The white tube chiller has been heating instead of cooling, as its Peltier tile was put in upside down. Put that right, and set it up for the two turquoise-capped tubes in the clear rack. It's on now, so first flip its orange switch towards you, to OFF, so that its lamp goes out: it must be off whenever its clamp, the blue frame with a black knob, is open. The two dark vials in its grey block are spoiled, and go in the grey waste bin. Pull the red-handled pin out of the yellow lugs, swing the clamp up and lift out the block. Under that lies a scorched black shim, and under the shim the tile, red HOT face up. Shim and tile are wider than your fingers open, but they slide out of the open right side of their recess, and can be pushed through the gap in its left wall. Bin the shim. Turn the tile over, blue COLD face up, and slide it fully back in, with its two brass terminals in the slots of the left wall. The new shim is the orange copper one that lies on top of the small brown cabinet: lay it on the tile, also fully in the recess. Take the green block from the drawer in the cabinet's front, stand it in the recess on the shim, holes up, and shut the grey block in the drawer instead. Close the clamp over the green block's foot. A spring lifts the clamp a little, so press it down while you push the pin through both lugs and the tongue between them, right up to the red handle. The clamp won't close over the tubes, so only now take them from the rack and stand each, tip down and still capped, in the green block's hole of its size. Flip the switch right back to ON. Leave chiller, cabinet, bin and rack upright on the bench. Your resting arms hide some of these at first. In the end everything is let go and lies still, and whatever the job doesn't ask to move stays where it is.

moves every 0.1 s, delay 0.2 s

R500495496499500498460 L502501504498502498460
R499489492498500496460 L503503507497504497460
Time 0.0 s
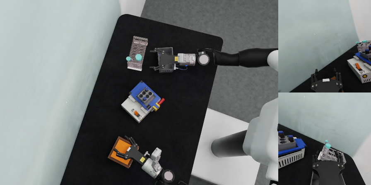C576 R506851377400506502500466594066e651831374 L471845275421502561556538573066e589833190

R499482481496500492468 L506503514494508494471
R498479472494500489487 L509505520491512491491
R497479464493499487500 L510502523490513491500
R497484463493499486500 L509503523490513491500
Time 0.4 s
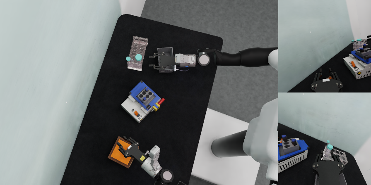C576 R506848371402518502497471596030e650831374 L473847281428513568567538563032e586831190

R496485461493499487500 L510503524490513491500
R496486460492499486500 L508503523490513491500
R496486460492499486500 L508504523490513491500
R495485461493499487500 L508504523490513490500
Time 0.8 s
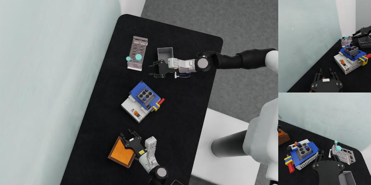C576 R505844357409540499491483598030e643832371 L478850290446533577583535543032e578826191

R495491462493499487500 L509503524490514490500
R495496463492499487500 L508502524490513491500
R496502474494499491500 L507503523489513491500
R497506484496500495500e487498494 L508504524489513491500
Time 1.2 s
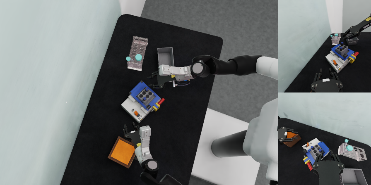C576 R505842342419558493488495599030e632834365 L482853299468552579594526521032e568820198

R499506494499501497500e495496503 L507503524490513491500
R499502498 L509503525490513490500
L508503524490513490500
L507503523490513491500
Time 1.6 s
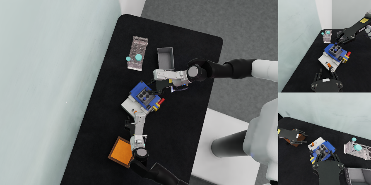C576 R504844338422562491488498599030e627834361 L487856310495568574599511497032e557811213

L504502517492509494500
Re500494512 L502500513495505496500
Re500494512 L501500505497503498500
R500501502
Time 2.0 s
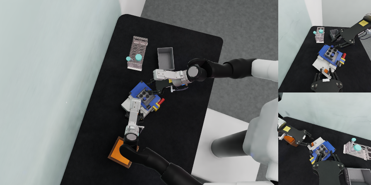C576 R504844337422562491488499599030e627833363 L490857316510574567599501484032e551804226

hold
hold
hold
hold
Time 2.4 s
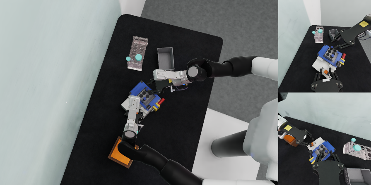C576 R504844337422562491488498599030e627832364 L489857316510574566599501484032e551802228

hold
hold
hold
hold
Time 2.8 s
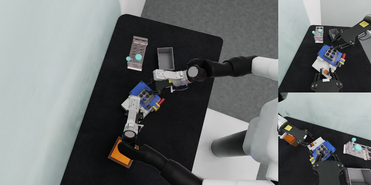C576 R504844338422562492488498599030e627832365 L489857316510574566599501484032e551802228

L501507501
L501514501
L505519498500499500500
L507520495
L511513490
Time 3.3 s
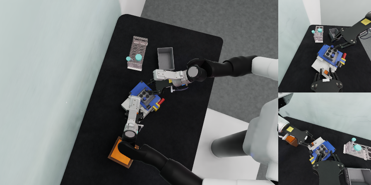C576 R504844338422562492488498599030e627832365 L490861316510574566599502484032e551804227

L513504487
L512501488e502502474
L510502491e501499479
L507502493
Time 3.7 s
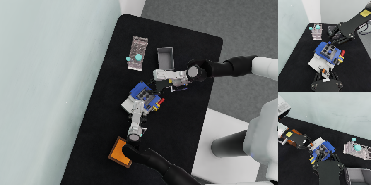C576 R504844338422562492488498599030e627832365 L494863313509574567599502485032e553807221

L504501496
L502501497
L502501498
L499494500
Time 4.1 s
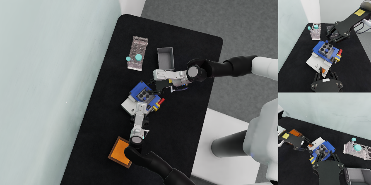C576 R504844338422562492488498599030e627832365 L496863311509574566599502484032e553807217

L498486502
L498480502
L499478502
L499486500e496490494
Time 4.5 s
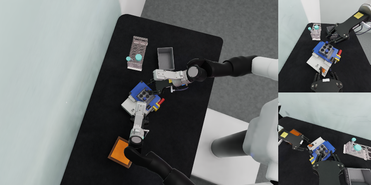C576 R504844338422562492488498599030e627832365 L496859311510575566599501484032e552805217

L499493500e497492495
L499500497
hold
hold
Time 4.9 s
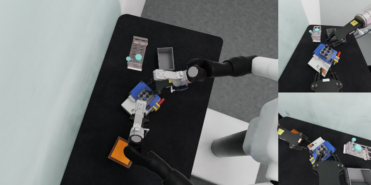C576 R504844338422562492488498599030e627832365 L496856311510575566599501484032e551803215

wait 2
R499503500 L504495499501497500500
R497507500 L509489499502495500500
R496509499 L514485498502494500500
R497508499e499493511 L514485498502494500500
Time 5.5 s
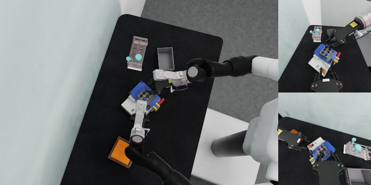C576 R503845338422562492488498599030e627832365 L497854311507574567599502488032e552803212

R497507499500499500500e499492513 L513486498502495500500
R498506502 L511489498502496499500
R498505500 L509491498502497499500
R499503500 L505494498501497500500
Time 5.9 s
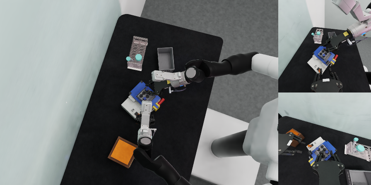C576 R502848337422562491487498599030e626830368 L502847310502572570600501496032e555805205

R499503500e499494508 L504495499
R499503499e498493509 L505495499501498500500
R498504501 L505494499
R498504500 L505495499501497499500
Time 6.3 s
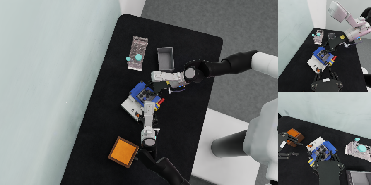C576 R501849337422562491487498599029e626829370 L504845310499571570600502499032e556806202

R499504500 L504495499
R499502499 L503498499
Re499497504
R500500499500499500479e499497504
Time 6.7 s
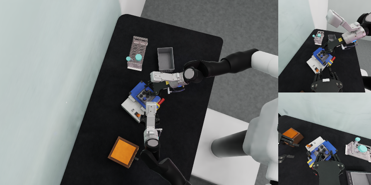C576 R501851337422562491487498599029e626828371 L505844310498570571600501502032e557807201

R500500501500499500479
R500500501500500500486
R500500500500500500494
R500500500500500500494
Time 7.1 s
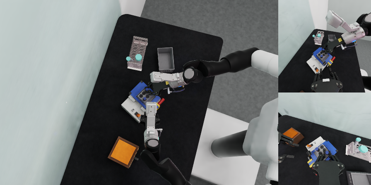C576 R501851337422562490487498599014e625827372 L506844310498570571600501502032e557807201

R500500500500500500494
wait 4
R500492500
R500484500
R499471499
R499463499
R498458499e487488507
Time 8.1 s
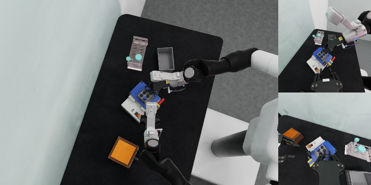C576 R501846338423563491487498599014e624826372 L506844310498570571600501502032e557807201

R499458500e486485510
R506477515501501500490
R514497526500503499490
R515508528500504498490
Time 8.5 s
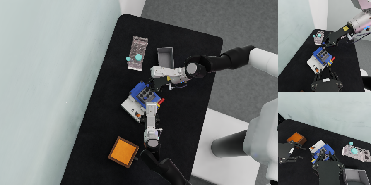C576 R502832338422562490487499599014e622823374 L506844310498570571600501502032e557807201

R516510526500503498490e520486526
R517512528500503498490e522481531
R518513534502504497490
R512508518
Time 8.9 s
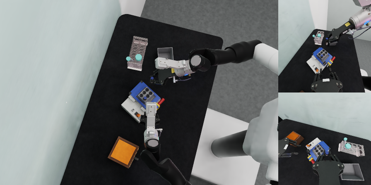C576 R508836351424564494493500600014e628821381 L506844310498570571600501502032e557807201

R512509518500502499490e515487516
R515511524500503499490e520483520
R519515533502504497490
R512509518
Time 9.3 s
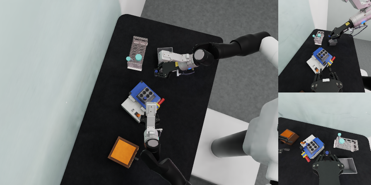C576 R513840360425566498497500600014e635816388 L506844310498570571600501502032e557807201

R512509518500502498490
R515510524499502498490e518485513
R518513532500504498490e522482514
R512509521501503498490
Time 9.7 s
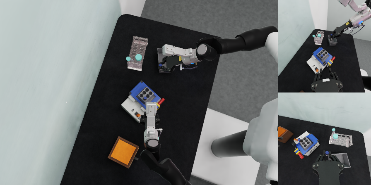C576 R519844369427568500500500600014e642812392 L506844310498570571600501502032e557807201

R513512518500502497490
R516513524500502498490
R519515533501504498490
R512509521501503498490
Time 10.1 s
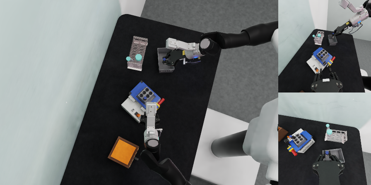C576 R524848378429570503503499600014e648807396 L506844310498570571600501502032e557807201

R511514518500502498490
R511518519499502498490
R512519520500503498490
R506518509
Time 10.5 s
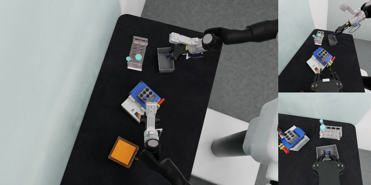C576 R529854387431572505507499600014e653804397 L506844310498570571600501502032e557807201

R503519503
R502519500
R501516499
R501511499
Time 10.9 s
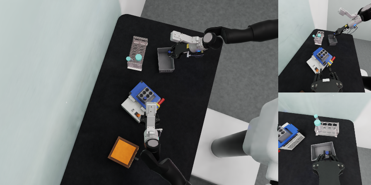C576 R530860390431572507508498600014e655804397 L506844310498570571600501502032e557807201

R501509499
R500509498
R500510498
R500509498
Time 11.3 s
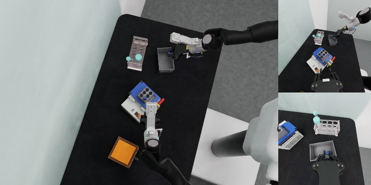C576 R530864390431572507508498600014e655805397 L506844310498570571600501502032e557807201

R501509499
R501506499
R501504499
hold
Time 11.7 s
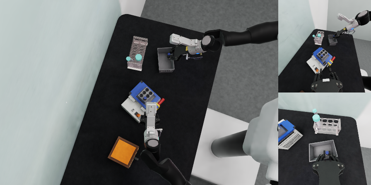C576 R530867390431572507508499600014e655806396 L506844310498570571600501502032e557807201

R500501498
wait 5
R500500500500500500515
R500500500500500500515
R500500500500500500513
hold
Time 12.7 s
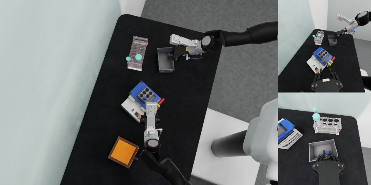C576 R530867389431572506508499600026e655806396 L506844310498570571600501502032e557807201

hold
hold
hold
hold
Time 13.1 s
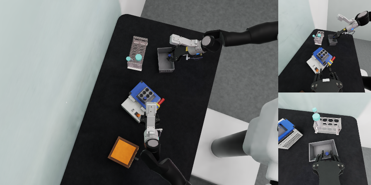C576 R530867389431572506508499600028e654806396 L506844310498570571600501502032e557807201

hold
R500492499
R499484498
R491473485501498501500
R484467472501497503500
R478467457500495504500
R476471453500495504500
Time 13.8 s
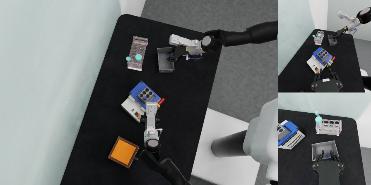C576 R527858381430572505506498600028e650808395 L506844310498570571600501502032e557807201

R475475450499495504500
R475479447499494504500
R475482447500494504500
R475484447500494504500
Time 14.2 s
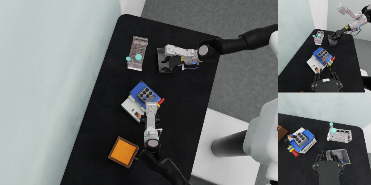C576 R519850364427568501500499600028e642813391 L506844310498570571600501502032e557807201

R475487447500494503500
R475491448500495503500
R475494449500495504500
R476497450500495503500
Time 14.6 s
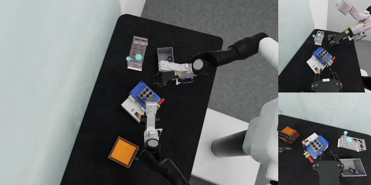C576 R509845343424565495493499600028e629819383 L506844310498570571600501502032e557807201

R483498463500496502500
R488498475500497502500
R494500491
R498500497e496496502
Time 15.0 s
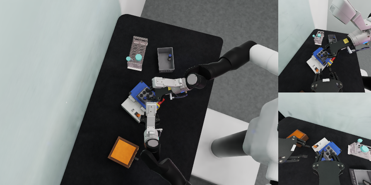C576 R502844327422562491487498599028e620821376 L506844310498570571600501502032e557807201

hold
R499500503
R500501502
R500501502
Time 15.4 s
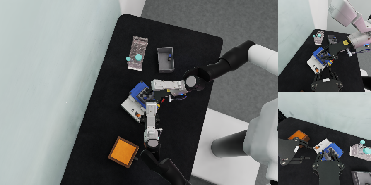C576 R501844326422562490486499599028e619820376 L506844310498570571600501502032e557807201

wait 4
R499504500
R497507500
R496510500
R496510499
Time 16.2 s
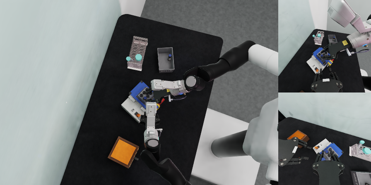C576 R501846327422562491487498599028e619820376 L506844310498570571600501502032e557807201

R497508498
R498507497
R497506498
R497507497
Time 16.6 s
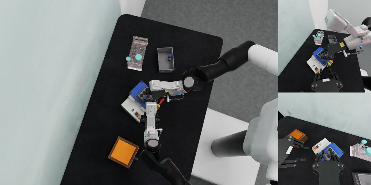C576 R500848327422562491487498599028e618820376 L506844310498570571600501502032e557807201

R498506497
R499503497
R499501498
R500500498499500500480
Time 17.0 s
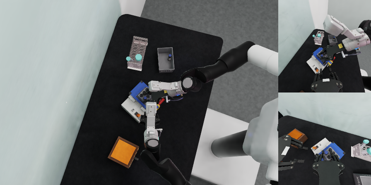C576 R499851327422562491487498599028e618820375 L506844310498570571600501502032e557807201

R500499497499500500480
R500499497500500500486
R500499499500500500494
R500499499500500500494
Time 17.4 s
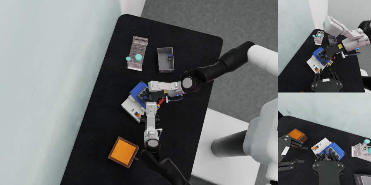C576 R499851327422562491487498599014e618820375 L506844310498570571600501502032e557807201

R500499499500500500494
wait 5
R500492500
R500484500
R499471500
R499464500
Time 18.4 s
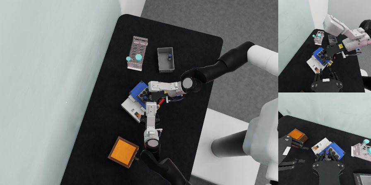C576 R499848327422562491487498599014e617820375 L506844310498570571600501502032e557807201

R498459501
R499460502
R507479514500502500490
R514498525500503499490e515491521
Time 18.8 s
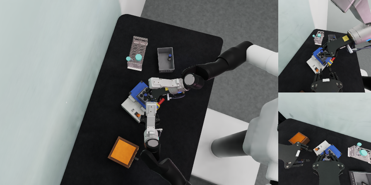C576 R500833327422562491487498599014e616817377 L506844310498570571600501502032e557807201

R517511530500503497490e520489525
R517512532501503498490
R518512530501504498490
R519515532500504497490
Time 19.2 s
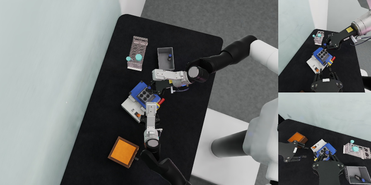C576 R506835338424564494491499600014e622815382 L506844310498570571600501502032e557807201

R512509521
R512509522500503499490e517491514
R516511525500503499490e521489516
R520516533501503497490
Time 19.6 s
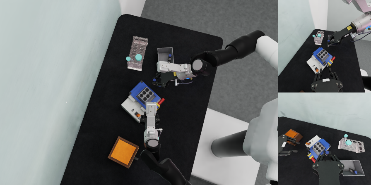C576 R510838346425566496495500600014e629814387 L506844310498570571600501502032e557807201

R513511521501502498490
R512509522501503498490
R516511525500503498490
R519514533500504498490
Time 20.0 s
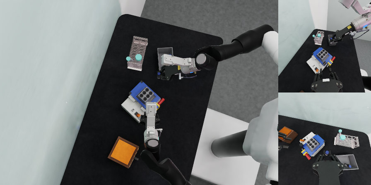C576 R517844357427568500499499600014e637810393 L506844310498570571600501502032e557807201

R513510522500503498490
R513509522501503498490
R516511526500503498490
R519514533501504498490
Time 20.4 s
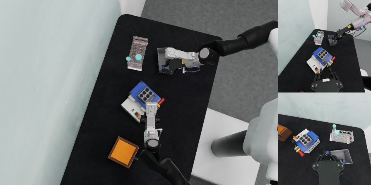C576 R522847365428570502502499600014e644807395 L506844310498570571600501502032e557807201

R513509523501503498490
R512514520
R513518521500502499490
R514520523501503497490
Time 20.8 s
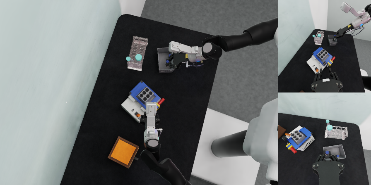C576 R527851374429571504505499600014e650804398 L506844310498570571600501502032e557807201

R508520512
R503520505
R503520502
R502517500
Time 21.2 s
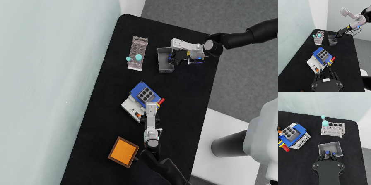C576 R530858380431572507507498600014e653803398 L506844310498570571600501502032e557807201

R501512501
R501510501
R501509501
R501510500
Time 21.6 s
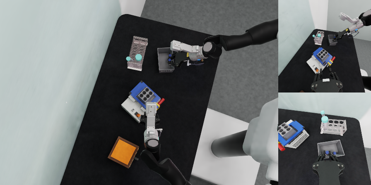C576 R530863380431572506507498600014e653804397 L506844310498570571600501502032e557807201

R501510500
R501510500
R501508501
R501505500
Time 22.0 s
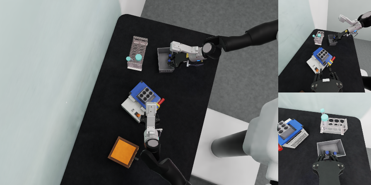C576 R530866380431572506507498600014e653805397 L506844310498570571600501502032e557807201

R501502501
R501502500
R500502500
hold
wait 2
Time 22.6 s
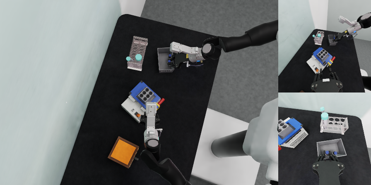C576 R531867380431573506507498600014e653805397 L506844310498570571600501502032e557807201

hold
R500500501500501500515 L500502505500500500467
R500500500500501500515 L500504510500500500467
R500500500499500500513 L500509520500500500479
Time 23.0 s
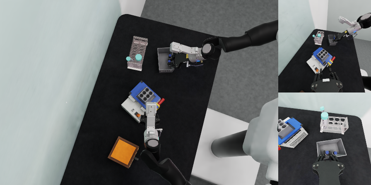C576 R531867380431573507508498600016e653805397 L505844310498570571600501502020e557808202

L500513527
R500491500500500501500 L501511524
R500482500 L501507516
R499482490506494503500 L499502507
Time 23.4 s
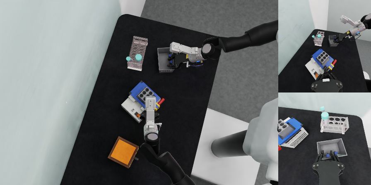C576 R531867380431572506508499600028e653805397 L506848319498570571600501502000e556809207

R498486481511489506500 L500500503
R499495472512487506500
R500500471513486506500
R500502469512486506500
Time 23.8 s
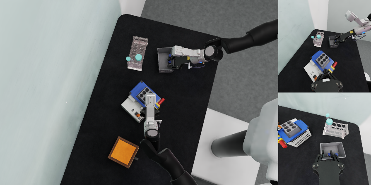C576 R530861373424565507495483598028e653804398 L505849320498570571600501502000e556810210

R500502468512486506500
R499501469512486506500
R499502469512486506500
R499501470512487506500
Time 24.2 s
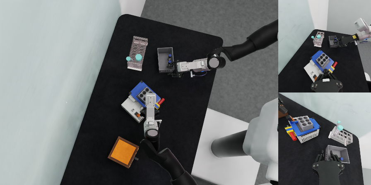C576 R529861363418558504480466592028e653805397 L505849320498570571600501502000e556810210

R500502470512486506500
R499501470512486506500
R499502471512487506500
R499501470512486506500
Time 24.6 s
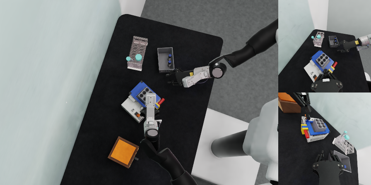C576 R529861352413549498468447578028e651806397 L505849320498570571600501502000e556809210

R499502471512486506500
R499502473513487506500
R499502472513487506500
R499502472512487506500
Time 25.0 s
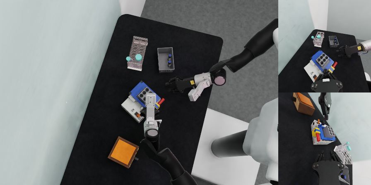C576 R528861339409540488460428557028e647807396 L505849320498570571600501502000e556809210

R499502473512487506500
R499502481509491504500
R499502487506494502500
R500501494503497501500
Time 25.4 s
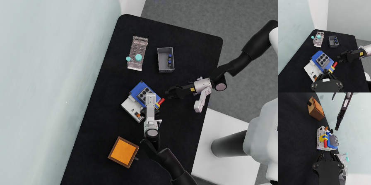C576 R528861330409536479459418540028e644808395 L505849320498570571600501502000e556809210

hold
hold
hold
R495502499 L500502500
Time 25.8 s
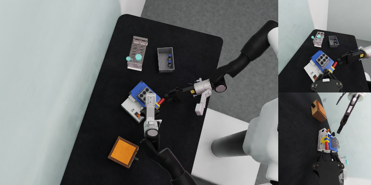C576 R528861329409536478459417538028e642808395 L505849320498570571600501502000e556810210

R491503498 L499504500
R492503497 L500504500
R493502498 L501506500
R493503498 L501506500
R493502498 L501507500
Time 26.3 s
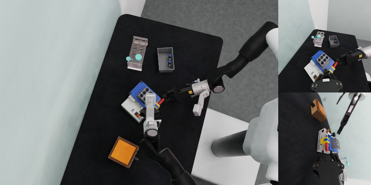C576 R524862328409536479459417537028e640810393 L505850320498570571600501502000e556810210

R494502498 L500506500
R496501499 L501507499
L501507499
R500500499500500499471 L501506499
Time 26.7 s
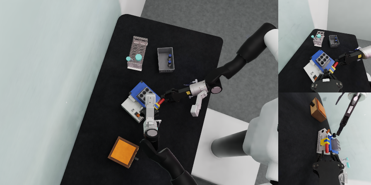C576 R523863328409536479459417537028e639810393 L505851321498570571600502502000e556810210

R500500499500500499471 L501506498
R500499499500500500482 L501506498
R500499499500500500486 L501505498
R500499499499500500486 L501505498
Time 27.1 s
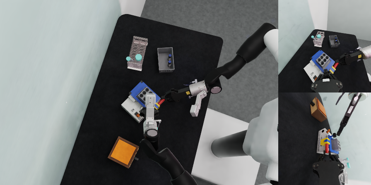C576 R523863328409536479458417537014e639810393 L505851321497570572600502502000e556811210

R500500499499500500486 L501505498
L501505498
L501505498
L501505498
L501504498
L501504498
L501504498
L501504498
L501504498
L501504498
L501504498
L501504498
L501504498
L501504498
L501504498
L501504498
L501504498
R500500501500500500508 L501504498
R501500503 L501504498
R503500505 L501504498
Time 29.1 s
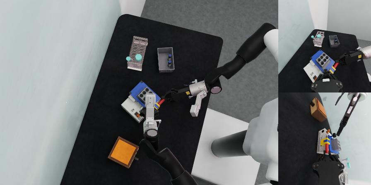C576 R523863328409536479458417538014e639810393 L505852321498570572600502502000e556811210

R505501507 L501504498
R506501509 L501504498
R507502510 L501504498
R507502510 L501504498
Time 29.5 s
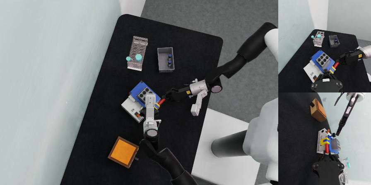C576 R524863329409536478458418538014e640810393 L505852321498570572600502502000e556811210

R507502509 L501504498
R507502509 L501504498
R507502509 L501504498
R508502510 L501504498
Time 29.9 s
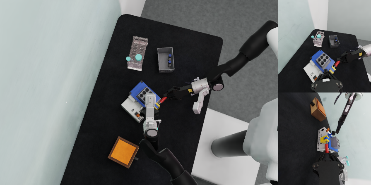C576 R526863331409536478458418538014e642808395 L505852321498570572600502502000e556811210

R508503510 L501504498
R509503511 L501504498
R508502511 L501504498
R508503510 L501504498
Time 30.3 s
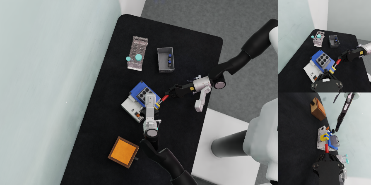C576 R528863334409535478459417538014e645806396 L505852321498570572600502502000e556811210

R507503508 L501504498
R507503508 L501504498
R507503508 L501504498
R507503509 L501504498
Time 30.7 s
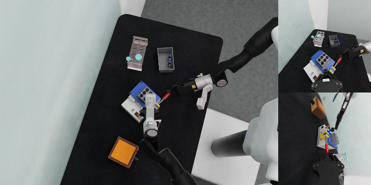C576 R530862336409535478459417538014e647804397 L505852321498570572600502502000e556811210

R506503507 L501504498
R504503505 L501504498
R503503503 L501504498
R502503503 L501504498
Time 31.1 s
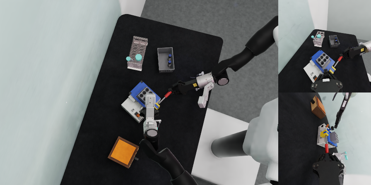C576 R531862338409535478459417538014e648804398 L505852321498570572600502502000e556811210

R502503503 L501504498
R502502502 L501504498
R501501501 L501504498
L501504498
L501504498
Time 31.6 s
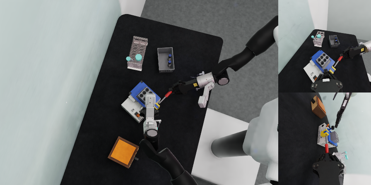C576 R532863338409536478458417538014e649803398 L505852321498570572600502502000e556811210

L501504498
L501504498
L501504498
L501504498
L501504498
L501504498
L501504498
L501504499
L501504499
L501504498
L501504498
L501504498
L501504498
L501504498
L501504498
L501504498
L501504498
L501504498
L501504498
L501504498
L501504498
R507501501500500500490 L501501498
R514501502 L501497498
R516504499495503496490 L501493498
R513506496490504492490 L501490498
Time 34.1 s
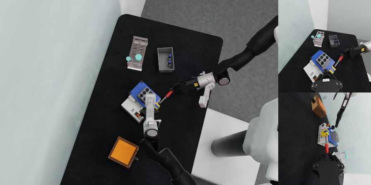C576 R535864339410537479457419540014e650803398 L505851321498570571600501502000e556810210

R510507493484506489490 L509488491500500501526
R507509493481508487490 L516487485500499501526
R507510489478509485490 L513493491504493502520
R508511488476510484490 L507498500508487503505
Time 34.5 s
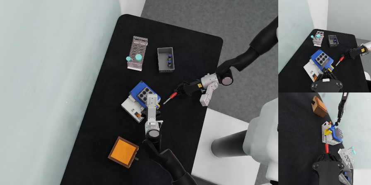C576 R540868336415548477449440562014e652803398 L508848317495570571600503505022e559813206

R508511488476510484490 L509505504509485502500
R507511488477510484490 L508505505509484502500
R505509490480508486490 L509504507509484503500
R505509492483507488490 L509504507510484503500
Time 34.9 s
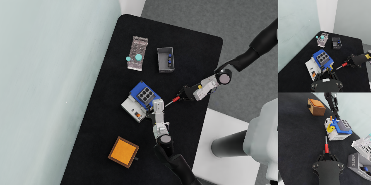C576 R544873331424558471449474582014e653804398 L509849317477563574597506525025e567822203

R503510496488506492490 L509505507510485502500
R502511497491504494490 L508505507510485502500
R500513499495502497490 L507504506510484503500
R498513501 L508505506510483502500
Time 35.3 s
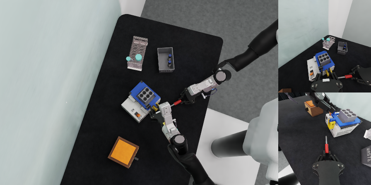C576 R546878329430563465454498589014e652806396 L511852320453550573586507550025e583836206

R499509500 L508506506509484502500
R500504499 L507504506509485502500e531515515
R499500500500500500518 L505503505507489502500
R499500500500500500518 L505503505504493501500
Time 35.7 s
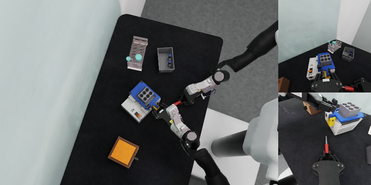C576 R546881329430563465454499589014e652808396 L512854321437540566573504568025e594843210

R499500500500500500516 L502501502502497500500
R499500500500501500505 L501498502
L499497500
L498497500
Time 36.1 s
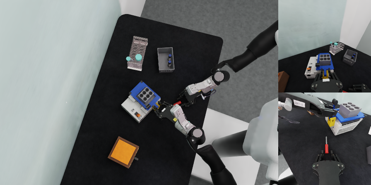C576 R546880329430563465454499589031e652808396 L514855322433538563569502572025e599845213

L498497500
L499497500
L499497500
L499498500
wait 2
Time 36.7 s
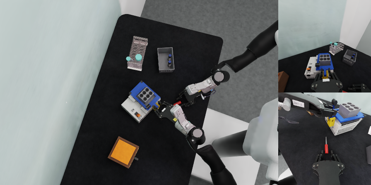C576 R546880329430563465455499589032e652808396 L514855322433538564569502572025e599845213

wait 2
L499503500
L499507500
L499509499
L500509499
L501510500
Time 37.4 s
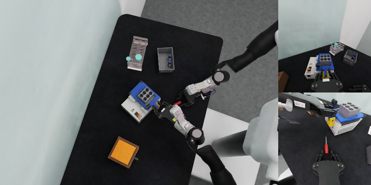C576 R546880329430563465455499589032e652808396 L513856322432537564569501572025e599845213

L502511501
L502508500
L502504500
L501502500
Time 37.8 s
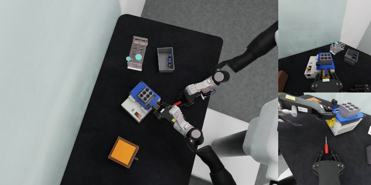C576 R546880329430563465455499589032e652808396 L513858322432537564569502572025e599845213

L501502501500500500474
L501502501500500500474
L502502500499500500485
L501502499499500500489
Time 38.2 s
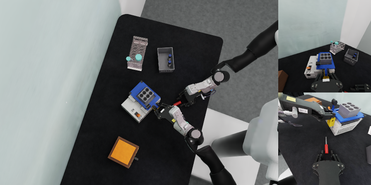C576 R546880329430563465455499589032e652808396 L513859322433537564569501572011e599845213

L501502500500500500489
L500502500500500500489
hold
hold
hold
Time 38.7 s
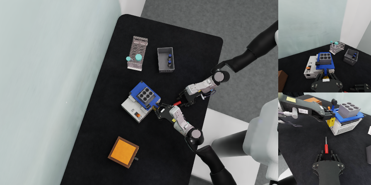C576 R546880329430563465455499589032e652807396 L513859322432537564569502572011e599845213

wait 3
R502492501 L500496500
R504485502 L499491501
R500478505504498505500 L498484502
R497476507508496508500 L498479503
R493483506511494511500 L495469505
R491491506512493512500 L492462508
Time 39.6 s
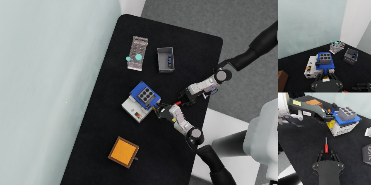C576 R546874330428561467452492588032e654805397 L513856322433539563569502572011e598845214

R491496505512493512500 L488457512
R490496506513494512500 L485456514503500502490
R491497506513494512496 L483459516
R491496504512493512500 L481462518
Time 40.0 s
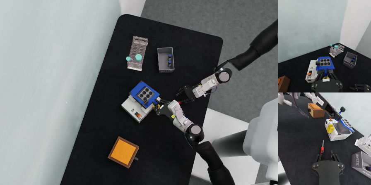C576 R543871332421554470448467579032e654804398 L510845326433539563569502572011e593844220

R490497505512493512500 L478466520
R490496505512493512500 L477470522
R490497505513493512500 L476476523
R490496505513494512500 L475481524
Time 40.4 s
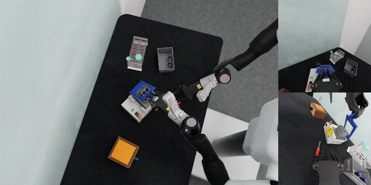C576 R539870334415544471449445565028e652804397 L502833333433537564569502572011e585840229

R490496505512494512500 L479487520e474482515
R491496504512493512500 L483491516e477483509
R491497505513493512500 L490495509
R490497505513493512500 L496498503
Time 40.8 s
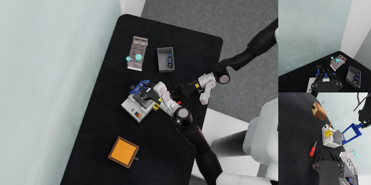C576 R535868336411534470455425549028e651805397 L493827341432537564569501572011e578835236

R490497505512493512500
R490497505512493512500
R491498505513493512500 L500499500500500500519e493496496
R491497506513494512500 L500499500500500500519e492495495
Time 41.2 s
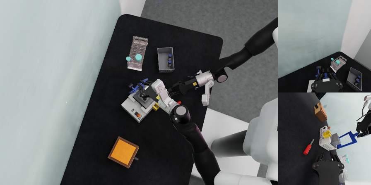C576 R531867338409524466466411529028e648806397 L493827342432537564569502572011e575833236

R491497505512494511500 L500499500500500500516
R491498504511494510500 L500496501
R493498503508496507500 L500497501
R494498503507496507500
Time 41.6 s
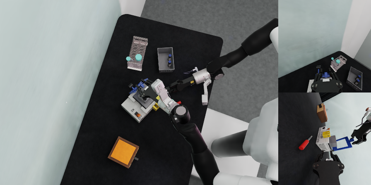C576 R528865340409515462480403511028e645807396 L493827342433537564569502572028e574832235

R494497503508495508500 Le493496495
R494499504508496507500 Le493495494
R495499502506497505500e498504497
R496499501505497504500e499504497
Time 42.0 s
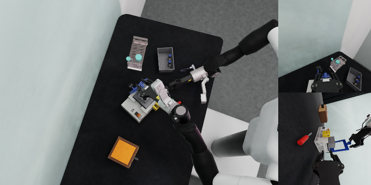C576 R526864341410509458491400498028e643808395 L492827342433537564569501572028e573832235

R498499502502498502500
hold
hold
hold
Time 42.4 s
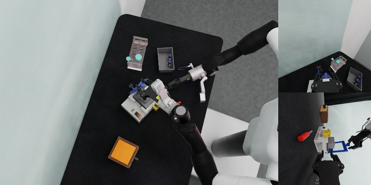C576 R525864341411508456493400495028e643809394 L493827342433537564569501572028e572831234

hold
hold
L504500496
L508499492
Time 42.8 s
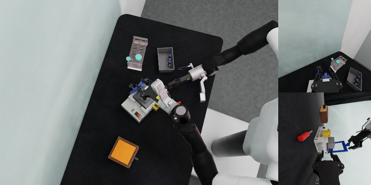C576 R525864341411508456493400495028e643809394 L493827342433537564569501572028e573832233

L516506485498500498540
L520512480496500496540
L515529485493500492531
L507542492490499490512
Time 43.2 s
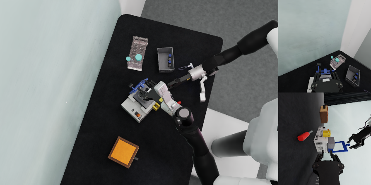C576 R525864341411508456493400495028e643809394 L498829337434540563569502572059e574833232

L504546496489499489500e496497504
L504543498490500489500e493494504
L501530497492500493500
L501519498495500495500
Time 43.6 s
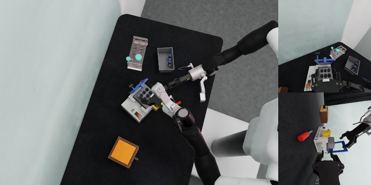C576 R525864341411508456493400495028e643809394 L501846334441558556569501572070e575834232

L502508501
L500502500e496497497
Le496497496
hold
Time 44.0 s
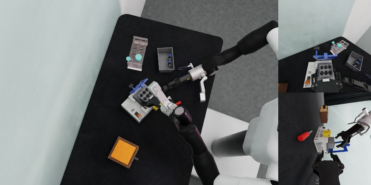C576 R525864341411508456493400495028e643809394 L501850334444563553569501572070e574833232

hold
hold
L499505501
L498509502
L498511503
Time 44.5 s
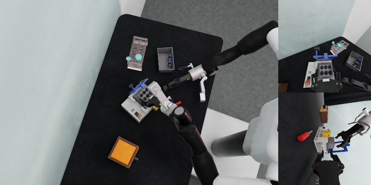C576 R525864341411508456493400495028e643809394 L501851334443563553569501572070e573832232

L498510502
L499509502e493495494
L499508502e492495494
L497504500
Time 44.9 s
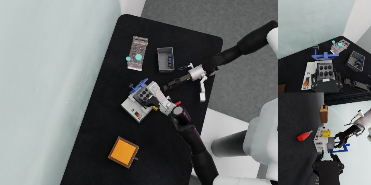C576 R525864341411508456493400495028e643809394 L500855335444563553569501572070e573832231

L498504500500499501500
L499506501
L500508501
L501506501e496497498
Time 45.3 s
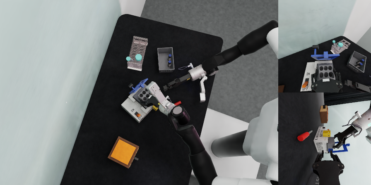C576 R525864341411508456493400495028e643809394 L499857335442562553568502573070e571831230

L501502501e496497498
L499500500500500500479
L499500500500500500479
L499500500500500500486
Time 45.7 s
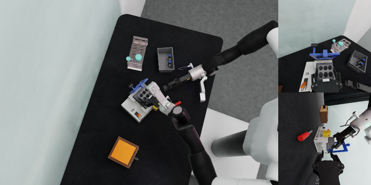C576 R525864341411508456493400495028e643809394 L500858336443563553569502573064e571830230

L500500500500500500486
L500500500500500500486
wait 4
L500492500
L500484500
L501477491
L503475483501498500490
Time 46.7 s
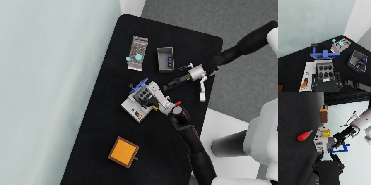C576 R525864341411508456493400495028e643809394 L500856335443564552569502573064e571831229

L505486471501496500490
L508495467501496500490e506506471
L509501463500496500490e506504466
L504499474
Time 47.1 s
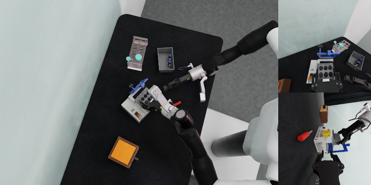C576 R525864341411508456493400495028e643809394 L502850326442563551566500575064e572832224

L506499475500498501490
L507498469500497500490
L508500463500496500490
L505499474501497500490e504497474
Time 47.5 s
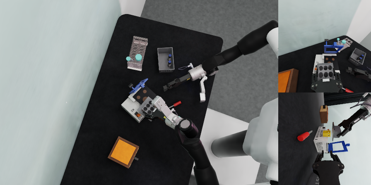C576 R525864341411508456493400495028e643809394 L505850314439563548563502578064e575833214

L506501474501497500490e503494472
L506501468500497501490
L508504463499496501490
L505502475500497500490
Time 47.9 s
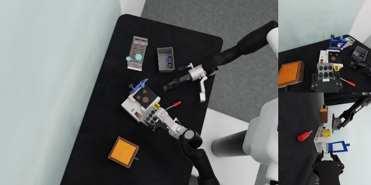C576 R525864341411508456493400495028e643809394 L508851301437563545559501581064e579832202

L503515488
L501528493
L502533492499499500490
L502531495
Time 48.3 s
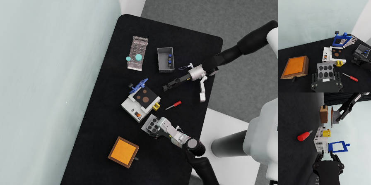C576 R525864341411508456493400495028e643809394 L509858295436562544557501582064e583832195

L501527499
L500525499
L500520499
L500510499
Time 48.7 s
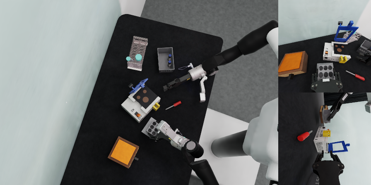C576 R525864341411508456493400495028e643809394 L510868295436563544557501582064e585832193

L500508499
L499508500
L500510500
L500508500
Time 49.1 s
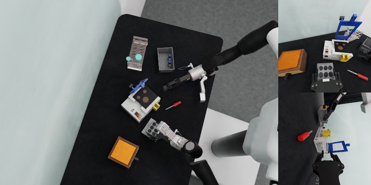C576 R525864341411508456493400495028e643809394 L510872294436563544557501582064e586832193

L500507500
L500504501
L500505501
L500505501
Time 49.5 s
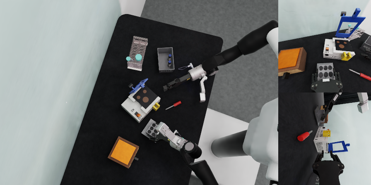C576 R525864341411508456493400495028e643809394 L510875294436563544557501582064e586833193

L500504500
hold
hold
L500500501500500500514
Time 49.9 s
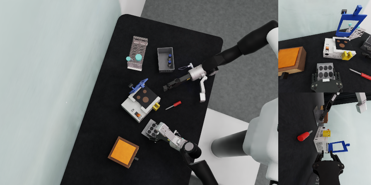C576 R525864341411508456493400495028e643809394 L510876294435563544557501582064e586833193

L500500501500500500508
L500500500500500500507
L500500500
hold
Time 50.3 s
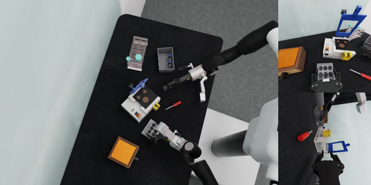C576 R525864341411508456493400495028e643809394 L510876295435563544557501582070e586833193

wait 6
L501494499
L502486498
L502473499
L501465500500501500500
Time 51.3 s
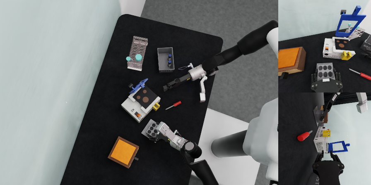C576 R525864341411508456493400495028e643809394 L510874294436563544557501582070e586832193

L492464512500508500500
L483467522499514500500
L477477525498516500500
L476486527498517500500
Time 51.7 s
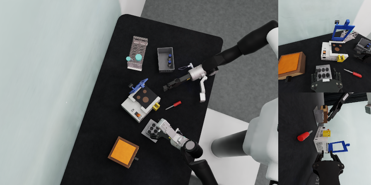C576 R525864341411508456493400495028e643809394 L509862299442565550566501575070e580829195

L476491527497517500460
L475491527497516500460
L476491528498516499460
L476491528497517499460
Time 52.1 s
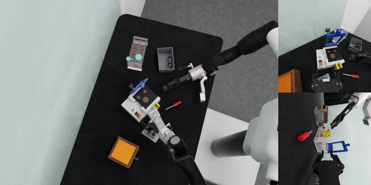C576 R525864341411508456493400495028e643809394 L500859312460568562584501553034e565819202

L476495527497516500471
L477499526498515500488
L483506518498511500500
L487508512499507500500
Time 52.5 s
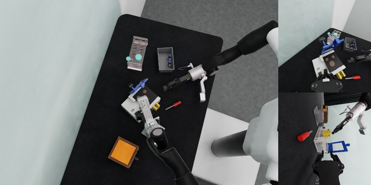C576 R525864341411508456493400495028e643809394 L494858322475570567594501534000e556811210

L494506506499503500500
L497501502
L499498500
hold
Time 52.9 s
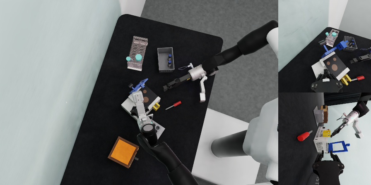C576 R525864341411508456493400495028e643809394 L490860325479571567596501529000e553807216

hold
L499504500
L500509500
L500513500
L501515500
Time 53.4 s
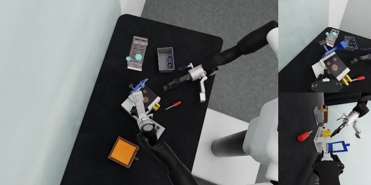C576 R525864341411508456493400495028e643809394 L490861325478571567596502529000e553807216

L501509500
L502504500
L503501503
L505501505
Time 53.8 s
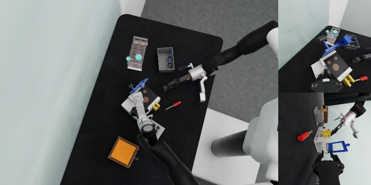C576 R525864341411508456493400495028e643809394 L490865325478571567596502529000e554808217

L508500508
L509500509
L510500510
L511500511
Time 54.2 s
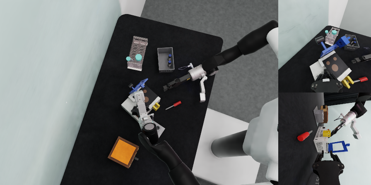C576 R525864341411508456493400495028e643809394 L492865327478571567596502529000e554809218

L511500511
L511500510
L509500508
L508500507
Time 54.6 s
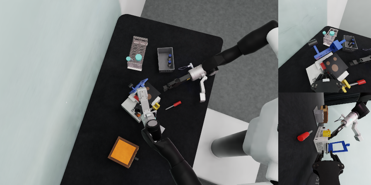C576 R525864341411508456493400495028e643809394 L496865331478571567596502529000e554810219

L505500505
L503500503
L498498497
L494497493
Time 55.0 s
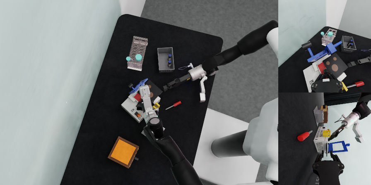C576 R525864341411508456493400495028e643809394 L497865332478571567596502529000e554810220

L490495490
L488494490
L489494491
L492496492
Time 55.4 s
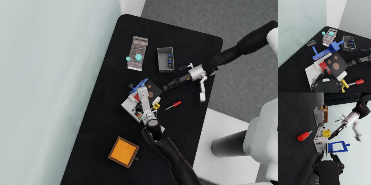C576 R525864341411508456493400495028e643809394 L495864329479571567596501529000e554809219

L494497493
L494497494
L494497494
L494497494
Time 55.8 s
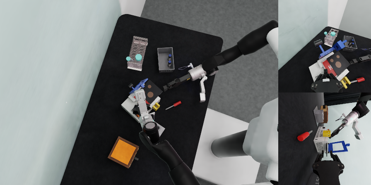C576 R525864341411508456493400495028e643809394 L492862326479571567596501529000e553808217

L495498495
L496498497
L498499499
hold
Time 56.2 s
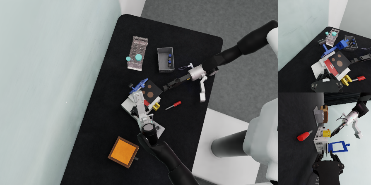C576 R525864341411508456493400495028e643809394 L491862325479571567596502529000e553807216

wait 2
R496500498
R492501497
R486501494
R483501494
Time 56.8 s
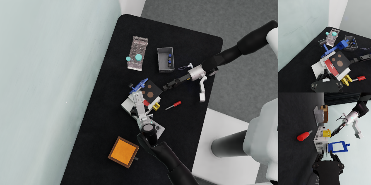C576 R524865341411508456493400495028e641809394 L490862325479571567596502529000e553807216

R485500494500499501500
R487500496
R493500498
R497499499
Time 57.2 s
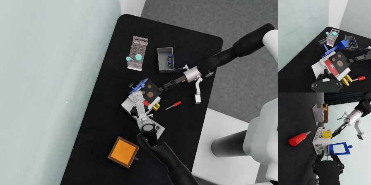C576 R518865339411508455494400495028e638811392 L490862325479571567596502529000e553807216

R499500500500500500482
R499500500500500500482
R500500499500500500487
hold
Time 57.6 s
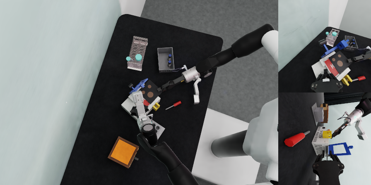C576 R517865339411508455494400495013e637812391 L490862325479571567596502529000e553807216

hold
hold
hold
hold
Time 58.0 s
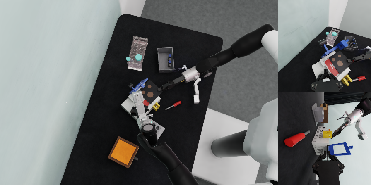C576 R517865339411508455494400495010e637812391 L490862325479571567596502529000e553807216

R500499500500500500490
R500498500500500500490
R500499500500500500495
R501500501500500499495
R501499501500500499495
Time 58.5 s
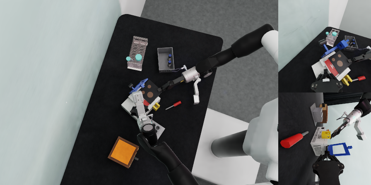C576 R517864338411507455495400495005e637811392 L490862325479571567596502529000e553807216

R501499502
hold
R500501502
R501496502
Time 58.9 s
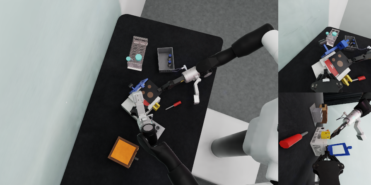C576 R517863338411507455494400495005e637811392 L490862325479571567596502529000e553807216

R501491501
R500487501
R499484501
R499489501
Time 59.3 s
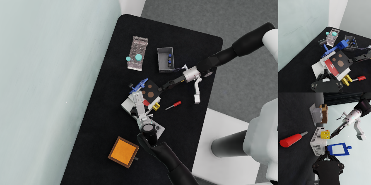C576 R518861338411509455493400495005e638810393 L490862325479571567596502529000e553807216

R499495502
R499498501
R499498501
R499497501
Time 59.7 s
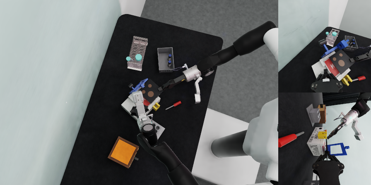C576 R518859338411508455493400495005e639808394 L490862325479571567596502529000e553807216

R499498501
R499498501
R500499501
R500499501
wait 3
R505494504
R510489508
R522485518502502497496
R533482525503504494496
R532485529507509488496
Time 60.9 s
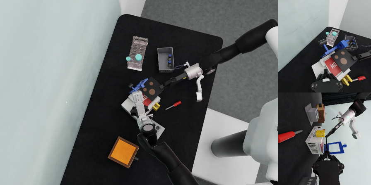C576 R522855342411510456492400494005e644804397 L490862325479571567596502529000e553807216

R526492527509512482496
R517489522510514478496
R510487522512516476496
R506483520512517477496
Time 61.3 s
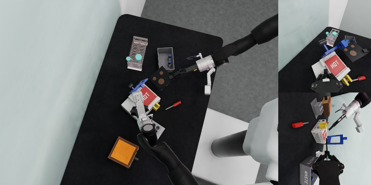C576 R533852356412543479460410485005e654791402 L490862325479571567596502529000e553807216

R506483521512517477496
R505483520512516477496
R503482519512515477496
R496483520511514480496
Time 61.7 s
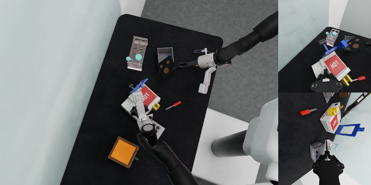C576 R537849366429570507430431484005e649787403 L490862325479571567596502529000e553807216

R489486523510513483496
R484499521507509487496
R480510519505506491496
R489524511503503495496
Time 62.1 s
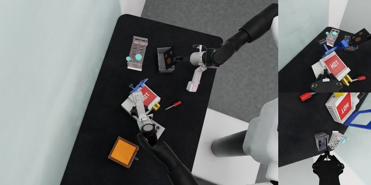C576 R534845375452583528412453490005e633786401 L490862325479571567596502529000e553807216

R496531504e491501497
R502537500e496502498
R502536501
R502530500
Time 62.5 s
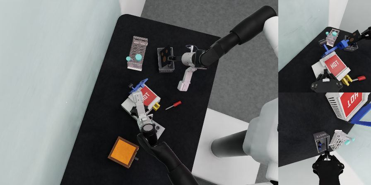C576 R531855377456584531411456492005e627787399 L490862325479571567596502529000e553807216

R504527499
R502514500
R501506500
R501502500500500500518
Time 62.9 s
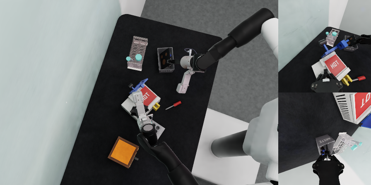C576 R531864377456584531410457492005e626790398 L490862325479571567596502529000e553807216

R501502499500500500518
R501502499500500499515
R501502500
hold
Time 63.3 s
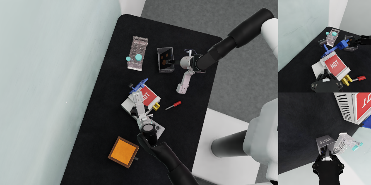C576 R531865377456584532410457492021e626790398 L490862325479571567596502529000e553807216

hold
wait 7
R504493497 L500505500
R508485494 L500510500
R510475491497501502506 L501514500
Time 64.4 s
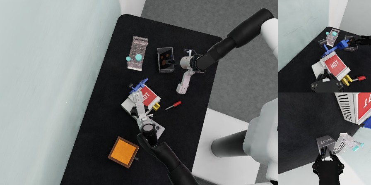C576 R532864377457585531410458492021e627790398 L490862325478571567596502529000e553807217

R512470489493502504506 L503515501
R506477492488503506505 L502510501
R500486495484504508500e526497507 L502505500
R499493498482505508500e527500506 L503501503
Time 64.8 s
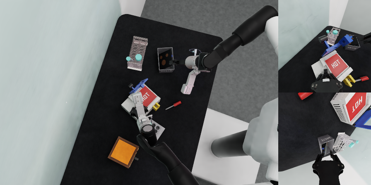C576 R536855372454586524412453498027e632787401 L490866324478571567596502529000e554808217

R499493499482505507500 L506501505
R499493499482505507500 L509501508
R499493499482505508500 L510501509
R499494500483505507500 L510500510
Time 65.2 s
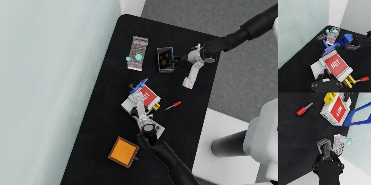C576 R535852370446584503417446517028e642787403 L491867326478571567596502529000e554809218

R500494500483505507500 L511501511
R499494500482506507500 L512501511
R500495501482506507500 L512501511
R499495501483505507500 L510500509
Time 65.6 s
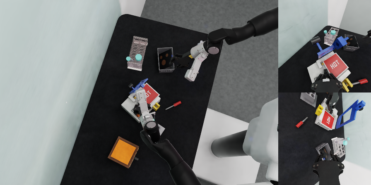C576 R534849368437576485425445537028e650787403 L494867329478571567596503529000e554810219

R500495501483505507500 L509500508
R499494500482505507500 L506500505
R500495501483505506500 L504501503
R500496502485505505500 L501497500
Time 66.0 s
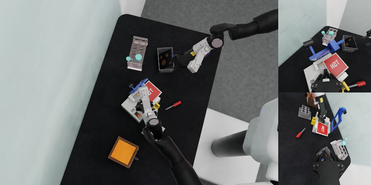C576 R533846366428563470433450555028e657787403 L496866332478571567596502529000e555810220

R500497501487504505500 L499494498
R500498501490503504500 L498492498
R500500502495502502500 L498494498
R500499503497502501500 L499494499
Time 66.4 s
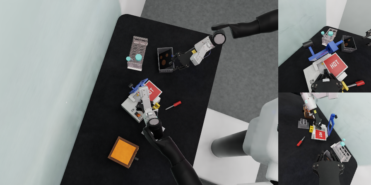C576 R533845365423551463439458568028e659786403 L496865331478571567596502529000e554810220

R500498502497502501500 L499494498
R500498502497501501500 L498492498
R500498502497501501500 L498492498
R500499502 L498495499
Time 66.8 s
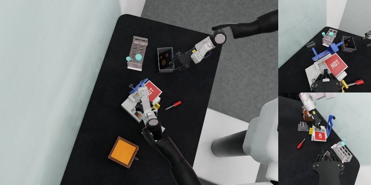C576 R533844365422548461441460570028e660787403 L496863330478571567596502529000e554809219

R500499502 L499498500
R500499503
R500499503
hold
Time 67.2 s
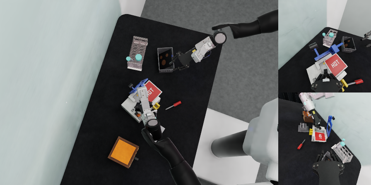C576 R533844365421548461441461571028e660787403 L495862330478571567596502529000e554809219

hold
hold
L504495494500501502528
L508491488500502504528
L517484475499503510521
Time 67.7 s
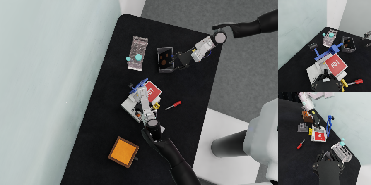C576 R533844365421548461442461571028e660786403 L496860329478570568596504528014e555809214

L525479466499504515505
L530485473498507523500
L531494484497508528500
L535504497497510530500
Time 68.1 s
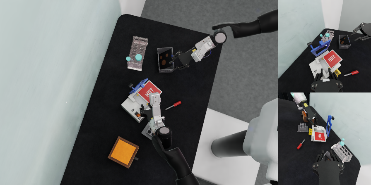C576 R533844365421548461442461571028e660786403 L504852319463564568593531521026e558809201

L533508502497510532500
L533511505496510532500
L534511506496510531500
L533511506496510531500
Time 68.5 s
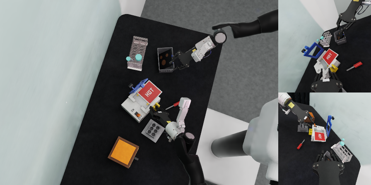C576 R533844365421548461442461571028e660786403 L513853319447547570573568510026e562810195

L532512506496510531500
L529515510497510530500
L523519513496509529500e504517516
L509528524496507524500e503522529
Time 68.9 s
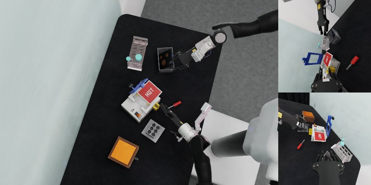C576 R533844365421548461442461571028e660786403 L524854322440523577534594499026e563814197

L497535533498506519500
L493528528499504512500
L494521519498502507500
L498510510499501503500
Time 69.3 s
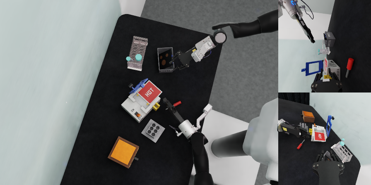C576 R533844365421548461442461571028e660786403 L524865333442509581506600494026e564820207

L501504504
L502501500
L502501500
L502501500
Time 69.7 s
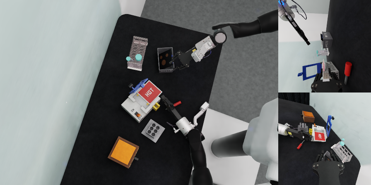C576 R533844365421548461442461571028e660786403 L523867335442508581503600493026e564822213

L502501500
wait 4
L497500505
L493500509
L489500514
L486499516
L487498515
L488498513
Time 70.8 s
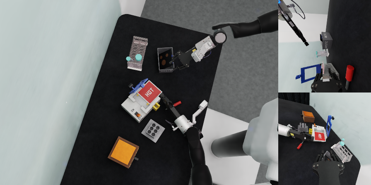C576 R533844365421548461442461571028e660786403 L520868340443508582503600492026e564823216

L492498508
L496498503
L498498500500500500483
L498499500500500500483
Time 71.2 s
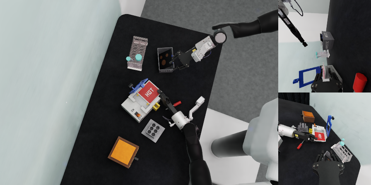C576 R533844365421548461442461571028e660786403 L518868343443508582503600493024e563823220

L498499500500500500488
L498499500
hold
hold
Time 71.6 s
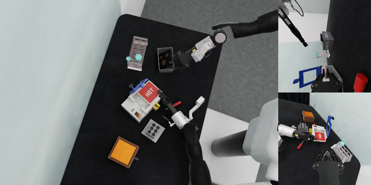C576 R533844365421548461442461571028e660786403 L518868343443508582503600493010e563823220

hold
L499499500500500500489
L499498500500500500489
L500499499500500500493
L500500499500500500494
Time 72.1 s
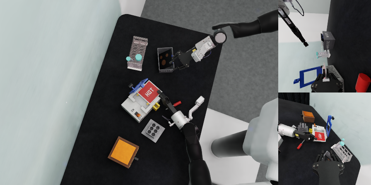C576 R533844365421548461442461571028e660786403 L517867343443507582503600493007e563823220

L500499499500500500494
hold
hold
hold
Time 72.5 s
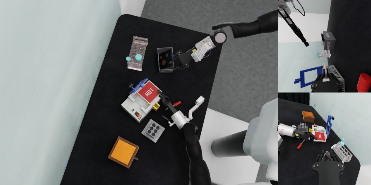C576 R533844365421548461442461571028e660786403 L517866343443507582503600493006e563822219

L500495499
L500490500
L500486500
L501484501
L501488502
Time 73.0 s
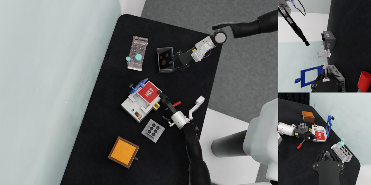C576 R533844365421548461442461571028e660786403 L517864343443509582504600492006e562821218

L500493502
L500496501
L500496501
L500496502
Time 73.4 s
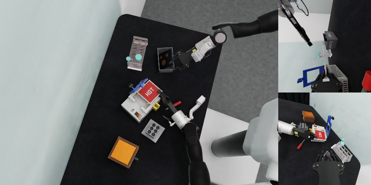C576 R533844365421548461442461571028e660786403 L517862343443508582503600492006e561820218

L500496502
L500496501
L500498501
hold
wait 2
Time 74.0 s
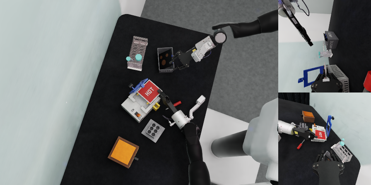C576 R533844365421548461442461571028e660787403 L517862343443508582503600493006e561820217

R500500498497500500500 L503494498
R499500495495501499500 L505488495
R499500490489502497500 L510480483500504500494
R499499484484502495500 L514476472501509500494
R499499480477503493500 L514479459502515501494
R498499476472504492500 L513484453502518502494
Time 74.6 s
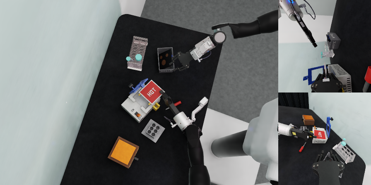C576 R533844362422545457443475578028e659788403 L521854338448506585503600494006e560815208

R498500472468503489500 L510487448501518502494
R498500469465503486500 L511487449501518501494
R497499469465502484500 L510488453502517501494
R498500468465500483500 L509489456502515501494
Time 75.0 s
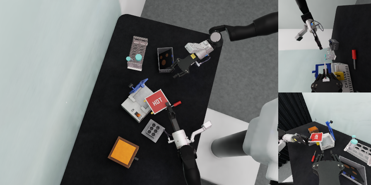C576 R532842350426532441448529581028e655794401 L529846317477501597499600498006e562803189

R498499469465499482500 L504493469500510501494
R498499469465498481500 L501496479500506500494
R497499469467497480500 L501498491
R497499470468496479500 L499502496
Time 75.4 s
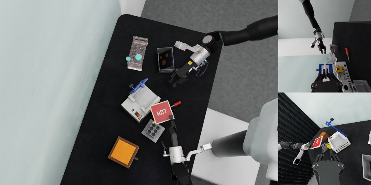C576 R532842339433520429461572557028e650801399 L532843307491499600498600501006e564797182

R498499472471495480500 L500502499
R498499475474494481500
R499500479480495484500
R498500483485496487500e490515489
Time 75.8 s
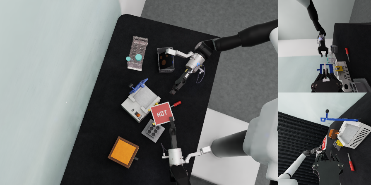C576 R531841328443505418487598515028e644809394 L531843306491499600498600500006e564797181

R499500488490497492500e494512491
R499499493493498496500
R500500496497499498500
R500499497
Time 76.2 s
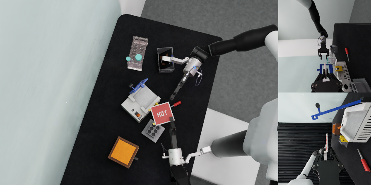C576 R531841324446501416498600502028e641812392 L531843306491500600498600500006e564797181

R500499498
R500499498
R500499498
R501499498
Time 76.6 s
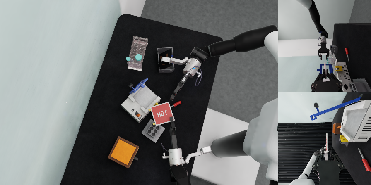C576 R531841324446500416498600502028e640813391 L531843306491500600498600500006e564797181

hold
R497500494
R493501490
R491502487
R492502489
R493501491
R494501493500500501500
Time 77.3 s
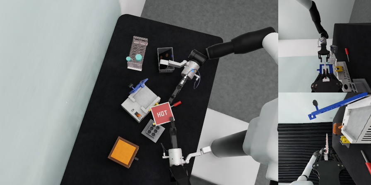C576 R528842319446500416498600501028e638815389 L531843306491500600498600500006e564797181

R497501496
R498502496
R496502495
R495501493
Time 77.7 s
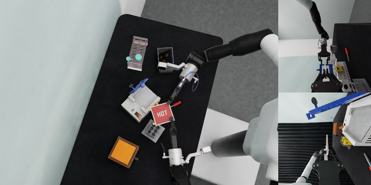C576 R526842317446499416497600501028e636816388 L531843306491500600498600500006e564797181

R495501494
R498501497
hold
R500501500501500500472
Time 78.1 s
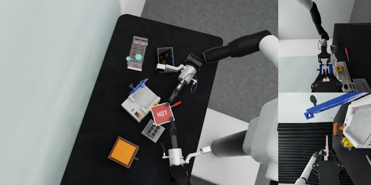C576 R525842315446499416497600501028e635816387 L531843306491500600498600500006e564797181

R500501500501500500472
R500501500500500500483
R500500500500500501495
R500500500500500500495
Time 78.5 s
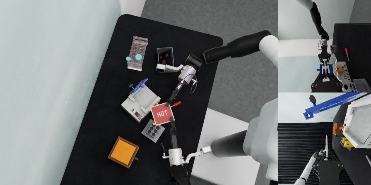C576 R525842315446500416497600502006e635817387 L531843306491499600498600500006e564797181

R500500500500500500495
hold
hold
hold
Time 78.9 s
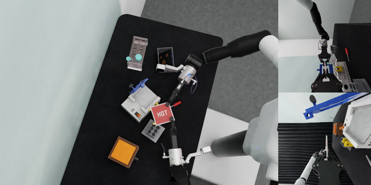C576 R525842315446500416497600502006e635817387 L532843306491499600498600500006e564797181

hold
L500500500500500500522
L500500500500500500522
L500500500500500500518
hold
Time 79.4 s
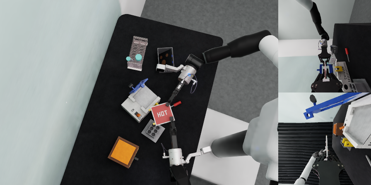C576 R525842315446500416497600502006e635817387 L532843306491499600498600500023e564797181

hold
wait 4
L500500492
L501500484
L500501476499499498500
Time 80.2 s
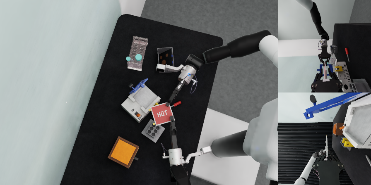C576 R525842315446500416497600502006e635817387 L531843304491499600498600501026e565796179

L499502472499499496500
R500500501502501502495 L491503482497496488500
R500499502504501504495 L485504494496494480500
R502497506509503509495 L481502501496493475500
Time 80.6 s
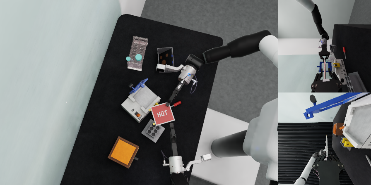C576 R525842315446500416496600503006e635816388 L529844295488503599507600498026e568794176

R503495509513505514495 L476503501495492471500
R505492513518506520495 L474502502495491470500
R506491514521507524495 L474502502495491470500
R506489517524509527495 L474501502494491469500
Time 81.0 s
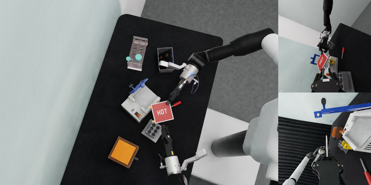C576 R526842318440504420477595522006e640814390 L520847295480517596549587495026e568791175

R507489517527510529495 L473502502494491469500
R506492515529509528495 L472500503495491470500
R505496513530508526495 L472502502495491470500e491502511
R503502510533508523495 L472501503495491470500e489503514
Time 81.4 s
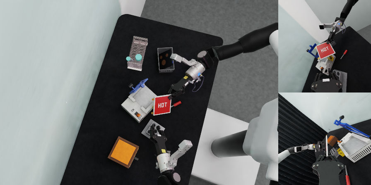C576 R527838325428506431449563559006e647810394 L510850295479535591584554499026e565789177

R502506508534508520495 L473502503495491471500
R501505506534507520495e509498501 L477501503495493476500
R500506506535507521495e507501499 L480499502496494480500
R499505507534508521495 L486499502498496487500
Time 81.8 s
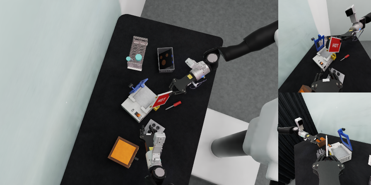C576 R527841330416512447446500584006e652807396 L499852296487550585599511508026e560790183

R499505506534508520495 L490499502499497493500
R497510506535507517495 L496499501499499497500
R495514505536507515495 L498498501
R490517504538507513495 L499499501
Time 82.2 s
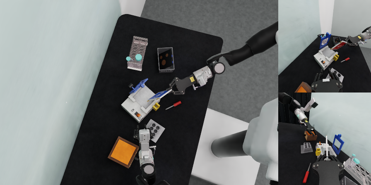C576 R526845334408511463463443574006e651809395 L496852296489553584599502511026e558789186

R487521504539507511495
R486520504536506509495
R487519504534506508495
R489514503527505507495
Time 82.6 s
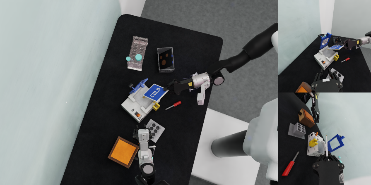C576 R522853336404513477478411539006e648813392 L496852296489553584599502511026e558789187

R491511501521503505495
R493506501515502504495
R495503501509501503495
R498500500504501502495
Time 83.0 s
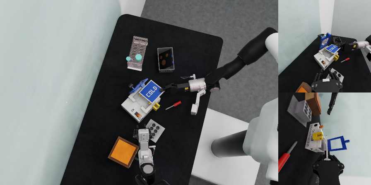C576 R518859337402512487487401508006e642816389 L496852296489553584599502511026e558789187

R499498500
R499497499
R500498499
R500498499
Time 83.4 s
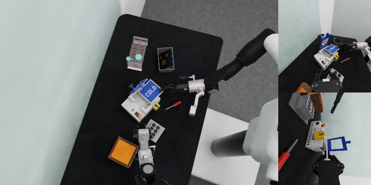C576 R517859337401511488488401506006e641817389 L496852296489553584599502511026e558789187

hold
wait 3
R499504500499499500495
R498507500498499499495
R498510502498500499495
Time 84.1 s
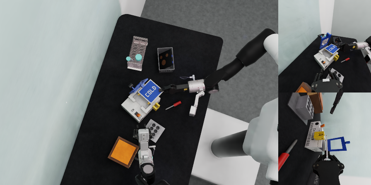C576 R517859337401510487489401506006e641817389 L496852296489553584599502511026e558789187

R498510501498500500495
R498508501
R498506502500500502495
R498505503501500504495
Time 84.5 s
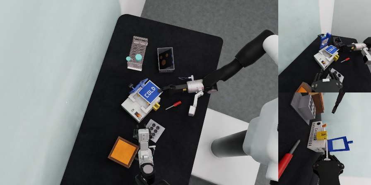C576 R516863337401510487489401508006e640818387 L496852296489553584599502511026e558789187

R499507502503500504495
R500507501504501504495
R500506500504501504495
R500505500504500503495
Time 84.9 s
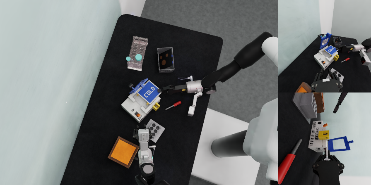C576 R516864338401504487495400504006e640820385 L496852296489553584599502511026e558789187

R500503501
hold
R500500500500500500517
R500500500500500500517
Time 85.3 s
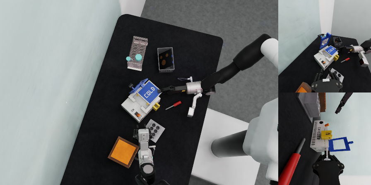C576 R516865338401503487497400502007e639821384 L496852296489553584599502511026e558789187

R500500501500500500514
hold
hold
hold
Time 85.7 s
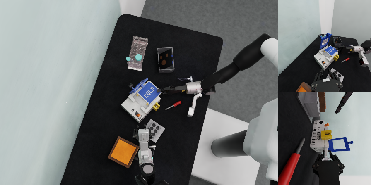C576 R516865338401502487497400502021e640821385 L496852296489553584599502511026e558789187

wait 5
R508500501
R516500502
R520501504500503499500
R521501505501506499500
R515500508502511497500
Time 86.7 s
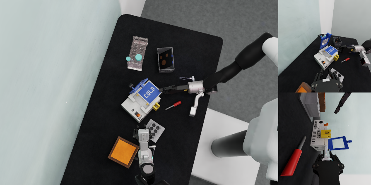C576 R521865339401503489497400501021e642821385 L496852296489553584599502511026e558789187

R508500511503514496500
R494498513501509498500
R483498513500504499500
R478498517500502500478
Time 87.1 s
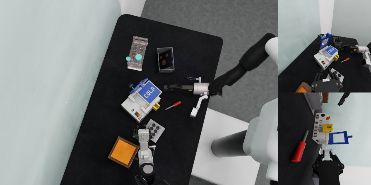C576 R523866345400507505493400499021e643821385 L496852296489553584599502511026e558789187

R477497515500500501478
R486499510500500500488
R489498499
R489499490
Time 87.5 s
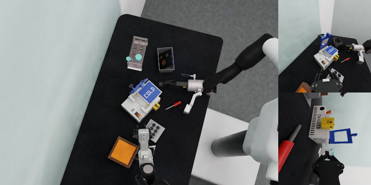C576 R516865350400507506493400498000e640821384 L496852296489553584599502511026e558789187

R492498491
R493500492
R493500491
R492500490
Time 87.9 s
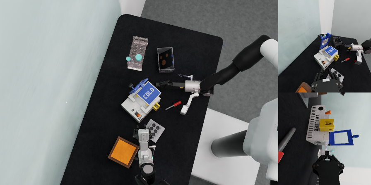C576 R513865347400507506493400499000e638822383 L496852296489553584599502511026e558789187

R495500494
R496500495
R496500494
R495500493
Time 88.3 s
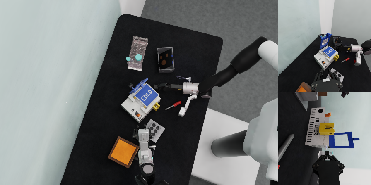C576 R511865345400507506493400499000e636823381 L496852296489553584599502511026e558789187

R495500494
R496500494
R497500495
R499500497
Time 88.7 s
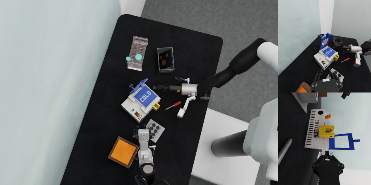C576 R509865343400507506493400499000e634824380 L496852296489553584599502511026e558789187

R500500498
R500500498
R500500498
R500499498
R500499498
R500500498
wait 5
L499500497500497499500
L498500495500495499500
L494501487499489499500
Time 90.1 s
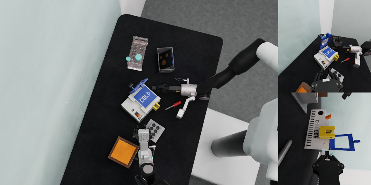C576 R509865343400507506493400498000e634824380 L496851296488553584599502513026e558789186

L492503481497484498500
L490504473496478497500
L488503469496473497500
L487504464496471496500
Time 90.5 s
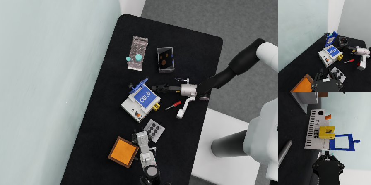C576 R509865343400507506493400499000e634824380 L491852289471556577594501535026e562788181

L487505463496470496500
L487505464496470497500
L489505467496472497500
L491504473497477497500
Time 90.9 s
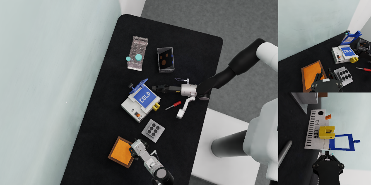C576 R509865343400507506493400499000e634824380 L484854273443562554569500573026e566788176

L492503479497482497500
L495502488498488498500
L497501494499493499500e500507502
L500501497e501506500
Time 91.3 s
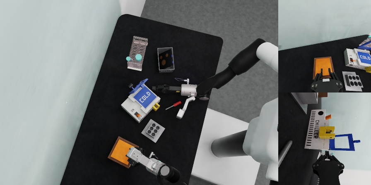C576 R509865343400507506493400499000e634824380 L481855263433566534546501589026e566789176

L502502499
L501502500
L501501499
hold
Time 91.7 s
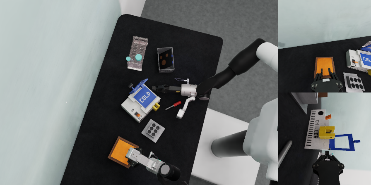C576 R509865343400507506493400499000e634824380 L480855263433567532544501590026e565791177

R503499503 L494503503499500498500
R507499506 L487505506499500497500
R513494507498501499528 L476506512498500496500
R518491509497502498528 L470508514497500494500
R514491509498502499522 L476504513498500496500
R509495510492502497506 L475504512498500496500
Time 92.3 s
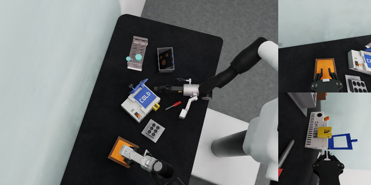C576 R513863342400508504492400502022e637823382 L473859266438573529544501590026e561792184

R506497510486503494500 L472508514498500494500
R504496509490503496500 L477505512498500496500
R505495509489503496500 L485506507499500498500
R507497510485503494500 L488510505499500498500
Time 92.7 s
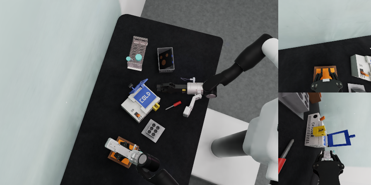C576 R516861342401514504487402516027e641821385 L463861271443577528544501590026e555793194

R507494511483503494500 L493512502
R507495510483503493500 L498510501
R507495510483503493500 L500506499
R507494510482503494500 L501503500
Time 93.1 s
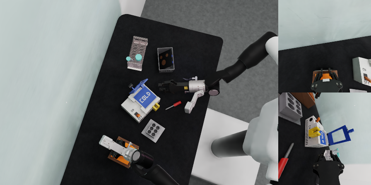C576 R519859343403526501477413543027e646819388 L461865272444578527544501590026e553794199

R507494510483503494500 L505501498
R508495510483503493500 L509501496
R507495510483503493500 L513501493
R507495510483503493500 L515501492
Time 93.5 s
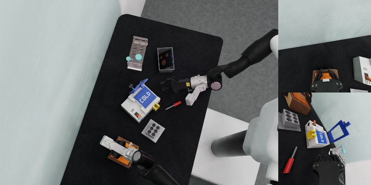C576 R522858344406534496471428563027e650817390 L462865271444578527544501590026e553794197

R507495510483503493500 L517502491
R507494510483503493500 L517502491
R507495510483503494500 L515502493
R507495510483503494500 L513502494e507505490
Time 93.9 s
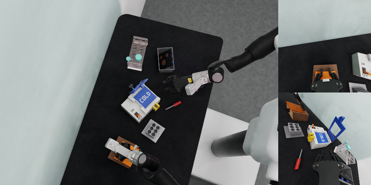C576 R525856345410542488466451581027e654814391 L468865268444578527544501590026e556794192

R508496510483502493500 L508502496e505505494
R507495510483502493500 L503502498
R506496510485503493500e510496501 L500497499
R505497510488503495500e508498500 L500494500
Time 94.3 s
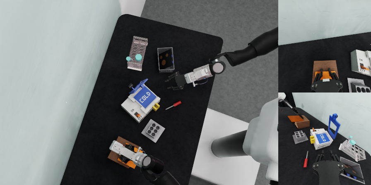C576 R528853345414545477465478591027e658812393 L471865267444578527544501590026e558795189

R505498509490502496500 L499492500
R504500508494501496500 L498491501
R502501509497501497500 L498491501
R501501507497501498500 L498491501
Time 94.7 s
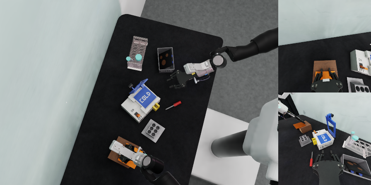C576 R530852346416546471465495594027e660811393 L471863267444579527544501590026e558794189

R501502507498502498500 L498493500
R501502507 L498496500
R501502507 L499498500
R501501506
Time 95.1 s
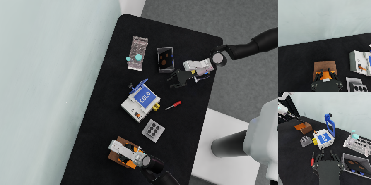C576 R530852346417546470466499594027e660810393 L471861267444579527544501590026e558793189

R501501506
R500501506
R500502504
R500501503
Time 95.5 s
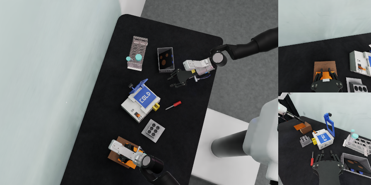C576 R530852347417547471466499594027e661810394 L471861267444579527544501590026e558793189

R500501502
hold
hold
hold
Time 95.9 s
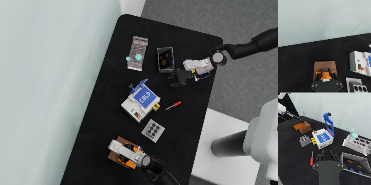C576 R530852348417547471466499594027e661810394 L471861267444578527544501590026e558793188

hold
L503498499498502502500
L506497498497503504500
L513495496494506509500
L518493494492509513500
L529491493488513517500
L534489490486515520500
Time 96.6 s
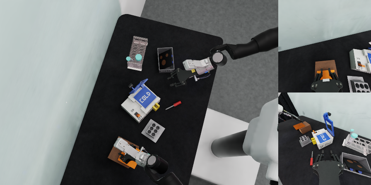C576 R530852348417547471467499594027e661810394 L475856265434571525552518583026e561792183

L535493492485517522500
L533497491484517522500
L531504492484517522500
L527508493484517522500
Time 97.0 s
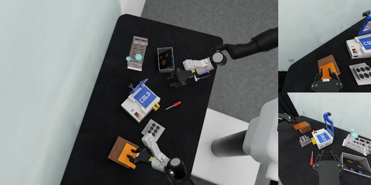C576 R530852348417547471467499594027e661810394 L486852263421555528557550565026e567790175

L526512493484517522500
L525513493484517522500
L521518494483517522500
L517522495483516522500
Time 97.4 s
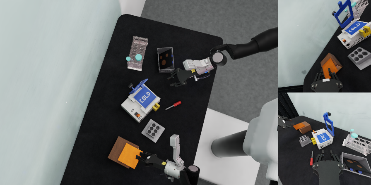C576 R530852348417547471467499594027e661810394 L495852261414532539546581536026e572790171

L513527497484516522500
L511530500485516521500
L508529500487513517500e497517509
L506524501489510514500e498515508
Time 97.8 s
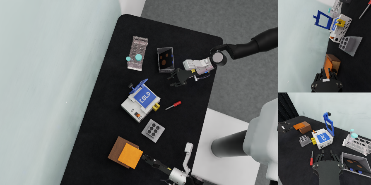C576 R530852348417547471467499594027e661810394 L499859261417513554520598508026e572793172

L504516500493506509500
L503511500495505505500
L503507500497503502500
L502504500
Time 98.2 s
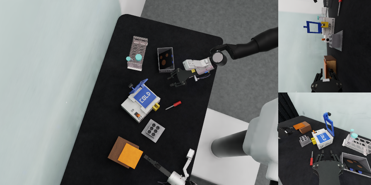C576 R530852348417547471467499594027e661810394 L501865261421507561505600495026e570798175

L502502501
L501502500
L501502500
L501501501
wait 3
L496500503
L491500507
L485499510
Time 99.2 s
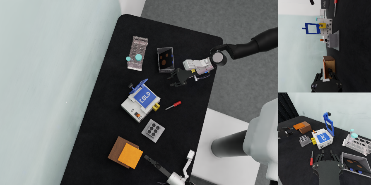C576 R530852348417547471467499594027e661810394 L501867261422508562505600493026e570798176

L482498512
L483497511
L485497509
L491498505
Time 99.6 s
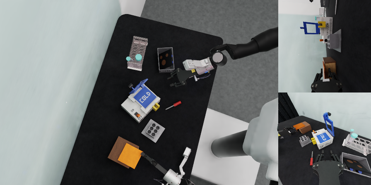C576 R530852348417547471467499594027e661810394 L496867266422508562505600493026e568799178

L496498502
L498499500501499500483
L498499499500499500483
L499499499500500500488
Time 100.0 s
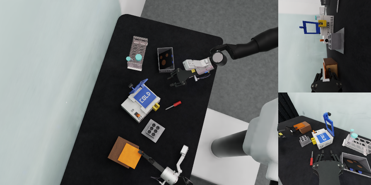C576 R530852348417547471467499594027e661810394 L493867267422508562505600494017e567800180

hold
hold
hold
hold
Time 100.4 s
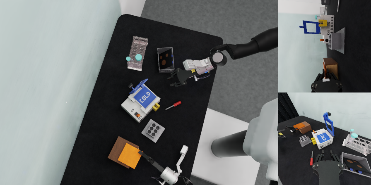C576 R530852348417547471467499594027e661810394 L493867267422508562505600494010e567800180

L499499500500500500490
L499498500500500500490
L500499500500500500494
L501500499500500500495
L501500499500500500495
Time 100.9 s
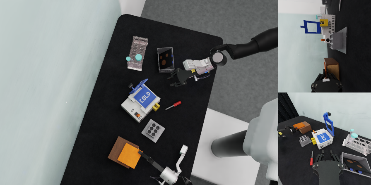C576 R530852348417547471467499594027e661810394 L493865267422507562504600494005e567800180

L501500499
hold
hold
L501495500
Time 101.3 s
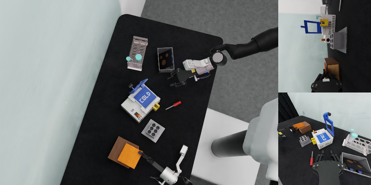C576 R530852348417547471467499594027e661810394 L493865267422507562504600494005e567799179

L501491500
L500486500
L499485501
L499490501
L500495501
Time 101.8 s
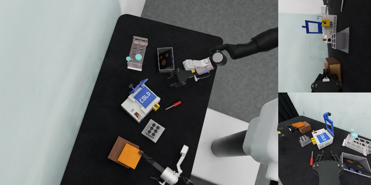C576 R530852348417547471467499594027e661810394 L493861267422508562505600494005e567797178

hold
hold
L502494507
L504489513500501500495
L509486524500503499495
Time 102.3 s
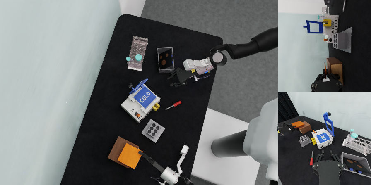C576 R530852348417547471467499594027e661810394 L494860268422508562505600494005e567796177

L510484530500504499495
L511483532501504500495
L512487534501504500495
L513492536501504500495
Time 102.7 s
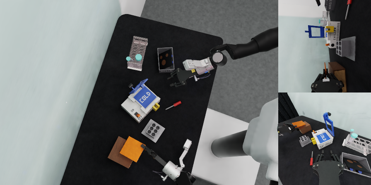C576 R530852348417547471467499594027e661810394 L498855279425510565507600493005e565796179

L513493538501504499495
L508494525501503499495
L508494524501503500495
L510495529500503500495
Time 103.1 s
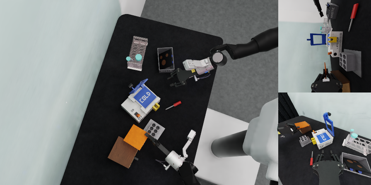C576 R530852348417547471467499594027e661810394 L502853290428510569507599493005e562797184

L514494538501504499495
L509494525501503500495e497508509
L509495524501503500495e498508509
L510497528500503499495
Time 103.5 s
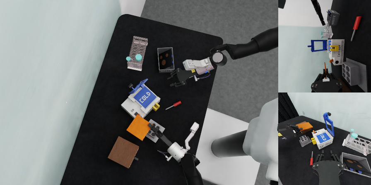C576 R530852348417547471467499594027e661810394 L506852302431511572507599492005e559800190

L514495537501504499495
L508494524
L508495524501503499495
L509496529500503499495
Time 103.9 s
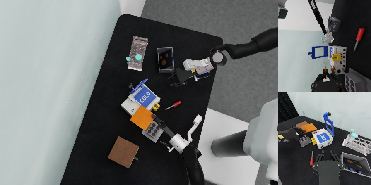C576 R530852348417547471467499594027e661810394 L510851312434511575509599492005e557802196

L513493537501504500495
L508494524
L508496523500503499495
L509498529500503499495
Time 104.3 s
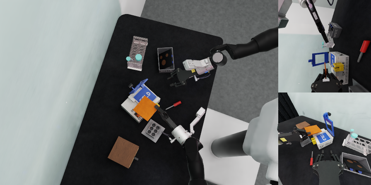C576 R530852348417547471467498594027e661810394 L514850322438512577509599492005e555804202

L513496536501504499495
L509497524
L505503518500502500495
L503509516
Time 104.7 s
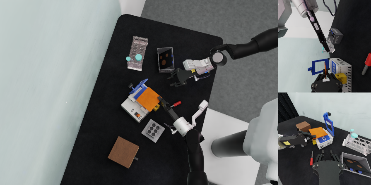C576 R530852348417547471467498594027e661810394 L518850333441513580511599492005e554805209

L505511516500502500495e504513513
L505510513e504512510
L503507510
L503503508
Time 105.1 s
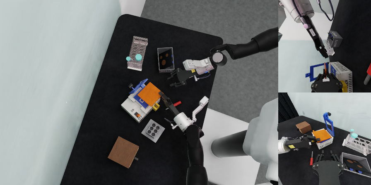C576 R530852348417547471467498594027e661810394 L518854338442513581510599491005e554808213

L501504505501501499495
L499505503
L499506503
L500506504
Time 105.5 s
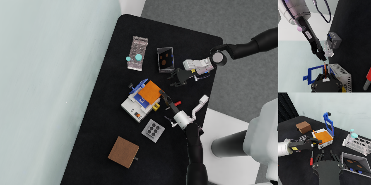C576 R530852348417547471467498594027e661810394 L518856340443513581510599491005e555810216

L500507504
L500504502
hold
hold
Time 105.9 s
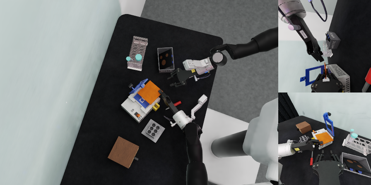C576 R530852348417547471467498594027e661810394 L518858341443514581511599491005e555811217

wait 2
L500503502
L500507503500500499495
L500509504
L499509504
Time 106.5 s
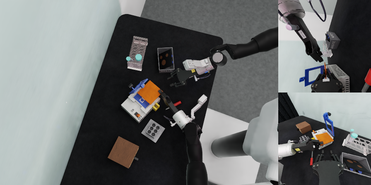C576 R530852348417547471467498594027e661810394 L518860342443514581511599491005e556812218

L499506502
L499505502500499501495
L498505502502500503495
L500506502503500504495
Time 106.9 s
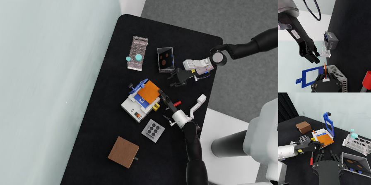C576 R530852348417547471467498594027e661810394 L518862343443514581511599491005e557814220

L500507500503500505495
L501506499503500504495
L501505499503500504495
L501504500
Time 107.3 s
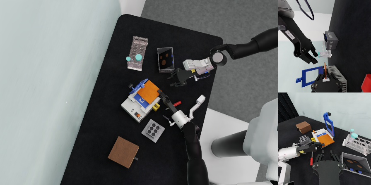C576 R530852348417547471467498594027e661810394 L517864343442506582505600496005e558817222

L501502501
L501500501500500500517
L501500501500500500517
L501500500500500500514
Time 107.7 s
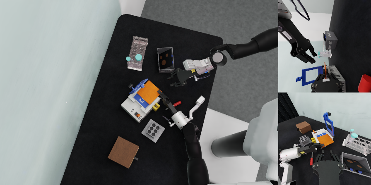C576 R530852348417547471467498594027e661810394 L517865343442503582503600498012e559818223

hold
hold
hold
hold
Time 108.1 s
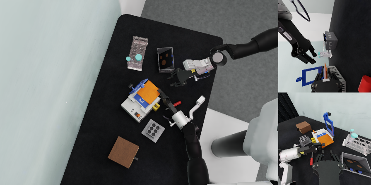C576 R530852348417547471467498594027e661810394 L518865343442503582503600498020e559818222

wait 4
R499500500503499501472 L504500495
R498501501505499502472 L508499489
R496503500511499504483 L513499482
R495505500516499506500 L516498477
R493506497521497508500 L520492468501500498509
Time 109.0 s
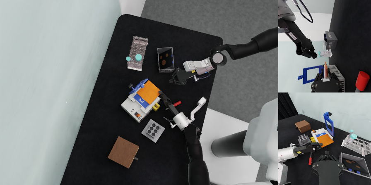C576 R529853349415547475466488593000e660810393 L520864339442503581502600498020e560818218

R491508497525497509500 L522486461501499497509
R490509498528497510500 L508485459505494490506
R490510498529497510500 L493485461510490483500
R490511498530497510500 L482493458514486479500
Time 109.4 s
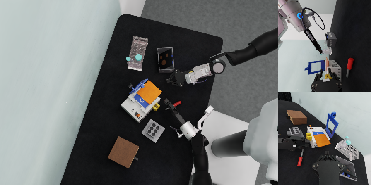C576 R526856350410541489468451581000e657813392 L527859325439504579509600501028e561816205

R490511498530496511500 L479501455515484477500
R491512499530496510500 L478508453515484475500
R490512500530497510500 L478506453516484475500
R490511499529497510500 L478506452515484476500e521499470
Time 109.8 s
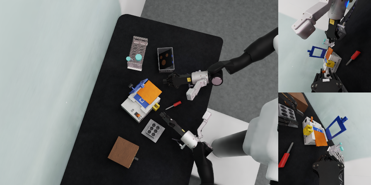C576 R522859350404528500476416549000e651817390 L519858307426511566537589527028e567816192

R491512499528498510500 L479506453515484476500e520496471
R492510500524498508500 L478507452516483475500
R493509499519498506500 L478505453516484476500
R495504500513499504500 L478505453515484477500
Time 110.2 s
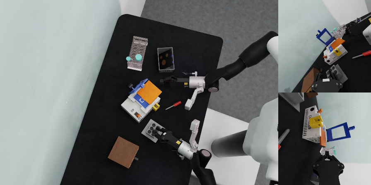C576 R518863350401512505488401511000e646820387 L510862288418526552555562556028e574813181

R497504499507499502500 L477505453515484477500
R498501499503499501500 L478505455515484477500
L478506455514485478500
L481510463511488483500
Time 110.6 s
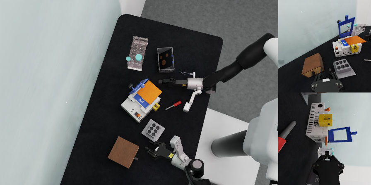C576 R517864351400507505493400499000e643821385 L501866267421547540554522581028e579806172

L483513468509489487500
L490513480506493490500
L492508486503495494500
L496504494502498497500
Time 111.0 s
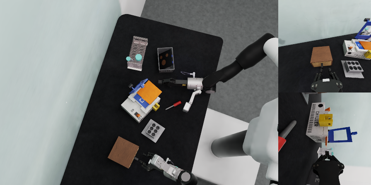C576 R517864351400507505493400498000e643821385 L496870257425556536546504589028e581802168

L498501498
hold
hold
hold
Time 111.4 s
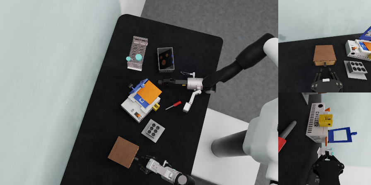C576 R516864350400507505493400498000e642821385 L495871255426557536545501589028e581801168

R497500497
R494500493
R491499490
R490499490
R493499494
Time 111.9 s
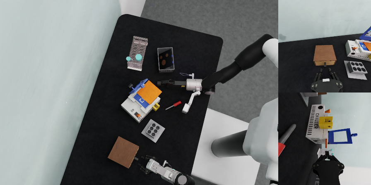C576 R514864347400507505493400499000e640822384 L495871255426557536544501590028e581801168

R494499494500501500500
R494500494
R493499492
R496500496
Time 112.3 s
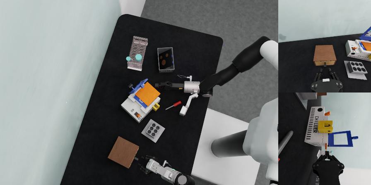C576 R512864345400507505493400499000e638823382 L495871255426557536544501590028e581801168

R496500497
R496500496
R496500496
R496500496
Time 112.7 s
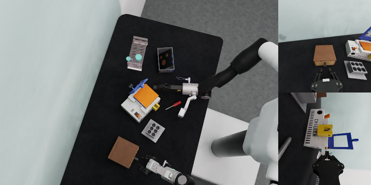C576 R510864343400507506493400499000e636824380 L495871255426557536544501590028e581801168

R496500497
R498499498
R499499498
hold
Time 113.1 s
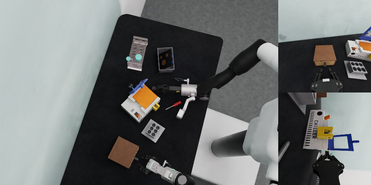C576 R509864342400507506492400498000e635825379 L495871255426557536544501590028e581802168

R500499498
R500499498
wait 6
L497502502
L494505503
L492506505
L493505504
L494504504
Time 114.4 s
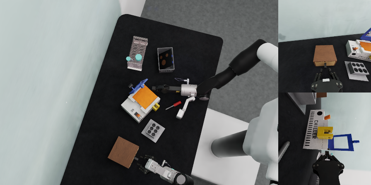C576 R509864342400507506492400498000e635825379 L493873256426557536544501590028e580803170

L494504503
L497503503
L497503503
L496504503
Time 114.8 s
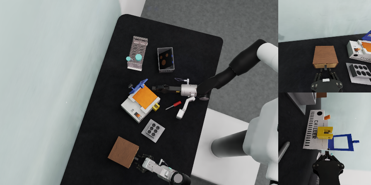C576 R509864342400507506492400498000e635825379 L490874257426557536544501590028e579805171

L495504503
L498503502
hold
L500501501499500500477
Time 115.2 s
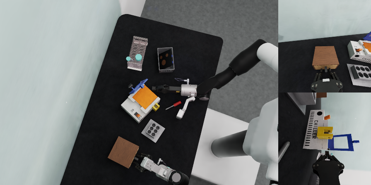C576 R509864342400507506492400498000e635825379 L489875258426557536544501590028e578806172

L500500501499500500477
L501500501500500500486
hold
hold
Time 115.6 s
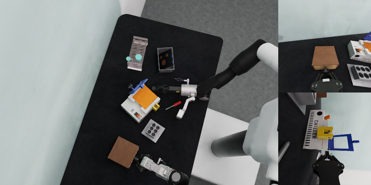C576 R509864342400507506492400498000e635825379 L489875258426557536544501590010e578806172

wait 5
R503500503 L507500496
R507499506 L515500493
R514494507498501499528 L524500488
R520490509496502498528 L530500485
R517492510489503496522 L532501484
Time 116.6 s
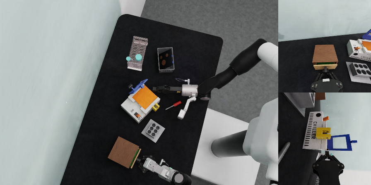C576 R512861341400508504493400501013e638824381 L496875255426557536544501590010e581803169

R511497511484503493506 L532501484
R508498510483503493500 L528501486
R508497511483503493500 L524501488
R508498511482503493500 L517501491
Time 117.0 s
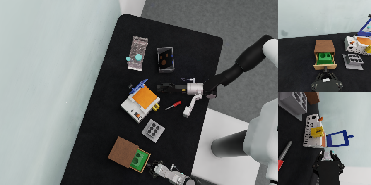C576 R517859342402517503484404524027e643822385 L508875249426557536544501590010e585797164

R508496511482504493500 L512501493
R508497510483503493500 L506501496
R508497510483503493500 L502501498
R508498511483503492500 L500500499499500500522
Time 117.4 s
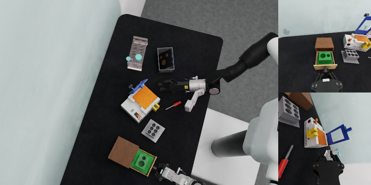C576 R519857342404526500477415547027e648820387 L512875247426557536544501590010e587794162

R508497510482503493500 L500500499499500500522
R508497510483503493500 L500500500500500500517
R508498510483503493500
R508497510483503493500 L500494500500500501540
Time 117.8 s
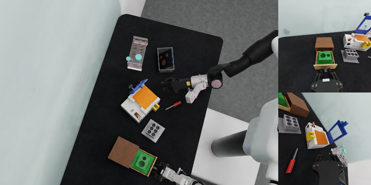C576 R522856344407536494470433568027e652818389 L512875247426557535544501590030e587793162

R508498511483503492500 L500488500500500501540
R508498510483503492500 L497476501500500499528
R507498510484503493500 L494468502499500499509
R505499509490502496500 L493473503
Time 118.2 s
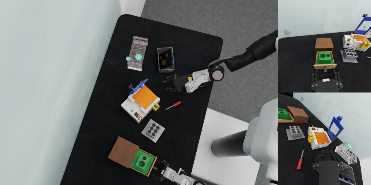C576 R526854345411543485466460585027e656816390 L512870247427559535544501590069e587791161

R504500509493502497500 L489484506499500498500
R505502507492502496500 L485491507498500495500
R504501508493502496500 L481487509499500498500
R503501507494501496500 L485490508500500498500
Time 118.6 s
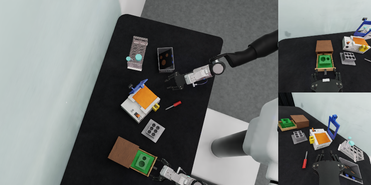C576 R527853345412544480466472590027e658815391 L509865248429562534544502590070e587789161

R503501507496501497500 L489492507500500498500
R502503508498501498500 L492494504
R503503507496501497500 L493495504500500499500
R504502507493502496500 L493497504499500498500
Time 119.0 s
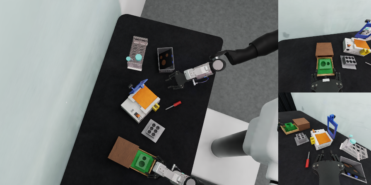C576 R528852345414545477465479591027e659814391 L505862251431564533545501589070e585791162

R505501509492502495500 L491495505
R505502508492502495500 L492496504500499499500
R504502509493502496500e506500499 L495497502
R504503508494502496500 L497497502
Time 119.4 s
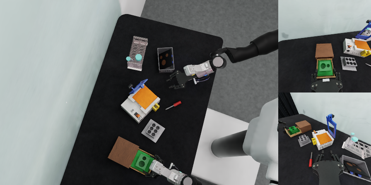C576 R529851345416546472465492593027e660813391 L503862252433567532544501590070e583792163

R502503508497502497500 L499498501
R501503506
R501504505
R501504505
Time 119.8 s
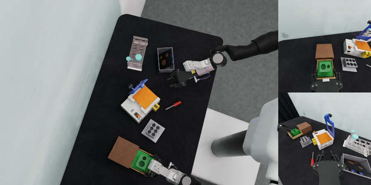C576 R530851346416546471466498594027e661813391 L502861252433567532544501590070e583793164

R501504505
R501503504
R501502502
R500501502
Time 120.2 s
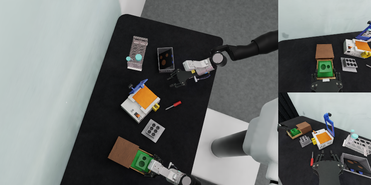C576 R530852347417547471467498594027e662813391 L502861252433566532544501590070e583793164

hold
hold
hold
hold
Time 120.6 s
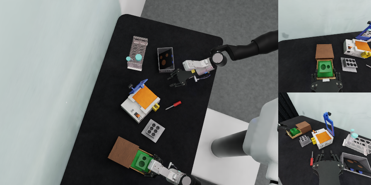C576 R530852347417548472467498594027e662813391 L502861252433566532544501590070e583794164

L497505502
L494510503501500502500
L491516504501500503500
L493521504501500502500
L496517504
L498515502
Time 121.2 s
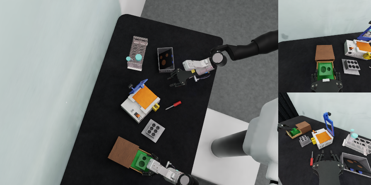C576 R530852347417548472467498594027e662813391 L498866254430563533544501590070e582797166

L497513501
L498512500500500501500
L499510500
L501508500
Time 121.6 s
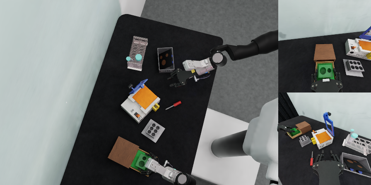C576 R530852347417548472467498594027e662813391 L497869254429562533544502590070e581800167

L500507501
L499508501
L499509501
L500508500
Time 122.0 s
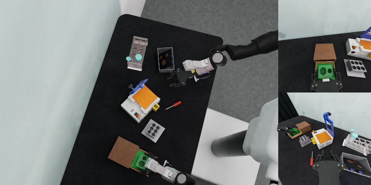C576 R530852347417548472467498594027e662813391 L496872255429562533544502590070e580801168

L500505500
L501503499
L501502499500501500479
L501502499500501500479
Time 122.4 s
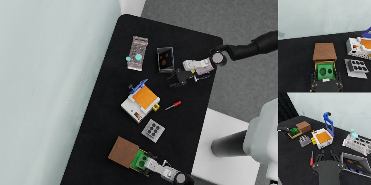C576 R530852347417548472467498594027e662813391 L496874255429562533544502590070e580802169

L501502499500500499486
L501502499500500499487
L501502499500500500487
L501502499500500500487
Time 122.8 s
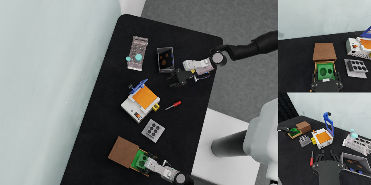C576 R530852347417548472467498594027e662813391 L496873255429562534544501590063e580802169

L501502499
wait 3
L501494499
L501487499
L500474500
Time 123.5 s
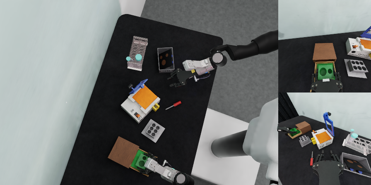C576 R530852347417548472467498594027e662813391 L497873255430563534544501590063e581801168

L497462502
L495454503
L494452504
L494450505
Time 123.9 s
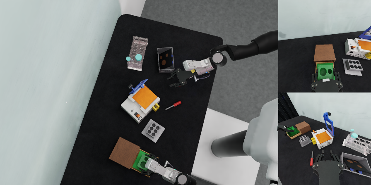C576 R530852347417548472467498594027e662813391 L498864254431565533544501590063e581797166

L495450506
L496460519501502503490
L497470532501503503490
L499476537502504502490
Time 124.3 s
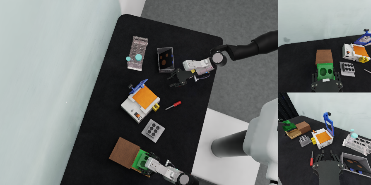C576 R530852347417548472467498594027e662813391 L497850256431564533545502590063e580794166

L499483538502504502490
L498489539501504502490
L499494542501505502490
L498493527502503502490
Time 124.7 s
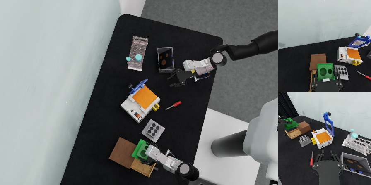C576 R530852347417548472467498594027e662813391 L498846270433564537549502587063e575799172

L498494526502502502490
L498495532501503502490
L501495542501505501490
L499493526501503501490e493513519
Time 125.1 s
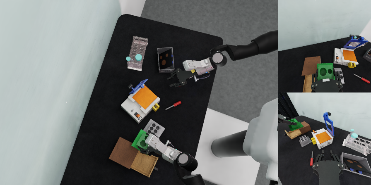C576 R530852347417548472467498594027e662813391 L498847281434564540553501585063e570805180

L498493525502502502490e494513519
L497495532502502502490
L501496541501504501490
L499493526501503501490
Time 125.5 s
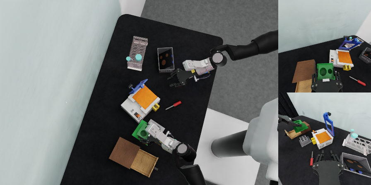C576 R530852347417548472467498594027e662813391 L498848293436564543557501582063e566810188

L498493525501503502490
L498495532501503502490
L501495542502504501490
L499493526502502501490
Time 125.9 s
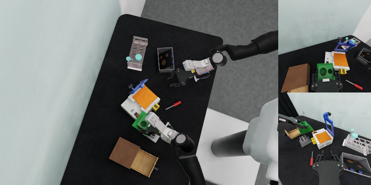C576 R530852347417548472467498594027e662813391 L499849304438564545560502580063e563813197

L499493525501502502490
L499495532501503502490
L501495541501505501490
L499494526501503501490
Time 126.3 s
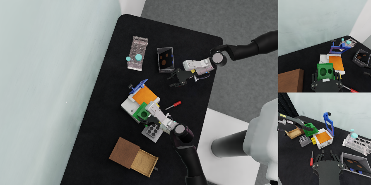C576 R530852347417548472467498594027e662813391 L499849315440564548563501577063e560815206

L498496521501502502490
L498500522
L500500524502502501490
L499498520502502501490
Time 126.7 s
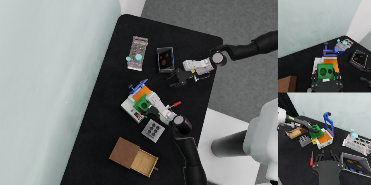C576 R530852347417548472467498594027e662813391 L499852325442564550566502575063e558815214

L497496515
L498495513501501502490
L498495512
L498496510
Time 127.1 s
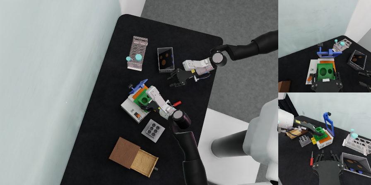C576 R530852347417548472467498594027e662813391 L500854331443564551568502573063e558816220

L498496509502501501490
L498496509
L497496509
L498494508
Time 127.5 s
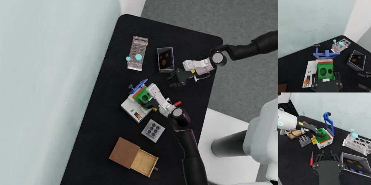C576 R530852347417548472467498594027e662813391 L500855333444564552569501573063e558816222

L499492505
L498492503
L498492503
L497492503
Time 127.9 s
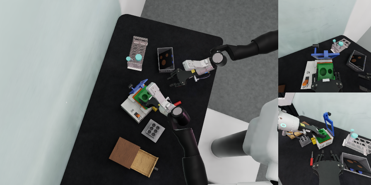C576 R530852347417548472467498594027e662813391 L500856334444564552569501573063e558816223

L497492503
L498493502
L499495501
L499497501
hold
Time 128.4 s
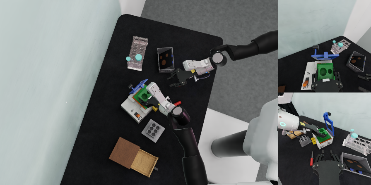C576 R530852347417548472467498594027e662813391 L500854335443563553569501573063e558816223

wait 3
L499502500
L498505500
L499507500
L501508500500501499490
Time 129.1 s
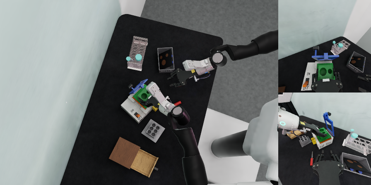C576 R530852347417548472467498594027e662813391 L499854335443562553569501573063e558816223

L502508500
L501507499
L500507499
L501506499
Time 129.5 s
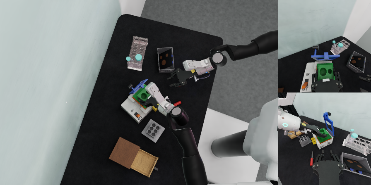C576 R530852347417548472467498594027e662813391 L499856335443562554569500572063e558816223

L501505499
L502503500
L502503499500500500514
L502503500500500500509
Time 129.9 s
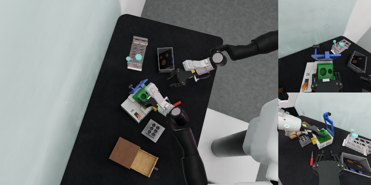C576 R530852347417548472467498594027e662813391 L498857335443562554569500572063e558816223

L502503499499500500507
L501503499
L501503500
L501502500
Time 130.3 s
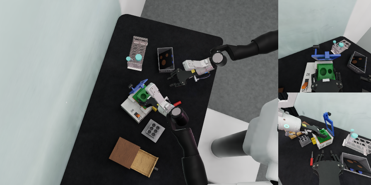C576 R530852347417548472467498594027e662813391 L499857335443562554569501572070e558816223

hold
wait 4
L501493499
L502485498
L502474494
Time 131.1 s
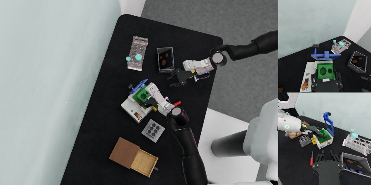C576 R530852347417548472467498594027e662813391 L499857335443563553569501572070e558816222

L502467489
L506481472501497501500
L510497457501495501500
L514516449500494499500
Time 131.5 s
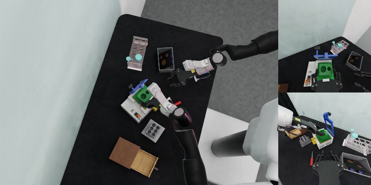C576 R530852347417548472467498594027e662813391 L501847330442562553568501573070e558816217

L513521451500494500500
L513527453500495500500
L513530454499495500500
L512533457499496499500
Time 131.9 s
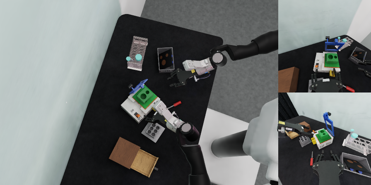C576 R530852347417548472467498594027e662813391 L507856308438562547561501579070e565818200

L512534461499496500500e523504469
L508526471499497500500e518504478
L507518481
L500506491
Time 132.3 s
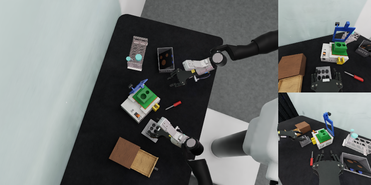C576 R530852347417548472467498594027e662813391 L512868295436563544558502582070e571819190

L499501496
L499499500
hold
hold
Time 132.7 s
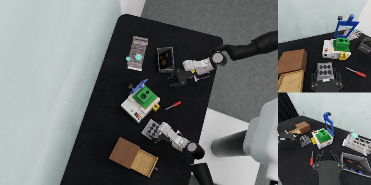C576 R530852347417548472467498594027e662813391 L512869293436563544558502582070e573819188

L499498500
L498503501
L497507501
L497511501500499500500
L498511502
L499510502
L499508501
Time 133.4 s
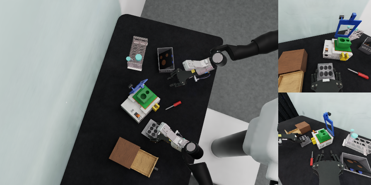C576 R530852347417548472467498594027e662813391 L510872294435563543557502582070e573820188

L500505501
L500505501
L499506501
L499508501
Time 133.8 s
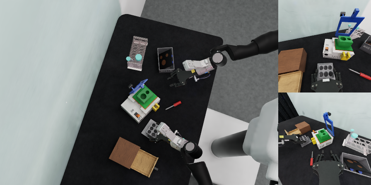C576 R530852347417548472467498594027e662813391 L510874294435563543557502582070e573821189

L500505501
L500502501
L500500501500499500479
L500500500500499500479
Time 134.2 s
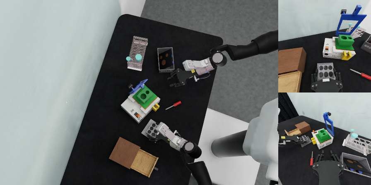C576 R530852347417548472467498594027e662813391 L510876294435563543557502582070e574821190

L500500500500500500486
L500500500500500500487
L500500500500500500487
hold
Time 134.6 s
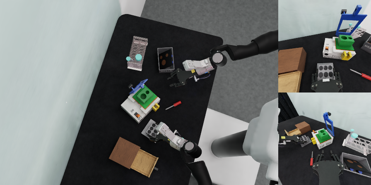C576 R530852347417548472467498594027e662813391 L510876294435563543556502583064e573821190

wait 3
L500493500
L500487500
L498473496
L495462492501499500490
L490457479500497500490
L487457469499497499490
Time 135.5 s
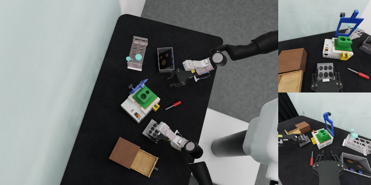C576 R530852347417548472467498594027e662813391 L510869292436564542556501583064e573818187

L485467465499496499490
L485475465499496500490
L488483466498497499490
L487483466498497499490
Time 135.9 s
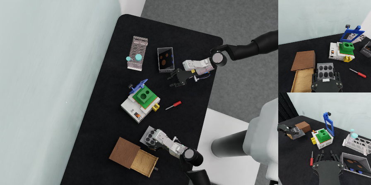C576 R530852347417548472467498594027e662813391 L506856278437568538552500586064e574809178

L487482467499496499490
L487482468499496499490
L491488480
L492496483499498500490
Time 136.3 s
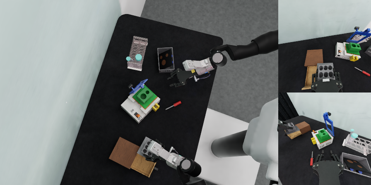C576 R530852347417548472467498594027e662813391 L502851265437570534548501588063e577802171

L494502483
L493503480499498500490
L494503483499498500490
L495502487
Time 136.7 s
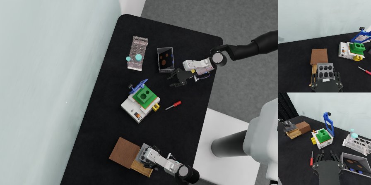C576 R530852347417548472467498594027e662813391 L501852260437571532546501589063e578798168

L495500490500498500490
L496501493
L497503496
L497505496
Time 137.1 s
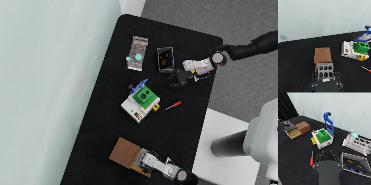C576 R530852347417548472467498594027e662813391 L499853256437572531545501590063e580796167

L498506495
L498506495
L498504497e501504501
Le501505501
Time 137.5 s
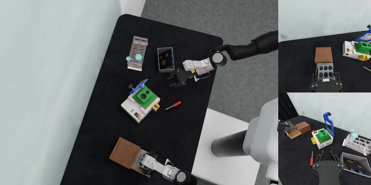C576 R530852347417548472467498594027e662813391 L499856254437571531545501590063e580796166

hold
L499498500
L499498500
L499498500
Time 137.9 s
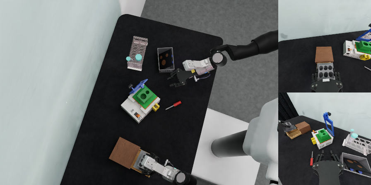C576 R530852347417548472467498594027e662813391 L499856254437571530544501590063e581797166

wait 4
L499505500499500499490
L497511500
L496514500
L496515501
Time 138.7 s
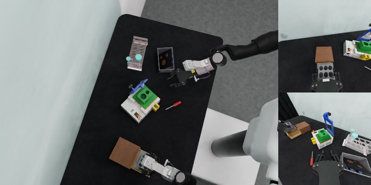C576 R530852347417548472467498594027e662813391 L498857254437572530544502590063e581798167

L497514501
L498512501501500501490
L500513500
L502516499501500502490
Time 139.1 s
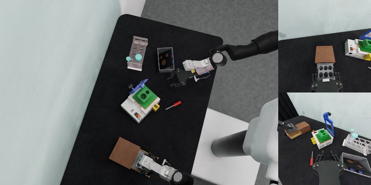C576 R530852347417548472467498594027e662813391 L496862254436571530544502590063e580800168

L503517499502500504490
L504517499503500504490
L504516499502500502490
L503513498501500502490
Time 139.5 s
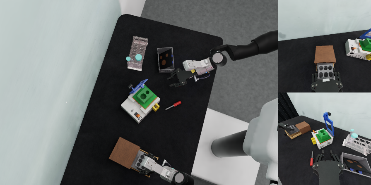C576 R530852347417548472467498594027e662813391 L497867255433566533545501590063e582802168

L502510499
L503510499501500501490
L502509499501499502490
L502509500
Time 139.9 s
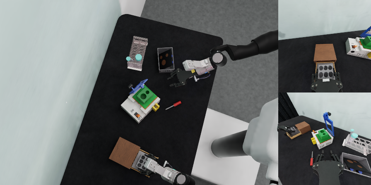C576 R530852347417548472467498594027e662813391 L497871254431564533544502590063e583803168

L502510500
L500506500
L500503500
L501501500500501500514
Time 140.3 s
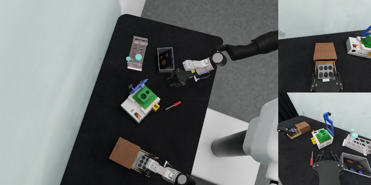C576 R530852347417548472467498594027e662813391 L497874254430563533544502590063e583804168

L501501500500501500508
L500501499500500500507
hold
hold
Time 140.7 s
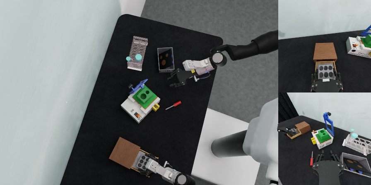C576 R530852347417548472467498594027e662813391 L497873254430563533544502590070e583804168

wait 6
L501492500
L503484499
L507473497
L510467494
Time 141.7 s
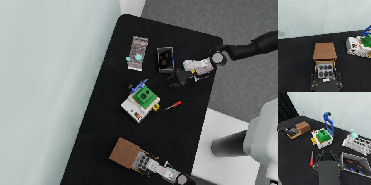C576 R530852347417548472467498594027e662813391 L498872254430563534544501590070e584801166

L520476489
L528488485
L534497483
L531512485500500500500
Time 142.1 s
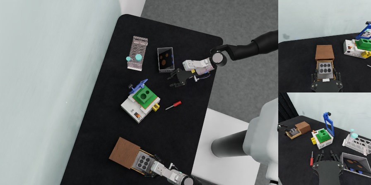C576 R530852347417548472467498594027e662813391 L505862250429562534544501590070e586793162

L526525487
L521527491
L509521496
L500519500500500500500
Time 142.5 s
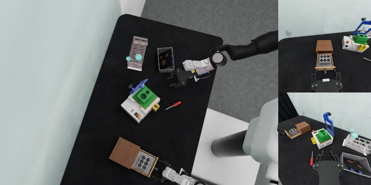C576 R530852347417548472467498594027e662813391 L515868245429562534544501590070e589788159

L493512504
L489506506
L481500510
L475498512
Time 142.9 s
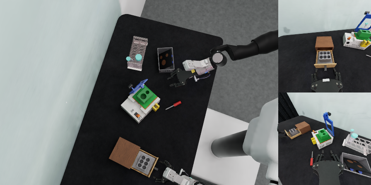C576 R530852347417548472467498594027e662813391 L513874247429562534544502590070e588794161

L469496515
L468496516
L476496512
L480497510
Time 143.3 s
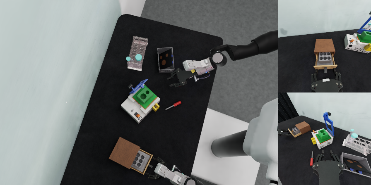C576 R530852347417548472467498594027e662813391 L502874252429562534544502590070e585800165

L482498509
L482497509
L485497508
L490497505
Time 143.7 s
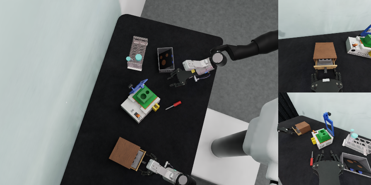C576 R530852347417548472467498594027e662813391 L497874254429562534544501590070e583804168

L492497504
L492498504
L491498504
L492498504
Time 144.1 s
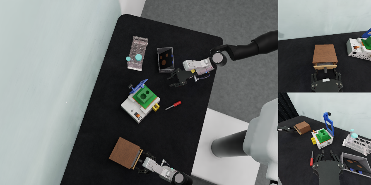C576 R530852347417548472467498594027e662813391 L493874256429562534544501590070e581806170

L492498504
L492498504
L494497502
L497497501
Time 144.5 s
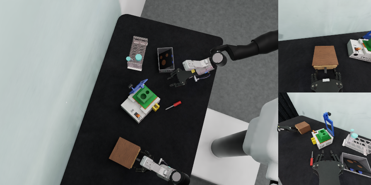C576 R530852347417548472467498594027e662813391 L491874257429562534544501590070e580808172

L498498501
L498498501
L498497501
L498497501
L498497501
L499498500
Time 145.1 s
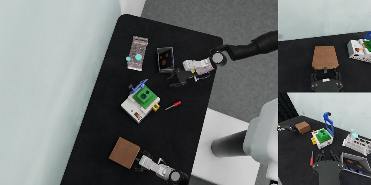C576 R530852347417548472467498594027e662813391 L490874258429562534544501590070e580808172

hold
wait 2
R505506495501499498500 L504493498
R510512489501498496500 L508487496
R520524478503495492500 L510473502500503500500
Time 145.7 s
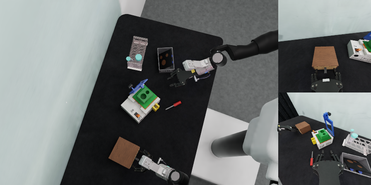C576 R531853347418549471466498594027e662813391 L490871257429561534544501590070e580806171

R528535470504493489500 L510463510499505499500
R531538465504493488500 L502456523499507499500
R531538464504493488500 L496457533499509499500
R524528471503495491500 L493463544499511500500
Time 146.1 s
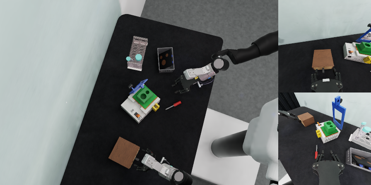C576 R540865338427561469459498591027e662814391 L493859261432563537549502587070e579804171

R516518480502496494500 L492469550499512499500
R507507489501498498500 L492474552499513499460
R502502494 L492475552499513499460
R500500497 L492477552499513498460
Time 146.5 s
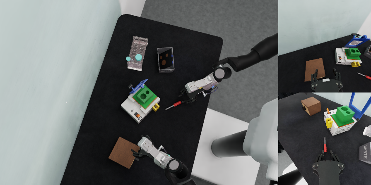C576 R547874330435569468454498589027e661816389 L489844282441564548565503576050e568805182

R500500498 L492476552499513498460
L492476551498513499471
L492477551498513499488
L492477552498513499500
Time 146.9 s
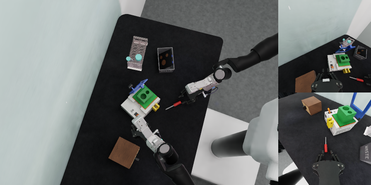C576 R547873330435569468454498589027e661816389 L486836300451566557577503564000e559804195

L492477551498512499500
L492477551498512498500
L492478550498513498500e483458548
L491490549497513499500e489461550
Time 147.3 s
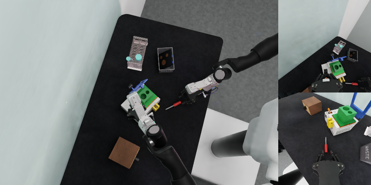C576 R547873330435568468454498589027e661817389 L483826321464568564587501548000e550795213

L489501547497512500500
L493511534497508499500
L495513520498504500500
L497510508
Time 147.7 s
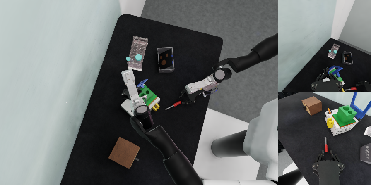C576 R547873330435568468454498589027e661817389 L480824341476570568595501532000e546783231

L500506502
L500503499
L500503499
L500503499
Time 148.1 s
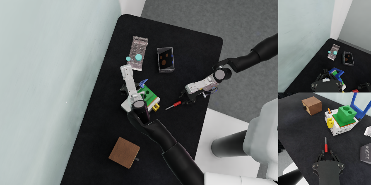C576 R547873330435568468454498589027e661817389 L479826342476570567595501532000e547782236

L500503499
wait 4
R499505499 L499507501
R498510497 L497513503
R497515497500499499500 L503515497499501499500
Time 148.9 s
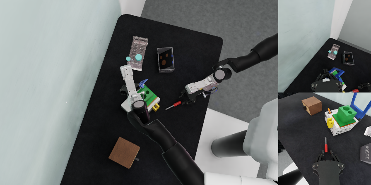C576 R547874329434568468454498589027e660817389 L479827342476570567595502532000e547783236

R496516497 L510512491499502499500
R496513500 L515507484500504500500
R499509500 L518505481500505500500
R500504501 L521507478500506500500
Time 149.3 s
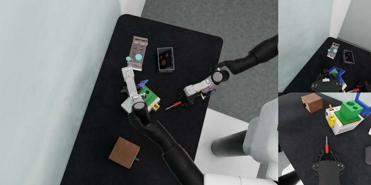C576 R546880328435569467453498588027e659819387 L482831340479571568596502528000e547784232

L524509477500508499500
R499501500500500500472 L524513476500509499500
R499501500500500500472 L522516476500508500500
R500500500500500500483 L521521478500508500500
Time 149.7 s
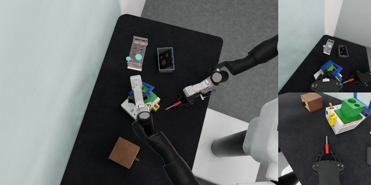C576 R546881328435569467453498588017e659819387 L491834331487570570598501518000e547787220

R500500501500500500487 L520524480499508500500
R500500501500500500487 L518525483499507500500
R500500500500500500487 L515523486500506499500
L509516491500503499500
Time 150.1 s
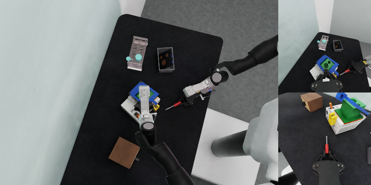C576 R546881328435569467453499588013e659820387 L500843324495570571600502505000e548789211

R500496501 L506513494499502500500
R500492501 L507512495
R499487501 L505510496
R499486501 L502505497
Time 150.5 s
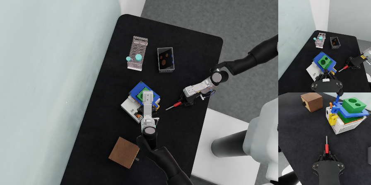C576 R546880328436569467453499588013e659819387 L503847322497571571600502502000e549790208

R499487501
R499490501
R499491501
R499491501
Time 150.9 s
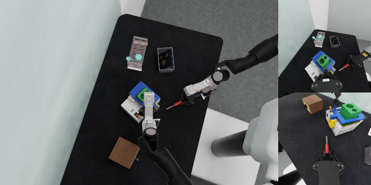C576 R546876328436569467453499588013e659818388 L503848321497571571600501502000e549791207

R499491501
R499492501
R499495501
R499497501
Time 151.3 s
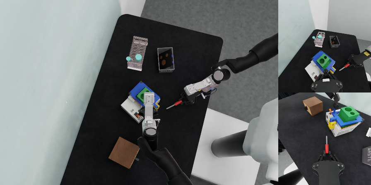C576 R546873328436569467453499588013e659818388 L503848321497571571600501502000e549791207

R499498501
hold
hold
hold
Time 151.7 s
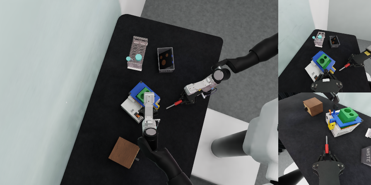C576 R546872328435569467453499588013e659818388 L503848321497571571600501502000e549791207

hold
R499499501502499502490 L500501500
R498498503504498504490 L501503500
R495497505510495508490 L502506499
R493496506514493512490 L502507498
R490493508519490516490 L502508498
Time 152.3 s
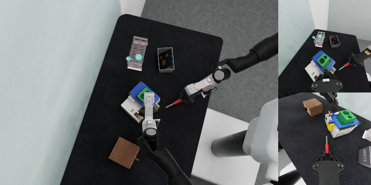C576 R544871330432567470451488586013e659816390 L503849321497571571600502502000e549791207

R489493511523489518490 L503510497
R488492512525488520490 L503511497
R488493512525488520490 L503510497
R489495512522490518490 L503508497
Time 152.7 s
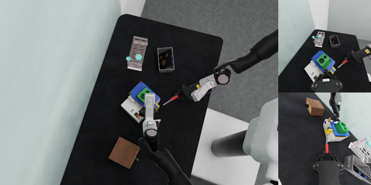C576 R538866335417551479449444565013e658812392 L504851321497570572600502502000e550792207

R490496511520491516490 L502507497
R493498508515493511490 L502506497
R495499506511495508490 L502506497
R493500499506497505490 L502507497
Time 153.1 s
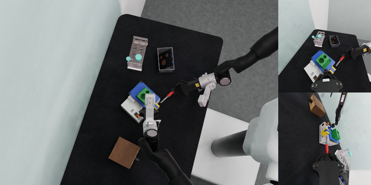C576 R534863339410539480456421543013e657811393 L504851321497570572600502502000e550792206

R493503494 L501506498
R495502493 L501504498
R498502497 L501503498
R500502499 L501503498
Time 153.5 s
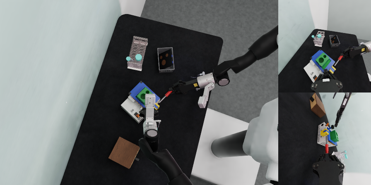C576 R532863338409536480459417538013e656811393 L504852320497570571600502502000e550793206

R501502498 L501503499
R501502498 L501503499
R501502498 L501503498
L501503498
L501503499
L501503499
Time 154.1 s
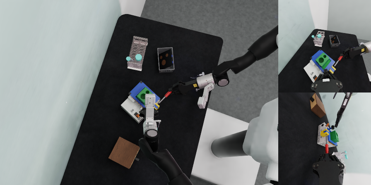C576 R532863338409536480459417538013e655812393 L504852320497570571600502502000e550793206

L501503499
L501503498
L501503498
L501503499
L501503499
L501503499
R499499499 L501503498
R499499498501499500490 L501503498
R499499497 L501503499
R498498498 L501503499
R497499497 L501503499
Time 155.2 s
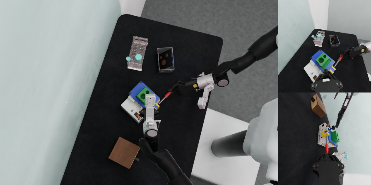C576 R531863337409536479458417537013e655812393 L504852320497570571600502502000e550793206

R497499497 L500503499
R497499497 L500503499
R497499497 L501503498
R497499497 L501503498
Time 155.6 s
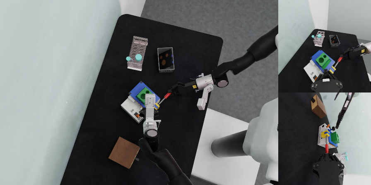C576 R530863336409536479458417537013e654813392 L504852320497570571600502502000e550793206

R497500498 L501503498
R498500499 L501503499
L501503499
L501503498
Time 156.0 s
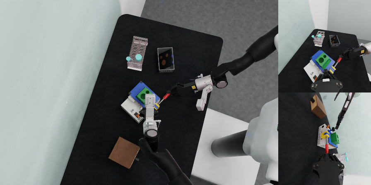C576 R529863335409536479459417537013e653814392 L504852320497570571600502502000e550793206

L501503498
L501503499
L501503499
L501503499
L501503499
L501503499
L501503499
L501503499
L501503499
L501503499
R499500499500500500508 L501503499
R499499497501501500500 L501503499
R497499495 L501503499
R496498493 L501503498
R495499493 L501503498
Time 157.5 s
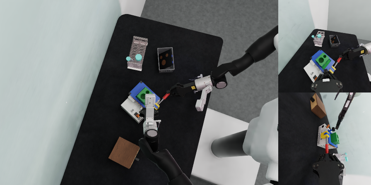C576 R529863334409536481459417537014e652815391 L504852320497570571600502502000e550793206

R495499493 L501503499
R494499493 L500503499
R494499493 L500503499
R494500493 L501503498
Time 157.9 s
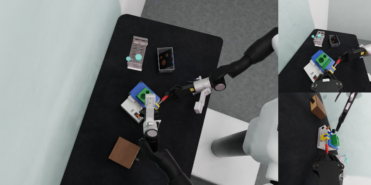C576 R527863332409536480459417537014e650816390 L504852320497570571600502502000e550793206

R494500494 L501503498
R494500494 L501503498
R494499494 L501503499
R496499496 L501503499
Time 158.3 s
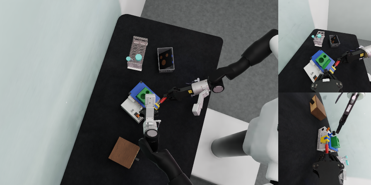C576 R525863329409536480459417537014e648818389 L504852320497570571600502502000e550793206

R497499496 L501503499
R496500495 L501503499
R496500496 L501503499
R497500497 L501503498
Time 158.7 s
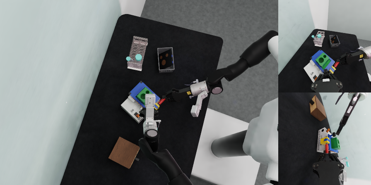C576 R523863328409536480459417537014e646819387 L504852320497570571600502502000e550793206

R498499497 L501503498
R498499498 L501503499
L501503499
L501503499
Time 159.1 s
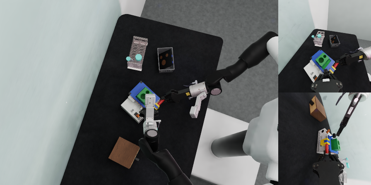C576 R522863327409536481459417537014e645820387 L504852320497570571600502502000e550793206

L501503499
L501503499
L501503499
L501503499
L501503499
L501503499
L501503499
L500503498
L500503498
L501503499
R500500499500501501514 L501503499
R500500499500501501514 L501503499
R501502501500500500511 L501503499
R501502503 L501503499
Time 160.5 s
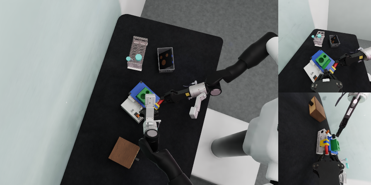C576 R522862326408535481460416537025e645820386 L504852320497570571600502502000e550793206

R501502503 L501503499
R501501502 L501503499
L501503499
L501498498
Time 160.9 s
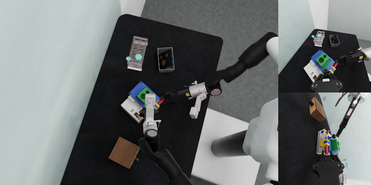C576 R522863326409535480460416537027e645820387 L504852320497570571600502502000e550792206

L501493498
R507498502 L506487494500500500528
R513495503 L510481490502499500528
R516492511497501498522 L511485492505493502521
R515489519493501498522 L509493495507487503505
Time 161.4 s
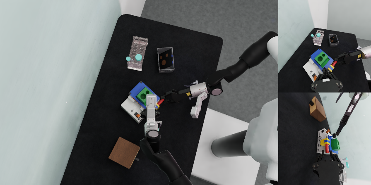C576 R525862327409536481459416537027e648818388 L507850317497571570600501503022e551793202

R506489531488501497515 L515501496508486502500
R498492538485501495500 L514500495509485502500
R491492544484502495500 L514500495509485502500
R489492544484502495500 L513501495509485502500
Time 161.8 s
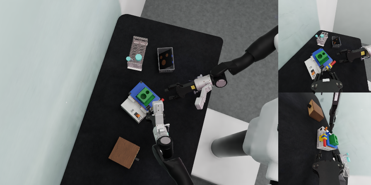C576 R528859337411538475455427551049e653812393 L511850314479564574597504524026e557798193

R485492543484502495500 L513501496509485502500
R482491543485502495500 L514501496509485502500
R478491542484502496500 L513500496509486502500
R476490542484502496500 L513501496508486502500
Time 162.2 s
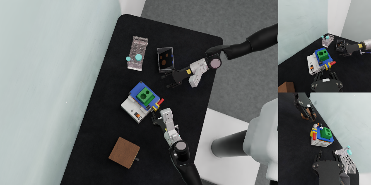C576 R522857355414539466449448569049e653809395 L516852311457553573588504548026e564805187

R474491539484502495500 L509500497506490501500
R472490538484502495500 L507499500504494500500
R469489535483503496500 L501496501503497501500e505508501
R466489535483503496500 L500494503e503505501
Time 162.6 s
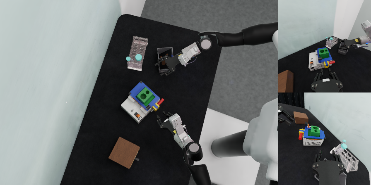C576 R514855368417538459447468579049e646810394 L519854309448549570581502559026e567809185

R466490531484502496500 L498494502
R465490531484502496500 L498494502
R473491522488502497500 L497494502
R481493515493502498500 L498495502
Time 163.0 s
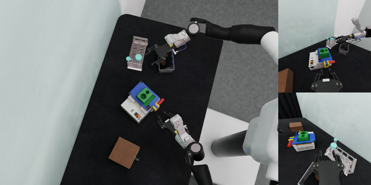C576 R502852380419533452447492585049e633811390 L520854310447548570581502559026e568811185

R490496506497500499500 L499496501
R495497501 L499498500
R499498499
R500500498
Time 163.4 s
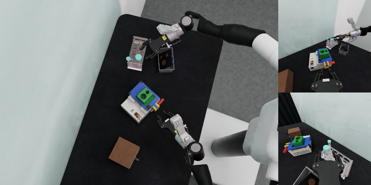C576 R497850384418532452449498586049e623810387 L519852310447547571581502559026e568810185

R499500498
R499499498
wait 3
R496502497
R493504494
R491506493
R491505495
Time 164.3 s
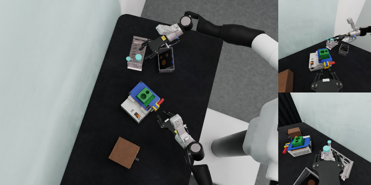C576 R496851382419532451448498585049e622810386 L519852310447547571580502559026e568810185

R492504497
R494503497
R496503499
R496503498
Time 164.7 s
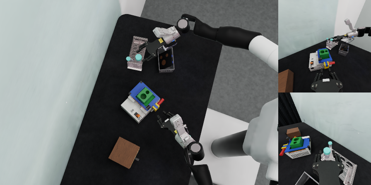C576 R493853380419532451448498585049e618811384 L519852310447547571580502559026e568810185

R495503498
R494503497
R496502498
hold
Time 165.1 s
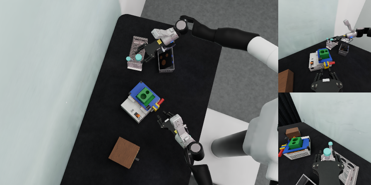C576 R491854379419532451448498586049e616811383 L519852310447547571580502559026e568810185

hold
R500500501500500501475
R500500501500500501475
R500501500500500500482
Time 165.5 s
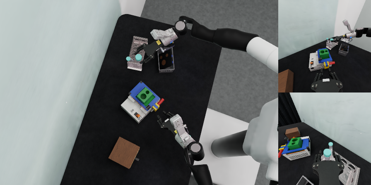C576 R491854379418531451448498585042e616811382 L519852310447547571580502559026e568810185

R500500500500500500491
R500500500500500500491
R500500500500500500491
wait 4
R500494500
R500487500
R500481501
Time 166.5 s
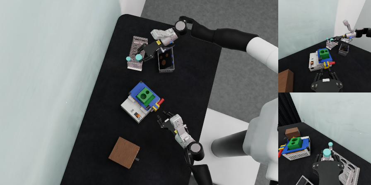C576 R490854379419532451448498585033e616810383 L519852310447547571580502559026e568810185

R500478502
R501471502
R500465502
R500460502
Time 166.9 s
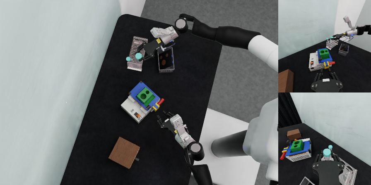C576 R491844379419532451448499585033e619808386 L519852310447547571580502559026e568810185

R500458502
R500458500
R500459497
R502474483500502501490
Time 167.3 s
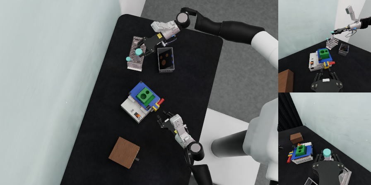C576 R491829378419532451448499585033e623806390 L519852310447547571580502559026e568810185

R504488471500504501490
R507499462500503500490
R507499463500503500490
R506499463500504500490
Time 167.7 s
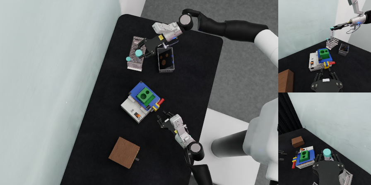C576 R492824367416532456453498588033e627808391 L519852310447547571580502559026e568810185

R506499462500504500490
R505499474
R505498472499501501490
R504499470499503501490
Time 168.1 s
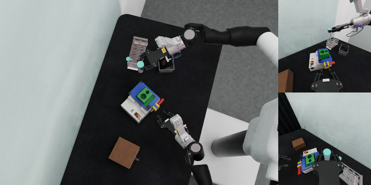C576 R493824356414532460457498590033e630812389 L519852310447547571580502559026e568810185

R506499459499503500490
R504499473
R504498475499501500490
R503499477500503500490
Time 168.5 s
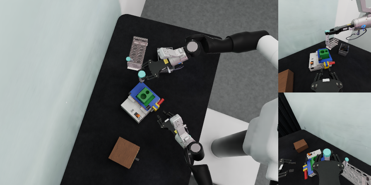C576 R495824344412532463461498592033e630816386 L519852310447547571580502559026e568810185

R504499473
R503499478499501501490
R502500484e499510490
R503501486500501500490
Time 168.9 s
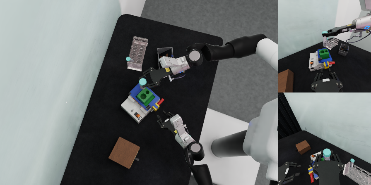C576 R496823336411531467465498594033e630819383 L519852310447547571580502559026e568810185

R502499490
R501499491
R501499492
R502500492500501500490
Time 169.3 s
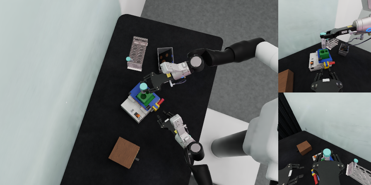C576 R496823332410531468466498594033e629822381 L519852310447547571580502559026e568810185

R502500491
R502501492
R501501495
R500501498
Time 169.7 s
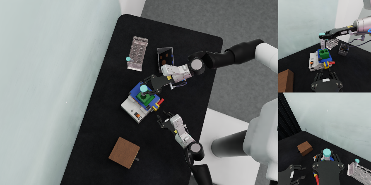C576 R497823330410531469467498594033e629823379 L519852310447547571580502559026e568810185

hold
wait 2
R500502499498501500490
R499503499496502500490
R500508499497501499490
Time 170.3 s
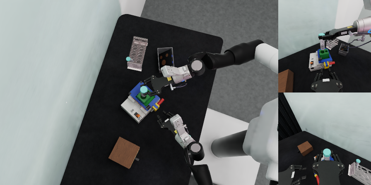C576 R497823329410531469467498594033e629823379 L519852310447547571580502559026e568810185

R499512501
R499515501
R500516500
R501511500
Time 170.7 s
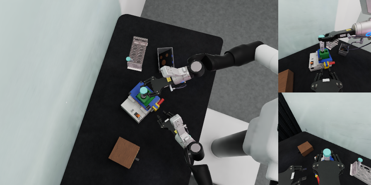C576 R497827329410531469468501595033e630824378 L519852310447547571580502559026e568810185

R500508500
R500508500
R500508500
R500508499
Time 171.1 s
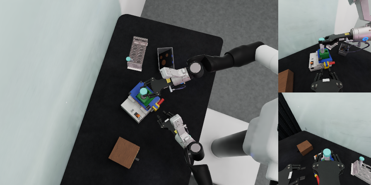C576 R497831329410531469468501595033e630825378 L519852310447547571580502559026e568810185

R499508499
R500506499
R500505500
R500504500
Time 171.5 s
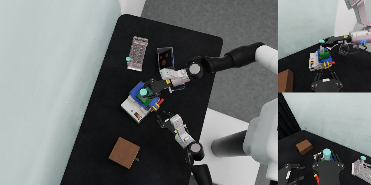C576 R497834329410531469468501595033e631825377 L519852310447547571580502559026e568810185

R500504500
hold
hold
hold
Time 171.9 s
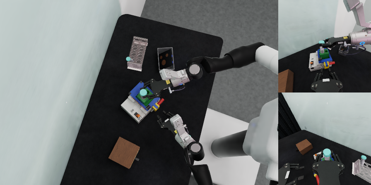C576 R497834329410531469468501595033e631825377 L519852310447547571580502559026e568810185

R500500500500500499515
R500500500500500499515
R500499500500500500512
hold
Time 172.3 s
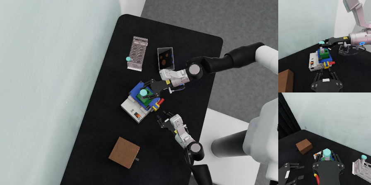C576 R497835329410532469468501595044e631825377 L519852310447547571580502559026e568810185

hold
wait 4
R506497503
R513494505
R522494512501502500500
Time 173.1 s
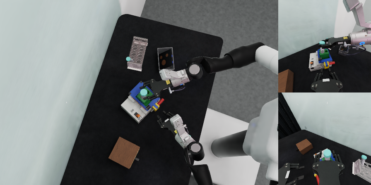C576 R498834329410531469467501595047e634825378 L519852310447547571580502559026e568810185

R528495517502504499500
R521504527504510498500
R511511535506514498500
R498515534506516497500
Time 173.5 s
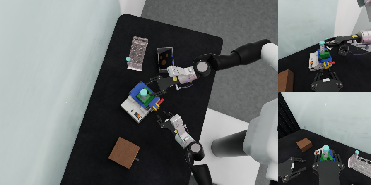C576 R506832336408533477475498597047e638825380 L519852310447547571580502559026e568810185

R489515532506517497500
R484514529506517497491
R483515529506517497491
R483515528506517498493
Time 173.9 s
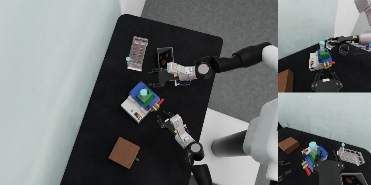C576 R503838350407538503499489599045e638828376 L519852310447547571580502559026e568810185

R483516528506516497500
R483516528506516497500
R481515530506517497500
R475515532505516497500
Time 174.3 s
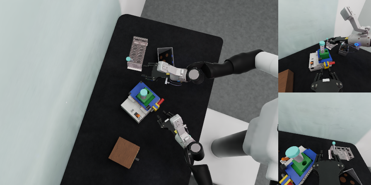C576 R496844363413539529523480595038e629830369 L519852310447547571580502559026e568810185

R469512534505514498500
R475507527504509499500
R482504517502505499500
R491502507
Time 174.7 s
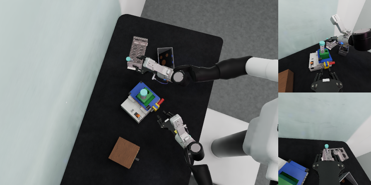C576 R486849376421539548540472588038e618829362 L519852310447547571580502559026e568810185

R496501501
hold
hold
hold
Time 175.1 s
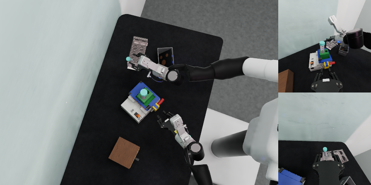C576 R484849378422539550541472587038e614827360 L519852310447547571580502559026e568810185

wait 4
R500501499500500498500
R499502499499500496500
R496503499498499493500
R495504500498499490500
R493504503499500494500
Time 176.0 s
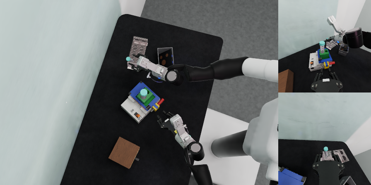C576 R483851377424544548539470587038e612826360 L519852310447547571580502559026e568810185

R492504504
R494507505500500498500
R494506503
R496502502
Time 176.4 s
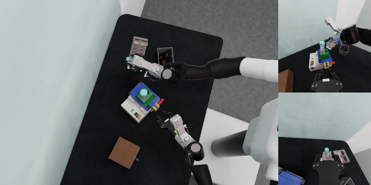C576 R480853378427549548537469588038e608824359 L519852310447547571580502559026e568810185

R497503502
R496504503
R496505504
R497503503
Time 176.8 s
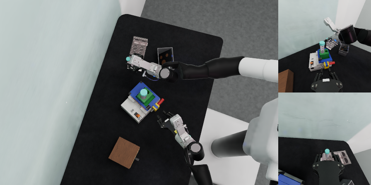C576 R478854379427549548536469588038e606822359 L519852310447547571580502559026e568810185

R499502501
hold
R500500500500500500474
R500500500500500500474
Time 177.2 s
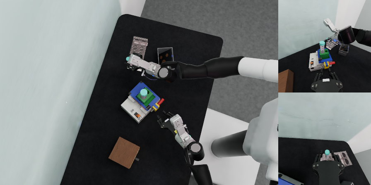C576 R478855380427549548536469588034e606822359 L519852310447547571580502559026e568810185

R500501500500500499482
R500501500500500499491
R500500500500500500491
R500500500500500500491
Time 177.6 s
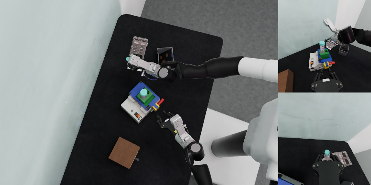C576 R478855380427549548536469588021e606822359 L519852310447547571580502559026e568810185

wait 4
R502498501499500503490
R503496502497501505490
R507492505494502510490
R509488507492502515490
R511488508491502516490
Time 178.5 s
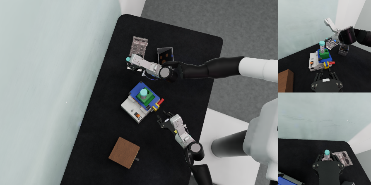C576 R478852379424545546539475589021e609824360 L519852310447547571580502559026e568810185

R512488508491502516490
R509484506494502512490
R507484505496502508490
R503472503498501504490
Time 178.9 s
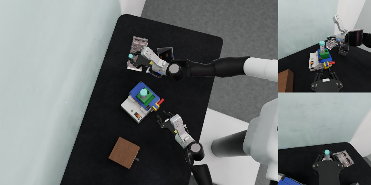C576 R482846381416533543545496589021e617828362 L519852310447547571580502559026e568810185

R502464504
R500457503
R500457502
R505465491500493502490
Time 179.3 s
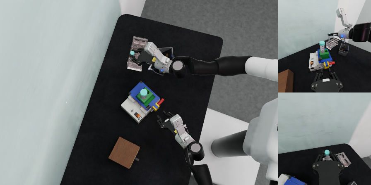C576 R483835382416532543545497589021e618828364 L519852310447547571580502559026e568810185

R508471480500486502490
R513481475500483500490
R514484472500482500490
R510490485501490501490
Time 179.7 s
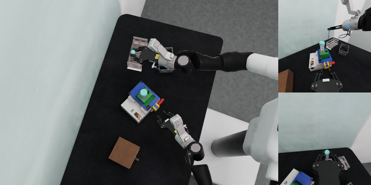C576 R485824374409532528529499596021e621827369 L519852310447547571580502559026e568810185

R510492485501489500490
R512493474500484500490
R514492471500482500490
R514496469500481500490
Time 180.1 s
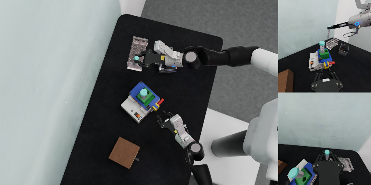C576 R490820364405531509509499600021e626825375 L519852310447547571580502559026e568810185

R515497470501481500490
R515499471501481500490
R514500471501482500490
R512501475501484500490
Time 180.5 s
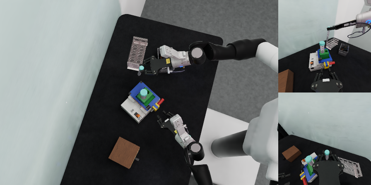C576 R496819350407532482480499598021e632821382 L519852310447547571580502559026e568810185

R509501482501489501490
R506502488500491501490
R506503488500492500490
R505503491501493500490
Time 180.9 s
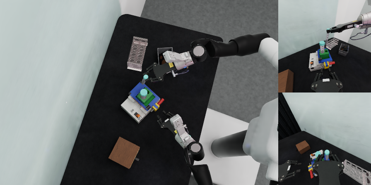C576 R500820341412531464462499592021e634818386 L519852310447547571580502559026e568810185

R504502492501494500490
R503502495500496500490
R502501496500497500490
R502501496500497500490
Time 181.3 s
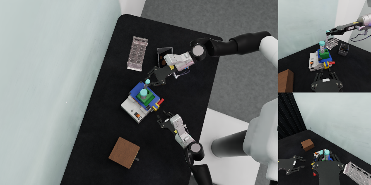C576 R502821337416531456454499589021e634816387 L519852310447547571580502559026e568810185

R502501496501496500490
R503501496501496500490
R502501498
hold
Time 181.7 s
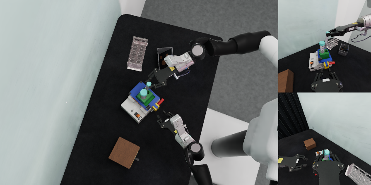C576 R503821334418531452449499586021e633816387 L519852310447547571580502559026e568810185

hold
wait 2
R499501501500500498490
R498503500501500495490
R497503500501501492490
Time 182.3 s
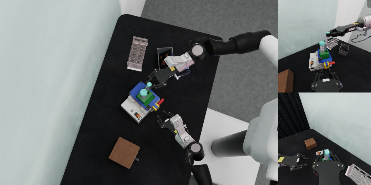C576 R503822334419532452448499586021e632815388 L519852310447547571580502559026e568810185

R497503498501501490490
R497504498501501494490
R498505499
R500507499
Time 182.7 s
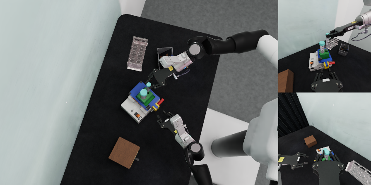C576 R502823335422542454450502586021e630814387 L519852310447547571580502559027e568810185

R500504499
R500502499
hold
hold
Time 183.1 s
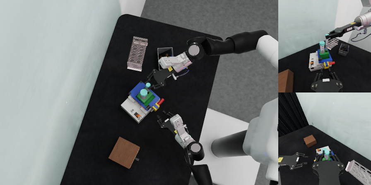C576 R502825335422542454450502587021e629814387 L519852310447547571580502559027e568810185

hold
R500504499
R500507499
R501512499
R501514499
R501510500
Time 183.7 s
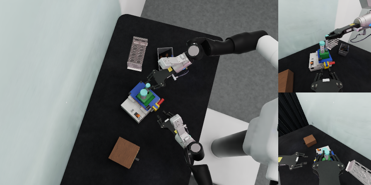C576 R502828334422542454450502586021e630815387 L519852310447547571580502559027e568810185

R500508500
R500507500
R501508499
R501507499500499501490
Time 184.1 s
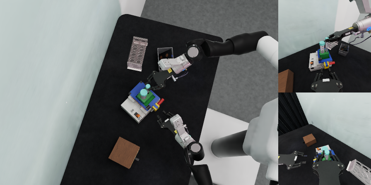C576 R502831334422542454450502586021e630816386 L519852310447547571580502559027e568810185

R500508500
R500507501
R500505501
R501504501
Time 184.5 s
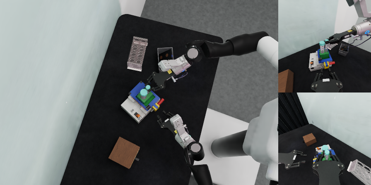C576 R502833334422541453449502586021e631816386 L519852310447547571580502559027e568810185

R501503500
hold
hold
hold
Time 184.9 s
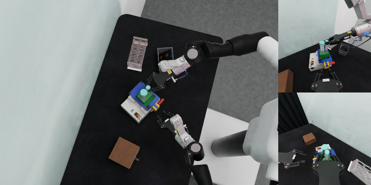C576 R502834334422541453449502586021e631816386 L519852310447547571580502559027e568810185

R500501501499501500515 L497499500499502500505
R500501501499501500515 L495498500498504499505
R500500500500500500512 L487495499495509499500
R499498500 L481493500494513499500
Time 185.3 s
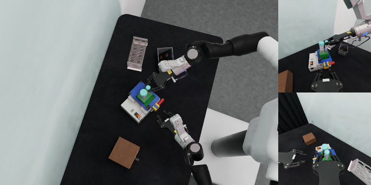C576 R503835334422541453449502586032e631816386 L519852310450548572582502557030e567809185

R506494504 L474491498493514500500
R512491508 L474493498493515500500
R522497513501502500500 L474497498492515499500
R530505515501504499500 L475500498492515499500
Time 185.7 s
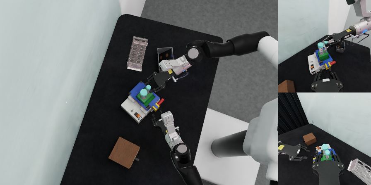C576 R504832336422541453449502586035e635816388 L512850310467556576593504537031e563803187

R537523517502506498500 L475501499493515499500
R539536517503508498500 L475505499493515499500
R541545516503509496500 L475508500492515499500
R540544514503509496500 L475510500492515499500
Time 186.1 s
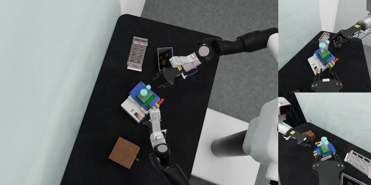C576 R519841343418544463459500591035e649814391 L503852310489566575599504511031e555796196

R531533511502506497493 L476511500493515499500
R522523506501504498493 L477513500493514499500
R510509504501502500495 L483511500495510500500
R504504501 L488507501496506500500
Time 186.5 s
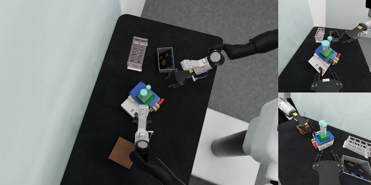C576 R529853347417547471466499594029e660813392 L495857309506573569599502489031e550793208

L494504500498503500500
L498501501
hold
hold
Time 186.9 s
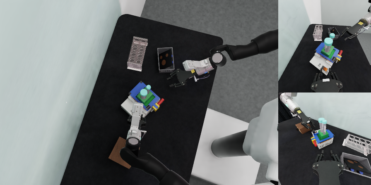C576 R530853347417547471466498594029e661813392 L492858309509574567599502485031e548792215

L501508500
L501514500
L498518503
L495517506
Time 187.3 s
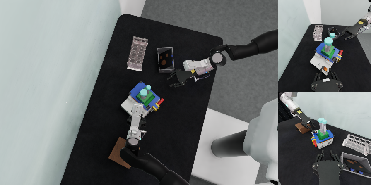C576 R530853348417547471466498594029e661812392 L492860309509574567599502485031e548792217

L492510510
L489505512
L489502511
L491500508
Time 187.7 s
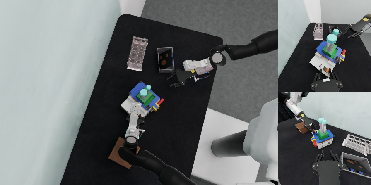C576 R530853348417547471466498594029e661812392 L489864313510574567599501485031e548794224

L493500505
L495500504
L496500503
L498500501
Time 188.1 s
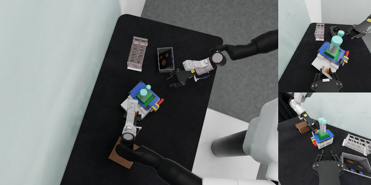C576 R530853348417547471466498594029e661812392 L487864315510574567599501485032e548794230

L501493499
L502485498
L501479498
L500478500
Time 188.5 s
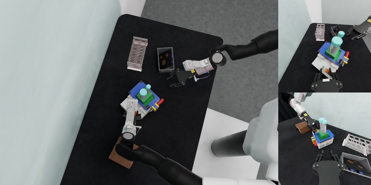C576 R530853348417547471466498594029e661812392 L487862315509574566599501485032e548793230

L500486501
L500494501
hold
hold
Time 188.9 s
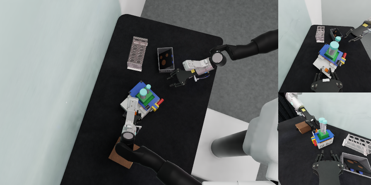C576 R530853348417547471466498594029e661812392 L487857314509574566599502485032e547791226

R500500500500500500540 L502497495501498499539
R500500500500500500540 L504495490503496499539
R500500500500500500532 L507493477505492500528
R500500500500500500513 L510492471506490500509
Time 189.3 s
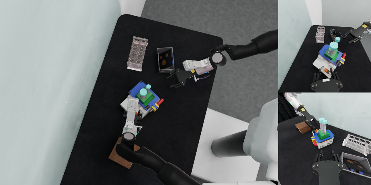C576 R530853348417547471466498594058e661812392 L488855313507573568599502488062e548791220

L509493474505493500500
L509494480505494499500
L508494483505494499500
L506496483504495500500
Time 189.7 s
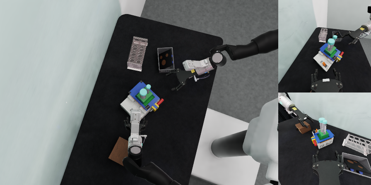C576 R530853348417547471466498594070e661812392 L491852304499567574600502500070e551792202

L506497487503496500500
L505498490502496500500
L504498491501497500500
L503498493501498499500
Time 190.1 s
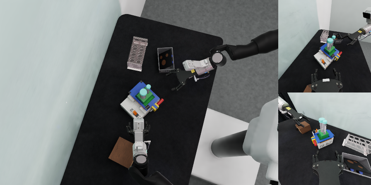C576 R530853348417547471466498594070e661812392 L493850298494564577600502507070e555793193

L502498493502498499500
L502499493502497500500
L503499493502497500500
L503499496
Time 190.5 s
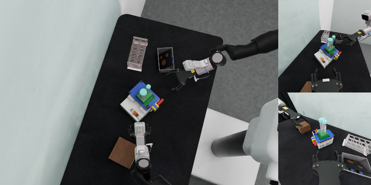C576 R530853348417547471466498594070e661812392 L493849295491562578599501510070e557793190

hold
hold
hold
hold
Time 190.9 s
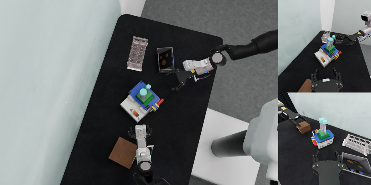C576 R530853348417547471466498594070e661812392 L494849294490562578599501511070e558793187

hold
hold
hold
hold
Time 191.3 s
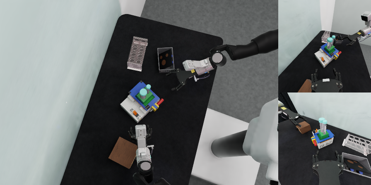C576 R530853348417547471466498594070e661812392 L494849294490561578599501511070e558793187

hold
hold
hold
hold
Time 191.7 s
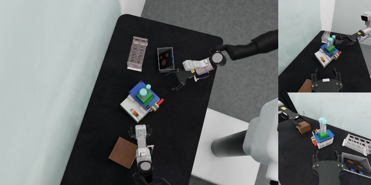C576 R530853348417547471466498594070e661812392 L494849294490561578599501511070e558793187

hold
hold
hold
hold
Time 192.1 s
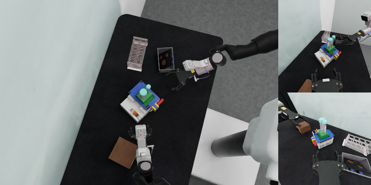C576 R530853348417547471466498594070e661812392 L494849294490561578599501511070e558793187

done
